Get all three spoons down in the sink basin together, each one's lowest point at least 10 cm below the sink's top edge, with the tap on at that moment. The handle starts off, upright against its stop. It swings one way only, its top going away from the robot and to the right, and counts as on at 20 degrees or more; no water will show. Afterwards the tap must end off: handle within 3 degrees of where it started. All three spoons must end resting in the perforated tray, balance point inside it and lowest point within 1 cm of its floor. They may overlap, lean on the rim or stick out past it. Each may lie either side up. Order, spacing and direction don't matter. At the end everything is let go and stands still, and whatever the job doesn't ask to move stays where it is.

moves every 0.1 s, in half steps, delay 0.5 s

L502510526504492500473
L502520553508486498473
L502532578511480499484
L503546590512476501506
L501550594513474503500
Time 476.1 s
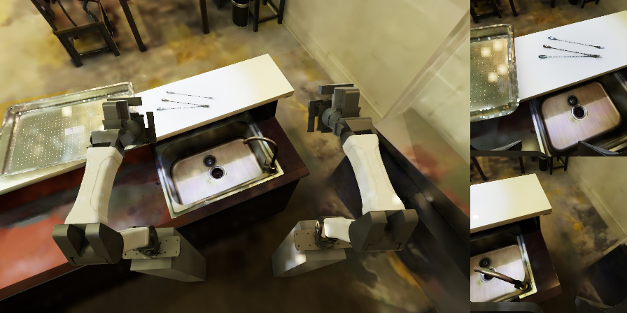C561 R565677375496565576600500505073 L413682367496570571600500505073

L498536566512478501500
L495536565512476501500
L495538570513476503500
L498548584511474503500
L500544565508480503500
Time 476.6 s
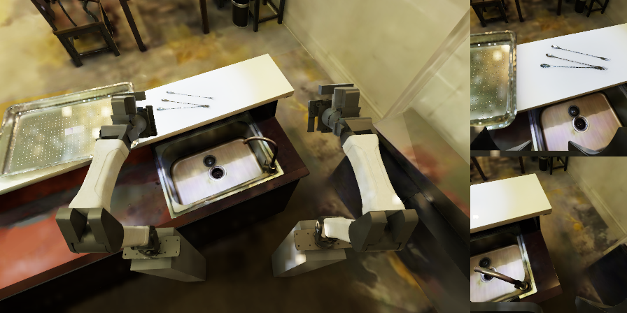C561 R565677375496565576600500505073 L414685378491566575599500512048

L497534569511478503500
L497518578517476503500
L499520595520474503500
L500520574515480503500
L499526568513478504500
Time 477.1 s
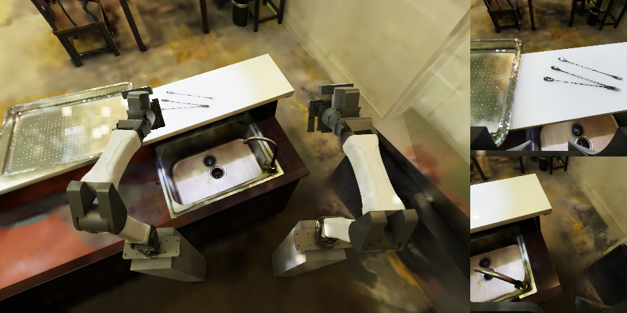C561 R565677375496565576600500505073 L414692391481561577597501524047

L496526572513476504500
L500528588516474505500
L500526570513480504500
L499532564512478505500
L498532566512476505500
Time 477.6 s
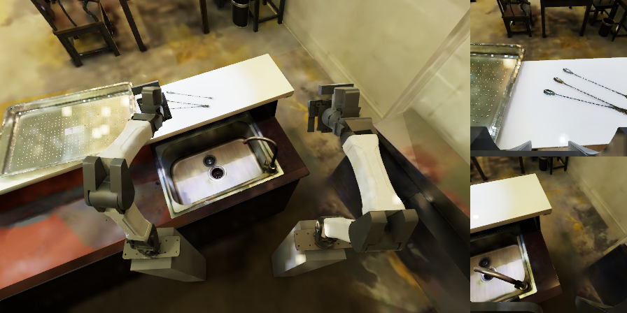C561 R565677375496565576600500505073 L415698405471555578594501534047

L498534584514474506500
L501532563510480506500
L499540559508478507500
L498542562508476507500
L500540574511476508500
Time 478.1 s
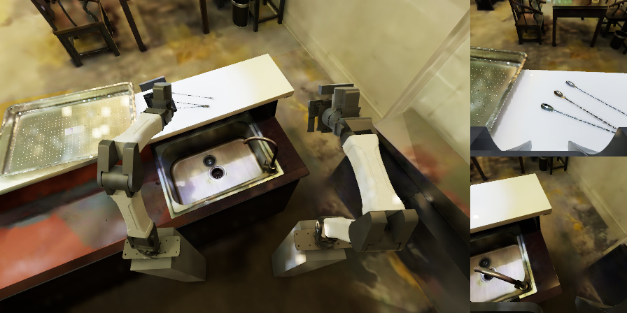C561 R565677375496565576600500505073 L415702418460548578589501545047

L501550576509476509500
L501556572507474510500
L498548548504478507500
L497550538499480507500
L496552531496480509500
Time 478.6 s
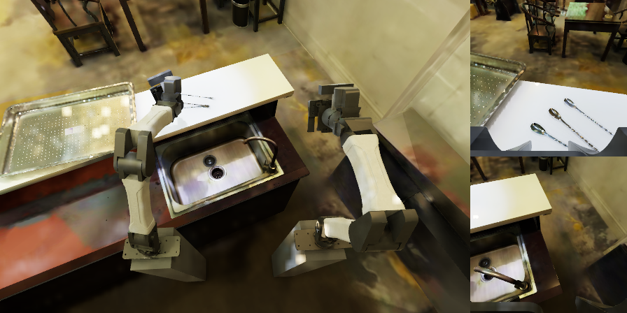C561 R565677375496565576600500505073 L416706434449540576583501555047

L498558539497480508500
L498576532494482510500
L498600510487486509500
L496612493483490506500
L495604482482494505500
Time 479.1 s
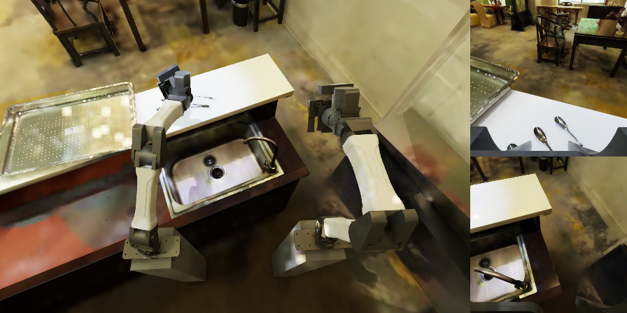C561 R565677375496565576600500505073 L417710447440532574577498563047

L496590484487496505500
L497582486488496504500
L499576489490496503500
L500574491492498502500
L500572491492498502500
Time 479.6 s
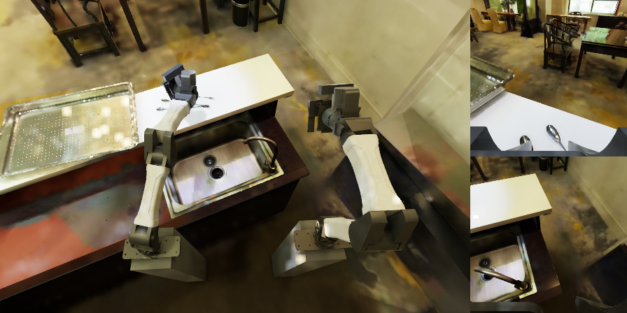C561 R565677375496565576600500505073 L417717456433527570572497570047

L500568491493498504500
L500570491492498502500
L499576489492498502500
L500578487490498503500
L499574485490498503500
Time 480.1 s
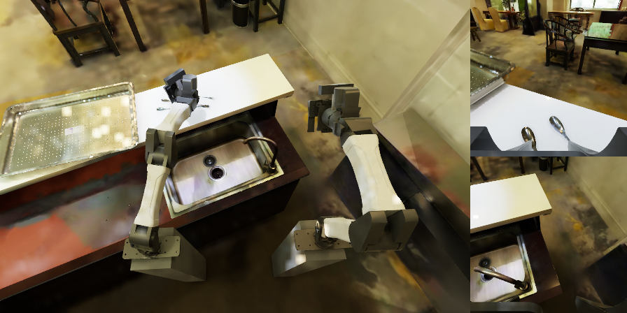C561 R565677375496565576600500505073 L416723455433528568571499570047

L500566487490498503500
L498560487490498503500
L499556489490498503500
L499556489490498503500
L501552488490498503500
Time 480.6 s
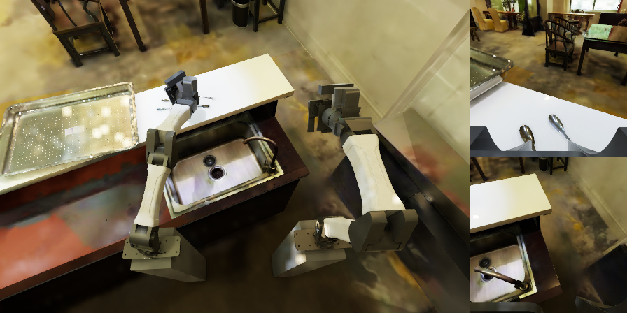C561 R565677375496565576600500505073 L416725456433527569571498570047

L500536491492498502500
L502512495
L500506496
L500506496
L500506496
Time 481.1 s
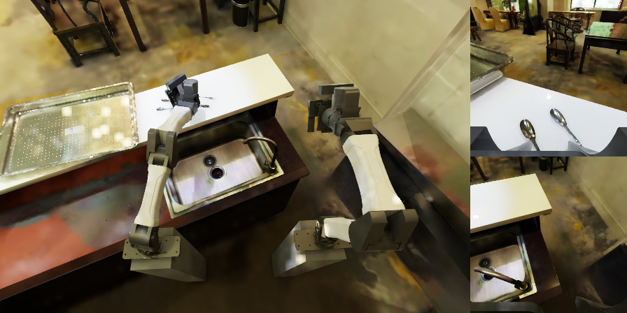C561 R565677375496565576600500505073 L416730455432528568571500571047

L500504496
L500504496
L500504496
L501504497
L501504497
L501504497
L502504499
L500504500
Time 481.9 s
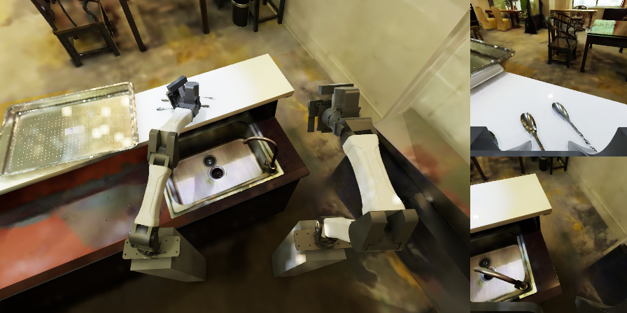C561 R565677375496565576600500505073 L416732454431528567570500572047

L500504500
L500504500500502500495
L500504500500502500495
L500504500500502500489
L497504499500502500489
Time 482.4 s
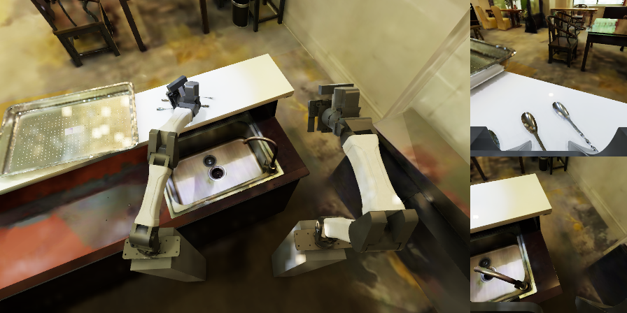C561 R565677375496565576600500505073 L416732454431529567570501572047

L497504499500500500495
L494504496498500501489
L499504498497502499489
L501504497497502499489
L497504495496500500493
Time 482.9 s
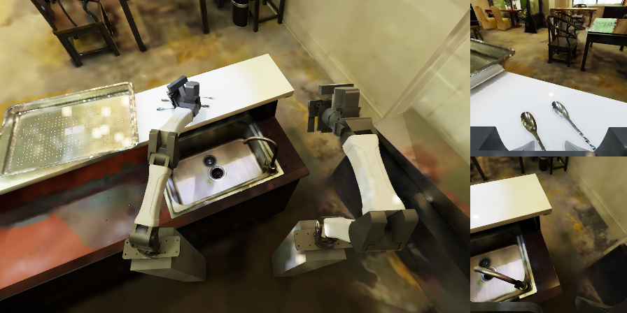C561 R565677375496565576600500505073 L417732454432529567570501571032

L498502496496500500491
L497506495494500501495
L498504496
L498504496
L498504496
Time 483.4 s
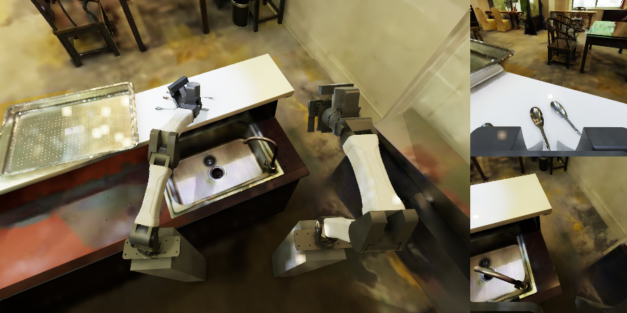C561 R565677375496565576600500505073 L417732454431527567570500571018

L498504496
L499504498
L499504498498500501505
hold
hold
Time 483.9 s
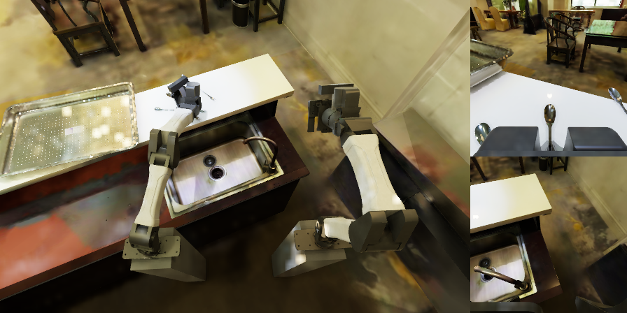C561 R565677375496565576600500505073 L417732454432528568571501571003

hold
hold
hold
hold
hold
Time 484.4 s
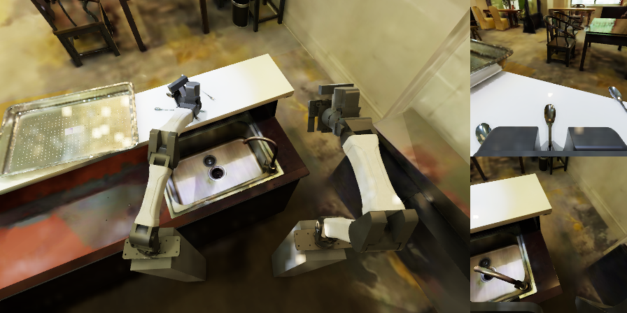C561 R565677375496565576600500505073 L417732454432529568571502570003

hold
L499486498
L500470496
L500436491
L498402487
L500372482504502498500
L503344483511506495500
L506346499521504492500
L509350522531502491500
L508356521537508488500
L509366504533512485500
L509362487529520483500
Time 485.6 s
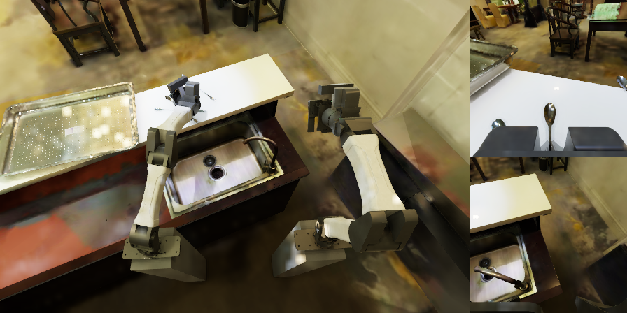C561 R565677375496565576600500505073 L416732448432536564571513569003

L510350515540514482500
L513346543550510483500
L517356563554504486500
L516370537544510484500
L515380529540510486500
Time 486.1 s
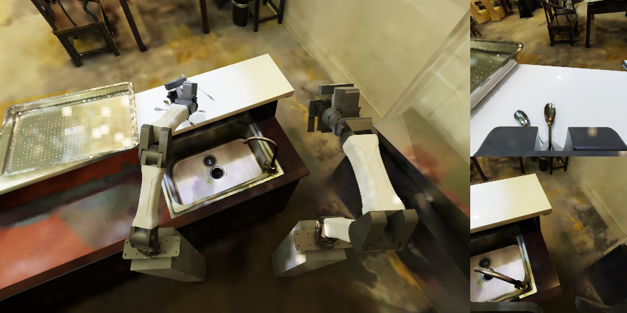C561 R565677375496565576600500505073 L416729438435544562575520563003

L512374514537514485500
L511362535545510486500
L510360546547506487500
L512362559550502488500
L512368546546506488500
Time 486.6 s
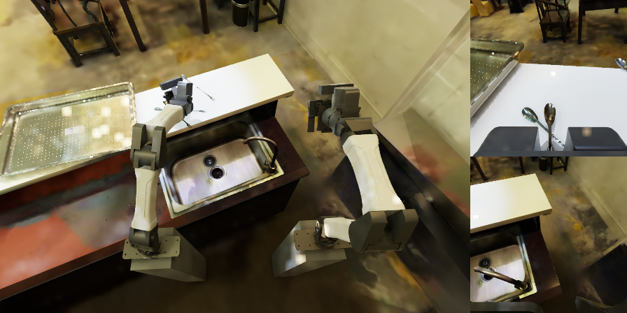C561 R565677375496565576600500505073 L416725434441548565579517559003

L512370532541510488500
L510366524540510486500
L509362531543510487500
L511364544546506488500
L511370544544506489500
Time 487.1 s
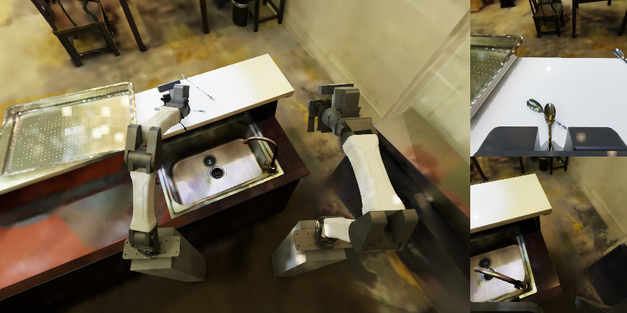C561 R565677375496565576600500505073 L416724430446552567583516554003

L511376544544506489500
L510378537541506488500
L508376538542506490500
L509370540544506489500
L509372545545504491500
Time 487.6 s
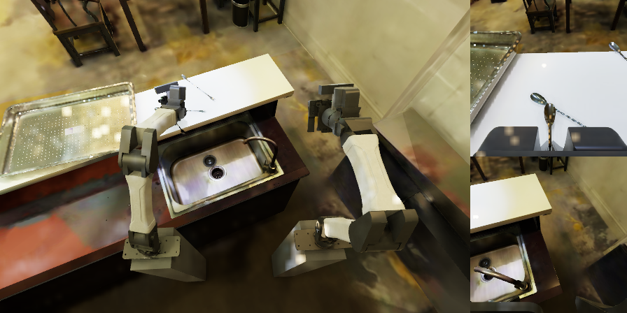C561 R565677375496565576600500505073 L416722425452555568586515549003

L508374552545502491500
L509376556546502492500
L509380556546500492500
L507378557546500492500
L506378555546498492500
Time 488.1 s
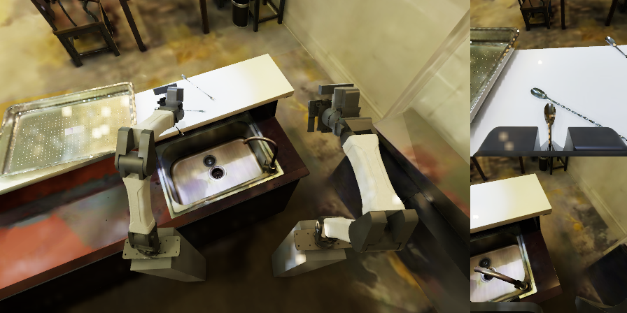C561 R565677375496565576600500505073 L416722422456558568588514546003

L507384553543498492500
L507402548538498494500
L506432542529498494500
L504464529521498496500
L501492515510498497500
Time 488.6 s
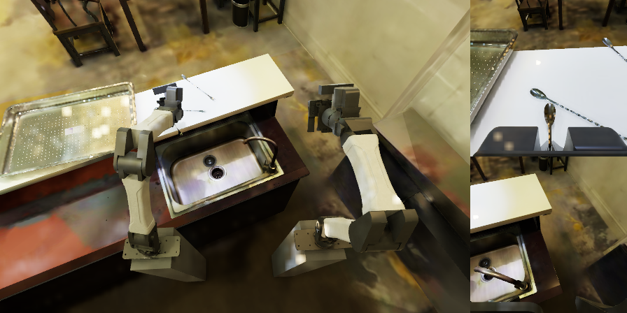C561 R565677375496565576600500505073 L417720422457557570589512545003

L500506504
L500512500
L499514498
L498514496
L498514496
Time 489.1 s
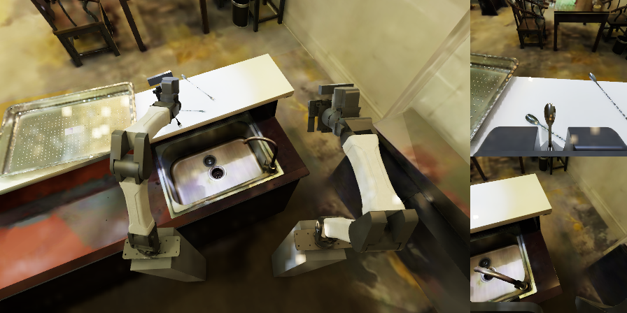C561 R565677375496565576600500505073 L418706429458545579589502546003

L498514496
L498514496
L498514496
L498514496
L498514496
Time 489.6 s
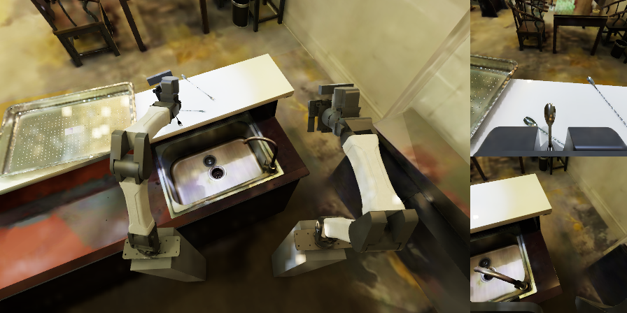C561 R565677375496565576600500505073 L418705430459544580589500546003

L507516478495506503490
L516518461494514501497
L529516438494522501497
L542486429499532498497
L551454433507536496497
L551436467515532495497
L554442470515534495497
L556460460509536495497
L558480432503538496497
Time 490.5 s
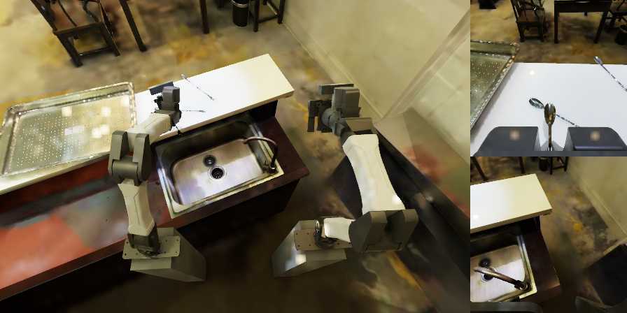C561 R565677375496565576600500505073 L417716421460551576590505544003

L551480447501534497497
L553484450503534496497
L552492453503536496497
L555506436501540497497
L549502450501534497497
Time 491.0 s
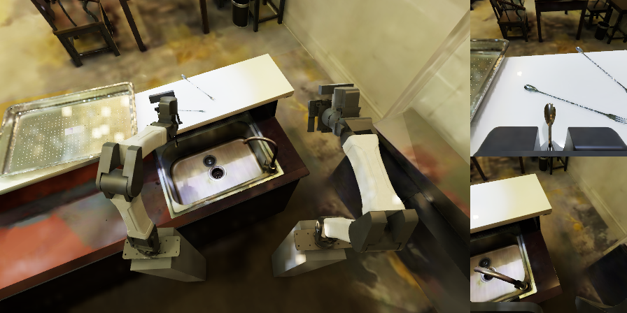C561 R565677375496565576600500505073 L423713409474552582596502529003

L545512466501532497497
L541524479503530496497
L538542474501530497497
L534534478502526499497
L530542493500522500497
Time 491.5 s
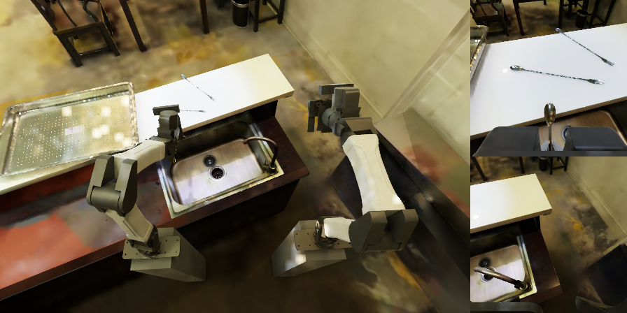C561 R565677375496565576600500505073 L430717395488556582599502513003

L527554509501520497497
L522572513499518498497
L519562506497516499497
L515560508497516499497
L512556519502514499497
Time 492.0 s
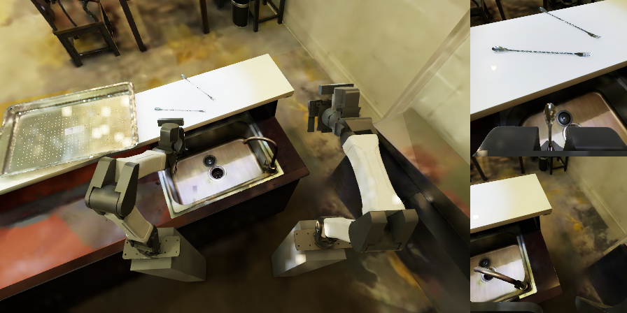C561 R565677375496565576600500505073 L433726387498560580600501501003

L510566524502512499497
L510556520500512500497
L510552524502510499497
L511546535505510497497
L511556544505510497497
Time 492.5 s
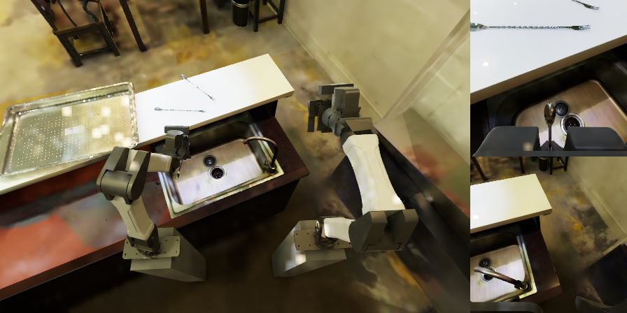C561 R565677375496565576600500505073 L435741387503564577600501495003

L510542537505510497497
L508544538505508497497
L508548543505506497497
L508560550505506497497
L507548539505506497497
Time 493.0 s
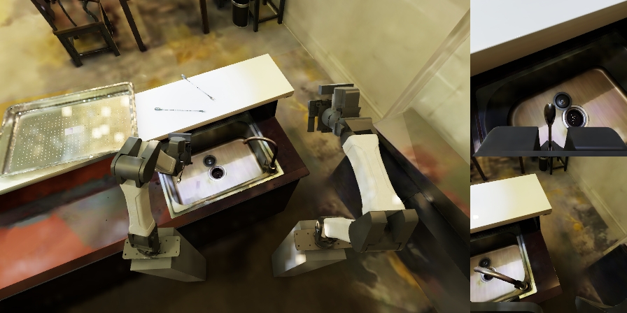C561 R565677375496565576600500505073 L434757387504568573600501493003

L505550536504504498497
L503552541506502499497
L504564552506502499497
L501550542
L499554537504500498497
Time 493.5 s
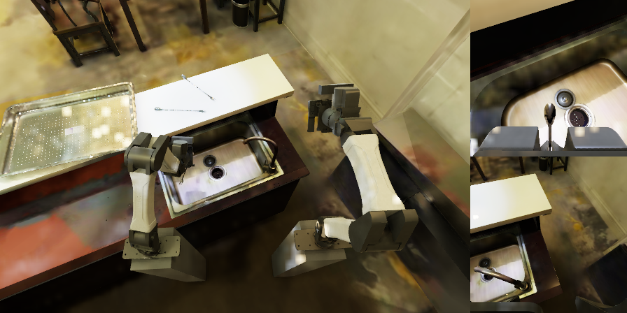C561 R565677375496565576600500505073 L434772391505570571600501493003

L496556540504498498497
L498568548504496498497
L499554538
L497556533502496499497
L495560534502494499497
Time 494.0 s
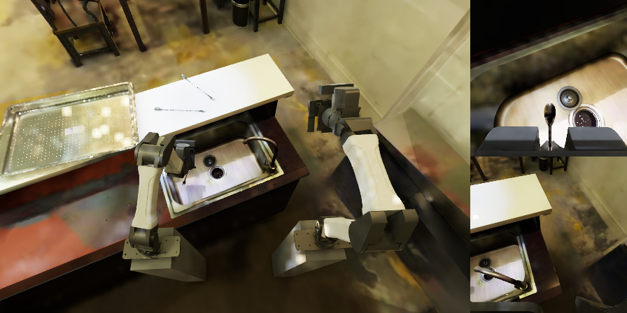C561 R565677375496565576600500505073 L433786395503571570600501494003

L491574540502492499497
L492562529500494500497
L489564523497494499497
L491570522496494500497
L490580530496492500497
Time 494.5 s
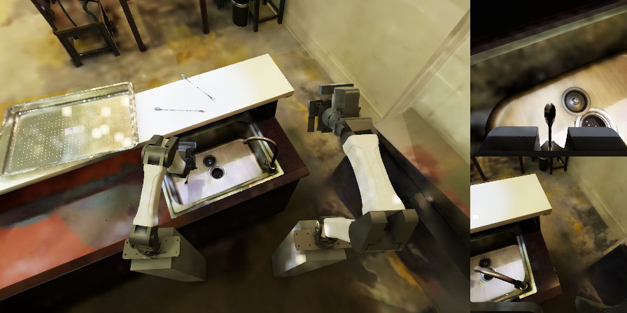C561 R565677375496565576600500505073 L431799401502571570600500497003

L492564515494494501497
L495564498491496500497
L496560493493498499497
L499560498
L499544494
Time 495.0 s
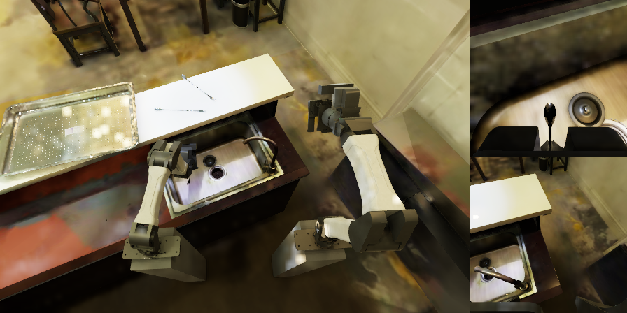C561 R565677375496565576600500505073 L430812407499569572600500501003

L499538494
L502530499
L501528506
L501524502
L500526496
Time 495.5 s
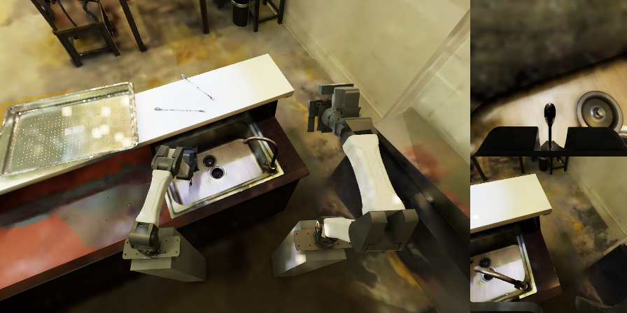C561 R565677375496565576600500505073 L429824409497570571600500504003

L500530491494502501497
L501534488494502501497
L499538485492502502497
L499534480491502500497
L499530480489502501497
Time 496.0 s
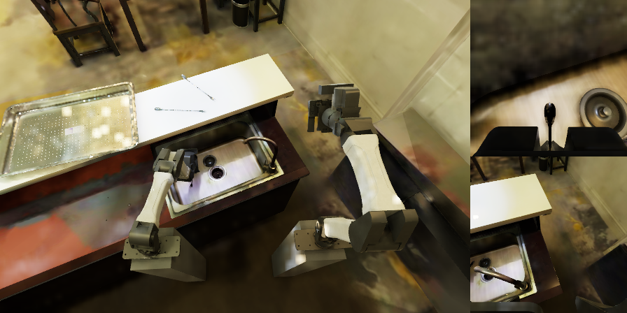C561 R565677375496565576600500505073 L429828409497570572600500504003

L499522480491502500497
L500520482491502500497
L500520482491502500497
L500520482491502500497
L500520482491502500497
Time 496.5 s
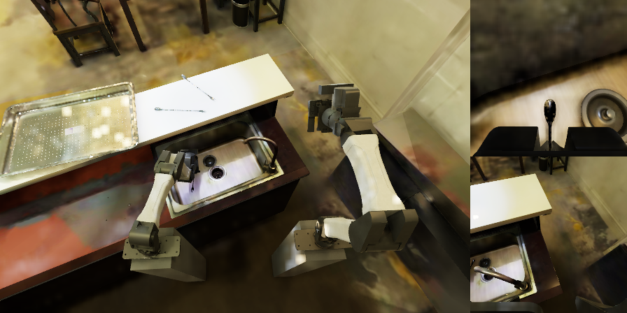C561 R565677375496565576600500505073 L429830410497569573600500504003

L501518484492502502497
L500514487494502501497
L500508491
L502504495
hold
hold
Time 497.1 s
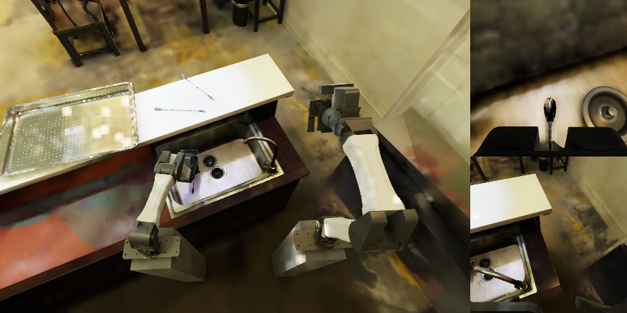C561 R565677375496565576600500505073 L429831410497570572600500504003

hold
hold
L501496502500500500540
L501496502500500500540
L502474504502500499540
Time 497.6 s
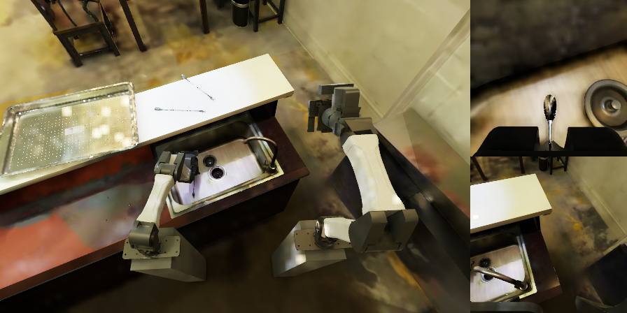C561 R565677375496565576600500505073 L428833408497572570600500504003

L500500500500500500522
L500500500500500500505
L501498506
L499498507
L498498505
L498498505
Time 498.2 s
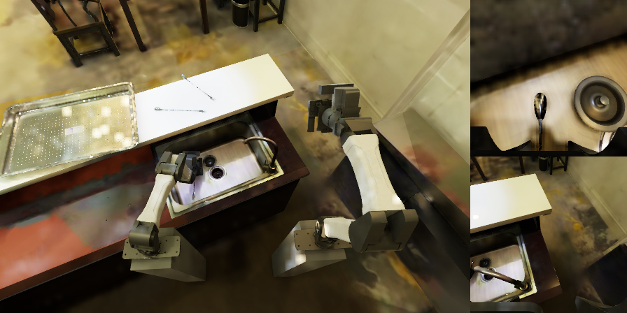C561 R565677375496565576600500505073 L432833407501572570600498501048

L496498506
L496498506
L498498505
L496498506
L496498506
L496498506
L496498506
L496498506
L496478506501500502500
L496456506501504506500
L499412503500500504500
L503366510
L513322529514492502500
L517340568525490501500
L515378582530492498500
L519380564528488497500
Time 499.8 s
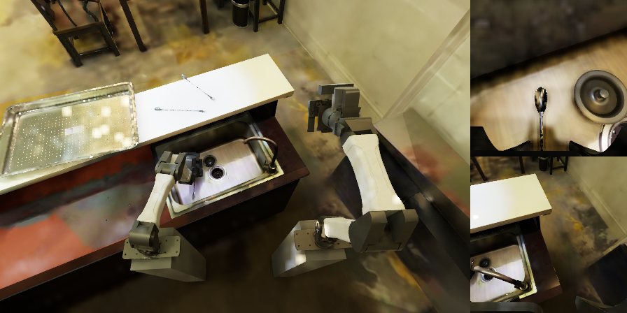C561 R565677375496565576600500505073 L431833403501574567600499500051

L518366522520482499500
L522330507518476500500
L524348539524480499500
L526338552529478496500
L519338537528474497500
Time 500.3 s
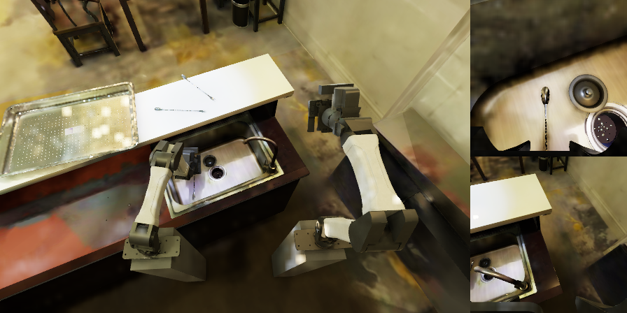C561 R565677375496565576600500505073 L431815400498576565600501501051

L513330504520470499500
L517320503520470499500
L518360518520476499500
L513360516521476498500
L505362502518474500500
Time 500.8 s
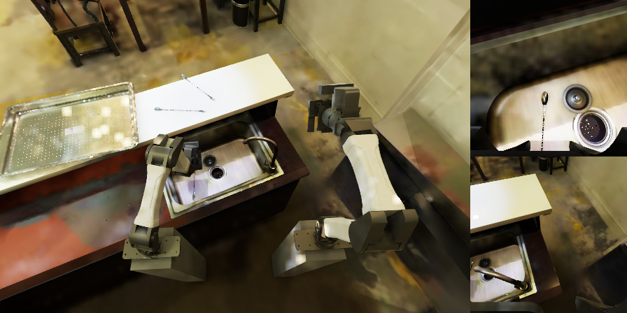C561 R565677375496565576600500505073 L434795397492574567600502510051

L503346487515472503500
L509322495521470503500
L510312506526470502500
L504318500524468503500
L496328500522466507500
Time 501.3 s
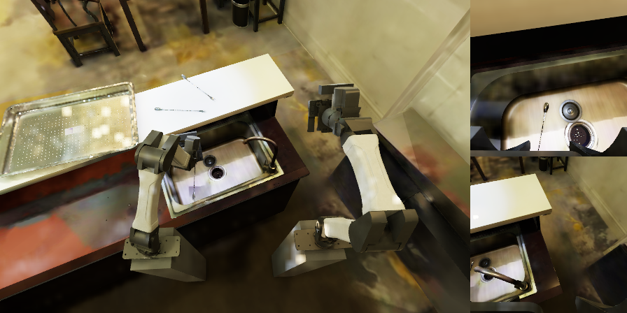C561 R565677375496565576600500505073 L437772397484569571598502520051

L493328508522464507500
L484338539524460508500
L473348566525456510500
L463388582522458509500
L461434583518462509500
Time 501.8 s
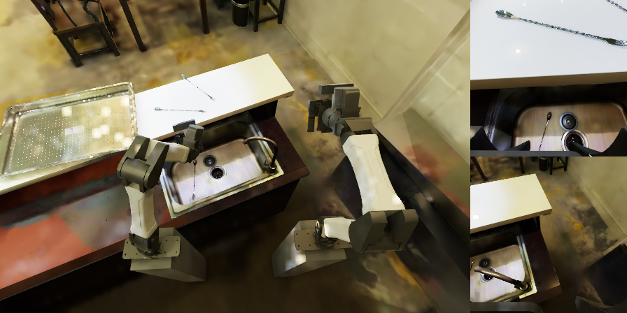C561 R565677375496565576600500505073 L439742395471562573594503535051

L453482571509466509500
L452506565503468510500
L458500571505470506500
L468482570511476503500
L474472567515478503500
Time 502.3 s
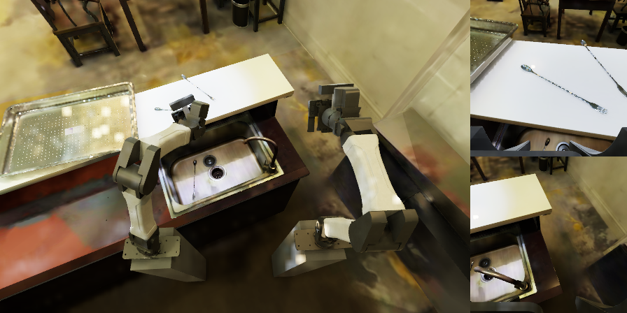C561 R565677375496565576600500505073 L439714407455550574585500553051

L475472557513480504500
L479476551513482503500
L482482540510484502500
L483482529510486502500
L484482526510488502500
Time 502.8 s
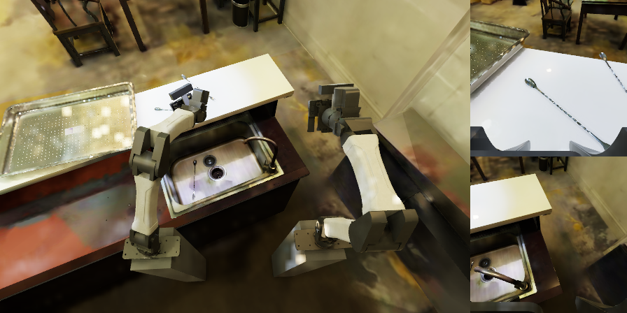C561 R565677375496565576600500505073 L432719422441548565575505565051

L488480524510488502500
L488478524510490502500
L488476524512490501500
L489478522510490502500
L489478523512490501500
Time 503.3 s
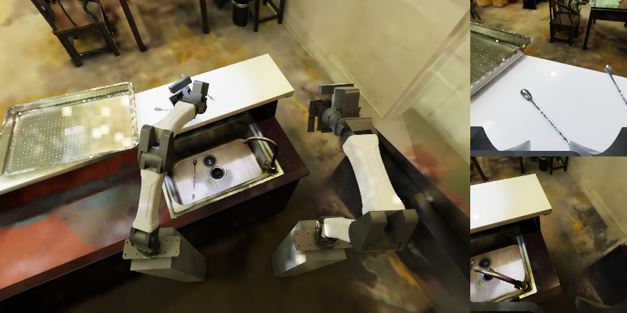C561 R565677375496565576600500505073 L429719430436546561570505571051

L491478518512492501500
L492478511509492500500
L493476508509494500500
L494476510511494499500
L495476507512494501500
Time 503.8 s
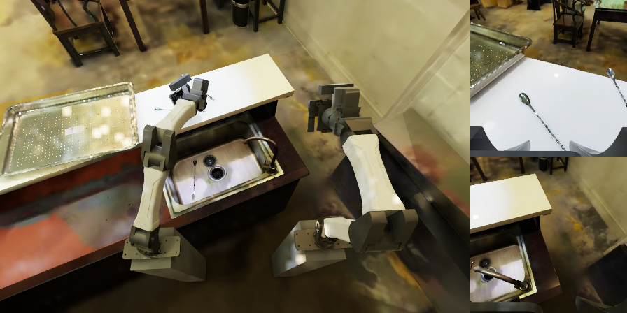C561 R565677375496565576600500505073 L428719433433545559569505573051

L495476507512494501500
L497478508511494499500
L497480508511496499500
L500482509508498498500
L501486506506500499500
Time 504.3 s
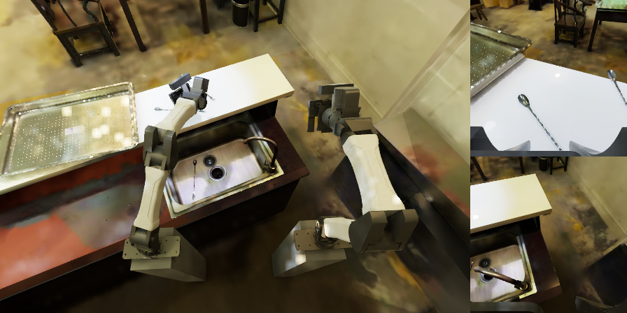C561 R565677375496565576600500505073 L427719435432545558567506574051

L502488504
L502490504
L501492502
L499494498
L499494498
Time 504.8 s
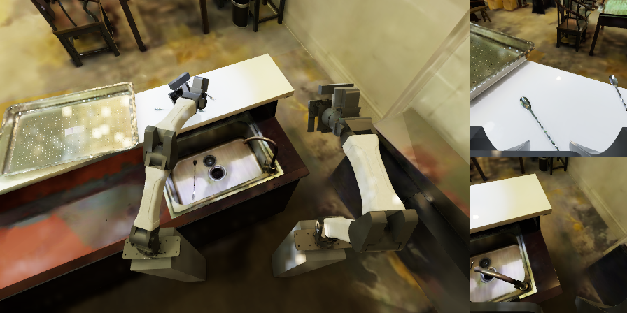C561 R565677375496565576600500505073 L427718435431543558566504575051

L501496497
L500496496
L498496496
L499494498
L500490500
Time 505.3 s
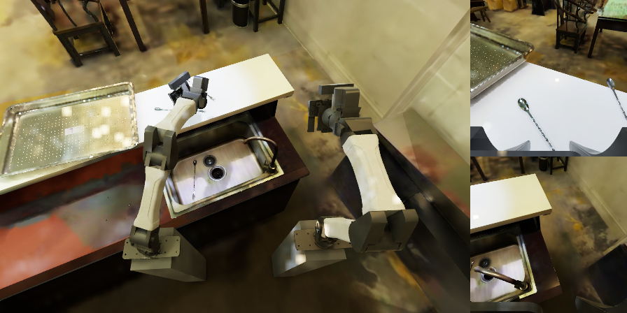C561 R565677375496565576600500505073 L427717436431542559565502576051

L501488502
L501488502
L497496515502498499500
L495502530500494500500
L495530530
L493576517495496503500
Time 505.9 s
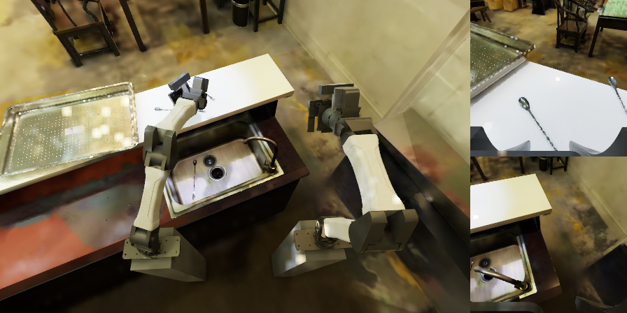C561 R565677375496565576600500505073 L427718436431542558565503576051

L492624488480496506500
L495634487480498506500
L499612494486498503500
L501594497492498502500
L501580502
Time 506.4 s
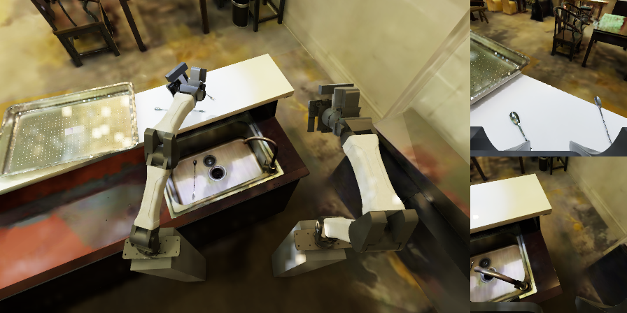C561 R565677375496565576600500505073 L427708442431538562564493576051

L501580502
L501580497494498501500
L501580497492498502500
L500584496492498502500
L500586496492498502500
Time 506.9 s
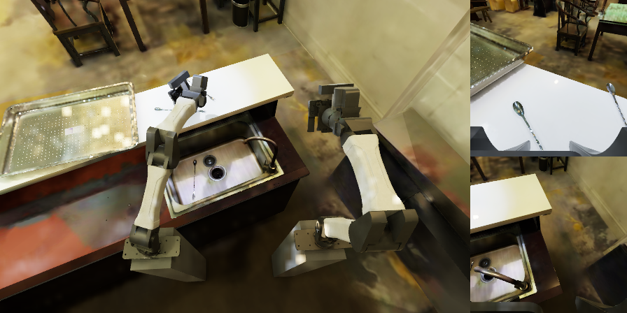C561 R565677375496565576600500505073 L426719440430541559564499577051

L499584494490498503500
L499578494490498503500
L499574494490498503500
L499570494492498502500
L499568494492498502500
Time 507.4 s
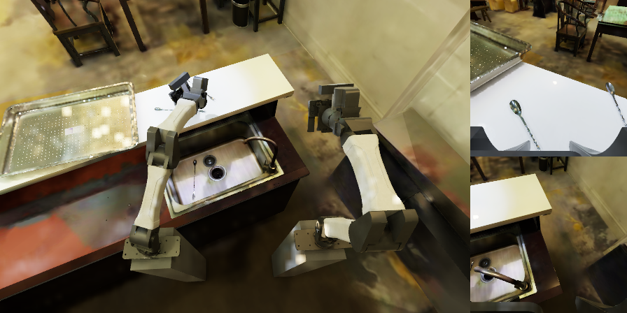C561 R565677375496565576600500505073 L426721441430540559564498577051

L499562494492500502500
L498548492492500502500
L500522496
hold
L502492504
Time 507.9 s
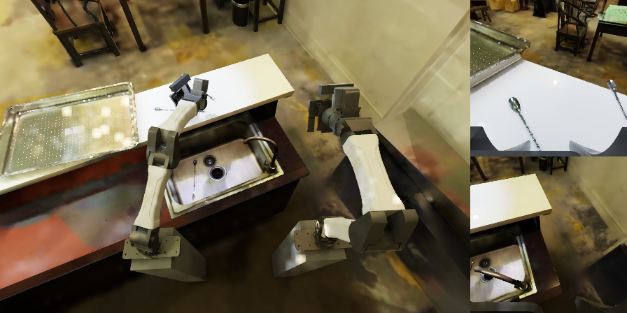C561 R565677375496565576600500505073 L426724441430540559564498577051

L502492504
L502492504
L502492504
L502492504
L502492504
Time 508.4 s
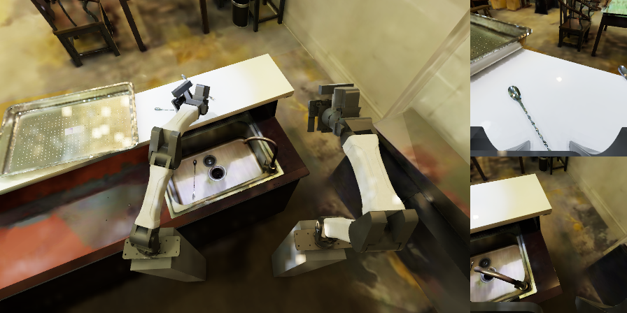C561 R565677375496565576600500505073 L426732439429542557563503577051

L502492504
L502492504
L501494502
L501496502
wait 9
L500496500500500500495
L500496500500500500495
L500496500500500500495
L500498500500500500489
L499500498500500500489
L499500498500500500489
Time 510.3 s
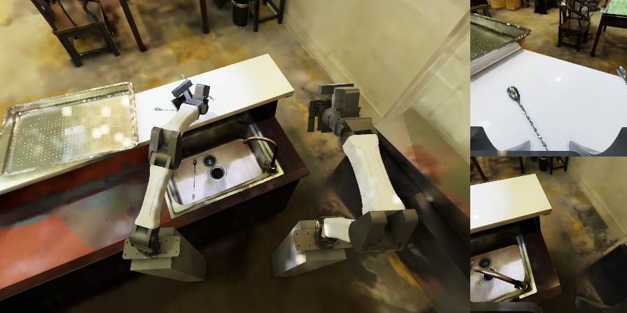C561 R565677375496565576600500505073 L426732440429542557564502577051

L499500498500500500489
L499500498500500500489
L501500497500500500493
L501500497500500500491
L501500497500500500492
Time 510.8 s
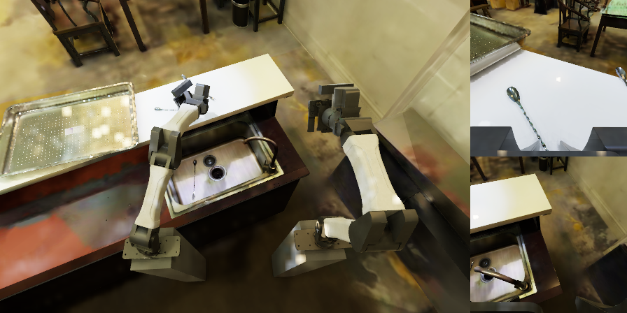C561 R565677375496565576600500505073 L426731440429542557564502577029

L501502497
L501502497498500501495
L500502496
L500502496
L500502496
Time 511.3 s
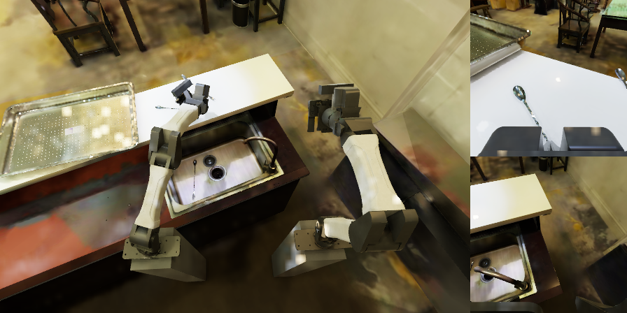C561 R565677375496565576600500505073 L426731440429541557563501577004

L500502496
L500502496
L500502496
L500502496
L500502496
L498502496
L498502496
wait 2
L497480495
L498460492
L498422487
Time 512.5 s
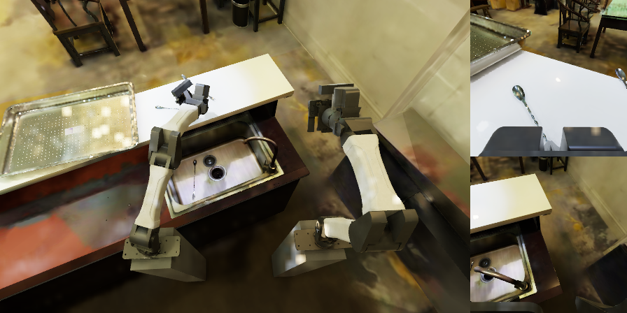C561 R565677375496565576600500505073 L426731440429541558563501577000

L501388488
L502366486507504496500
L503356483511508495500
L502382477512514492500
L503420467507520492500
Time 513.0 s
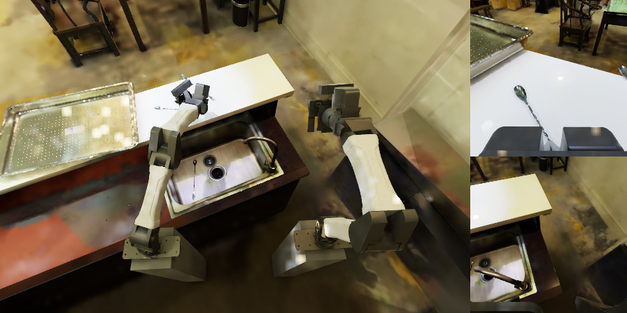C561 R565677375496565576600500505073 L425731438429543556563505577000

L505458466503526489500
L512476471503530489500
L513480495508524489500
L513468503512524489500
L511458508516522487500
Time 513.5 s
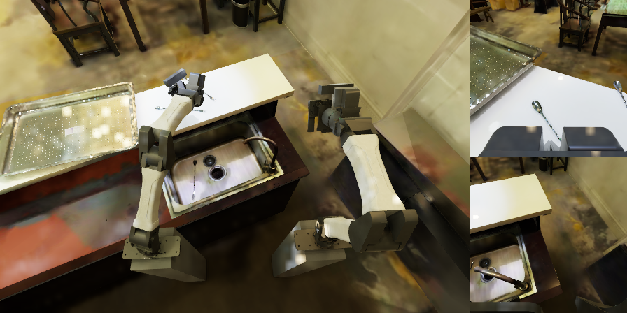C561 R565677375496565576600500505073 L424711431431544557566506575000

L508460498512522489500
L508456503513520491500
L509460513515516490500
L509466513514514493500
L509472513512514494500
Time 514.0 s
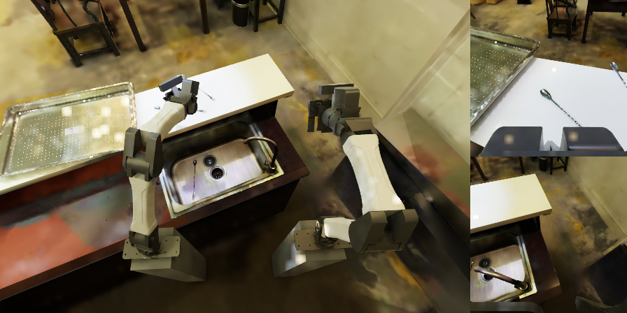C561 R565677375496565576600500505073 L424710421439550561575509566000

L507474510511514495500
L506470508512512494500
L505468511512510494500
L505468518515508495500
L506468524515506495500
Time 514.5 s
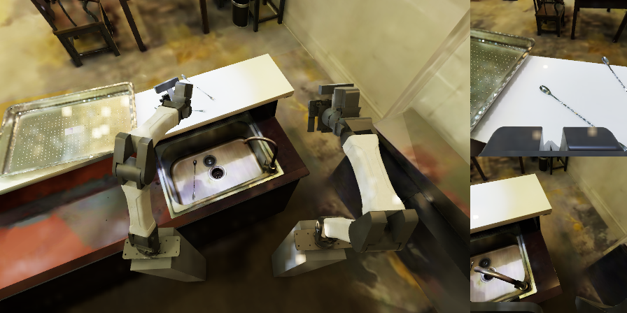C561 R565677375496565576600500505073 L424707415448553566581506558000

L504474525513504495500
L504474525513504495500
L504474525514502497500
L504474525514502497500
L504476521513502498500
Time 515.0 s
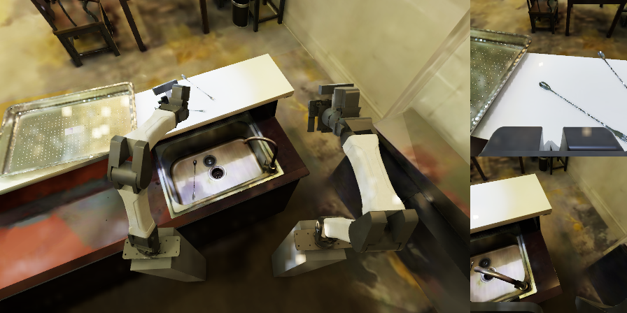C561 R565677375496565576600500505073 L424707412453555568584506553000

L502480517510502497500
L501484511506500499500
L501490506
L502494504
L501496502
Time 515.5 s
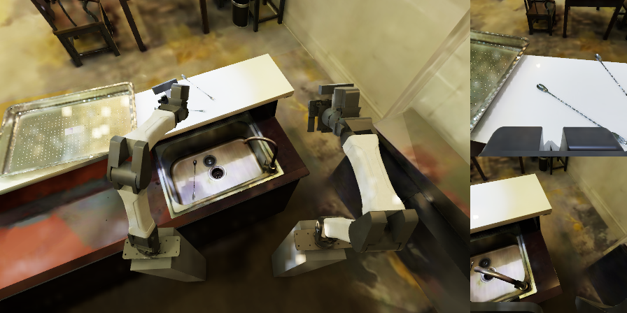C561 R565677375496565576600500505073 L425706414454554570585504552000

L501496502
L501496502
L501496502
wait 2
L498504496
L498504496
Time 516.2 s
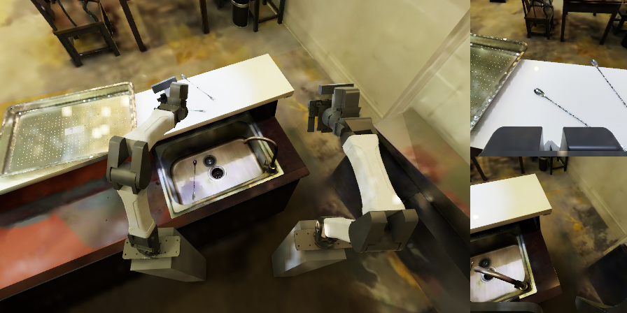C561 R565677375496565576600500505073 L425704415455552572585502552000

L498504496
L498504496498500501540
L498502496498500501540
L495508512501492502540
L493514526504486503521
L490522555508474507505
L487546572509464509500
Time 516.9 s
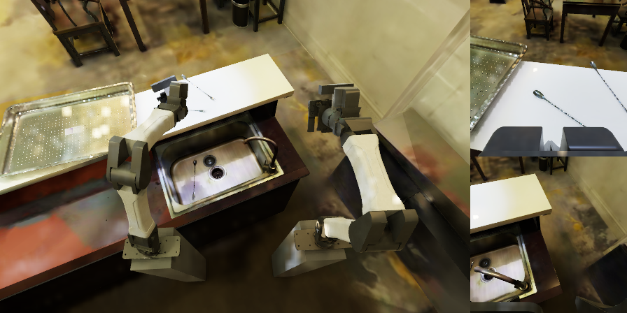C561 R565677375496565576600500505073 L425703416455552573585501552004

L486558552502470508500
L486566543498468510500
L485560541499466512500
L490548555505466511500
L491552547504468512500
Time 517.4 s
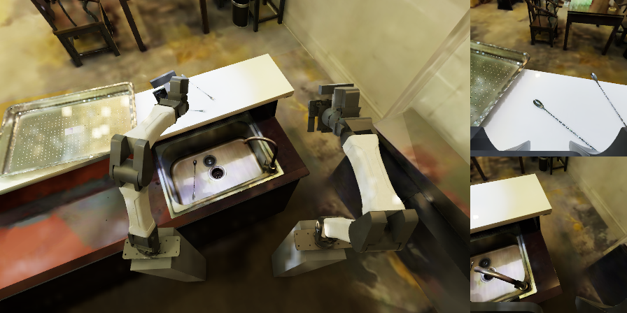C561 R565677375496565576600500505073 L423700422449546573581499558050

L490572532497472511500
L489586528494476510500
L492604515490484507500
L494616505488490506500
L495600494487494505500
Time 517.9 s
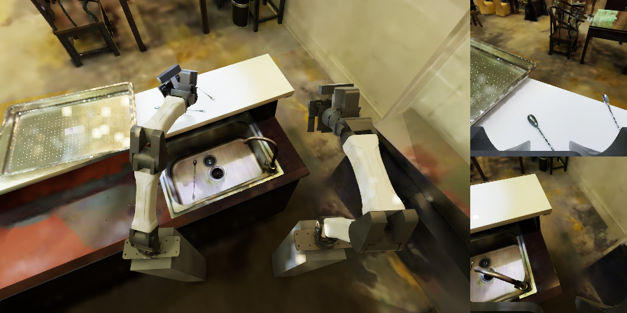C561 R565677375496565576600500505073 L421704436433538564568498573050

L498588496492496502500
L499578498
L499568498
L501578497
L501578497
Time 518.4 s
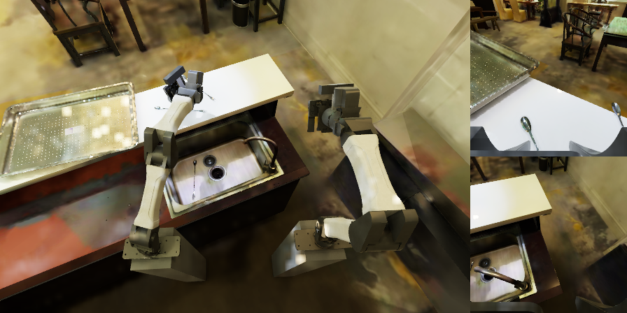C561 R565677375496565576600500505073 L420714442425535556560499580050

L501580497
L501582497
L500582496
L500578496
L500576496494500501500
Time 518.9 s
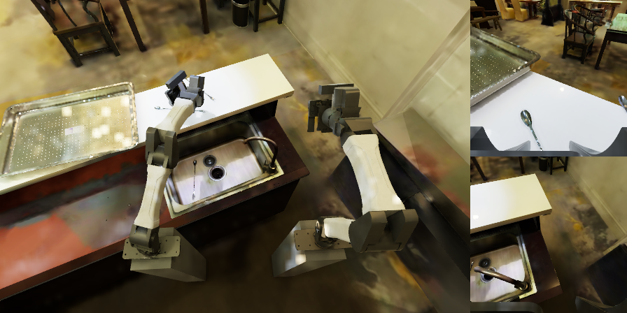C561 R565677375496565576600500505073 L420719442424535556559500581050

L500576496
L500574496
L499572494494500501500
L499568494492500502500
L501564493492500502500
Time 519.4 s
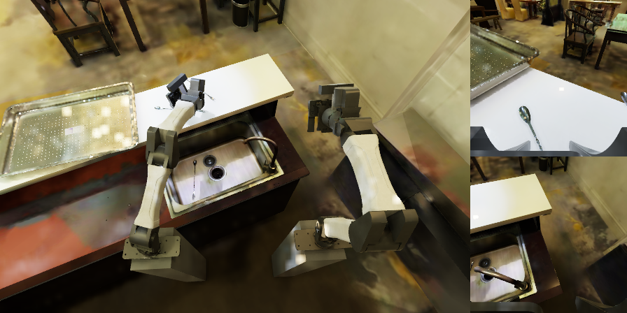C561 R565677375496565576600500505073 L420723442424534556559500581050

L499560494492500502500
L499558494494500501500
L499556494494500501500
L499554494492500502500
L499540494494500501500
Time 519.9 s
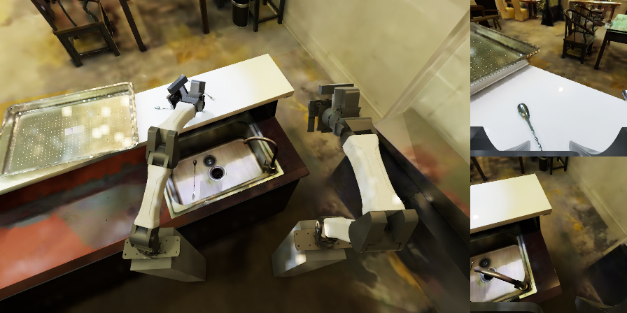C561 R565677375496565576600500505073 L420725442424534556559499581050

L501518497
L502504499
L502504499
L502504499
L504502498
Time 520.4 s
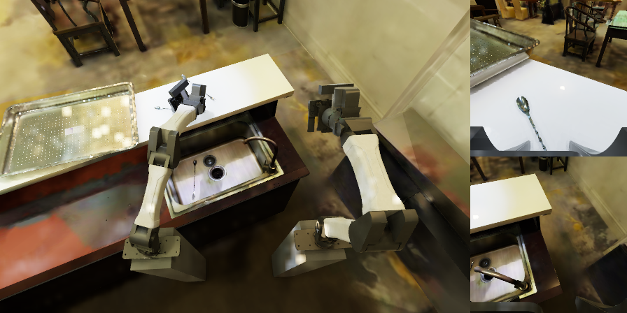C561 R565677375496565576600500505073 L420731442424535555559501581050

L504504498
L502504499
L501504497
L501502497
L504504498
hold
L503502496
L501502497496502500495
L501502497496502500495
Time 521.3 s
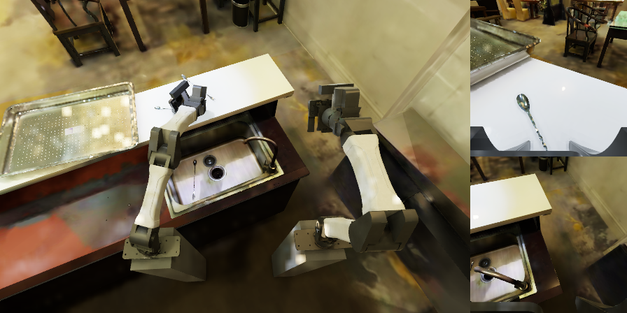C561 R565677375496565576600500505073 L420732442423534555558501581050

L503502496497502499489
L499502494495500503489
L499502494495500503495
L497502495496500502489
L496502497496500502489
L499502498498500501489
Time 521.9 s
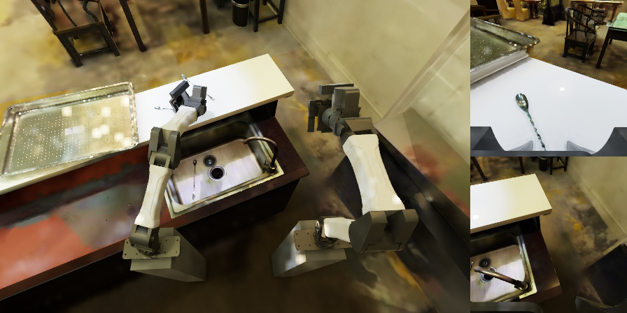C561 R565677375496565576600500505073 L420732442424534555558500581044

L495502496497498504492
L501502502500500500489
L496502497498498501494
L500504500498500501495
L501502502500500500495
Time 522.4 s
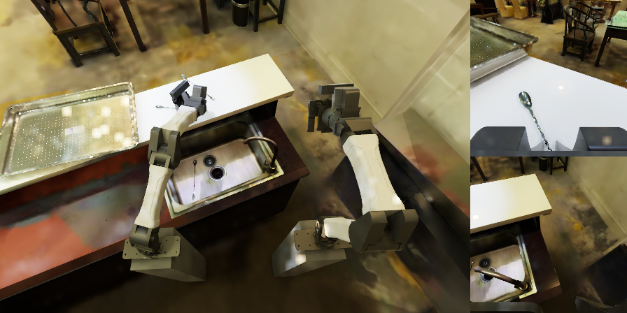C561 R565677375496565576600500505073 L420732441424535555559501581018

L502500504502500499495
L500500504502500499495
L500500504502500499495
L500500504503500501505
L501500506
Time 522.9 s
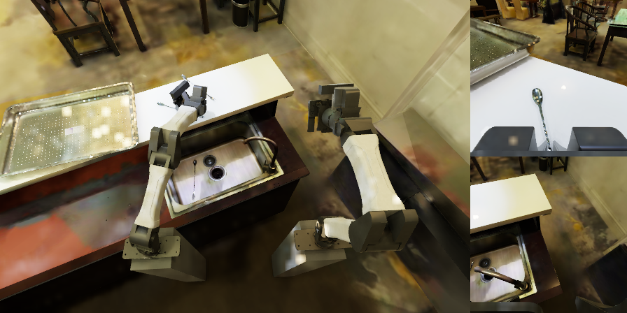C561 R565677375496565576600500505073 L420732441424535554559502581006

L501502506
L501502506504500500505
L500502504
hold
L501502502502498499505
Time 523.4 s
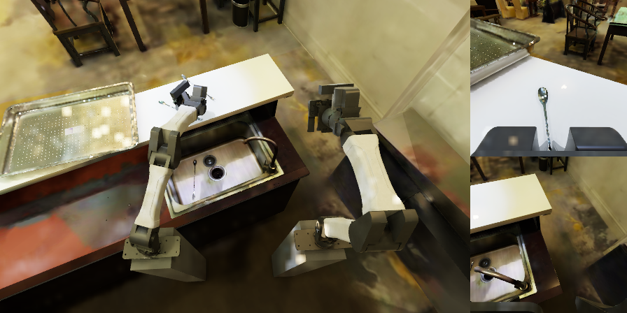C561 R565677375496565576600500505073 L420732441424536554559503581004

L499482498
L498462496
L499424489
L497386486
L497362477504502498500
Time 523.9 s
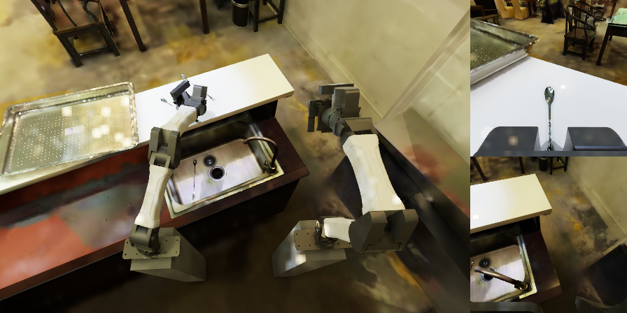C561 R565677375496565576600500505073 L421732441424535555560502580003

L496338471509506495500
L496342479515504495500
L498358496520502494500
L501382493520506494500
L498408474511514495500
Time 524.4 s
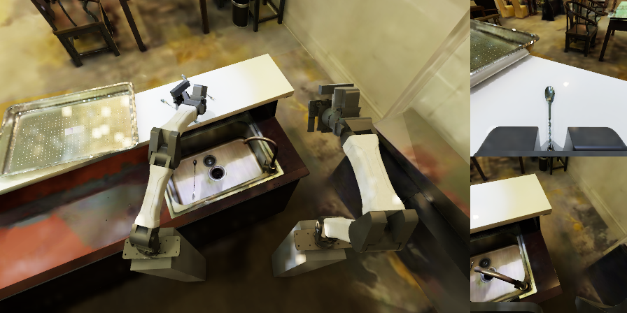C561 R565677375496565576600500505073 L420732439424538553560508580003

L497414454507520492500
L500396455514526488500
L501384484523518488500
L499380494528518488500
L501386502528516488500
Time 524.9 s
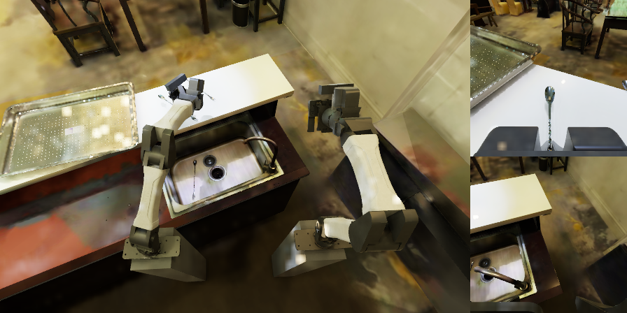C561 R565677375496565576600500505073 L421721434428541556564508576003

L498406483520516490500
L498412483516514492500
L498412492519512493500
L497412495520508494500
L496414497520508494500
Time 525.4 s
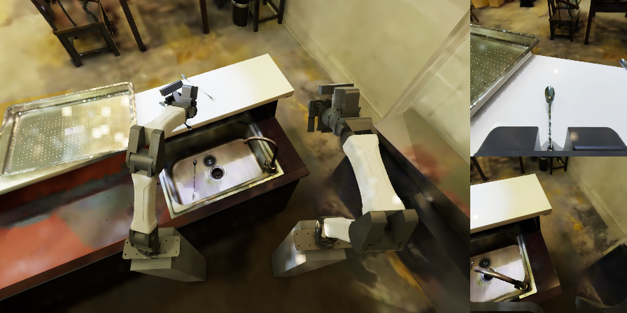C561 R565677375496565576600500505073 L421719424438549562574510566003

L494414496520506494500
L493414495520506494500
L492414493518504495500
L493414499521502496500
L494418505521500498500
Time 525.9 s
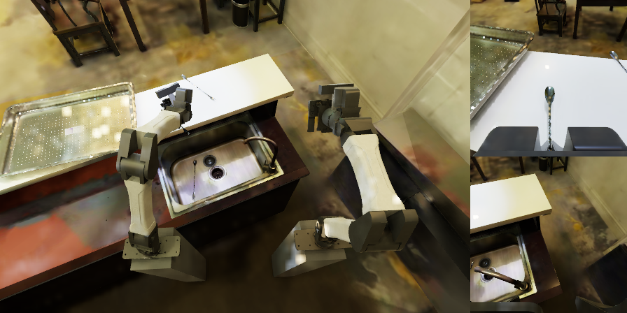C561 R565677375496565576600500505073 L421717418447553566581508559003

L492422506520498499500
L490424507520496499500
L490424507520496499500
L490424507520496499500
L490428507520496499500
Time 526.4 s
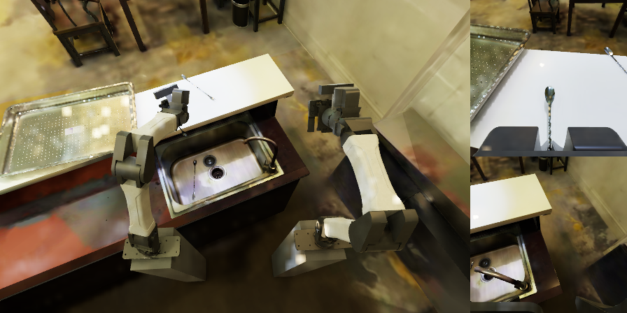C561 R565677375496565576600500505073 L421716416451554568584507554003

L492442506515496499500
L493466504509496500500
L496494500
L496508497
L499510498
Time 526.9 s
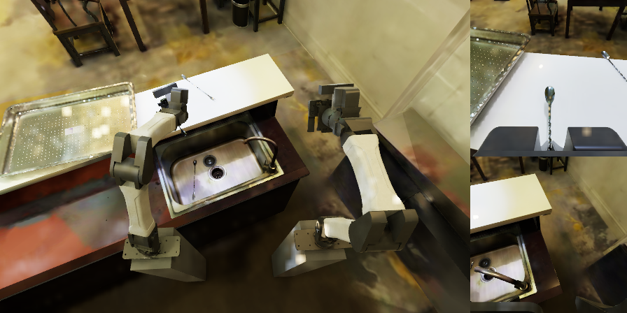C561 R565677375496565576600500505073 L421712416452553570584505554003

L499510498
L499510498
L502510499
L502510499
L502510499
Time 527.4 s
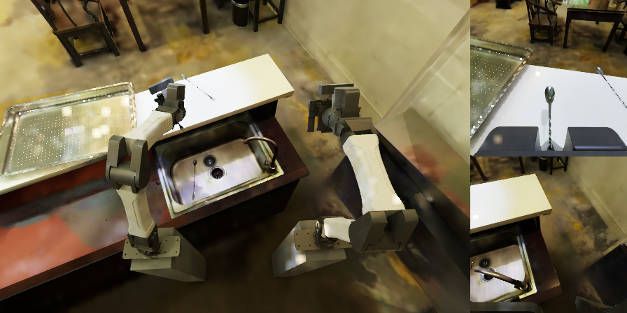C561 R565677375496565576600500505073 L421705417451548573583500555003

L501508502
L501506502
L502506504
hold
hold
hold
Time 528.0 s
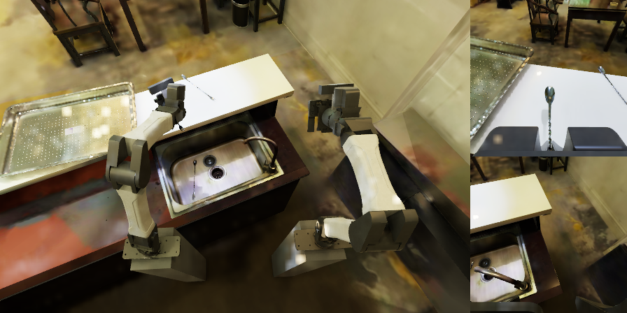C561 R565677375496565576600500505073 L420705417451548572583501555003

hold
L514500488502508499490
L527502477499516498497
L549506459498528496497
L566502444498540496497
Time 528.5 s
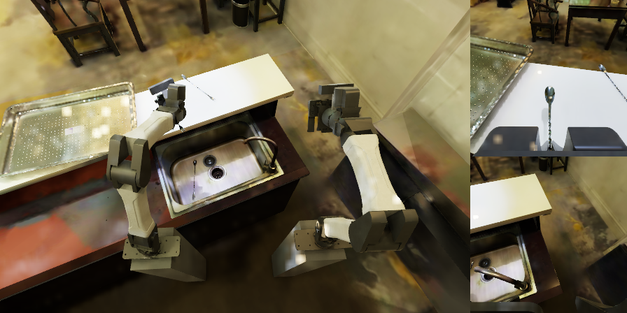C561 R565677375496565576600500505073 L420706417451549572583502555003

L567482455504540495497
L575470462508544494497
L578468463508546494497
L567476464506540495497
L571488455504544494497
L575496453502546495497
L563498457503540496497
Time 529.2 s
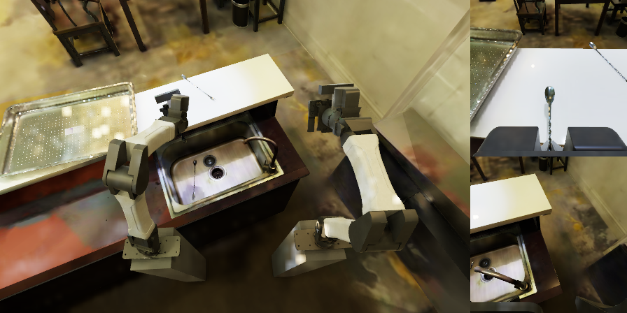C561 R565677375496565576600500505073 L427712408461554574590505543003

L568504457501544497497
L570512457502546495497
L560510463502542495497
L556524465500542496497
L557534471502542495497
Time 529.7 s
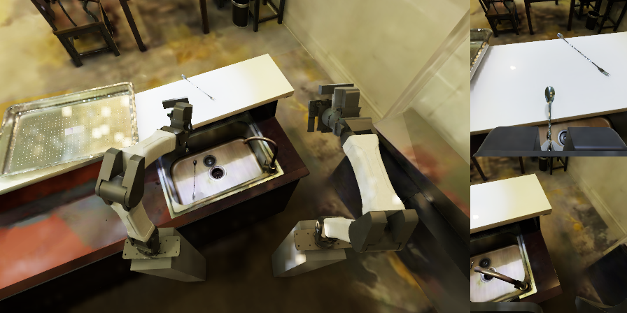C561 R565677375496565576600500505073 L438713399480556580598503522003

L555542472503542496497
L552558478501538497497
L545572486497536499497
L538586492496534500497
L529568490497528499497
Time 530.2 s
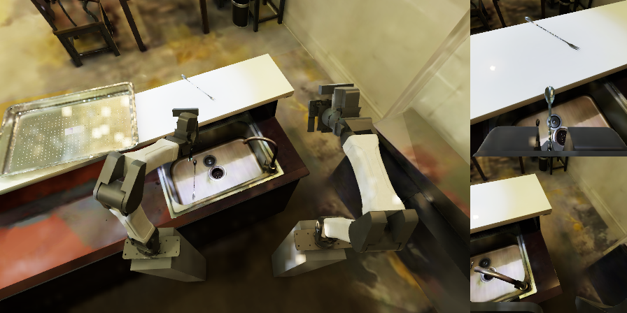C561 R565677375496565576600500505073 L448719392499561580600502500003

L523566493499526498497
L524564499501524497497
L524576503501526497497
L519562497499522498497
L516562496499522498497
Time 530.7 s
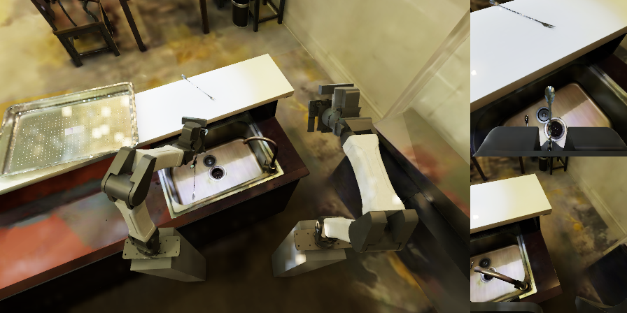C561 R565677375496565576600500505073 L454733389512564576598501483003

L517558503502522499497
L520572508502524499497
L516558505502520499497
L518552509504520498497
L522548516507522496497
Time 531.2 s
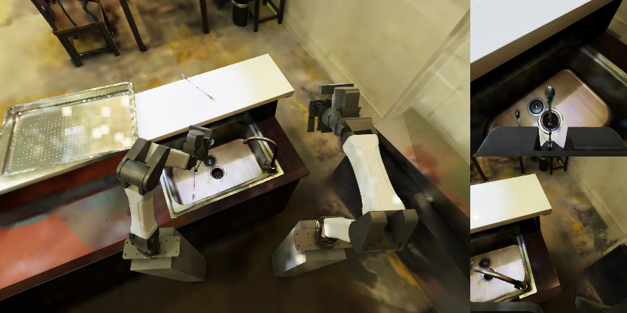C561 R565677375496565576600500505073 L457748387520569570596500472003

L525558523509524495497
L522548516507522496497
L518552509505522497497
L521554510505524497497
L524564517507526496497
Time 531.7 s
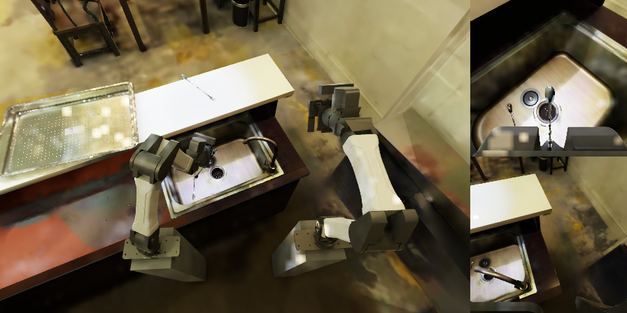C561 R565677375496565576600500505073 L458764386525573564593500463003

L519550511507522496497
L518552504505522497497
L519554506505522497497
L524566512507524496497
L520552508507522496497
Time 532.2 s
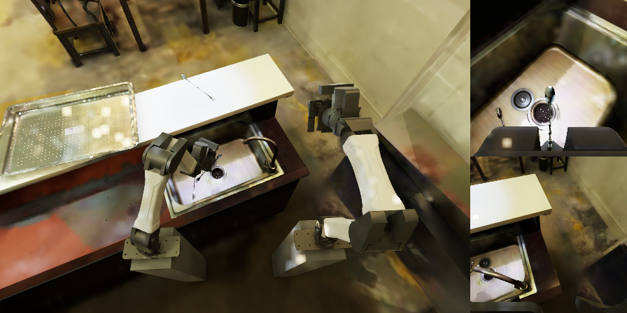C561 R565677375496565576600500505073 L460777387531573560589500455003

L516556501504522495497
L517560503504524495497
L521570510505526497497
L516554505505522497497
L516556496504522498497
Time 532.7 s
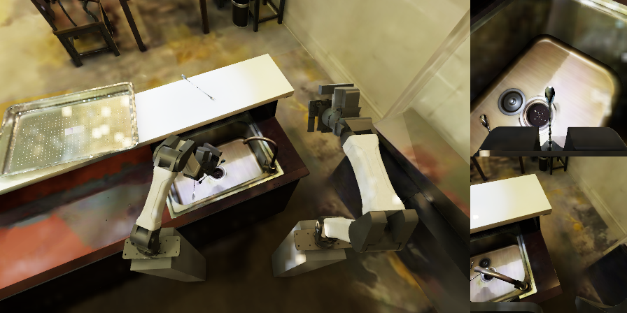C561 R565677375496565576600500505073 L463793388537574556584500445003

L516560496504522498497
L519572502504522498497
L512552496502518499497
L508548489499514498497
L505544488499512498497
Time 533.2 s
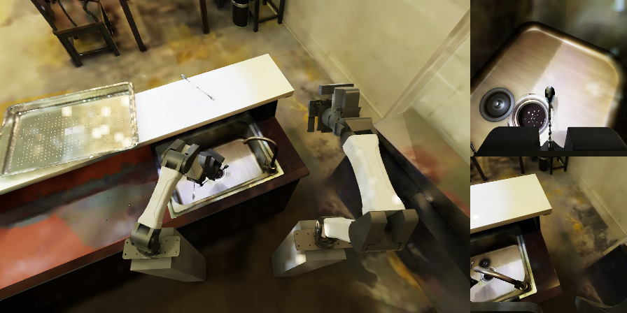C561 R565677375496565576600500505073 L465807388543574551578499437003

L506546495501510497497
L503536487499508498497
L499530485497506499497
L501526488497506499497
L502528490499506498497
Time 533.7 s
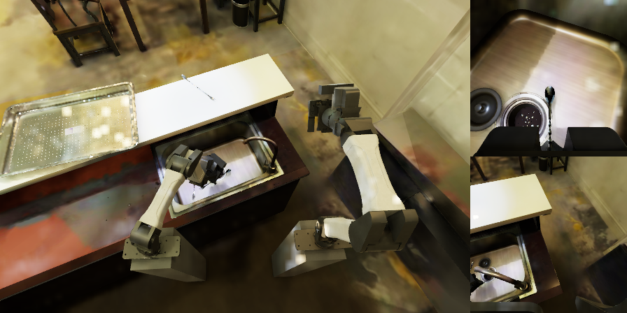C561 R565677375496565576600500505073 L466819389547574549573500431003

L498528483497506499497
L495528478496506500497
L495528478496506500497
L497528481496506500497
L497528481496506500497
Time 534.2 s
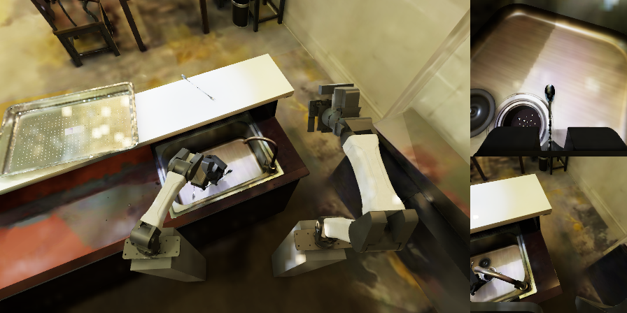C561 R565677375496565576600500505073 L467825390548573549572500430003

L497520481496506500497
L496516479496506500497
L496512479496506500497
L497510481496506500497
L497510481496504500497
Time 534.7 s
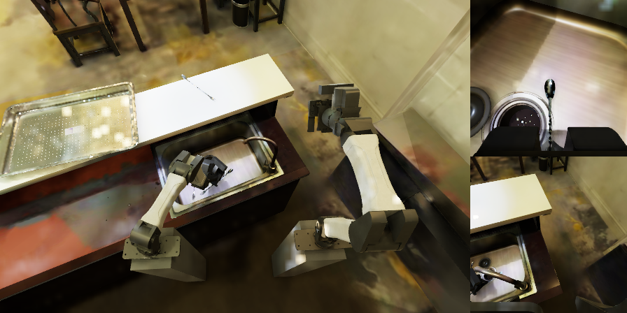C561 R565677375496565576600500505073 L467829390548572549572500430003

L497510481496504500497
L497510481496504502497
L495508482
L497506486
L496504488
L499502494
hold
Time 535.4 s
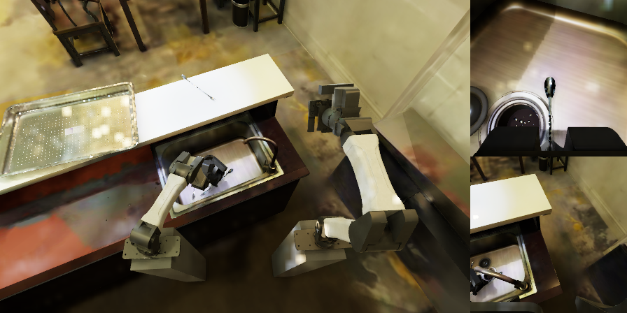C561 R565677375496565576600500505073 L467831390549572549571500430003

hold
hold
hold
R487518496503504501460 L501498502500500500540
R471534492505506502460 L501498502500500500540
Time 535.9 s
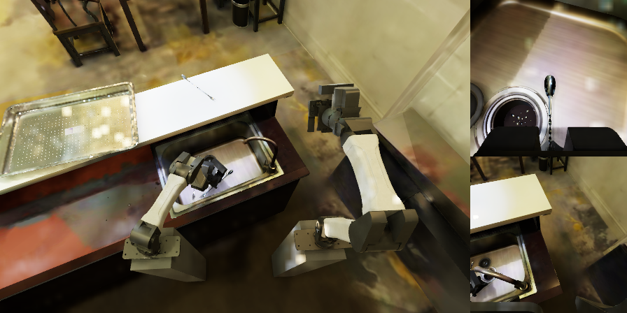C561 R565677375496565576600500505073 L467831388549573547570499429003

R457554486508510503466 L501484502500500500540
R447558484513512503487 L502468504500500500540
R448554491517516503507 L502452508502500499523
R470526502517516503500 L511444530507500496513
R470524507520518503500 L517414550512498494500
R465526507522520504500 L517390559514498493500
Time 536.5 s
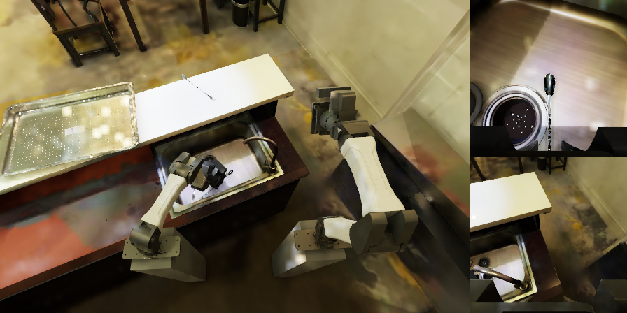C561 R563682374497566575600499505029 L467832387549574547570499429040

R454546499521520503500 L516370557514496493500
R465536498517514503500 L517388563516496492500
R470532502520518503500 L511390566518492491500
R467532506521520505500 L500392558514488493500
R455548500520520503500 L491386549512486494500
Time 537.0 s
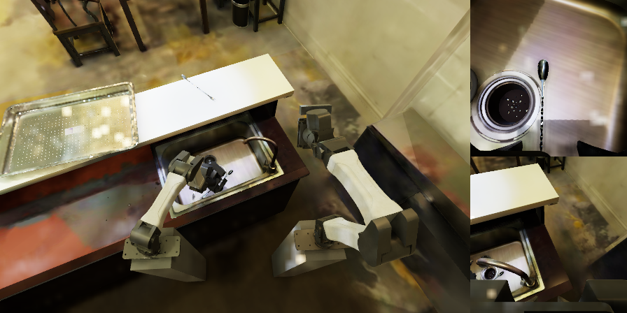C561 R553693370500563578600498501026 L464830381547578542570496429071

R463544499515516503500 L496398554512486494500
R470548502515518503500 L496392563517484494500
R471548504518520504500 L492388560515482495500
R460558505520518503500 L486382552512480494500
R465548502515514503500 L491400552512482494500
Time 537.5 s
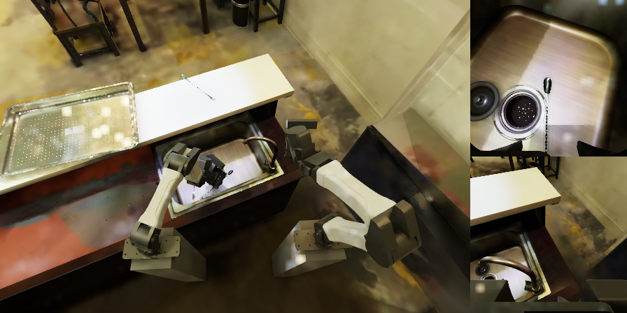C561 R544703367505557582600498495026 L464814383547576545571497430071

R471548506518516504500 L490396555514482493500
R472544512522518507500 L487396549512482494500
R467558510521516505500 L481388541511480495500
R474548506516512505500 L486400543511482495500
R479544511517512507500 L488394547513482495500
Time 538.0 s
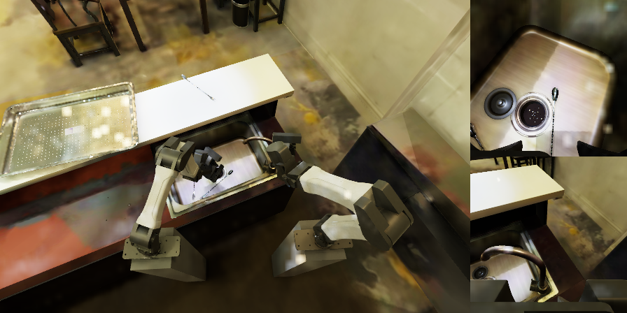C561 R536716365511553584599496490026 L462799387545574550576498435071

R479540515520512508500 L485392541512482494500
R473552514519512506500 L481388532511480495500
R481544507516510505500 L483404533511482495500
R483542511516510505500 L484398535514482493500
R484540517518510509500 L484396531514482493500
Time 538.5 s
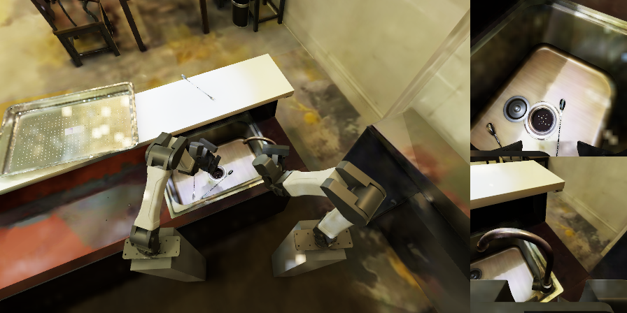C561 R531729364517547586599494484026 L459784392543571556581498441071

R480550519519510506500 L481388523514480493500
R481538516514508506500 L485400528514482493500
R477532521517506507500 L486394530516482492500
R473530530519506511500 L483394524516482492500
R473544532521506510500 L480386517516480492500
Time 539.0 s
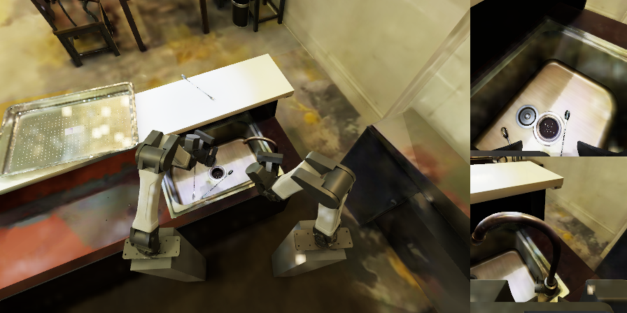C561 R528739366521542588598495479026 L457770395540567562585499447071

R480538522514506506500 L483402520516482492500
R484536522516506505500 L484396522519482493500
R481536525516506505500 L482396518519482493500
R481550530518506504500 L480388513518480491500
R489542519513504503500 L483400515516482492500
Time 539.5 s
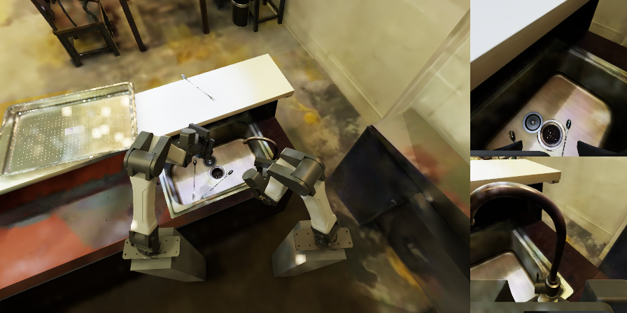C561 R527751368525537589597495475026 L455755397537562569588499453071

R492530515512502501500 L484396526518480491500
R492518515511504503500 L483398529519480493500
R489520519511504503500 L482392531521478492500
R494518514508504503500 L487400531519480493500
R501512506506502499500 L494400555522478491500
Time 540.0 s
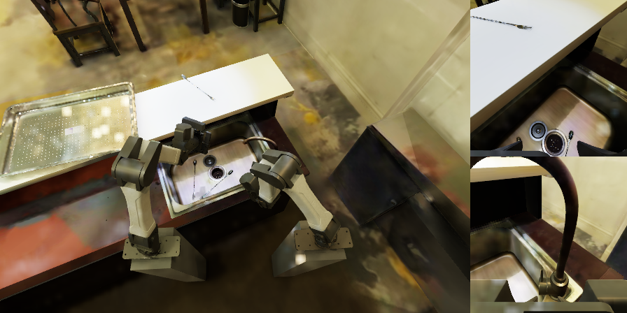C561 R525763371528532591596496471026 L453739398534555576591500460071

R504504503 L499402577525476492500
L502402591527472491500
L502424573521478492500
R503502501 L505458572515480495500
R502504499 L509484574509480495500
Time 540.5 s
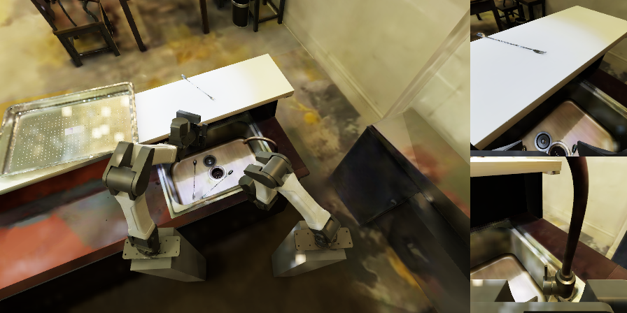C561 R523768373529528591596499470026 L451727401528549582595500468071

L512490590509478495500
L512484572509482495500
L512478572512482496500
L512478577513480495500
L516484593513478495500
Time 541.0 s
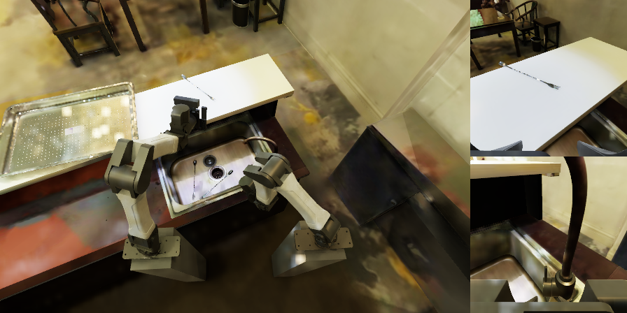C561 R524768373529527592595499470026 L451715416519538591598501479071

L510488569509482495500
L509490567509482495500
L510490571509482495500
L512486577512482496500
L516490579510482497500
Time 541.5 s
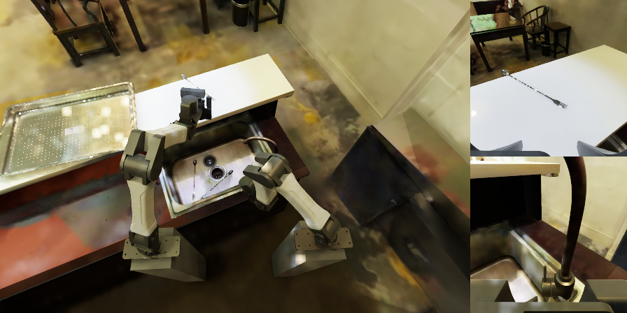C561 R524768373530526592595499470026 L454717429512535593599502487071

L515494578508482498500
L510492560507484496500
L508496552505484497500
L506498551504484498500
L509500558505484497500
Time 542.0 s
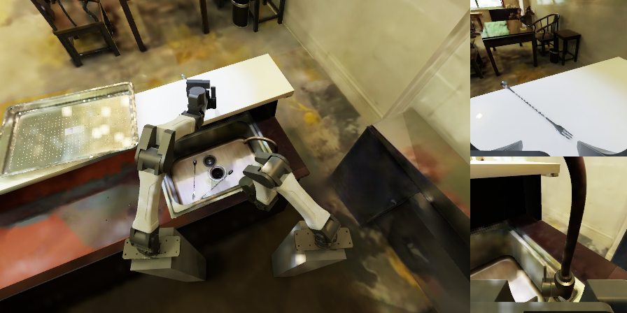C561 R524768373530526592595499470026 L457718446503529596600502497071

L509506554505486497500
L507532530501488497500
L503550514499492498500
L501554502496494500500
L500546500
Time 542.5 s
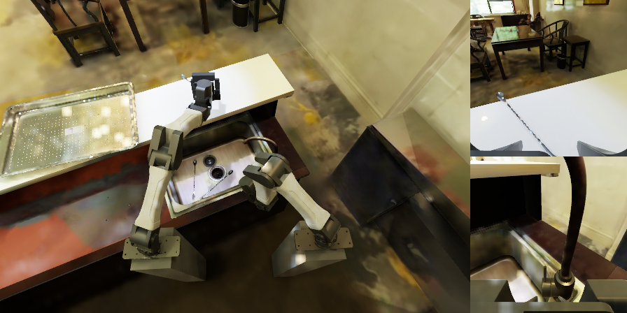C561 R524768373530526592595499470026 L459718459496525597600502504071

L501530502503496496500
L505510504506496495500
L505502506509496495500
L505506506509496495500
L505510506509496495500
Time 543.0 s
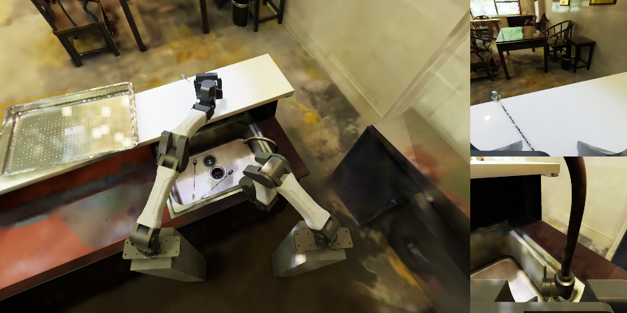C561 R524768373530526592595499470026 L460727464492525596600503508071

L505510504506496495500
L505508504506496495500
L505512504506496495500
L505512504505496497500
L504510503505498497500
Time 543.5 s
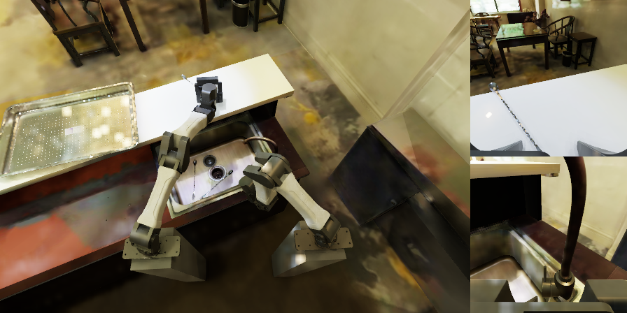C561 R524768373530526592595499470026 L460732464491526596600503508071

L503510501
L503510501
L503510501
L504512500
L502510499
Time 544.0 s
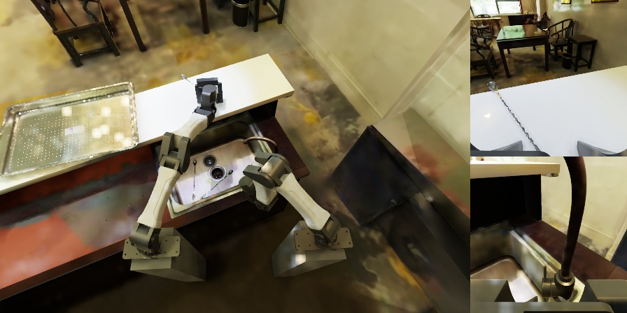C561 R524768373530526592595499470026 L460732465491524597600502509071

L502510499
L501510497
L501510497
L501510497
L501510497
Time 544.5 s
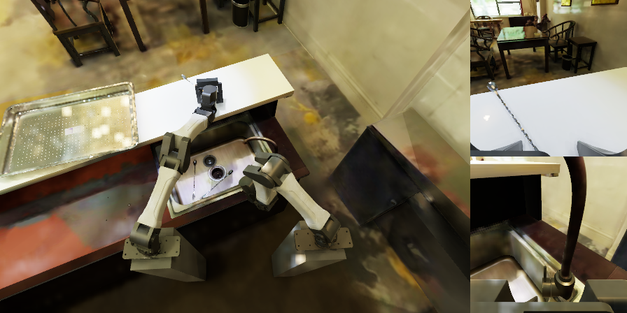C561 R524768373530526592595499470026 L460732465491523597600501509071

L501508497
L501508497
L501508497
L501508497
L501508497
L501508497
L501508497
L501508497496500500495
L501508497496500500495
L501508497496500502489
L497506499496500502489
L497506499496500502495
L497506499496500502489
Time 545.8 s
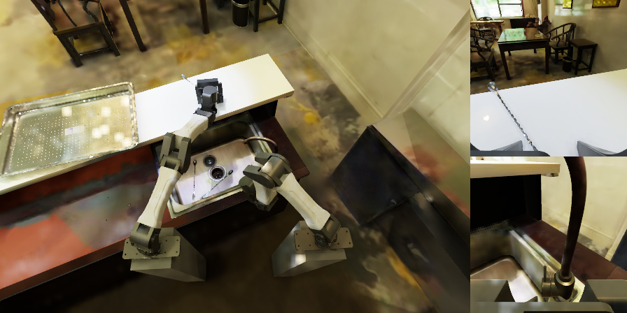C561 R524768373530526592595498470026 L460732465490522597599500510070

L497506499496500502489
L497506499498500501489
L493506499498500501489
L497506499498502501489
L495506498498500501489
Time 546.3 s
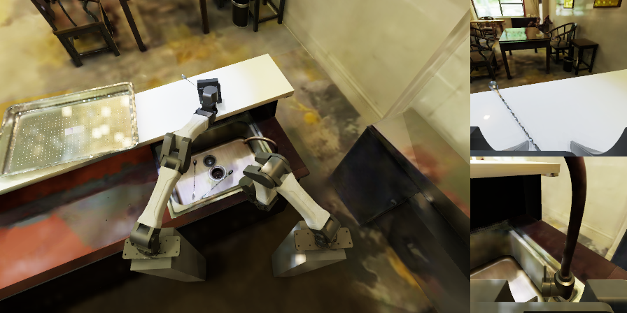C561 R524768373530526592595498470026 L460732465490522597599500511052

L496508497499500503489
L497506499498500501489
L496508497496498502492
L496508497498500501495
L496508497498500501495
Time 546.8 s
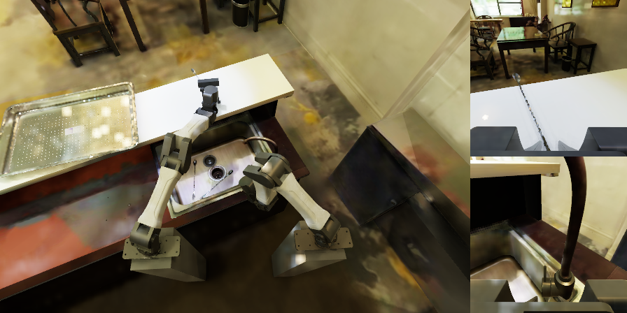C561 R524768373530526592595498470026 L461732465491522597600500510025

L498512496496500502495
L498510496496500502495
L498510496496500502495
L498510496496500502505
L498510496
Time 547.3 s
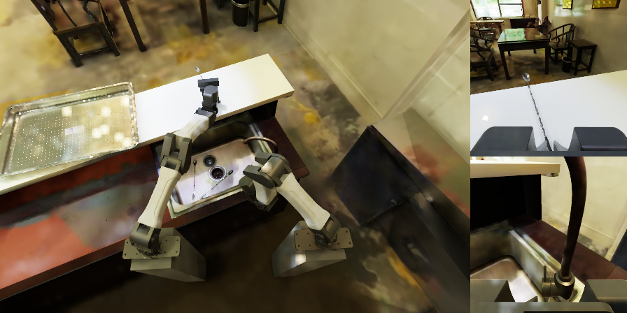C561 R524768373530526592595498470026 L461732465490521597599500510008

L498510496
L498508496
L498508496
L498508496
L498508496
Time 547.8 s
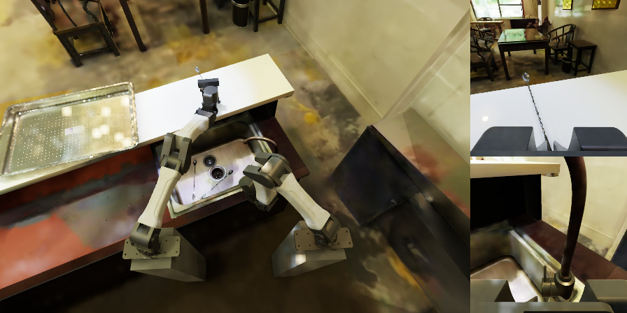C561 R524768373530526592595498470026 L461732465490521597599500510008

L498508496
L498508496
L498508496
L498508496
L498508496
L498502496496500502514
L498494496496500502514
L500494496496500502511
L504494495
L503494496
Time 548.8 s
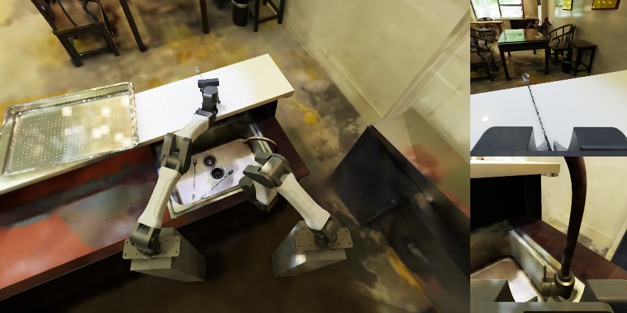C561 R524768373530526592595498470026 L461732465490521597599500510008

L501494497
L501494497
L503494496
L501494497
L502494499
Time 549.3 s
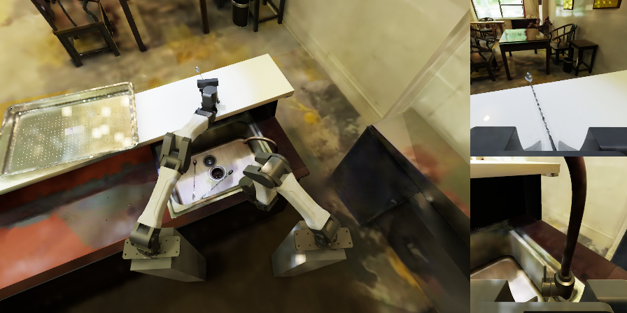C561 R524768373530526592595498470026 L460732465489521597599500511022

L500494500
L501494502
L501494502
L501494502
L501494502
L501494502
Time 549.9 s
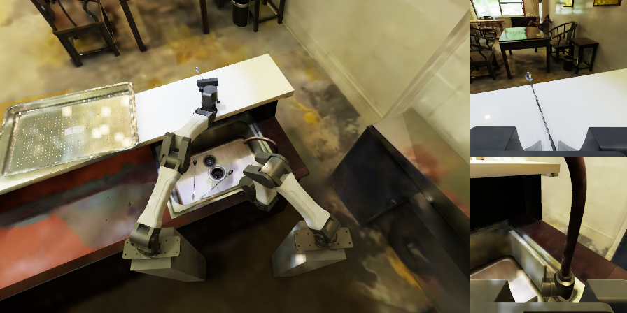C561 R524768373530526592595498470026 L460732465489523597599501511022

L501494502
L501494502502500499495
L501494502502500499495
L501494502502500499490
L499494503502498499492
L499494503502500499495
L499496503502498499495
L499494503502498499495
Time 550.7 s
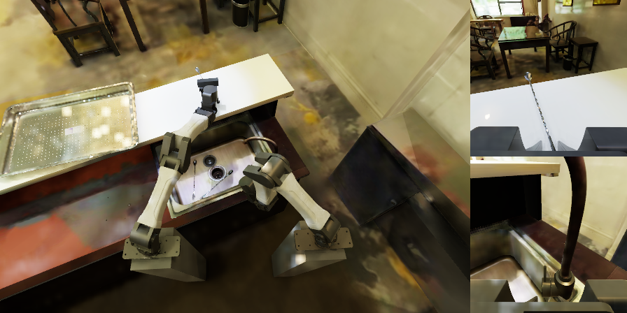C561 R524768373530526592595498470026 L460732465490523597600501510017

L501496502502500499495
L499494503
L499494503
L502494504
L502494504504500498505
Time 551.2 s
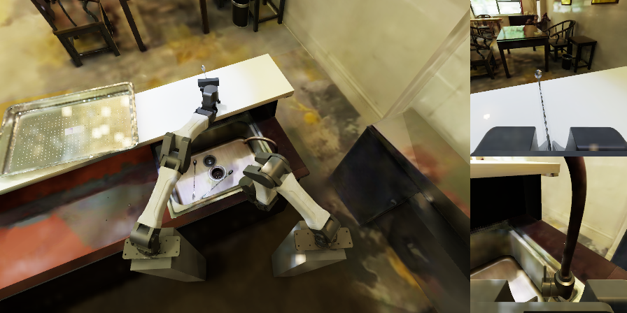C561 R524768373530526592595498470026 L461732464491524597600501509004

L502494504
L502494504
L502494504
L502494504
L502494504
L499496503
L502494504
L502494504
L502494504
L499494503
L501494502
L502494504
L502496504
L501496502
R503504510 L500480500
R505506518 L502466499
R506512533 L501436497
R507514544 L500406496
R508512547 L497392495
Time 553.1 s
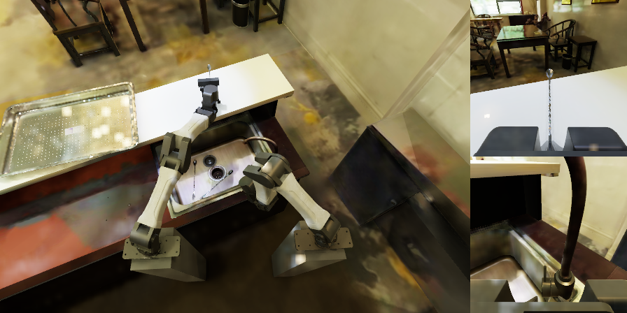C561 R524768373530526592595498470026 L461732464491524597600501509003

R508510547 L494368483499500498500
R507506548 L494342474503502496500
R505504536 L497346481506502495500
R503500523 L502356495514502493500
R503498514 L504368503518502491500
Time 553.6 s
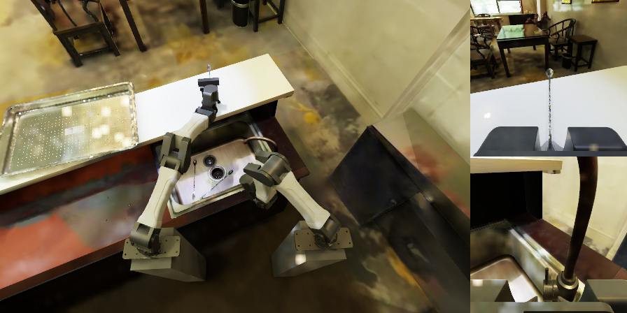C561 R524770377530527592595498470026 L461732464490526596600502509003

R505500522 L497384477509504491500
R508500534 L491386451503508492500
R508498534 L486374438500510491500
R510498524 L493360468512506487500
R505498515 L495358478516506487500
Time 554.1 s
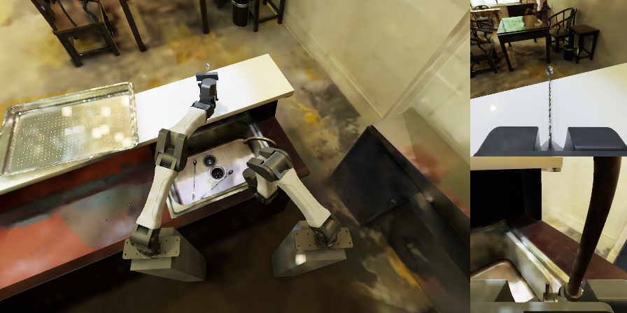C561 R526772384530527591595498469026 L460724460490532594599505509003

R503498510 L495374478514506488500
R503498510 L493396468509506491500
R503498510 L494400474511504490500
R503498510 L494398480512504489500
R503498510 L495396487512502489500
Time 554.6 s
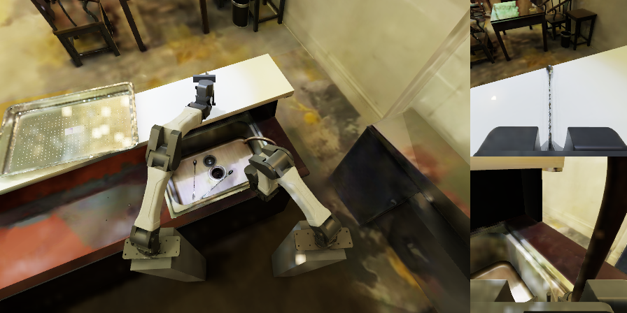C561 R527772388530527592595498470026 L458722450493542591600506504003

R505496509 L495394489513502491500
R505496509 L495394491515502490500
R506498508 L494396488515502490500
R505498506 L494398488513502491500
R502498504 L496400493515502490500
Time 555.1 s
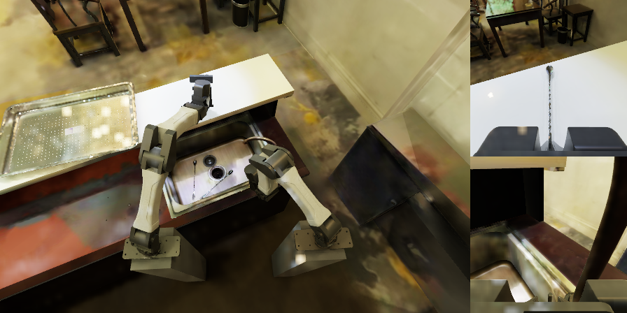C561 R526773388529527592596498471026 L456720444496546589600505502003

L497400499516502492500
L499402503518500491500
L498404505518500491500
L498404505518500491500
L498404505519500493500
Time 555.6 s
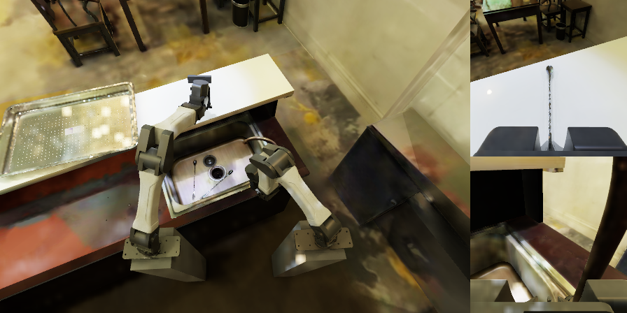C561 R527772389529527592595498470026 L455718440498549587600505500003

L498408505519500493500
L500422504517500494500
L503448505512500496500
L503478505505500497500
L502506504
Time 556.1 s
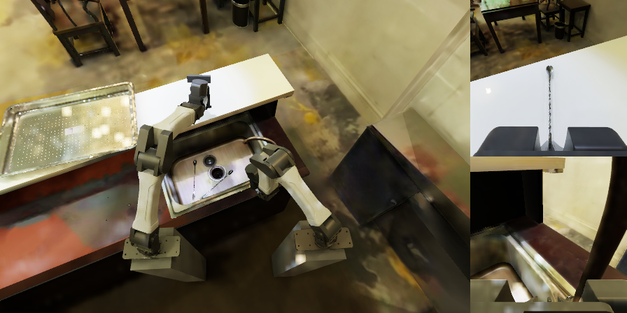C561 R527772389529527592595498470026 L455717439499549587600504499003

L501514502
L501514502
L501514502
L501512502
L501512502
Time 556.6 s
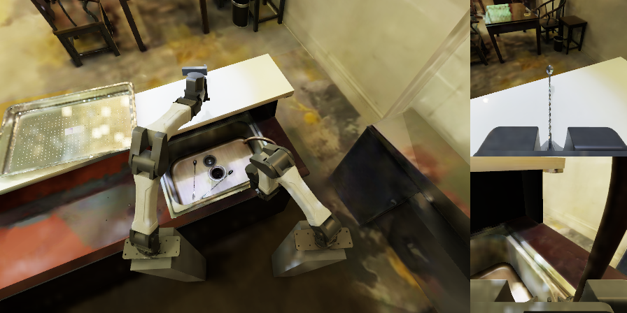C561 R527772389529527592595498470026 L455704440500541591600501500003

L499512503
L501512502
L501510502
L501508502
hold
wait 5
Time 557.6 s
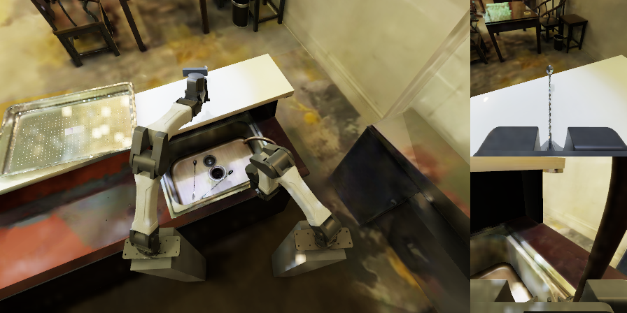C561 R527772389529527592595498470026 L455706440500542591600501500003

hold
hold
hold
R500500500500500500474 L500502482500506500490
R500500500500500500474 L500502464500512500497
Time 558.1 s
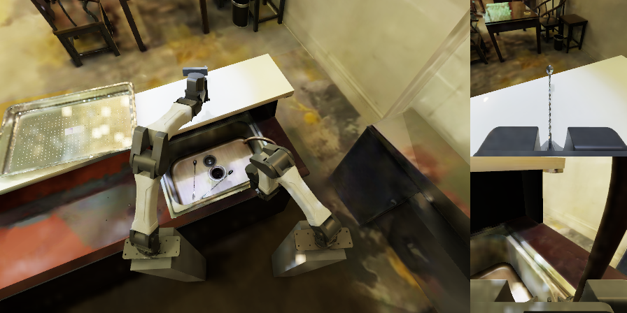C561 R527772389529527592595498470026 L455706440500542591600501500003

R500500500500500500488 L498506434498522501497
L498490416500528500497
L498458427508528498497
L503436436516532496497
L508434436518534495497
L507450422514536497497
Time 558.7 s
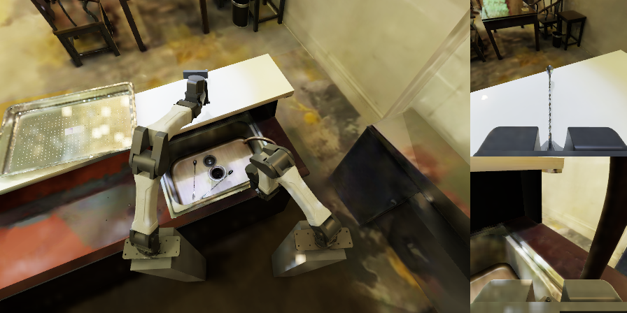C561 R528772389530526592595498470004 L455711437502546589600501497003

L507462443513530498497
R499500503 L507470438509530500497
R501500506 L507474434509532500497
R501500511 L503478413507536501497
R500500509 L504474433509530500497
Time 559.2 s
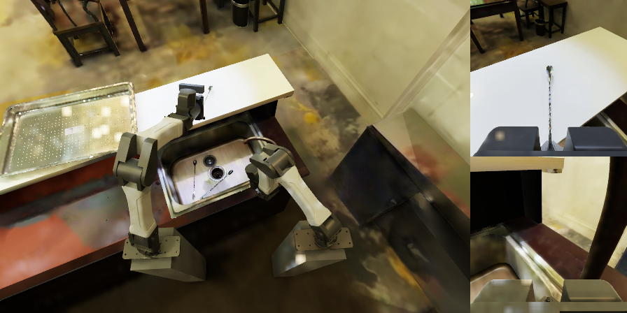C561 R528772389530526592595498470004 L454713420517551584598499481003

R503500514 L505476435510530502497
R504502516 L506484432510532502497
R504502521 L501496414506536504497
R503502519 L500494430505530502497
R502504517 L500506439506528504497
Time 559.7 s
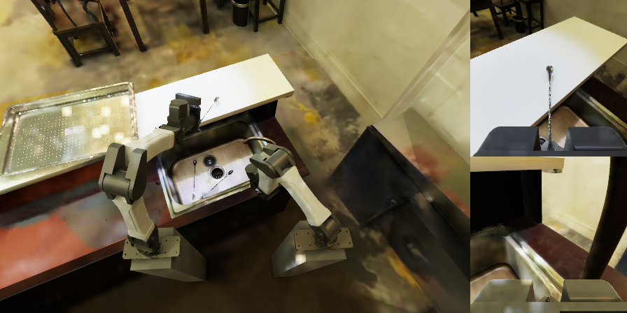C561 R528772389530527592595498470004 L454713405531553579593497465003

R502504517 L499524437505528504497
R504506521 L496544426501528506497
R502504517 L495534442503524505497
R502504517 L496536462505518504497
R503504514 L495538478509516504497
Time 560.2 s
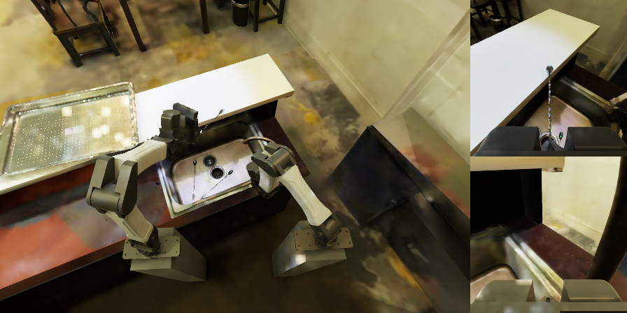C561 R528773391529527592595499470004 L454714392544554572586497450003

R502506517 L494556479507514505497
R503506514 L493554481505512504497
R501504511 L492568484501508506497
R500504509 L492570493501506506497
R500504509 L490578498504506507497
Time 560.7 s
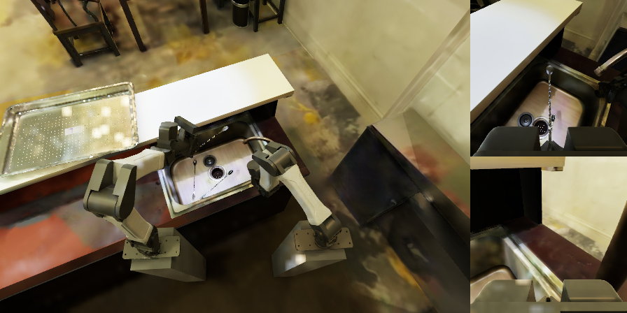C561 R529773393530527592595499470004 L453724380551559563580496440003

R500504509 L490562498503506505497
R499502507 L489562497504504507497
R501502506 L489562501505504506497
R499502507 L490574503505504506497
R498500505 L488562499505504506497
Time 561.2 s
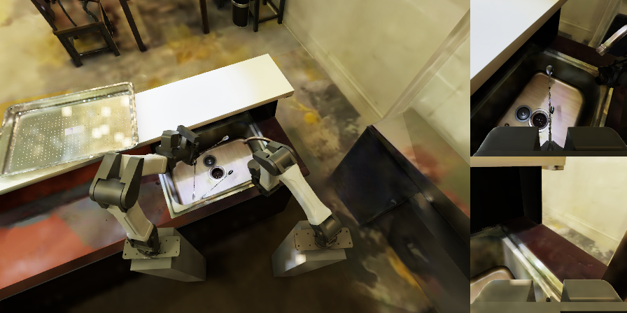C561 R529774395530527592595498470004 L451737377552562559577496437003

L487560500505502506497
L486558507507502505497
L485570510507502505497
L484556508505502506497
L485552514510502506497
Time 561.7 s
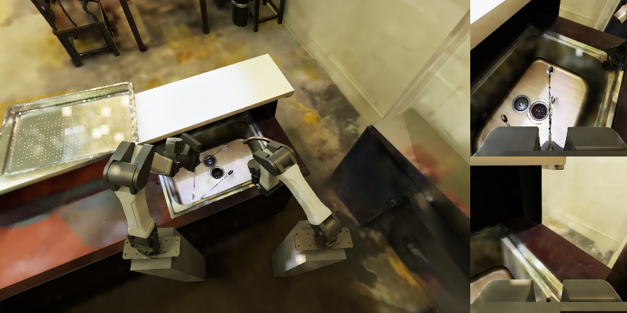C561 R529775396530527592595498470004 L449753376550567555577495436003

L488548524513502504497
L485562528513502504497
L485550519510502506497
L483550515510504506497
L484552517510504506497
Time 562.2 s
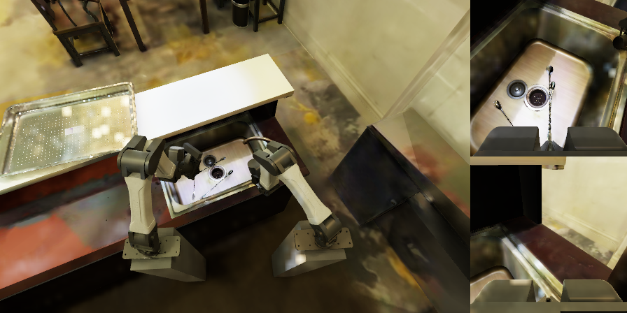C561 R529775396530527592595498470004 L447769373548572550577493436003

L482564523512502505497
L482554514509502504497
L484546508506504504497
L488532513508504503497
L491528518510504502497
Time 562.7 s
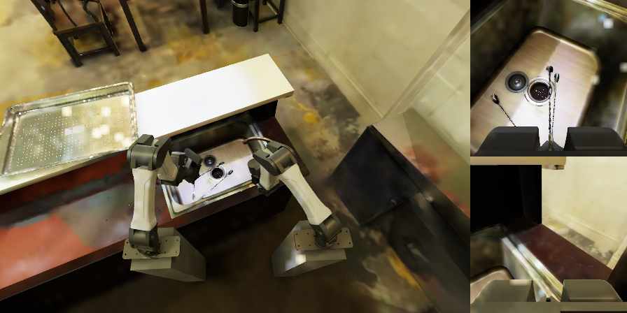C561 R529775396530527592595498470004 L444782374547573550577494436003

L493524513510504502497
L494522505508504503497
L496518502507504501497
L496512505507504501497
L496510506507504501497
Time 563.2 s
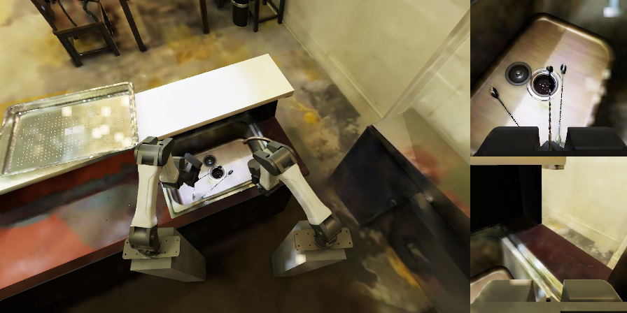C561 R529775396530527592595498470004 L441795375545574549577496437003

L496508509507504501497
L496510506507504501497
L497508504505504502497
L498502501505504502497
L500498500505504502497
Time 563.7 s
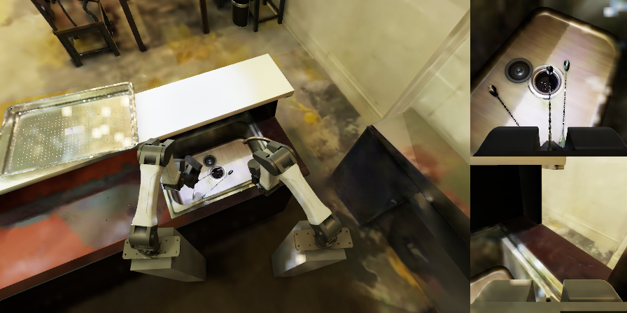C561 R529775396530527592595498470004 L440800375545574550577496437003

L500496500505504502497
L500496500505504502497
L500496500505504502497
hold
hold
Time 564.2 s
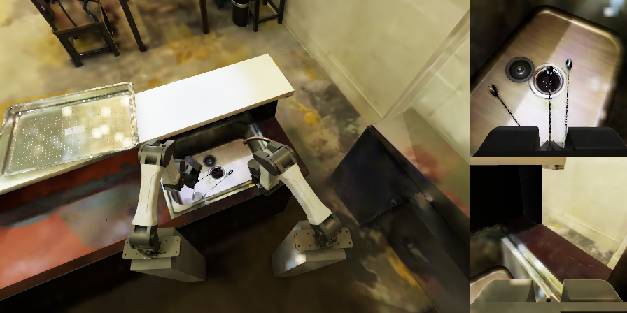C561 R529775396530527592595498470004 L440802376544574550577497436003

L500500496
hold
hold
hold
R499496498 L501478497501500497497
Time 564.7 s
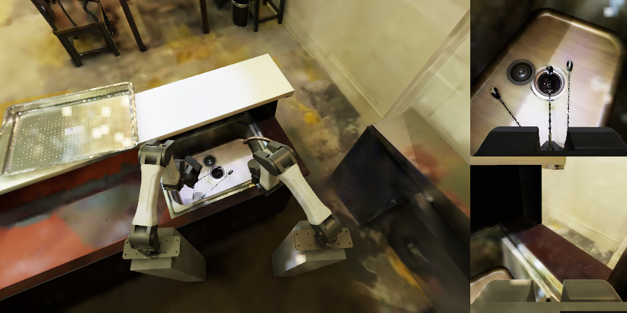C561 R529775396530527592595498470004 L440802377545573551576499435003

R497494495 L501456497503500496497
R497492490 L499428498504500494497
R499490485 L500398518512500492497
R499488480 L502380535516498492497
R500488482 L502408535514498493497
R498488479 L503416523510498493497
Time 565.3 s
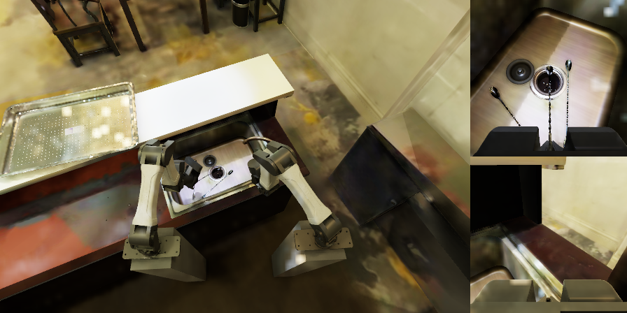C561 R529775396530527592595498470004 L439802374545574550576498435003

R495488473 L500418509505498493497
R495486469 L497404499504498494497
R496488471 L499418507505498493497
R496490471 L499416512505498493497
R496492471 L496418502504496494497
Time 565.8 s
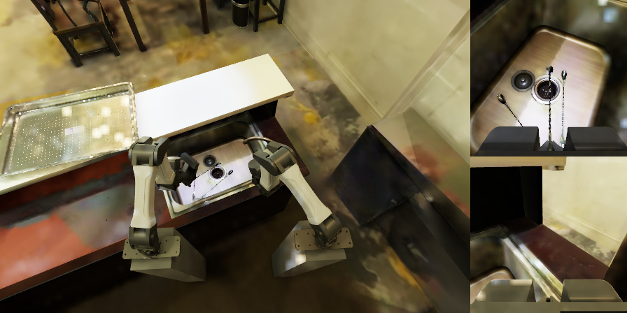C561 R529775395529526592596499470004 L440787375548570554575499434003

R494492467 L495410489501496493497
R495494469495502498496 L497426495501496493497
R496496471495502498496 L496424497501496493497
R497496472495502498496 L494424492498496492497
R497498472494502496496 L494412483496496493497
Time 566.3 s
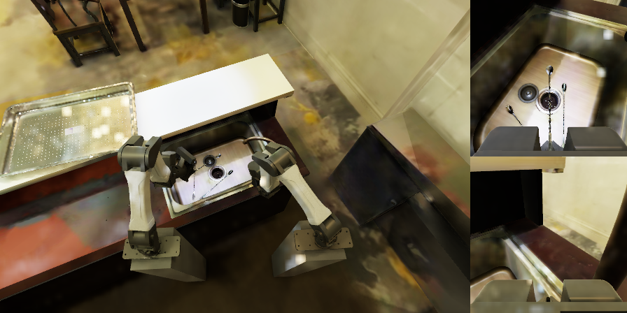C561 R529773393529525592596500470004 L439772376550565557575501434003

R498498474494502496496 L495428489496496493497
R496498475494502496496 L494428488496494493497
R499500476494500496496 L492432479494494492497
R498500474494500496496 L489422474494494492497
R499500476493500495496 L493434481496494493497
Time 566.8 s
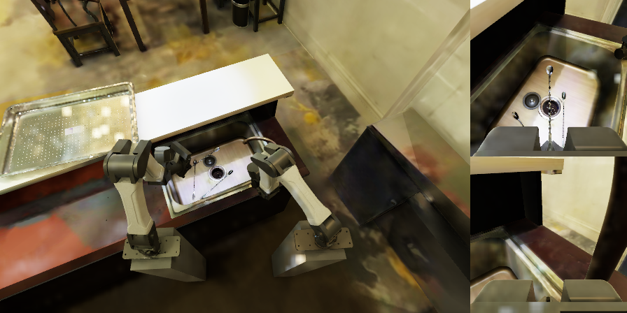C561 R528773391529525592595501470004 L438757375551561561576502435003

R499500476493500495496 L493434481496494493497
R500500478493502495496 L492436475492494493497
R500500478493500495496 L490424471491494491497
R500502482494500496496 L493434481494494492497
R501502488 L489428488496494493497
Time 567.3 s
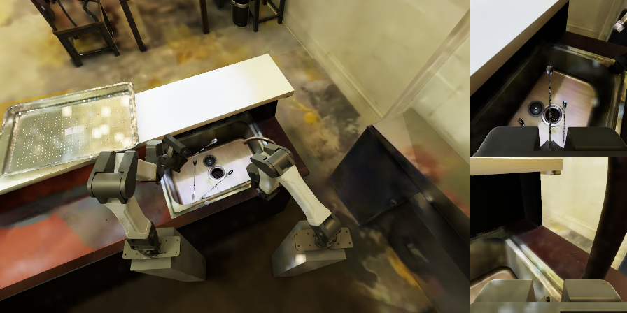C561 R528772391530525592595501469004 L437741376552556565577503436003

R502502495 L484426490496492493497
R502504495 L477410489498492492497
R502504495 L484422495501492493497
R502502495 L475426499501490493497
R502502495 L463434499496488493497
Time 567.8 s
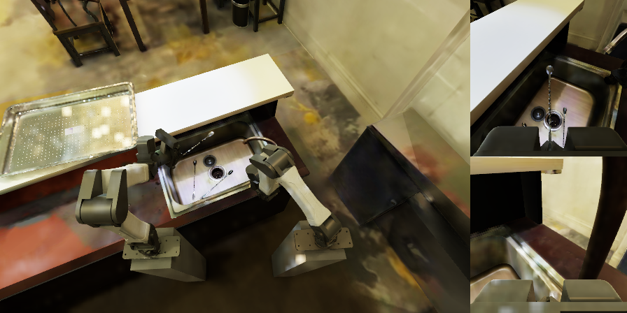C561 R527772389529526592595500470004 L435728374552554567578502438003

R502504495 L447428498495484491497
R502502495 L460436500499486494497
R502502495 L455442505502486495497
R502502495 L446456505499484494497
R502504495 L431458510498478492497
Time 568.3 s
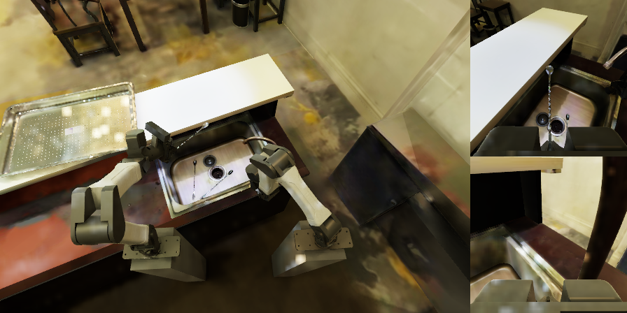C561 R527772389529526592595500469004 L431715374550550571581502441003

R502504495 L443462511499482494497
R502502495 L445472515500482496497
R502502495 L439484517497482495497
R502502495 L425492520495478494497
R502502495 L437490517495480496497
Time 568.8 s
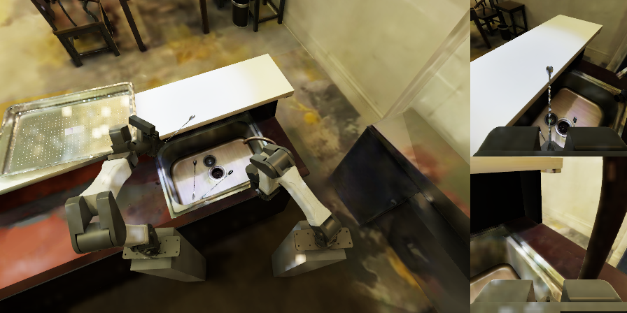C561 R527772389530526592595500469004 L421707376545549575586500449003

R502502495 L438486520498480496497
R502504495 L435484522500480496497
R502502495 L418486528501476497497
R502502495 L430486522501478497497
R502502495 L430484527502478499497
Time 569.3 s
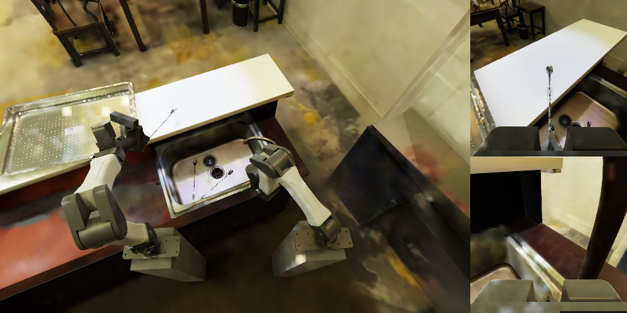C561 R527772389530526592595500469004 L405703380533548581593500463003

R502504495 L426480531504476500497
R502502495 L409478537505474502497
R502502495 L422480528505476502497
R502504495 L420480527504474503497
R502502495 L419478530504474503497
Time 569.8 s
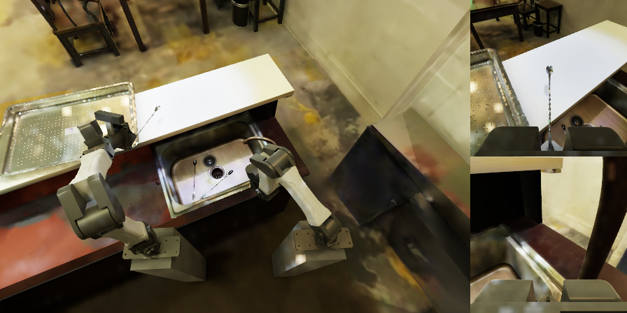C561 R527772389530527592595500469004 L392704383524549584596498474003

R502502495 L406478537503470501497
R502504495 L422480528505474502497
R502502495 L418482524504474503497
R502504495 L417482527503474501497
R502504495 L403482534503470501497
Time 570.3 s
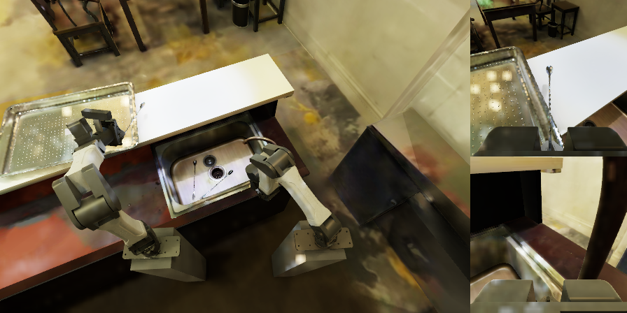C561 R527772389530527592595500469004 L379704388515548586599497485003

R502502495 L421482525503474501497
R502502495 L421484520503474501497
R502502495 L420484523503472501497
R502504495 L405484530503470501497
R502502495 L421484522503474501497
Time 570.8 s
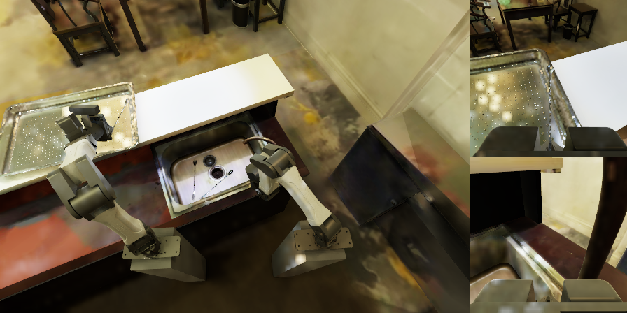C561 R527772389530527592595500469004 L365704394503548588600498497003

R502502495 L422498519500474500497
R502502495 L422512519499472498497
R502502495 L423518521499474498497
R502502495 L443542511495478498497
R502502495 L463558503492484497497
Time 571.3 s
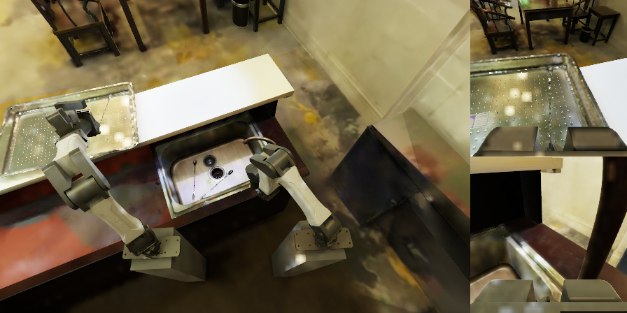C561 R527772389530527592595500469004 L350704399491547588599499510003

R502504495 L477542503495488498497
R502502495 L484540504496490500497
R502502495 L486540503498492501497
R502502495 L487526505501492502497
R502504495 L491536500500494500497
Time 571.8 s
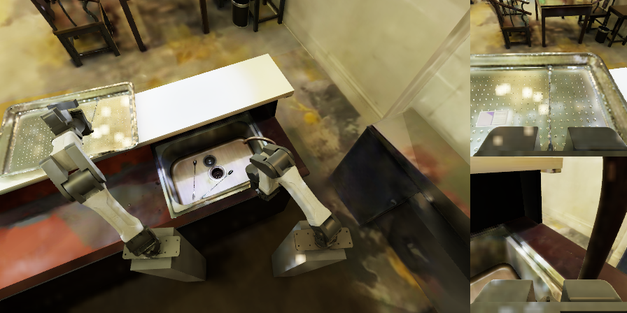C561 R527772389530527592595500469004 L339711402482549585598498521003

R502504495 L494542496498494501497
R502502495 L494534496498494501497
R502502495 L495536496497494499497
R502504495 L495538496496494497497
R502502495 L496540493496494497497
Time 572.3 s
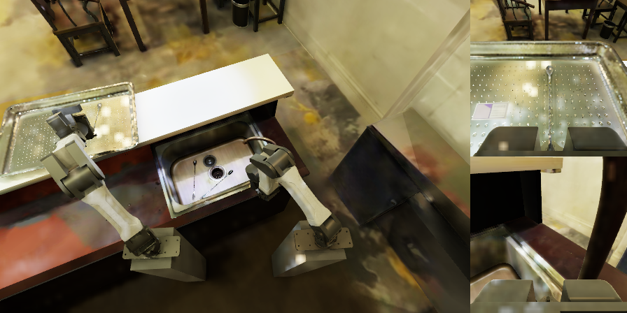C561 R527772389530527592595500469004 L338719402481552584597499523003

R502502495 L498538492496494497497
R502502495 L500538491494494496497
R502502495 L500536491494494496497
R502502495 L500538491494494496497
R502504495 L499540489494494496497
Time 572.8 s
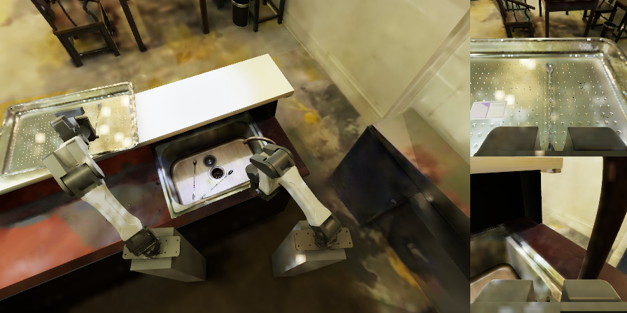C561 R527772389530527592595500469004 L337723403480550584597499523003

R502504495 L501534488494494496497
R502504495 L501528488494494496497
R502502495 L500522491494494496497
R502502495 L499522489494494496497
R502502495 L499520489494494496497
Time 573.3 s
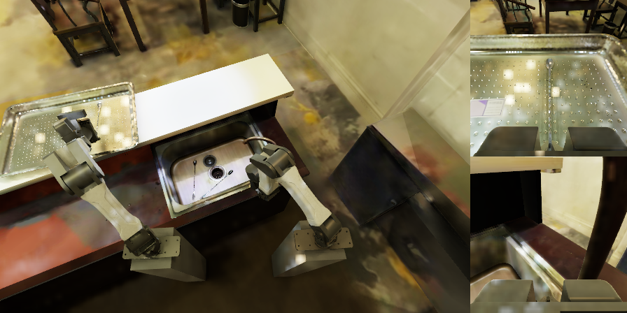C561 R527772389530527592595500469004 L337726403480550585597500523003

R502504495 L500520491494494496497
R502504495 L501516493495496496497
R502504495 L501512493495496496497
R502502495 L502508495
R502502495 L503504496
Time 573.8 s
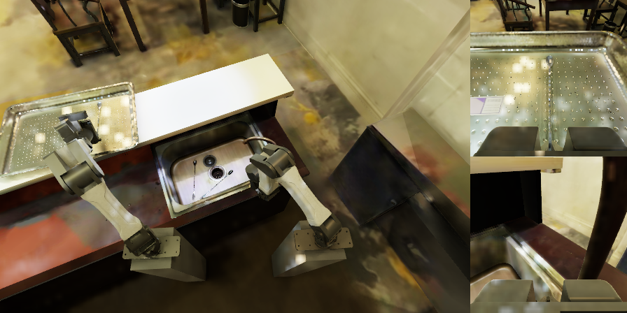C561 R527772389530527592595500469004 L337728403480550584597500523003

R502502495 L504502498
R502504495
R502502495
R502502495
R502502495
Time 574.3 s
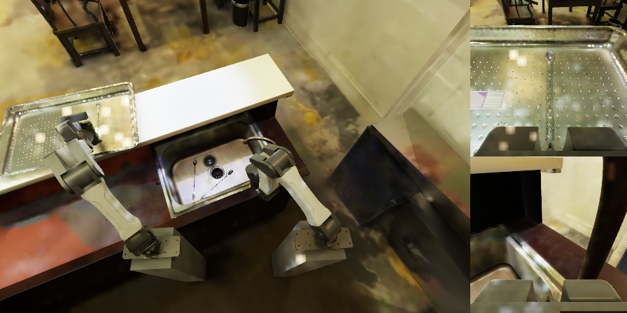C561 R527772389530527592595500469004 L336730402478552583597499526003

R502502495 L501496502
R502502495 L499496503
R502504495 L499494503
R502502495 L499494503
R502504495498500496522 L499494503503502501537
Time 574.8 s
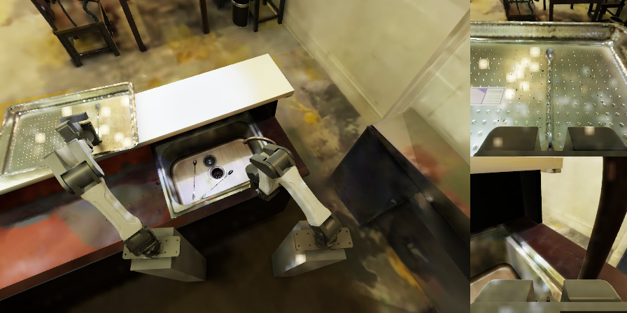C561 R527772389530527592595500469004 L337731401478553582596499527003

R502502495498500496522 L499494503503502501537
R497502481498500496520 L502472499503502501531
R502502470497502495500 L503452496503502501509
R506496459497506495500 L507424492
R506490450499508494500 L512392489
R507486447500510496500 L513366491506502504500
R514488466502510495500 L508378498508502507500
R519492477502512495500 L527394500508504507500
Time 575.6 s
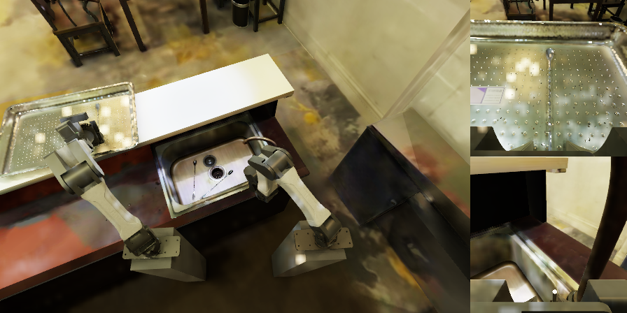C561 R524772387526527593596501472027 L337731401478554582596498527041

R524494481502512495500 L551416494505504504500
R523492479499512494500 L572426488
R519492484499510494500 L564444490
R520496494500510496500 L567456491
R525500501502510495500 L568470488501498502500
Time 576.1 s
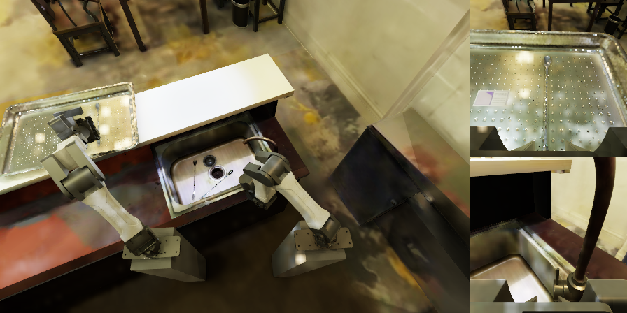C561 R520769377524527593597501475027 L339719398479555581596498527040

R528506502501510493500 L579480484498498501500
R528506502500508491500 L563472492
R526506502498508492500 L563464497505498504500
R523506502499506494500 L564464494505498506500
R518506500499504494500 L575466489505498504500
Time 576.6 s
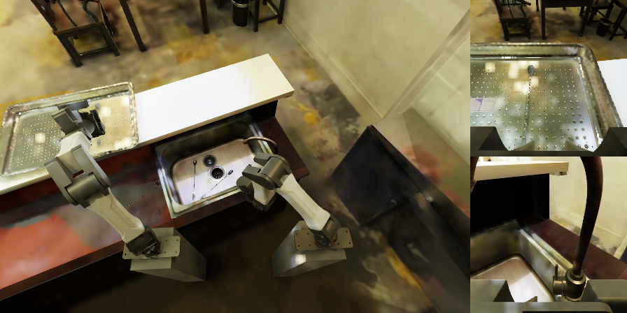C561 R519767374525527593596502473027 L351711398482555582597498523040

R513506500 L560466494505498506500
R511506499 L561464496507498505500
R506508499 L563466495506496504500
R504508498 L573470490505496504500
R504506498 L558468495506496504500
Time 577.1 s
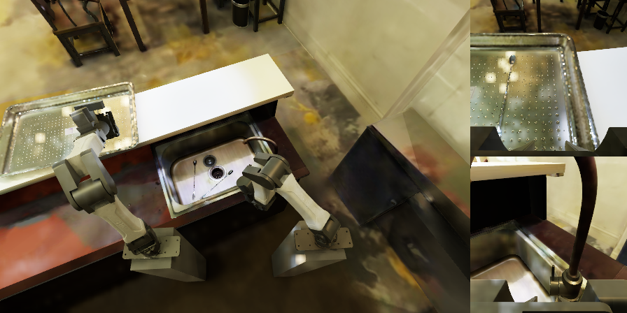C561 R521767374528527592596500471027 L366711395484558580598498521040

R500504500 L562470493506496504500
L563472491504494503500
L571476486504494503500
L560476490
L560478490503496501500
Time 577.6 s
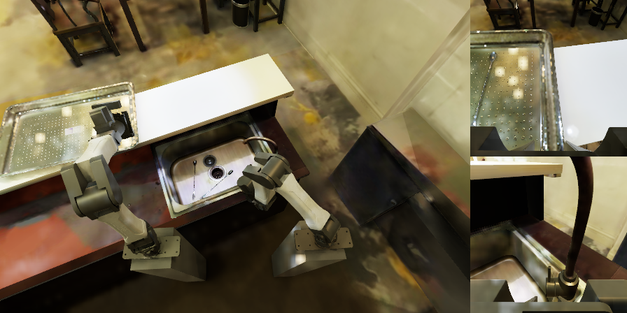C561 R522768374529526592595498470027 L382710395486559580598498518040

L559482488503494501500
L571484486501494502500
L558484486
L556498487501496502500
L552512487500494500500
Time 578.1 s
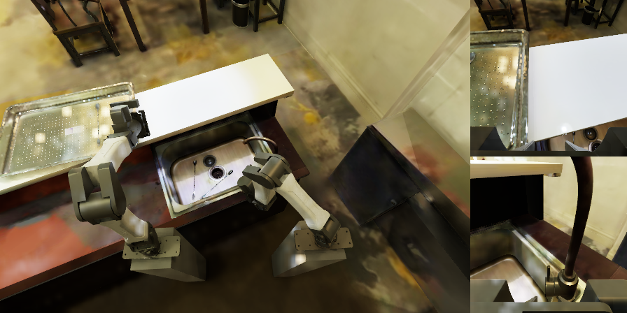C561 R522768374529526592595498470027 L398709394488559580599499516040

L558524486498494501500
L547516492
L535534498500496500500
L523556502500496500500
L521578503497496499500
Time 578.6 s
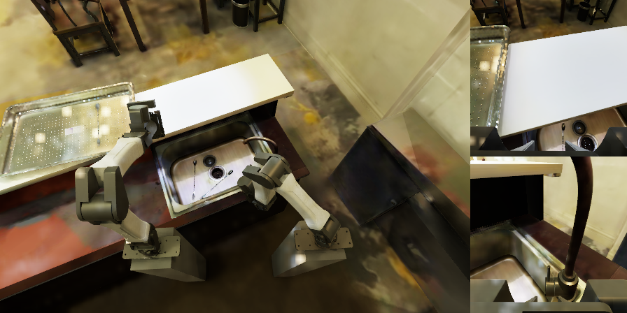C561 R522768374529526592595498470027 L412710393489561578599500514040

L518560504
L516554510504500498500
L510548520508500498500
L507560523508500498500
L506550517506500499500
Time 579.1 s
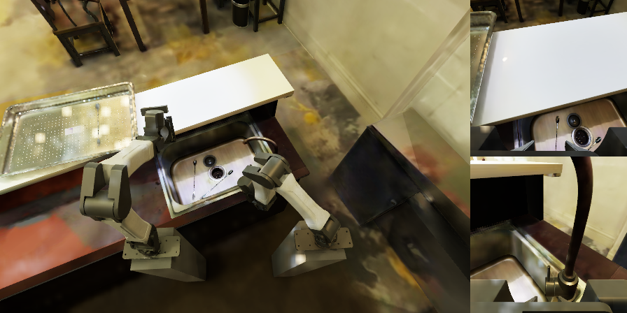C561 R522768374529526592595498470027 L421718390489565576599500514040

L507552514506500499500
L510552520508502498500
L512562523508502498500
L509552518507502496500
L510552515505504497500
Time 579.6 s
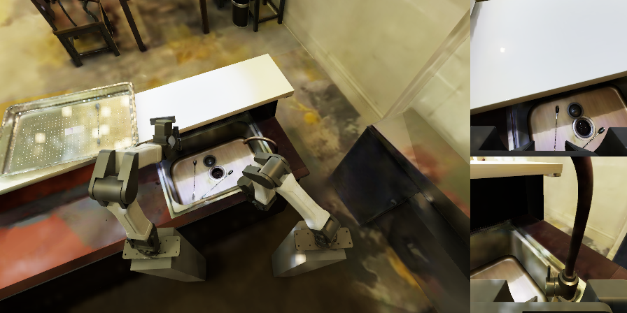C561 R522768374529526592595499470027 L423734389489570571599501513040

L513552520507504496500
L515562526509504495500
L514548522507504496500
L514546527510506497500
L516542537513506495500
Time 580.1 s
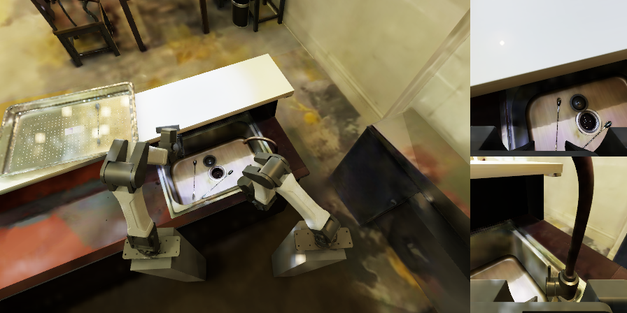C561 R522768374529526592595499470027 L423748388489573568599502513040

L518556540513506495500
L516542537512506496500
L517542534512506496500
L518542540514506497500
L520556544516508496500
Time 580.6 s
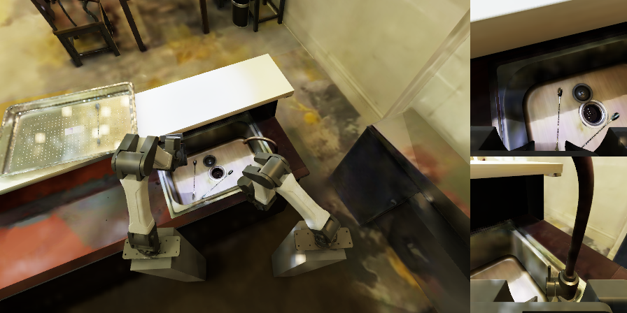C561 R522768374529526592595499470027 L423764386490576564599503512040

L518544536514506497500
L516546528512508496500
L516546532513508498500
L518558540514508497500
L517544534513508498500
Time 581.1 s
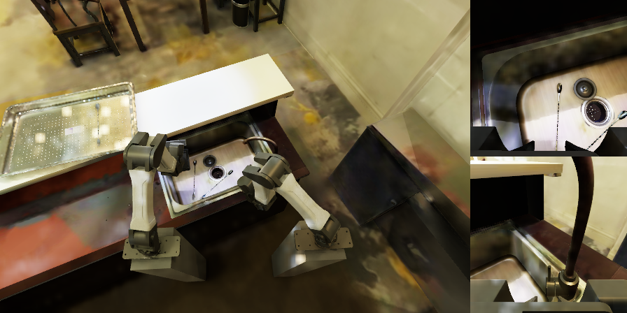C561 R522768374529526592595499470027 L424780386491577563599502511040

L516548528511508499500
L517552529511508499500
L518564536513508498500
L516548528511508499500
L515550521509508500500
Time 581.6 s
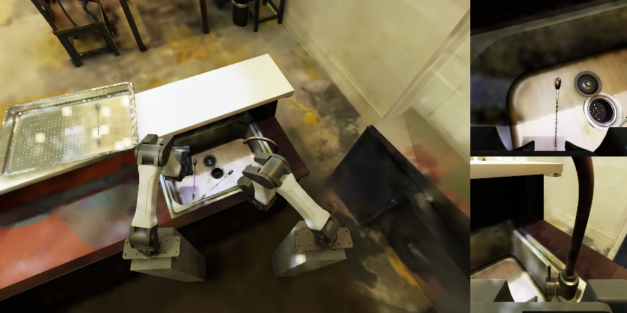C561 R522768374529526592595499470027 L425795387493578562600501510040

L515554524509508500500
L516566532511508499500
L515546524509508500500
L511542517508508498500
L512536519509506500500
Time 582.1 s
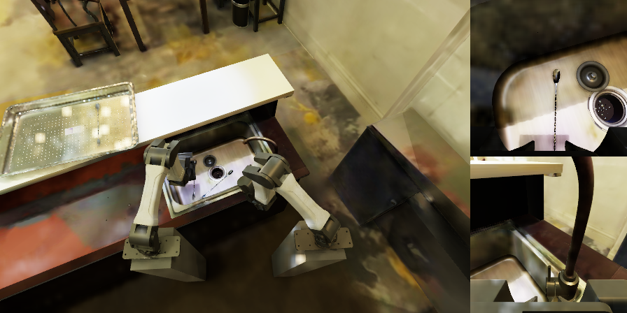C561 R522768374529526592595499470027 L427809386494578562600501508040

L512534528511506499500
L510530524511506499500
L508524521509506500500
L508518521509504500500
L509512522509504500500
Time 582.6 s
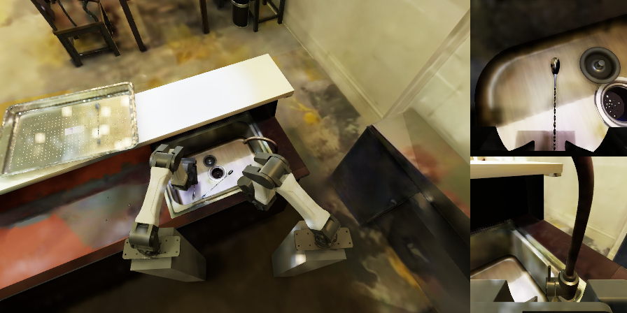C561 R522768374529526592595499470027 L427822386495579562600501506040

L508508521509504500500
L508508521508504498500
L509508518508504498500
L508510516506504499500
L507508514506504499500
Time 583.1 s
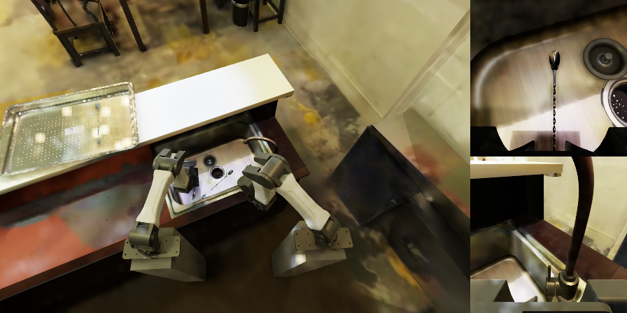C561 R522768374529526592595499470027 L428830387496578562600501506040

L506502517506504499500
L500500500500500500500
hold
hold
hold
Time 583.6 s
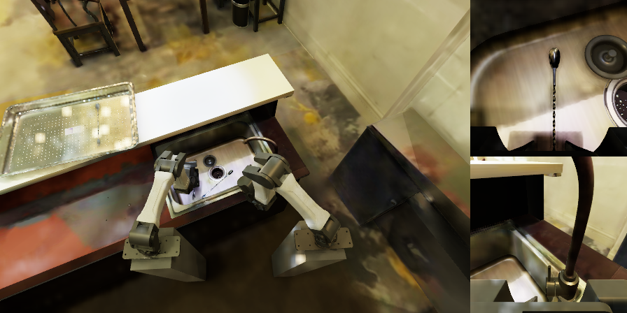C561 R522768374529526592595499470027 L428833388496578563600501506040

L500500500500500500460
L500500500500500500460
L500500500500500500474
L501500502500500500495
hold
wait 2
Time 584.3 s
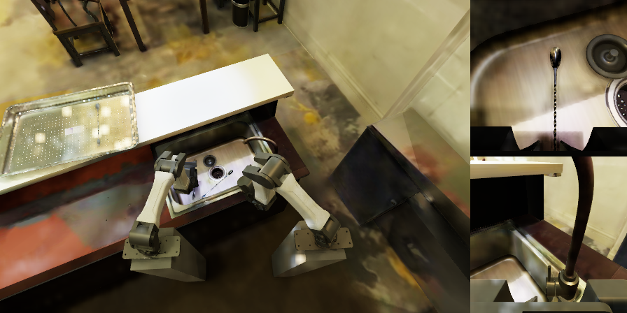C561 R522768374529526592595499470027 L428833387495578563600501506015

L501480502
L500460500501500497497
L501416497
L504372507
L509336531513500498497
L513364561521500496497
L512366559521498496497
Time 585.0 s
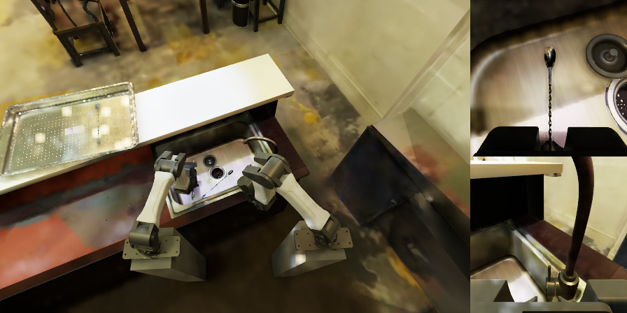C561 R522768374529526592595499470027 L428833386495578562600501506003

L509394536516498496497
L506404508508500498497
L507432514508500498497
L508454525511500499497
L507466528511500499497
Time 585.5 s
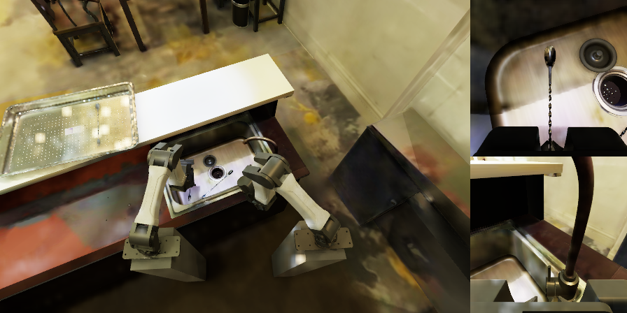C561 R522768374529526592595499470027 L427815382495581559600502506003

L507472523508500498497
L507472523508500498497
L506472526509500500497
L506474524509500500497
L506480520506500499497
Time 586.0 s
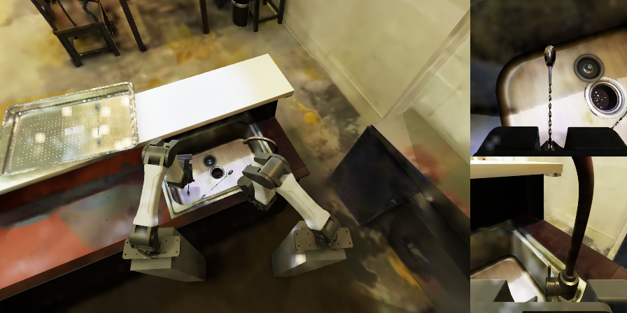C561 R522768374529526592595499470027 L427804381495580560600501507003

L502488513
L498496505
hold
hold
L500482491501506502497
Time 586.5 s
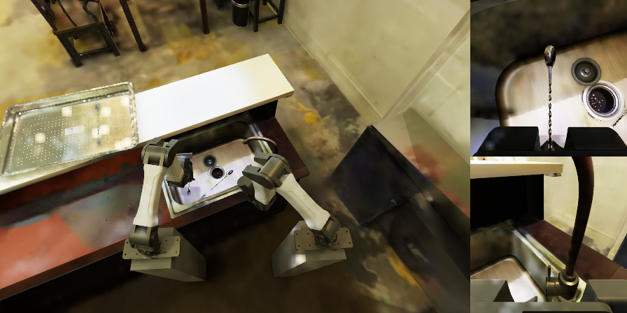C561 R522768374529526592595499470027 L428802383496579562600500506003

L502462486501510502497
L508422471503520501497
L514390470504528500497
L518368469506534499497
L520364469506536499497
L519368466503534501497
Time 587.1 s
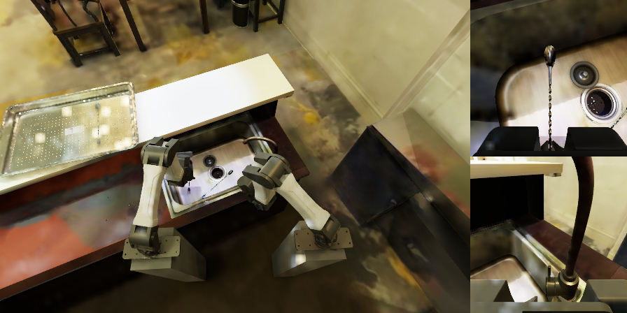C561 R522768374529526592595499470027 L428800383496578562600500506003

L516378456498532501497
L512382453494526501497
L509386451490522503497
L505390453486516503497
L501394450484512504497
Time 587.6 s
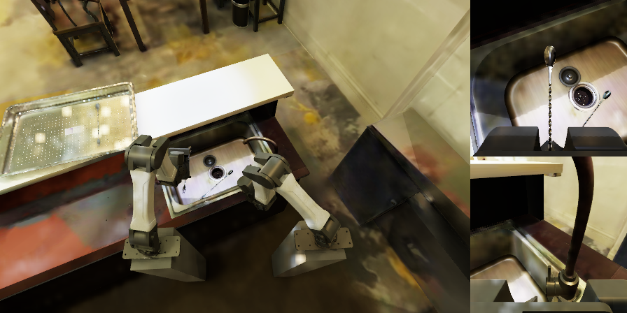C561 R522768374529526592595499470027 L430775377505575566600500493003

L500398446479510504497
L501396453481508503497
L494390462481506503497
L488388468484504504497
L460402482484500504497
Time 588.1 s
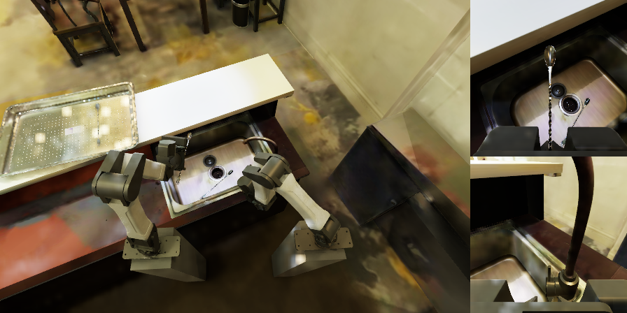C561 R522768374529526592595499470027 L432744375513570571598500482003

L434414493481496503497
L415454505481492503497
L416482511481494503497
L427506515483498502497
L455522509482502500497
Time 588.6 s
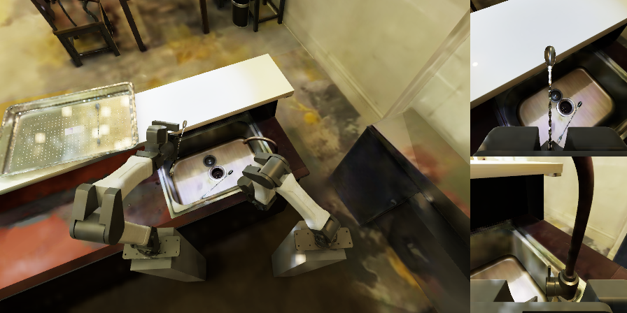C561 R522768374529526592595499470027 L431716373514569571598500481003

L453522517487500500497
L447516529491500500497
L432512543495498498497
L442510536
L442510536497498499497
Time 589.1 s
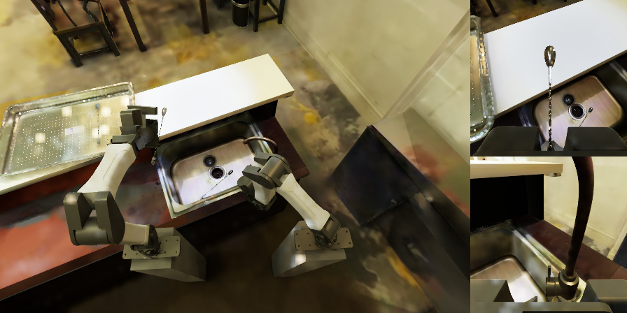C561 R522768374529526592595499470027 L415704377506571570600500491003

L443512538497498499497
L432512548497496499497
L445512537
L440514537496498500497
L441514539497498499497
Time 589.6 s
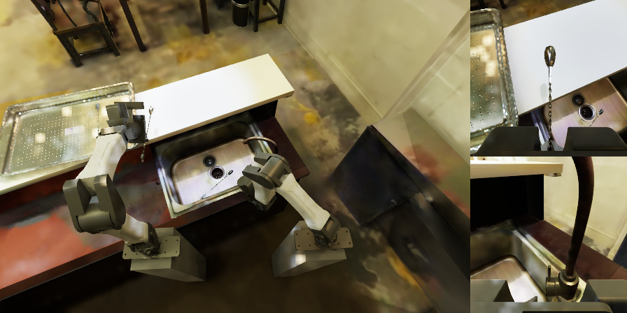C561 R522768374529526592595499470027 L403705382502573568600500497003

L428514548496496497497
L443518534
L440518533495496498497
L441520534495496498497
L429520545495494498497
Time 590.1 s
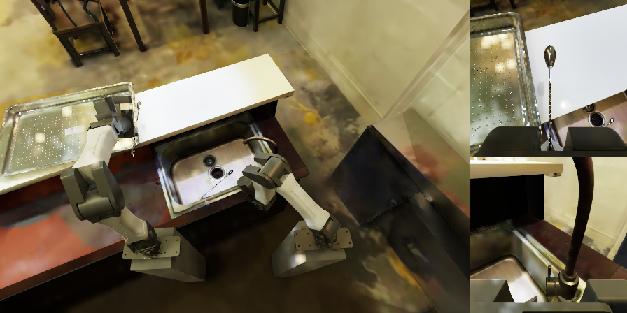C561 R522768374529526592595499470027 L391705389498573569600500503003

L443522534495498498497
L439526529494496496497
L439526529494496496497
L429526541494494496497
L443528529494496496497
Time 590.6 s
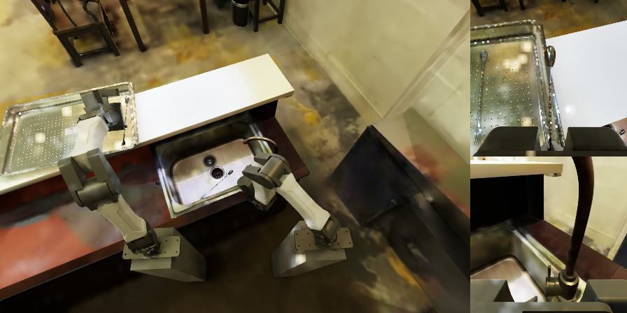C561 R522768374529526592595499470027 L378704397494572569600500510003

L442530527494496496497
L439532526491494496497
L434532534492494497497
L426536535494492496497
L423544530491490496497
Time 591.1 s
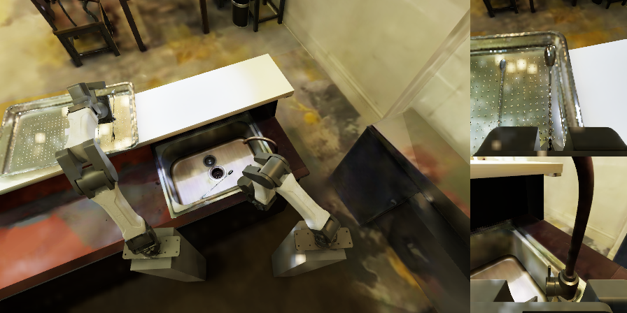C561 R522768374529526592595499470027 L364704405489571569599500516003

L443546520490492494497
L456574511490494494497
L471598501487496493497
L480594501487498493497
L484600504490498494497
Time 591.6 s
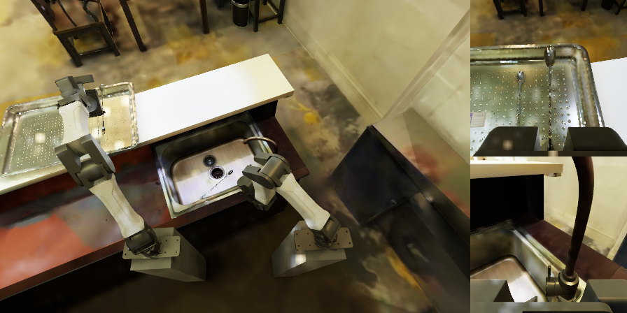C561 R522768374529526592595499470027 L351703413484570570598501522003

L487594502494498496497
L488584504
L487570502
L487558505
L486554507
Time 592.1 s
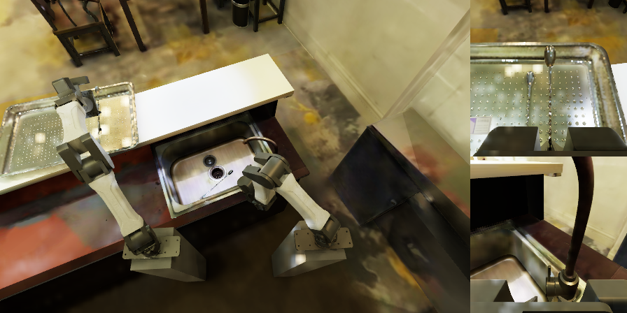C561 R522768374529526592595499470027 L345709416483572568597500525003

L487560505
L489562501
L490562498
L490562498
L490568498
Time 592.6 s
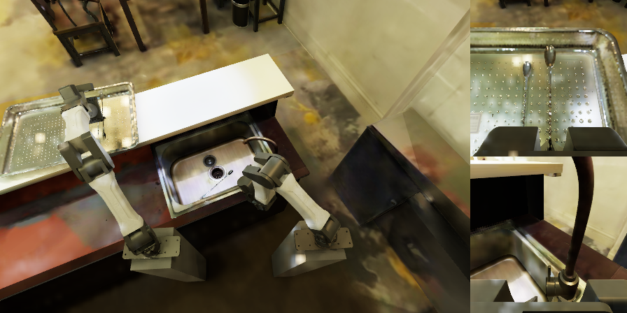C561 R522768374529526592595499470027 L345719416484573566597499525003

L492568497495498498497
L492562497
L493558495494498496497
L492552497494498496497
L492550497494498496497
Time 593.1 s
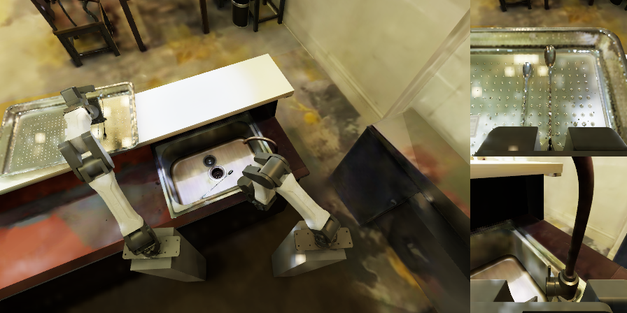C561 R522768374529526592595499470027 L344721416483572567597500525003

L492550497
L492546497
L492538497
L492520497
L494500501
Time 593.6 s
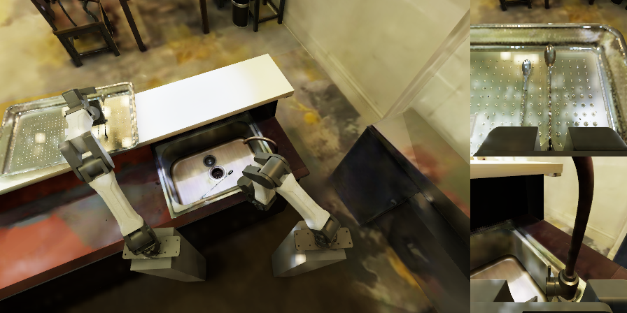C561 R522768374529526592595499470027 L344724416483572567597500525003

L496488505
L497488504
L498488505
L500490504
L500490504
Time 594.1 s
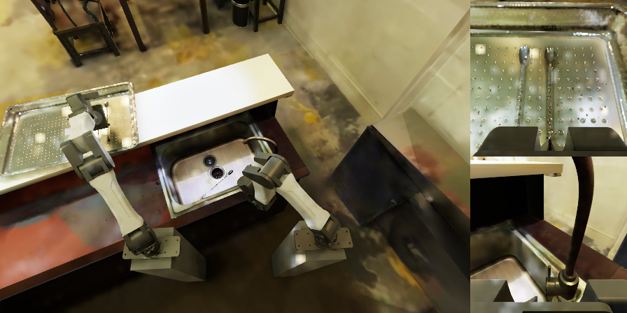C561 R522768374529526592595499470027 L344731415484575564597499526003

L501492502
L501494502
L501494502
L500494500
hold
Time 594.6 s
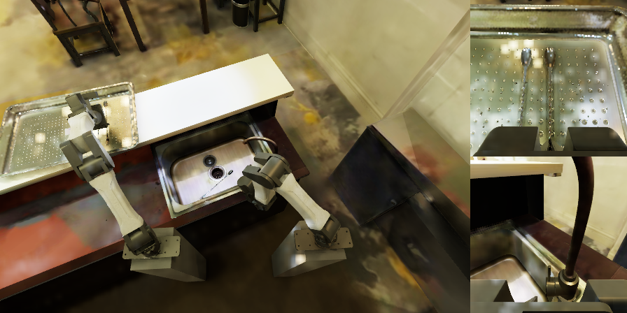C561 R522768374529526592595499470027 L343731416484574565597499526003

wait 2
L502498499500502500537
L502496499500502500537
L504476494500502500531
L504454491500502500510
L515412481
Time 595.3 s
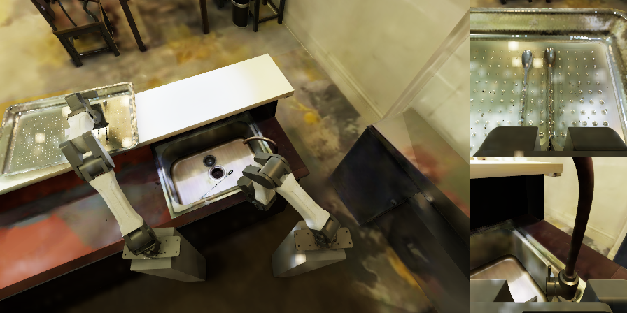C561 R522768374529526592595499470027 L343730416483574565597499526003

L526368471503504501500
L549366468504508503500
L570386469504512503500
L586428465500514500500
L580486468493514495500
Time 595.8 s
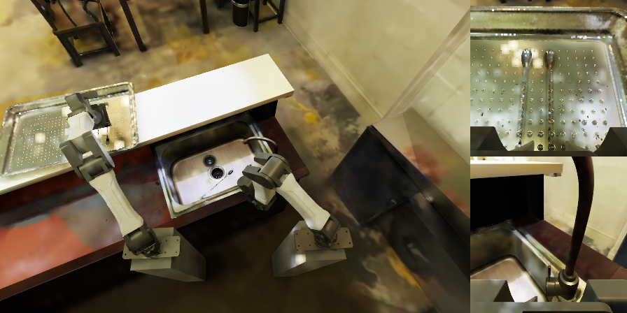C561 R522768374529526592595499470027 L343729415484575564597499526040

L586522467488516495500
L586532465488516495500
L594522461491516496500
L576498477500514500500
L574480487505516502500
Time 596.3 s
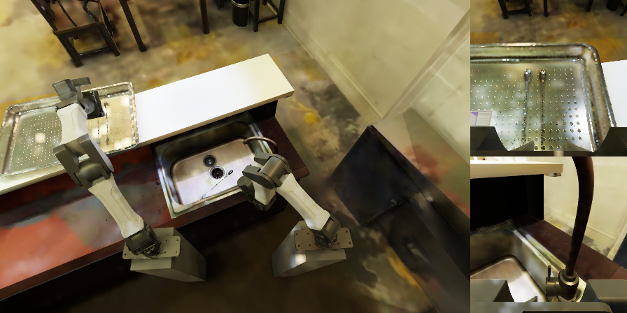C561 R522768374529526592595499470027 L351705411483570569597501523040

L575476489508516503500
L584486480505516502500
L574494482503514501500
L576498481501514502500
L576498481501512502500
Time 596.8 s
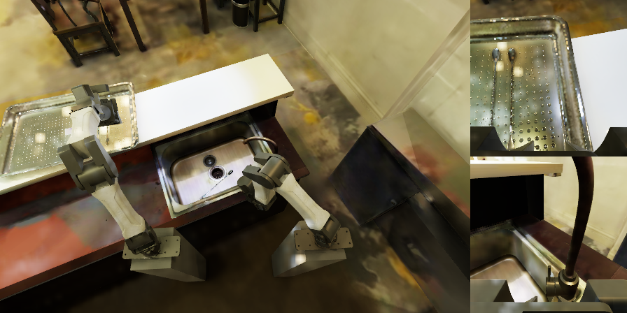C561 R522768374529526592595499470027 L367710405492576565599498515040

L585500472501514502500
L571500477500510500500
L570498478502510499500
L570498478502510499500
L581502470500510500500
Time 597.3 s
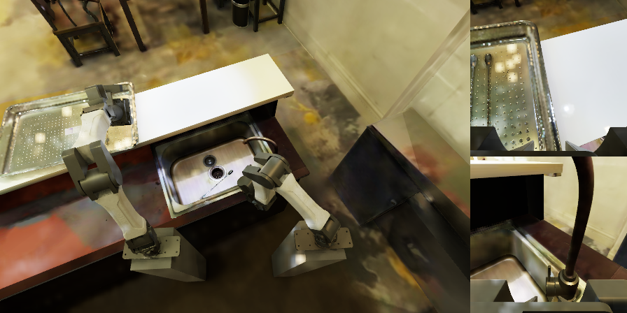C561 R522768374529526592595499470027 L381707402497574567600499505040

L568502474500508500500
L573508476500510500500
L571516477500510500500
L580524473498512501500
L564522476498510501500
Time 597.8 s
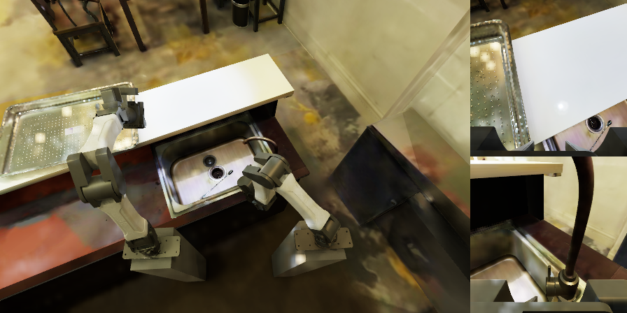C561 R522768374529526592595499470027 L396706398503574567600499496040

L562532482500512500500
L555542485502512499500
L562556484500514500500
L551548485500510500500
L546556492503512501500
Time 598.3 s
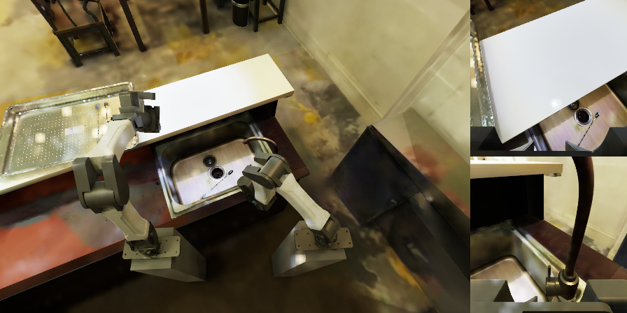C561 R522768374529526592595499470027 L412708394509575566599499487040

L538570499503510501500
L537590497500512500500
L529584496496512502500
L528592497496512502500
L527592500498514501500
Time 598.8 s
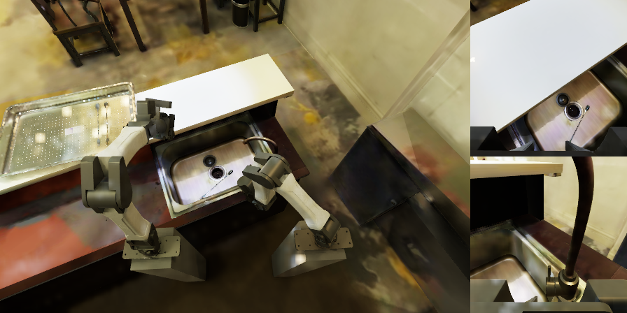C561 R522768374529526592595499470027 L423715391515575564598499478040

L530602501500516500500
L527590495498516501500
L530590493498518501500
L532586497500518500500
L534596501502520499500
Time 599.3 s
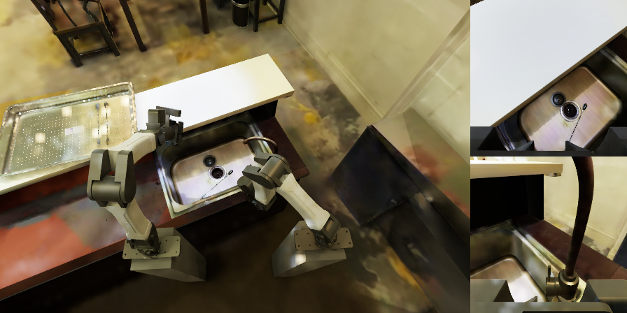C561 R522768374529526592595499470027 L429727391518574564596500473040

L529586492497518499500
L529590487497518499500
L532588488500520500500
L536596491500520500500
L532586484498518501500
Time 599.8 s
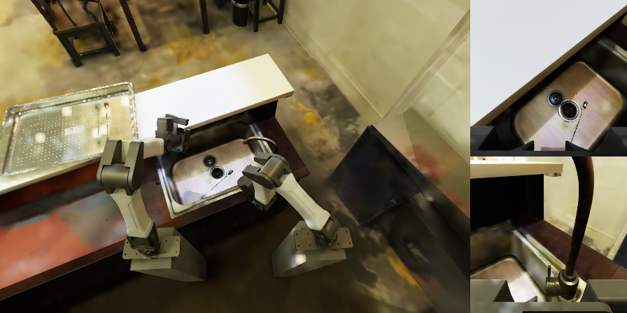C561 R522768374529526592595499470027 L433742393522575563594500466040

L531586482497518499500
L534582487500520500500
L537592490502522499500
L534578487500518500500
L535574489502520499500
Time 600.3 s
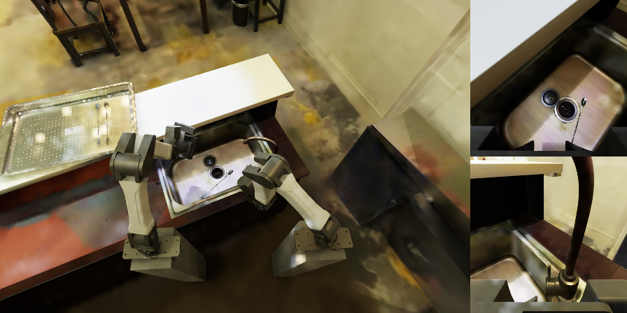C561 R522768374529526592595499470027 L438758393527575560591500459040

L538572494504520498500
L542580499505522497500
L536572491504518498500
L536576482502518499500
L538576483502520499500
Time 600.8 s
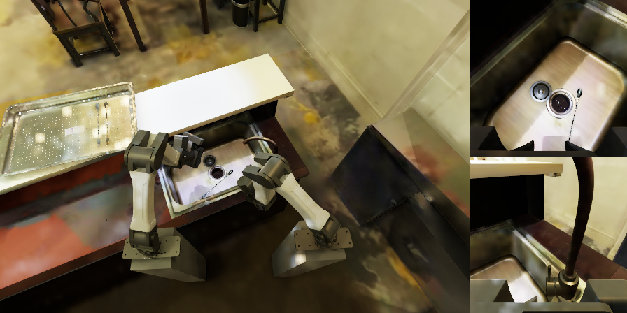C561 R522768374529526592595499470027 L443774389532577555587499451040

L543586487502522499500
L535572485502518499500
L534574478500518500500
L533578476500520500500
L539590480500522500500
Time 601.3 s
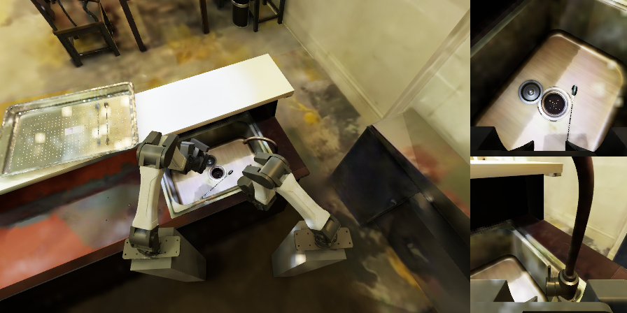C561 R522768374529526592595499470027 L447785389536576553583499445040

L532578475499520498500
L531580468497518499500
L531582468497518499500
L536590475500520500500
L530574471497518499500
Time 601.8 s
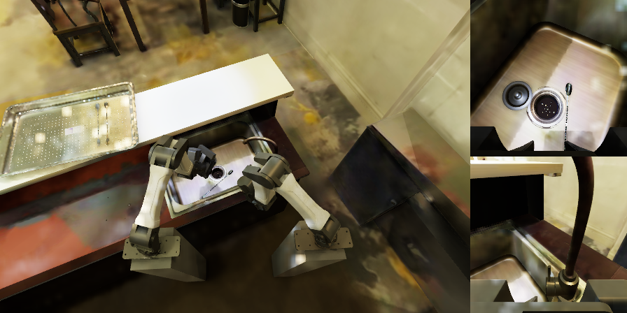C561 R522768374529526592595499470027 L454800389541575551578500437040

L518574469496514500500
L508570471496510500500
L502568477498508501500
L500566469496508500500
L499558467494506501500
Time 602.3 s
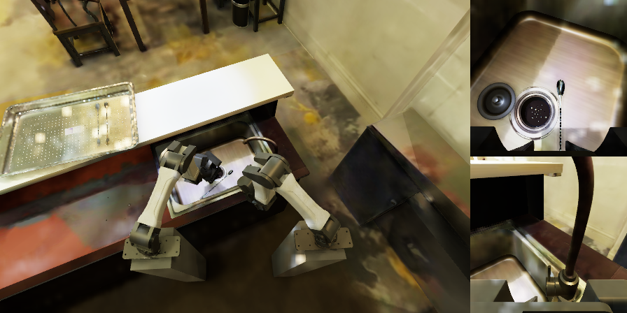C561 R522768374529526592595499470027 L460815388546575548572500431040

L499550471496506500500
L501542475496506500500
L500540473496506500500
L499534471494506501500
L497536468494506501500
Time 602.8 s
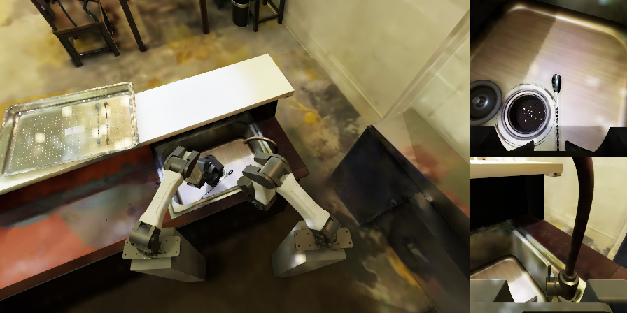C561 R522768374529526592595499470027 L462825387547575547570500429040

L496538466494506501500
L496540466494506501500
L497542463492506502500
L495536464492506502500
L496530466492506502500
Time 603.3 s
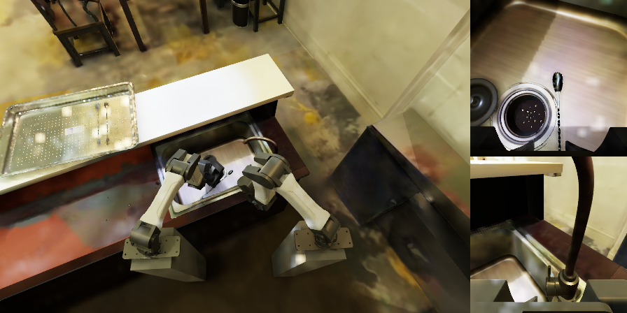C561 R522768374529526592595499470027 L462828388548574547570501429040

L495526464492506502500
L497526463492506502500
L496526462492506502500
L496528462492506502500
L496524466492504502500
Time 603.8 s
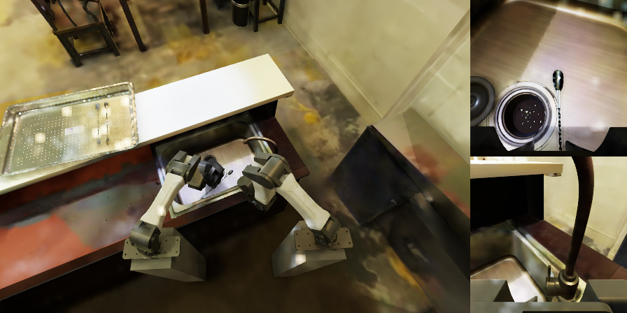C561 R522768374529526592595499470027 L463831388548574548570501428040

L497518472494504501500
L499508485
L500506487
L500506487
L498506487
L498506487
L498506487
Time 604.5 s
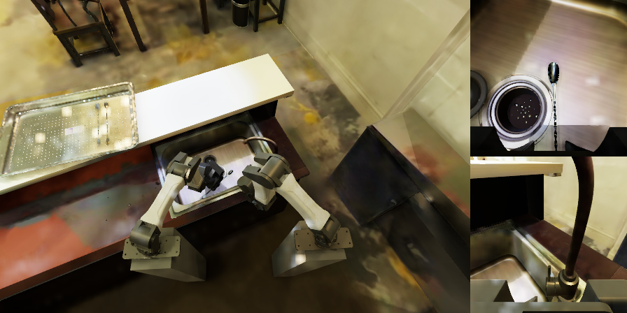C561 R522768374529526592595499470027 L462833386548575545569500427040

L498506487
L499506489
L497506490
L498506492
L498506492
L498506492
L498506492
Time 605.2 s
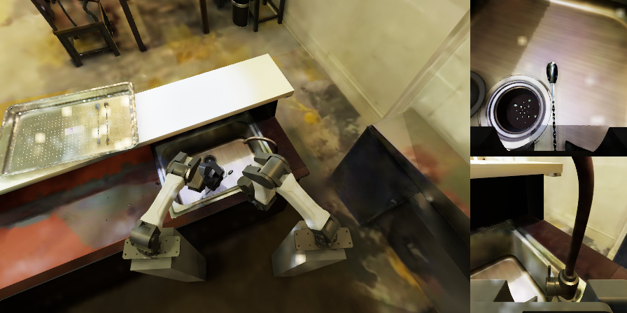C561 R522768374529526592595499470027 L462833385549575545568500427040

L498506492
L498506492
L498506492
L498506492
L498506492
L498504492
L498504492
L498504492
L499504494496500502460
L499504494496500502460
L493504499500498504473
L500500500500500500494
L500500500
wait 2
L498480501501502502497
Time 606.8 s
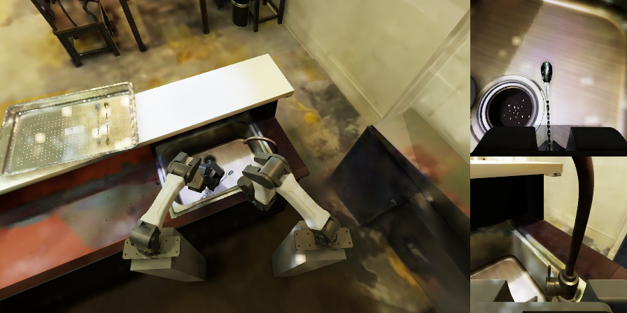C561 R522768374529526592595499470027 L464833383551575542566497425004

L498460501505506504497
L497416499504504503497
L498372514507504501497
L502332548516500496497
L521340606533500490497
L531374619537500485497
L523374607536498486497
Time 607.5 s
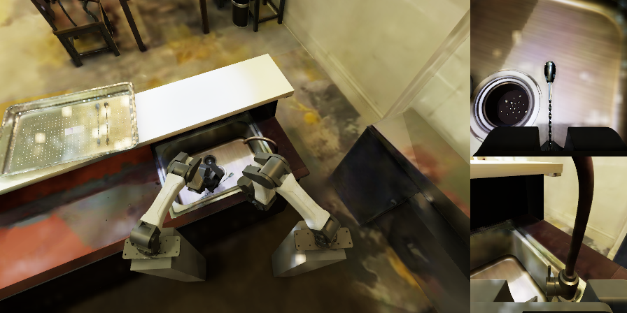C561 R522768374529526592595499470027 L463833378550577539565495424003

L511376584530498489497
L513382588531498491497
L526398617538498487497
L526416617538498487497
L519408603537498488497
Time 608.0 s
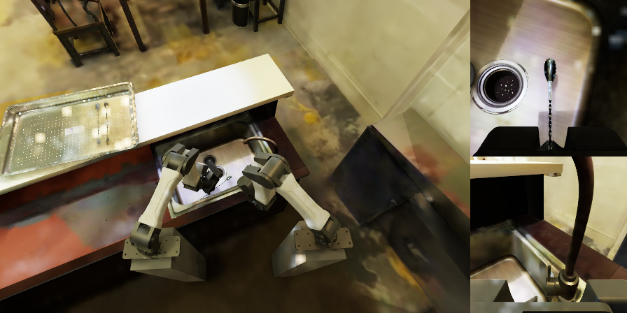C561 R522768374529526592595499470027 L460819370548582531564491424003

L518410601535498489497
L520412604537498488497
L524418613538498487497
L523422612538498487497
L521424611538498487497
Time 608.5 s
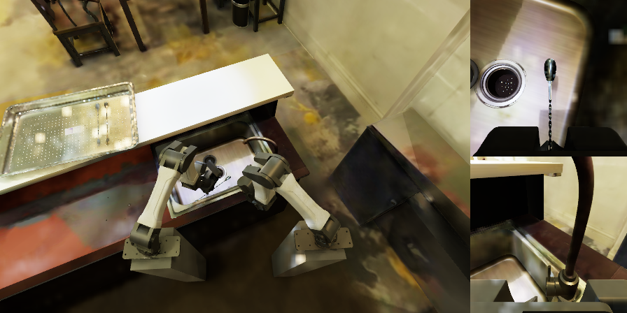C561 R522768374529526592595499470027 L459812367548583529564490424003

L521424611538498487497
L521428606537498488497
L521438590533498490497
L519458564525500492497
L512480532513500495497
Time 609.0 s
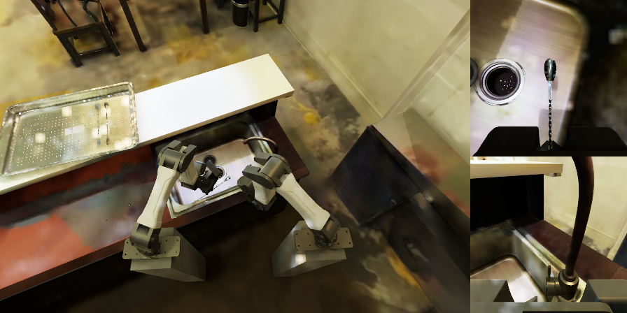C561 R522768374529526592595499470027 L459811367548583528564490424003

L504498507
L499508494
L498508492
L498508492
L498508492
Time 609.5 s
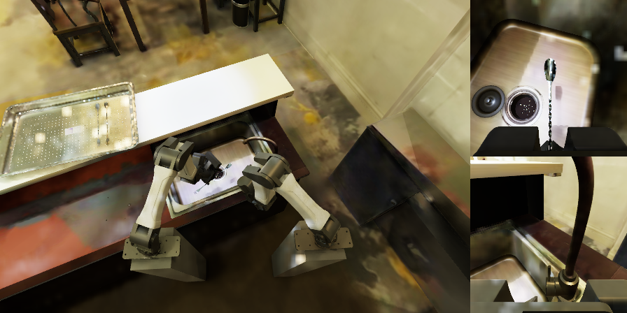C561 R522768374529526592595499470027 L461801380551575541564498423003

L498508492
L498508492
L498508492
L498506492
L498506492
L487488497
L475468504
L455430514
L439390529
L434356547506502499497
L435344553508504498497
L440350533504506498497
L442364509496506500497
L446372487491506500497
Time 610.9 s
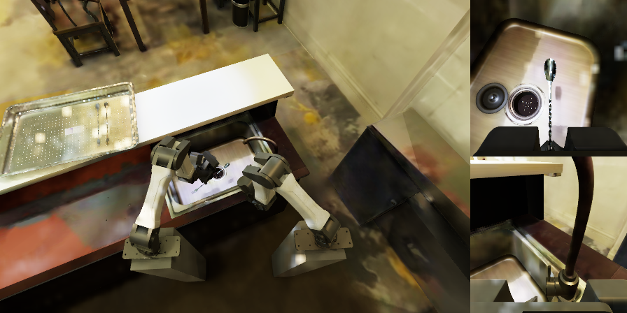C561 R522768374529526592595499470027 L457798380551576540565496424003

L451372478489506501497
L458366474489506501497
L462360474491506500497
L465354480493506499497
L464348482495506498497
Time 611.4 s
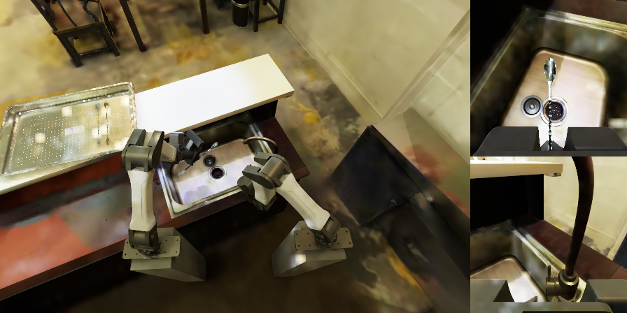C561 R522768374529526592595499470027 L444768393551572547566502425003

L460348482495504498497
L458350479494502496497
L443364484492492497497
L427376490492484497497
L418410497492476497497
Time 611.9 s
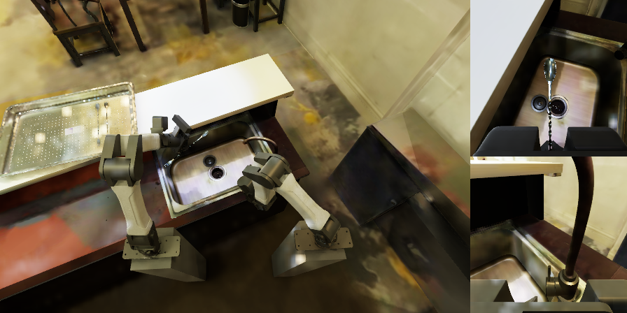C561 R522768374529526592595499470027 L435741393552572546566501425003

L418436502492472497497
L423454503492470497497
L451470500492478497497
L446482509493474499497
L435496518493468499497
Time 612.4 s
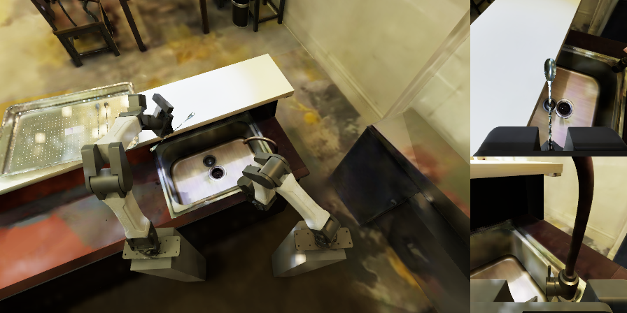C561 R522768374529526592595499470027 L423714396550571550570501429003

L426504522493464499497
L412508529493458499497
L405506535496456500497
L414502539498458501497
L412498543501458502497
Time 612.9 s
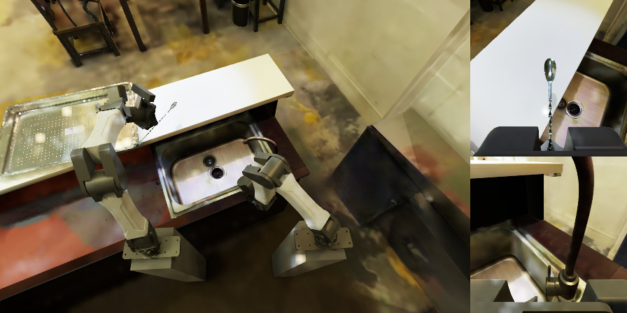C561 R522768374529526592595499470027 L411706399544570557579501438003

L410496544501458502497
L412496543502458504497
L409498542502458504497
L406500539501456502497
L412500538501458502497
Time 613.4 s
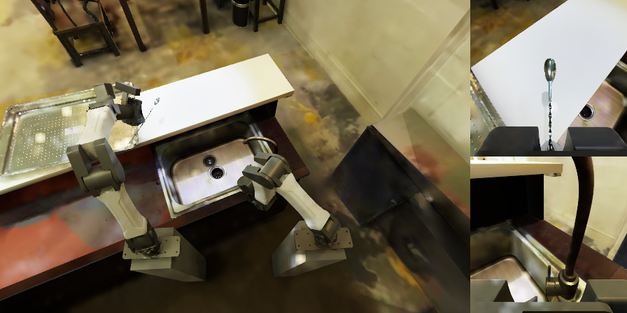C561 R522768374529526592595499470027 L396707404530572563591497459003

L407500538501456502497
L406500537499456503497
L413500536498458501497
L410506530497456499497
L411512523495454498497
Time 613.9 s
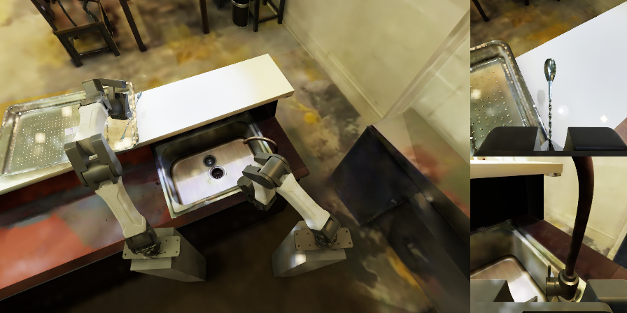C561 R522768374529526592595499470027 L380707412515571569598498481003

L421518516494458496497
L433544509492464497497
L445568503491468496497
L462566497491476496497
L473570500495482498497
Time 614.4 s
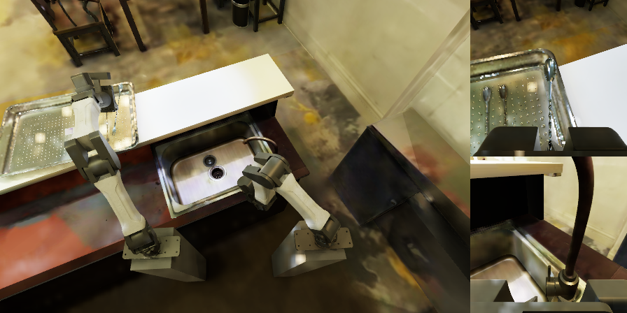C561 R522768374529526592595499470027 L364706422497569572600500504003

L480558501498488501497
L484552504502492504497
L486538503501492502497
L487536502501494502497
L487532502504494503497
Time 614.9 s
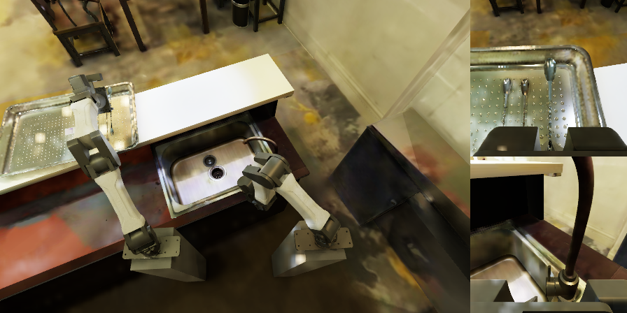C561 R522768374529526592595499470027 L354715424486572568598499521003

L488538499501494502497
L491538496498494501497
L488526499501494502497
L487524502501494502497
L490532498500494500497
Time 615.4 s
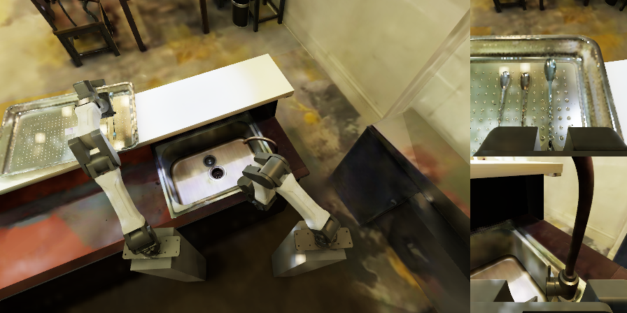C561 R522768374529526592595499470027 L353722425485572568597499523003

L489536497498494501497
L491534496498494501497
L490530494497494499497
L492526493497494499497
L490522494497494499497
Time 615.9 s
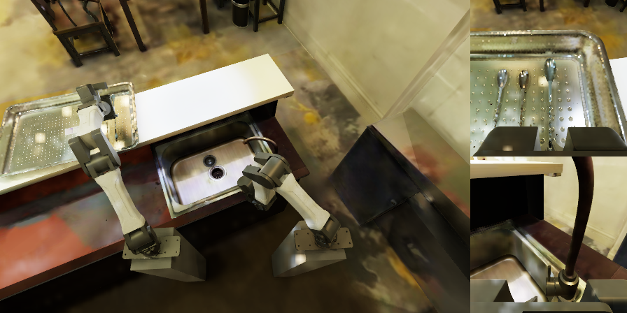C561 R522768374529526592595499470027 L353725425484571569597499523003

L492524493496494500497
L492524493496494500497
L492522493496494500497
L495518494
L497512495
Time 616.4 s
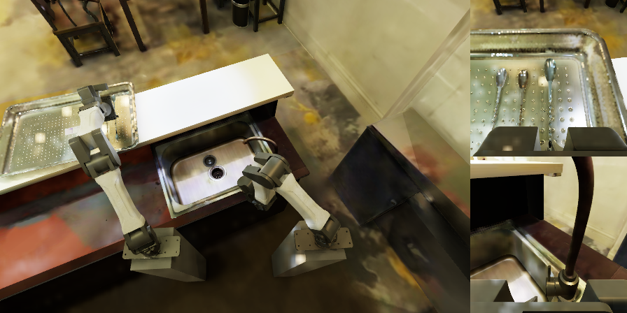C561 R522768374529526592595499470027 L353727425484570569597499523003

L498506496
hold
hold
hold
hold
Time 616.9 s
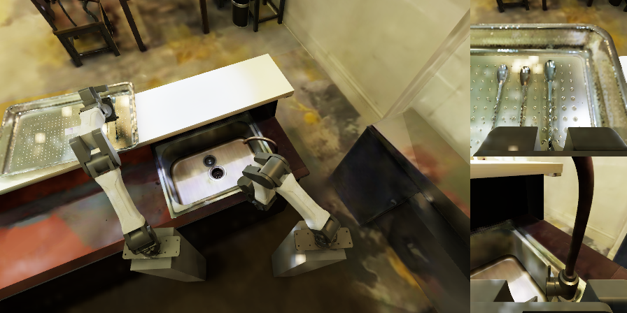C561 R522768374529526592595499470027 L352729424483571568597500525003

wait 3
L501496502502502499527
L501496502502502499527
L501478497500500500523
L502462495
L503426483
L504386473
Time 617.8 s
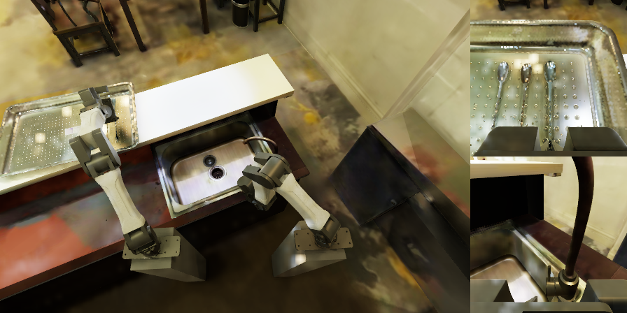C561 R522768374529526592595499470027 L352730424482572567597500526005

L501354450
L498356461509502504500
L497344445512502505500
L499374433506504504500
L508410415499506498500
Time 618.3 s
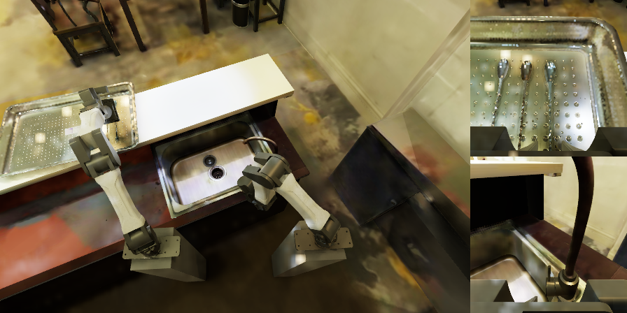C561 R522768374529526592595499470027 L352730422483574566597499526030

L511432411496506497500
L513440415496508497500
L515440427497508499500
L515436441500508500500
L516438452503508501500
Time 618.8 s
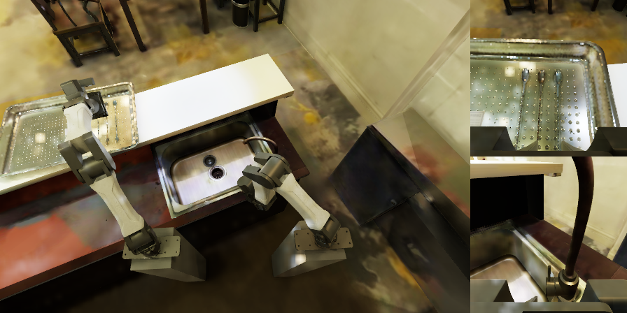C561 R522768374529526592595499470027 L349710414480571568596500529030

L517444458503508501500
L517456467503508501500
L517460471501508502500
L516462474500508500500
L516458474502508499500
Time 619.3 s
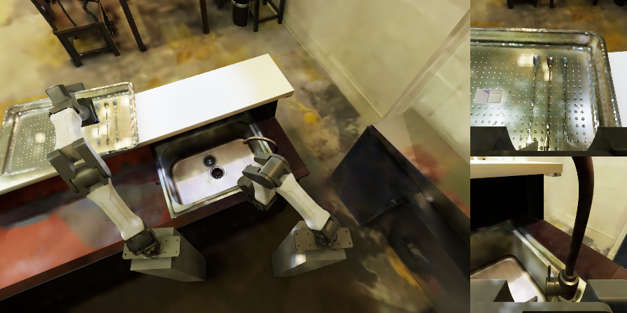C561 R522768374529526592595499470027 L348704400481573565596499529030

L515454472503506501500
L514450470504506503500
L514450470504506503500
L516456478503506501500
L516462483503506501500
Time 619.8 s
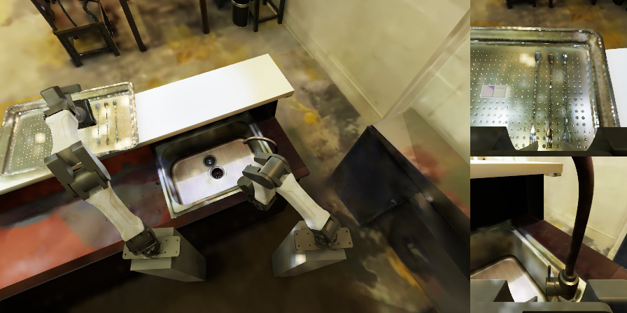C561 R522768374529526592595499470027 L348701396482574565596499528030

L518468486503506501500
L516468487503506501500
L516468487503506501500
L515464490503506501500
L513468491503504501500
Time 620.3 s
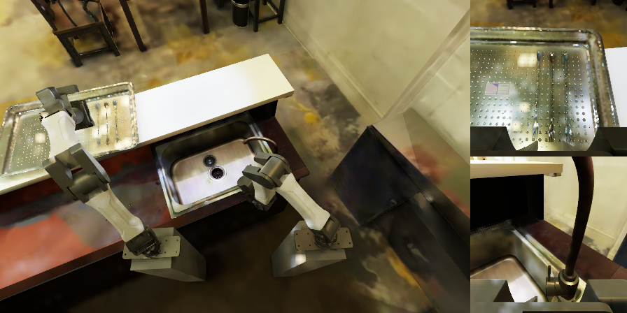C561 R522768374529526592595499470027 L348699393481573565596499528030

L509476495
L504490498
hold
hold
L499502503
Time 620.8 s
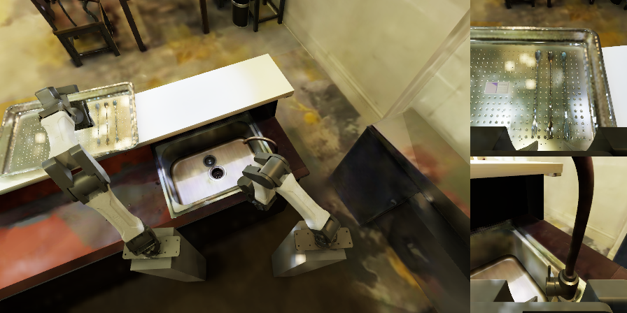C561 R522768374529526592595499470027 L349697392483573566596499527030

L497500504
L497500504
L498500505
L498500505
L497500504
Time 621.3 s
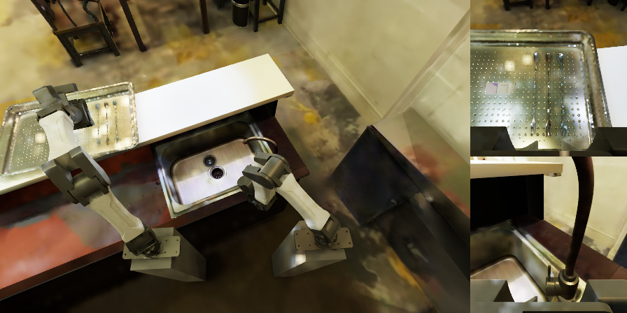C561 R522768374529526592595499470027 L350695391483573566597499526030

L497502504
L498504501
L499504503
L498506501
L498504501
L498506501
L498506501
L498506501
L498506501
L498504501
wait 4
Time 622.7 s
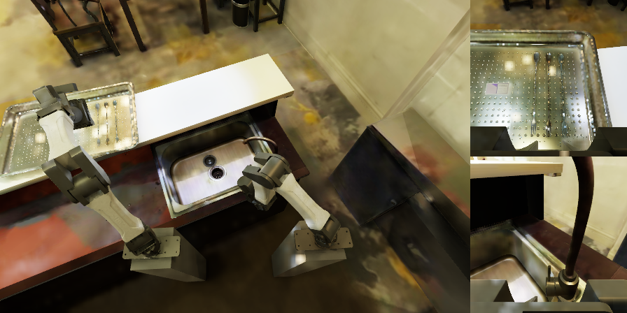C561 R522768374529526592595499470027 L350695392483573566597499526030

done
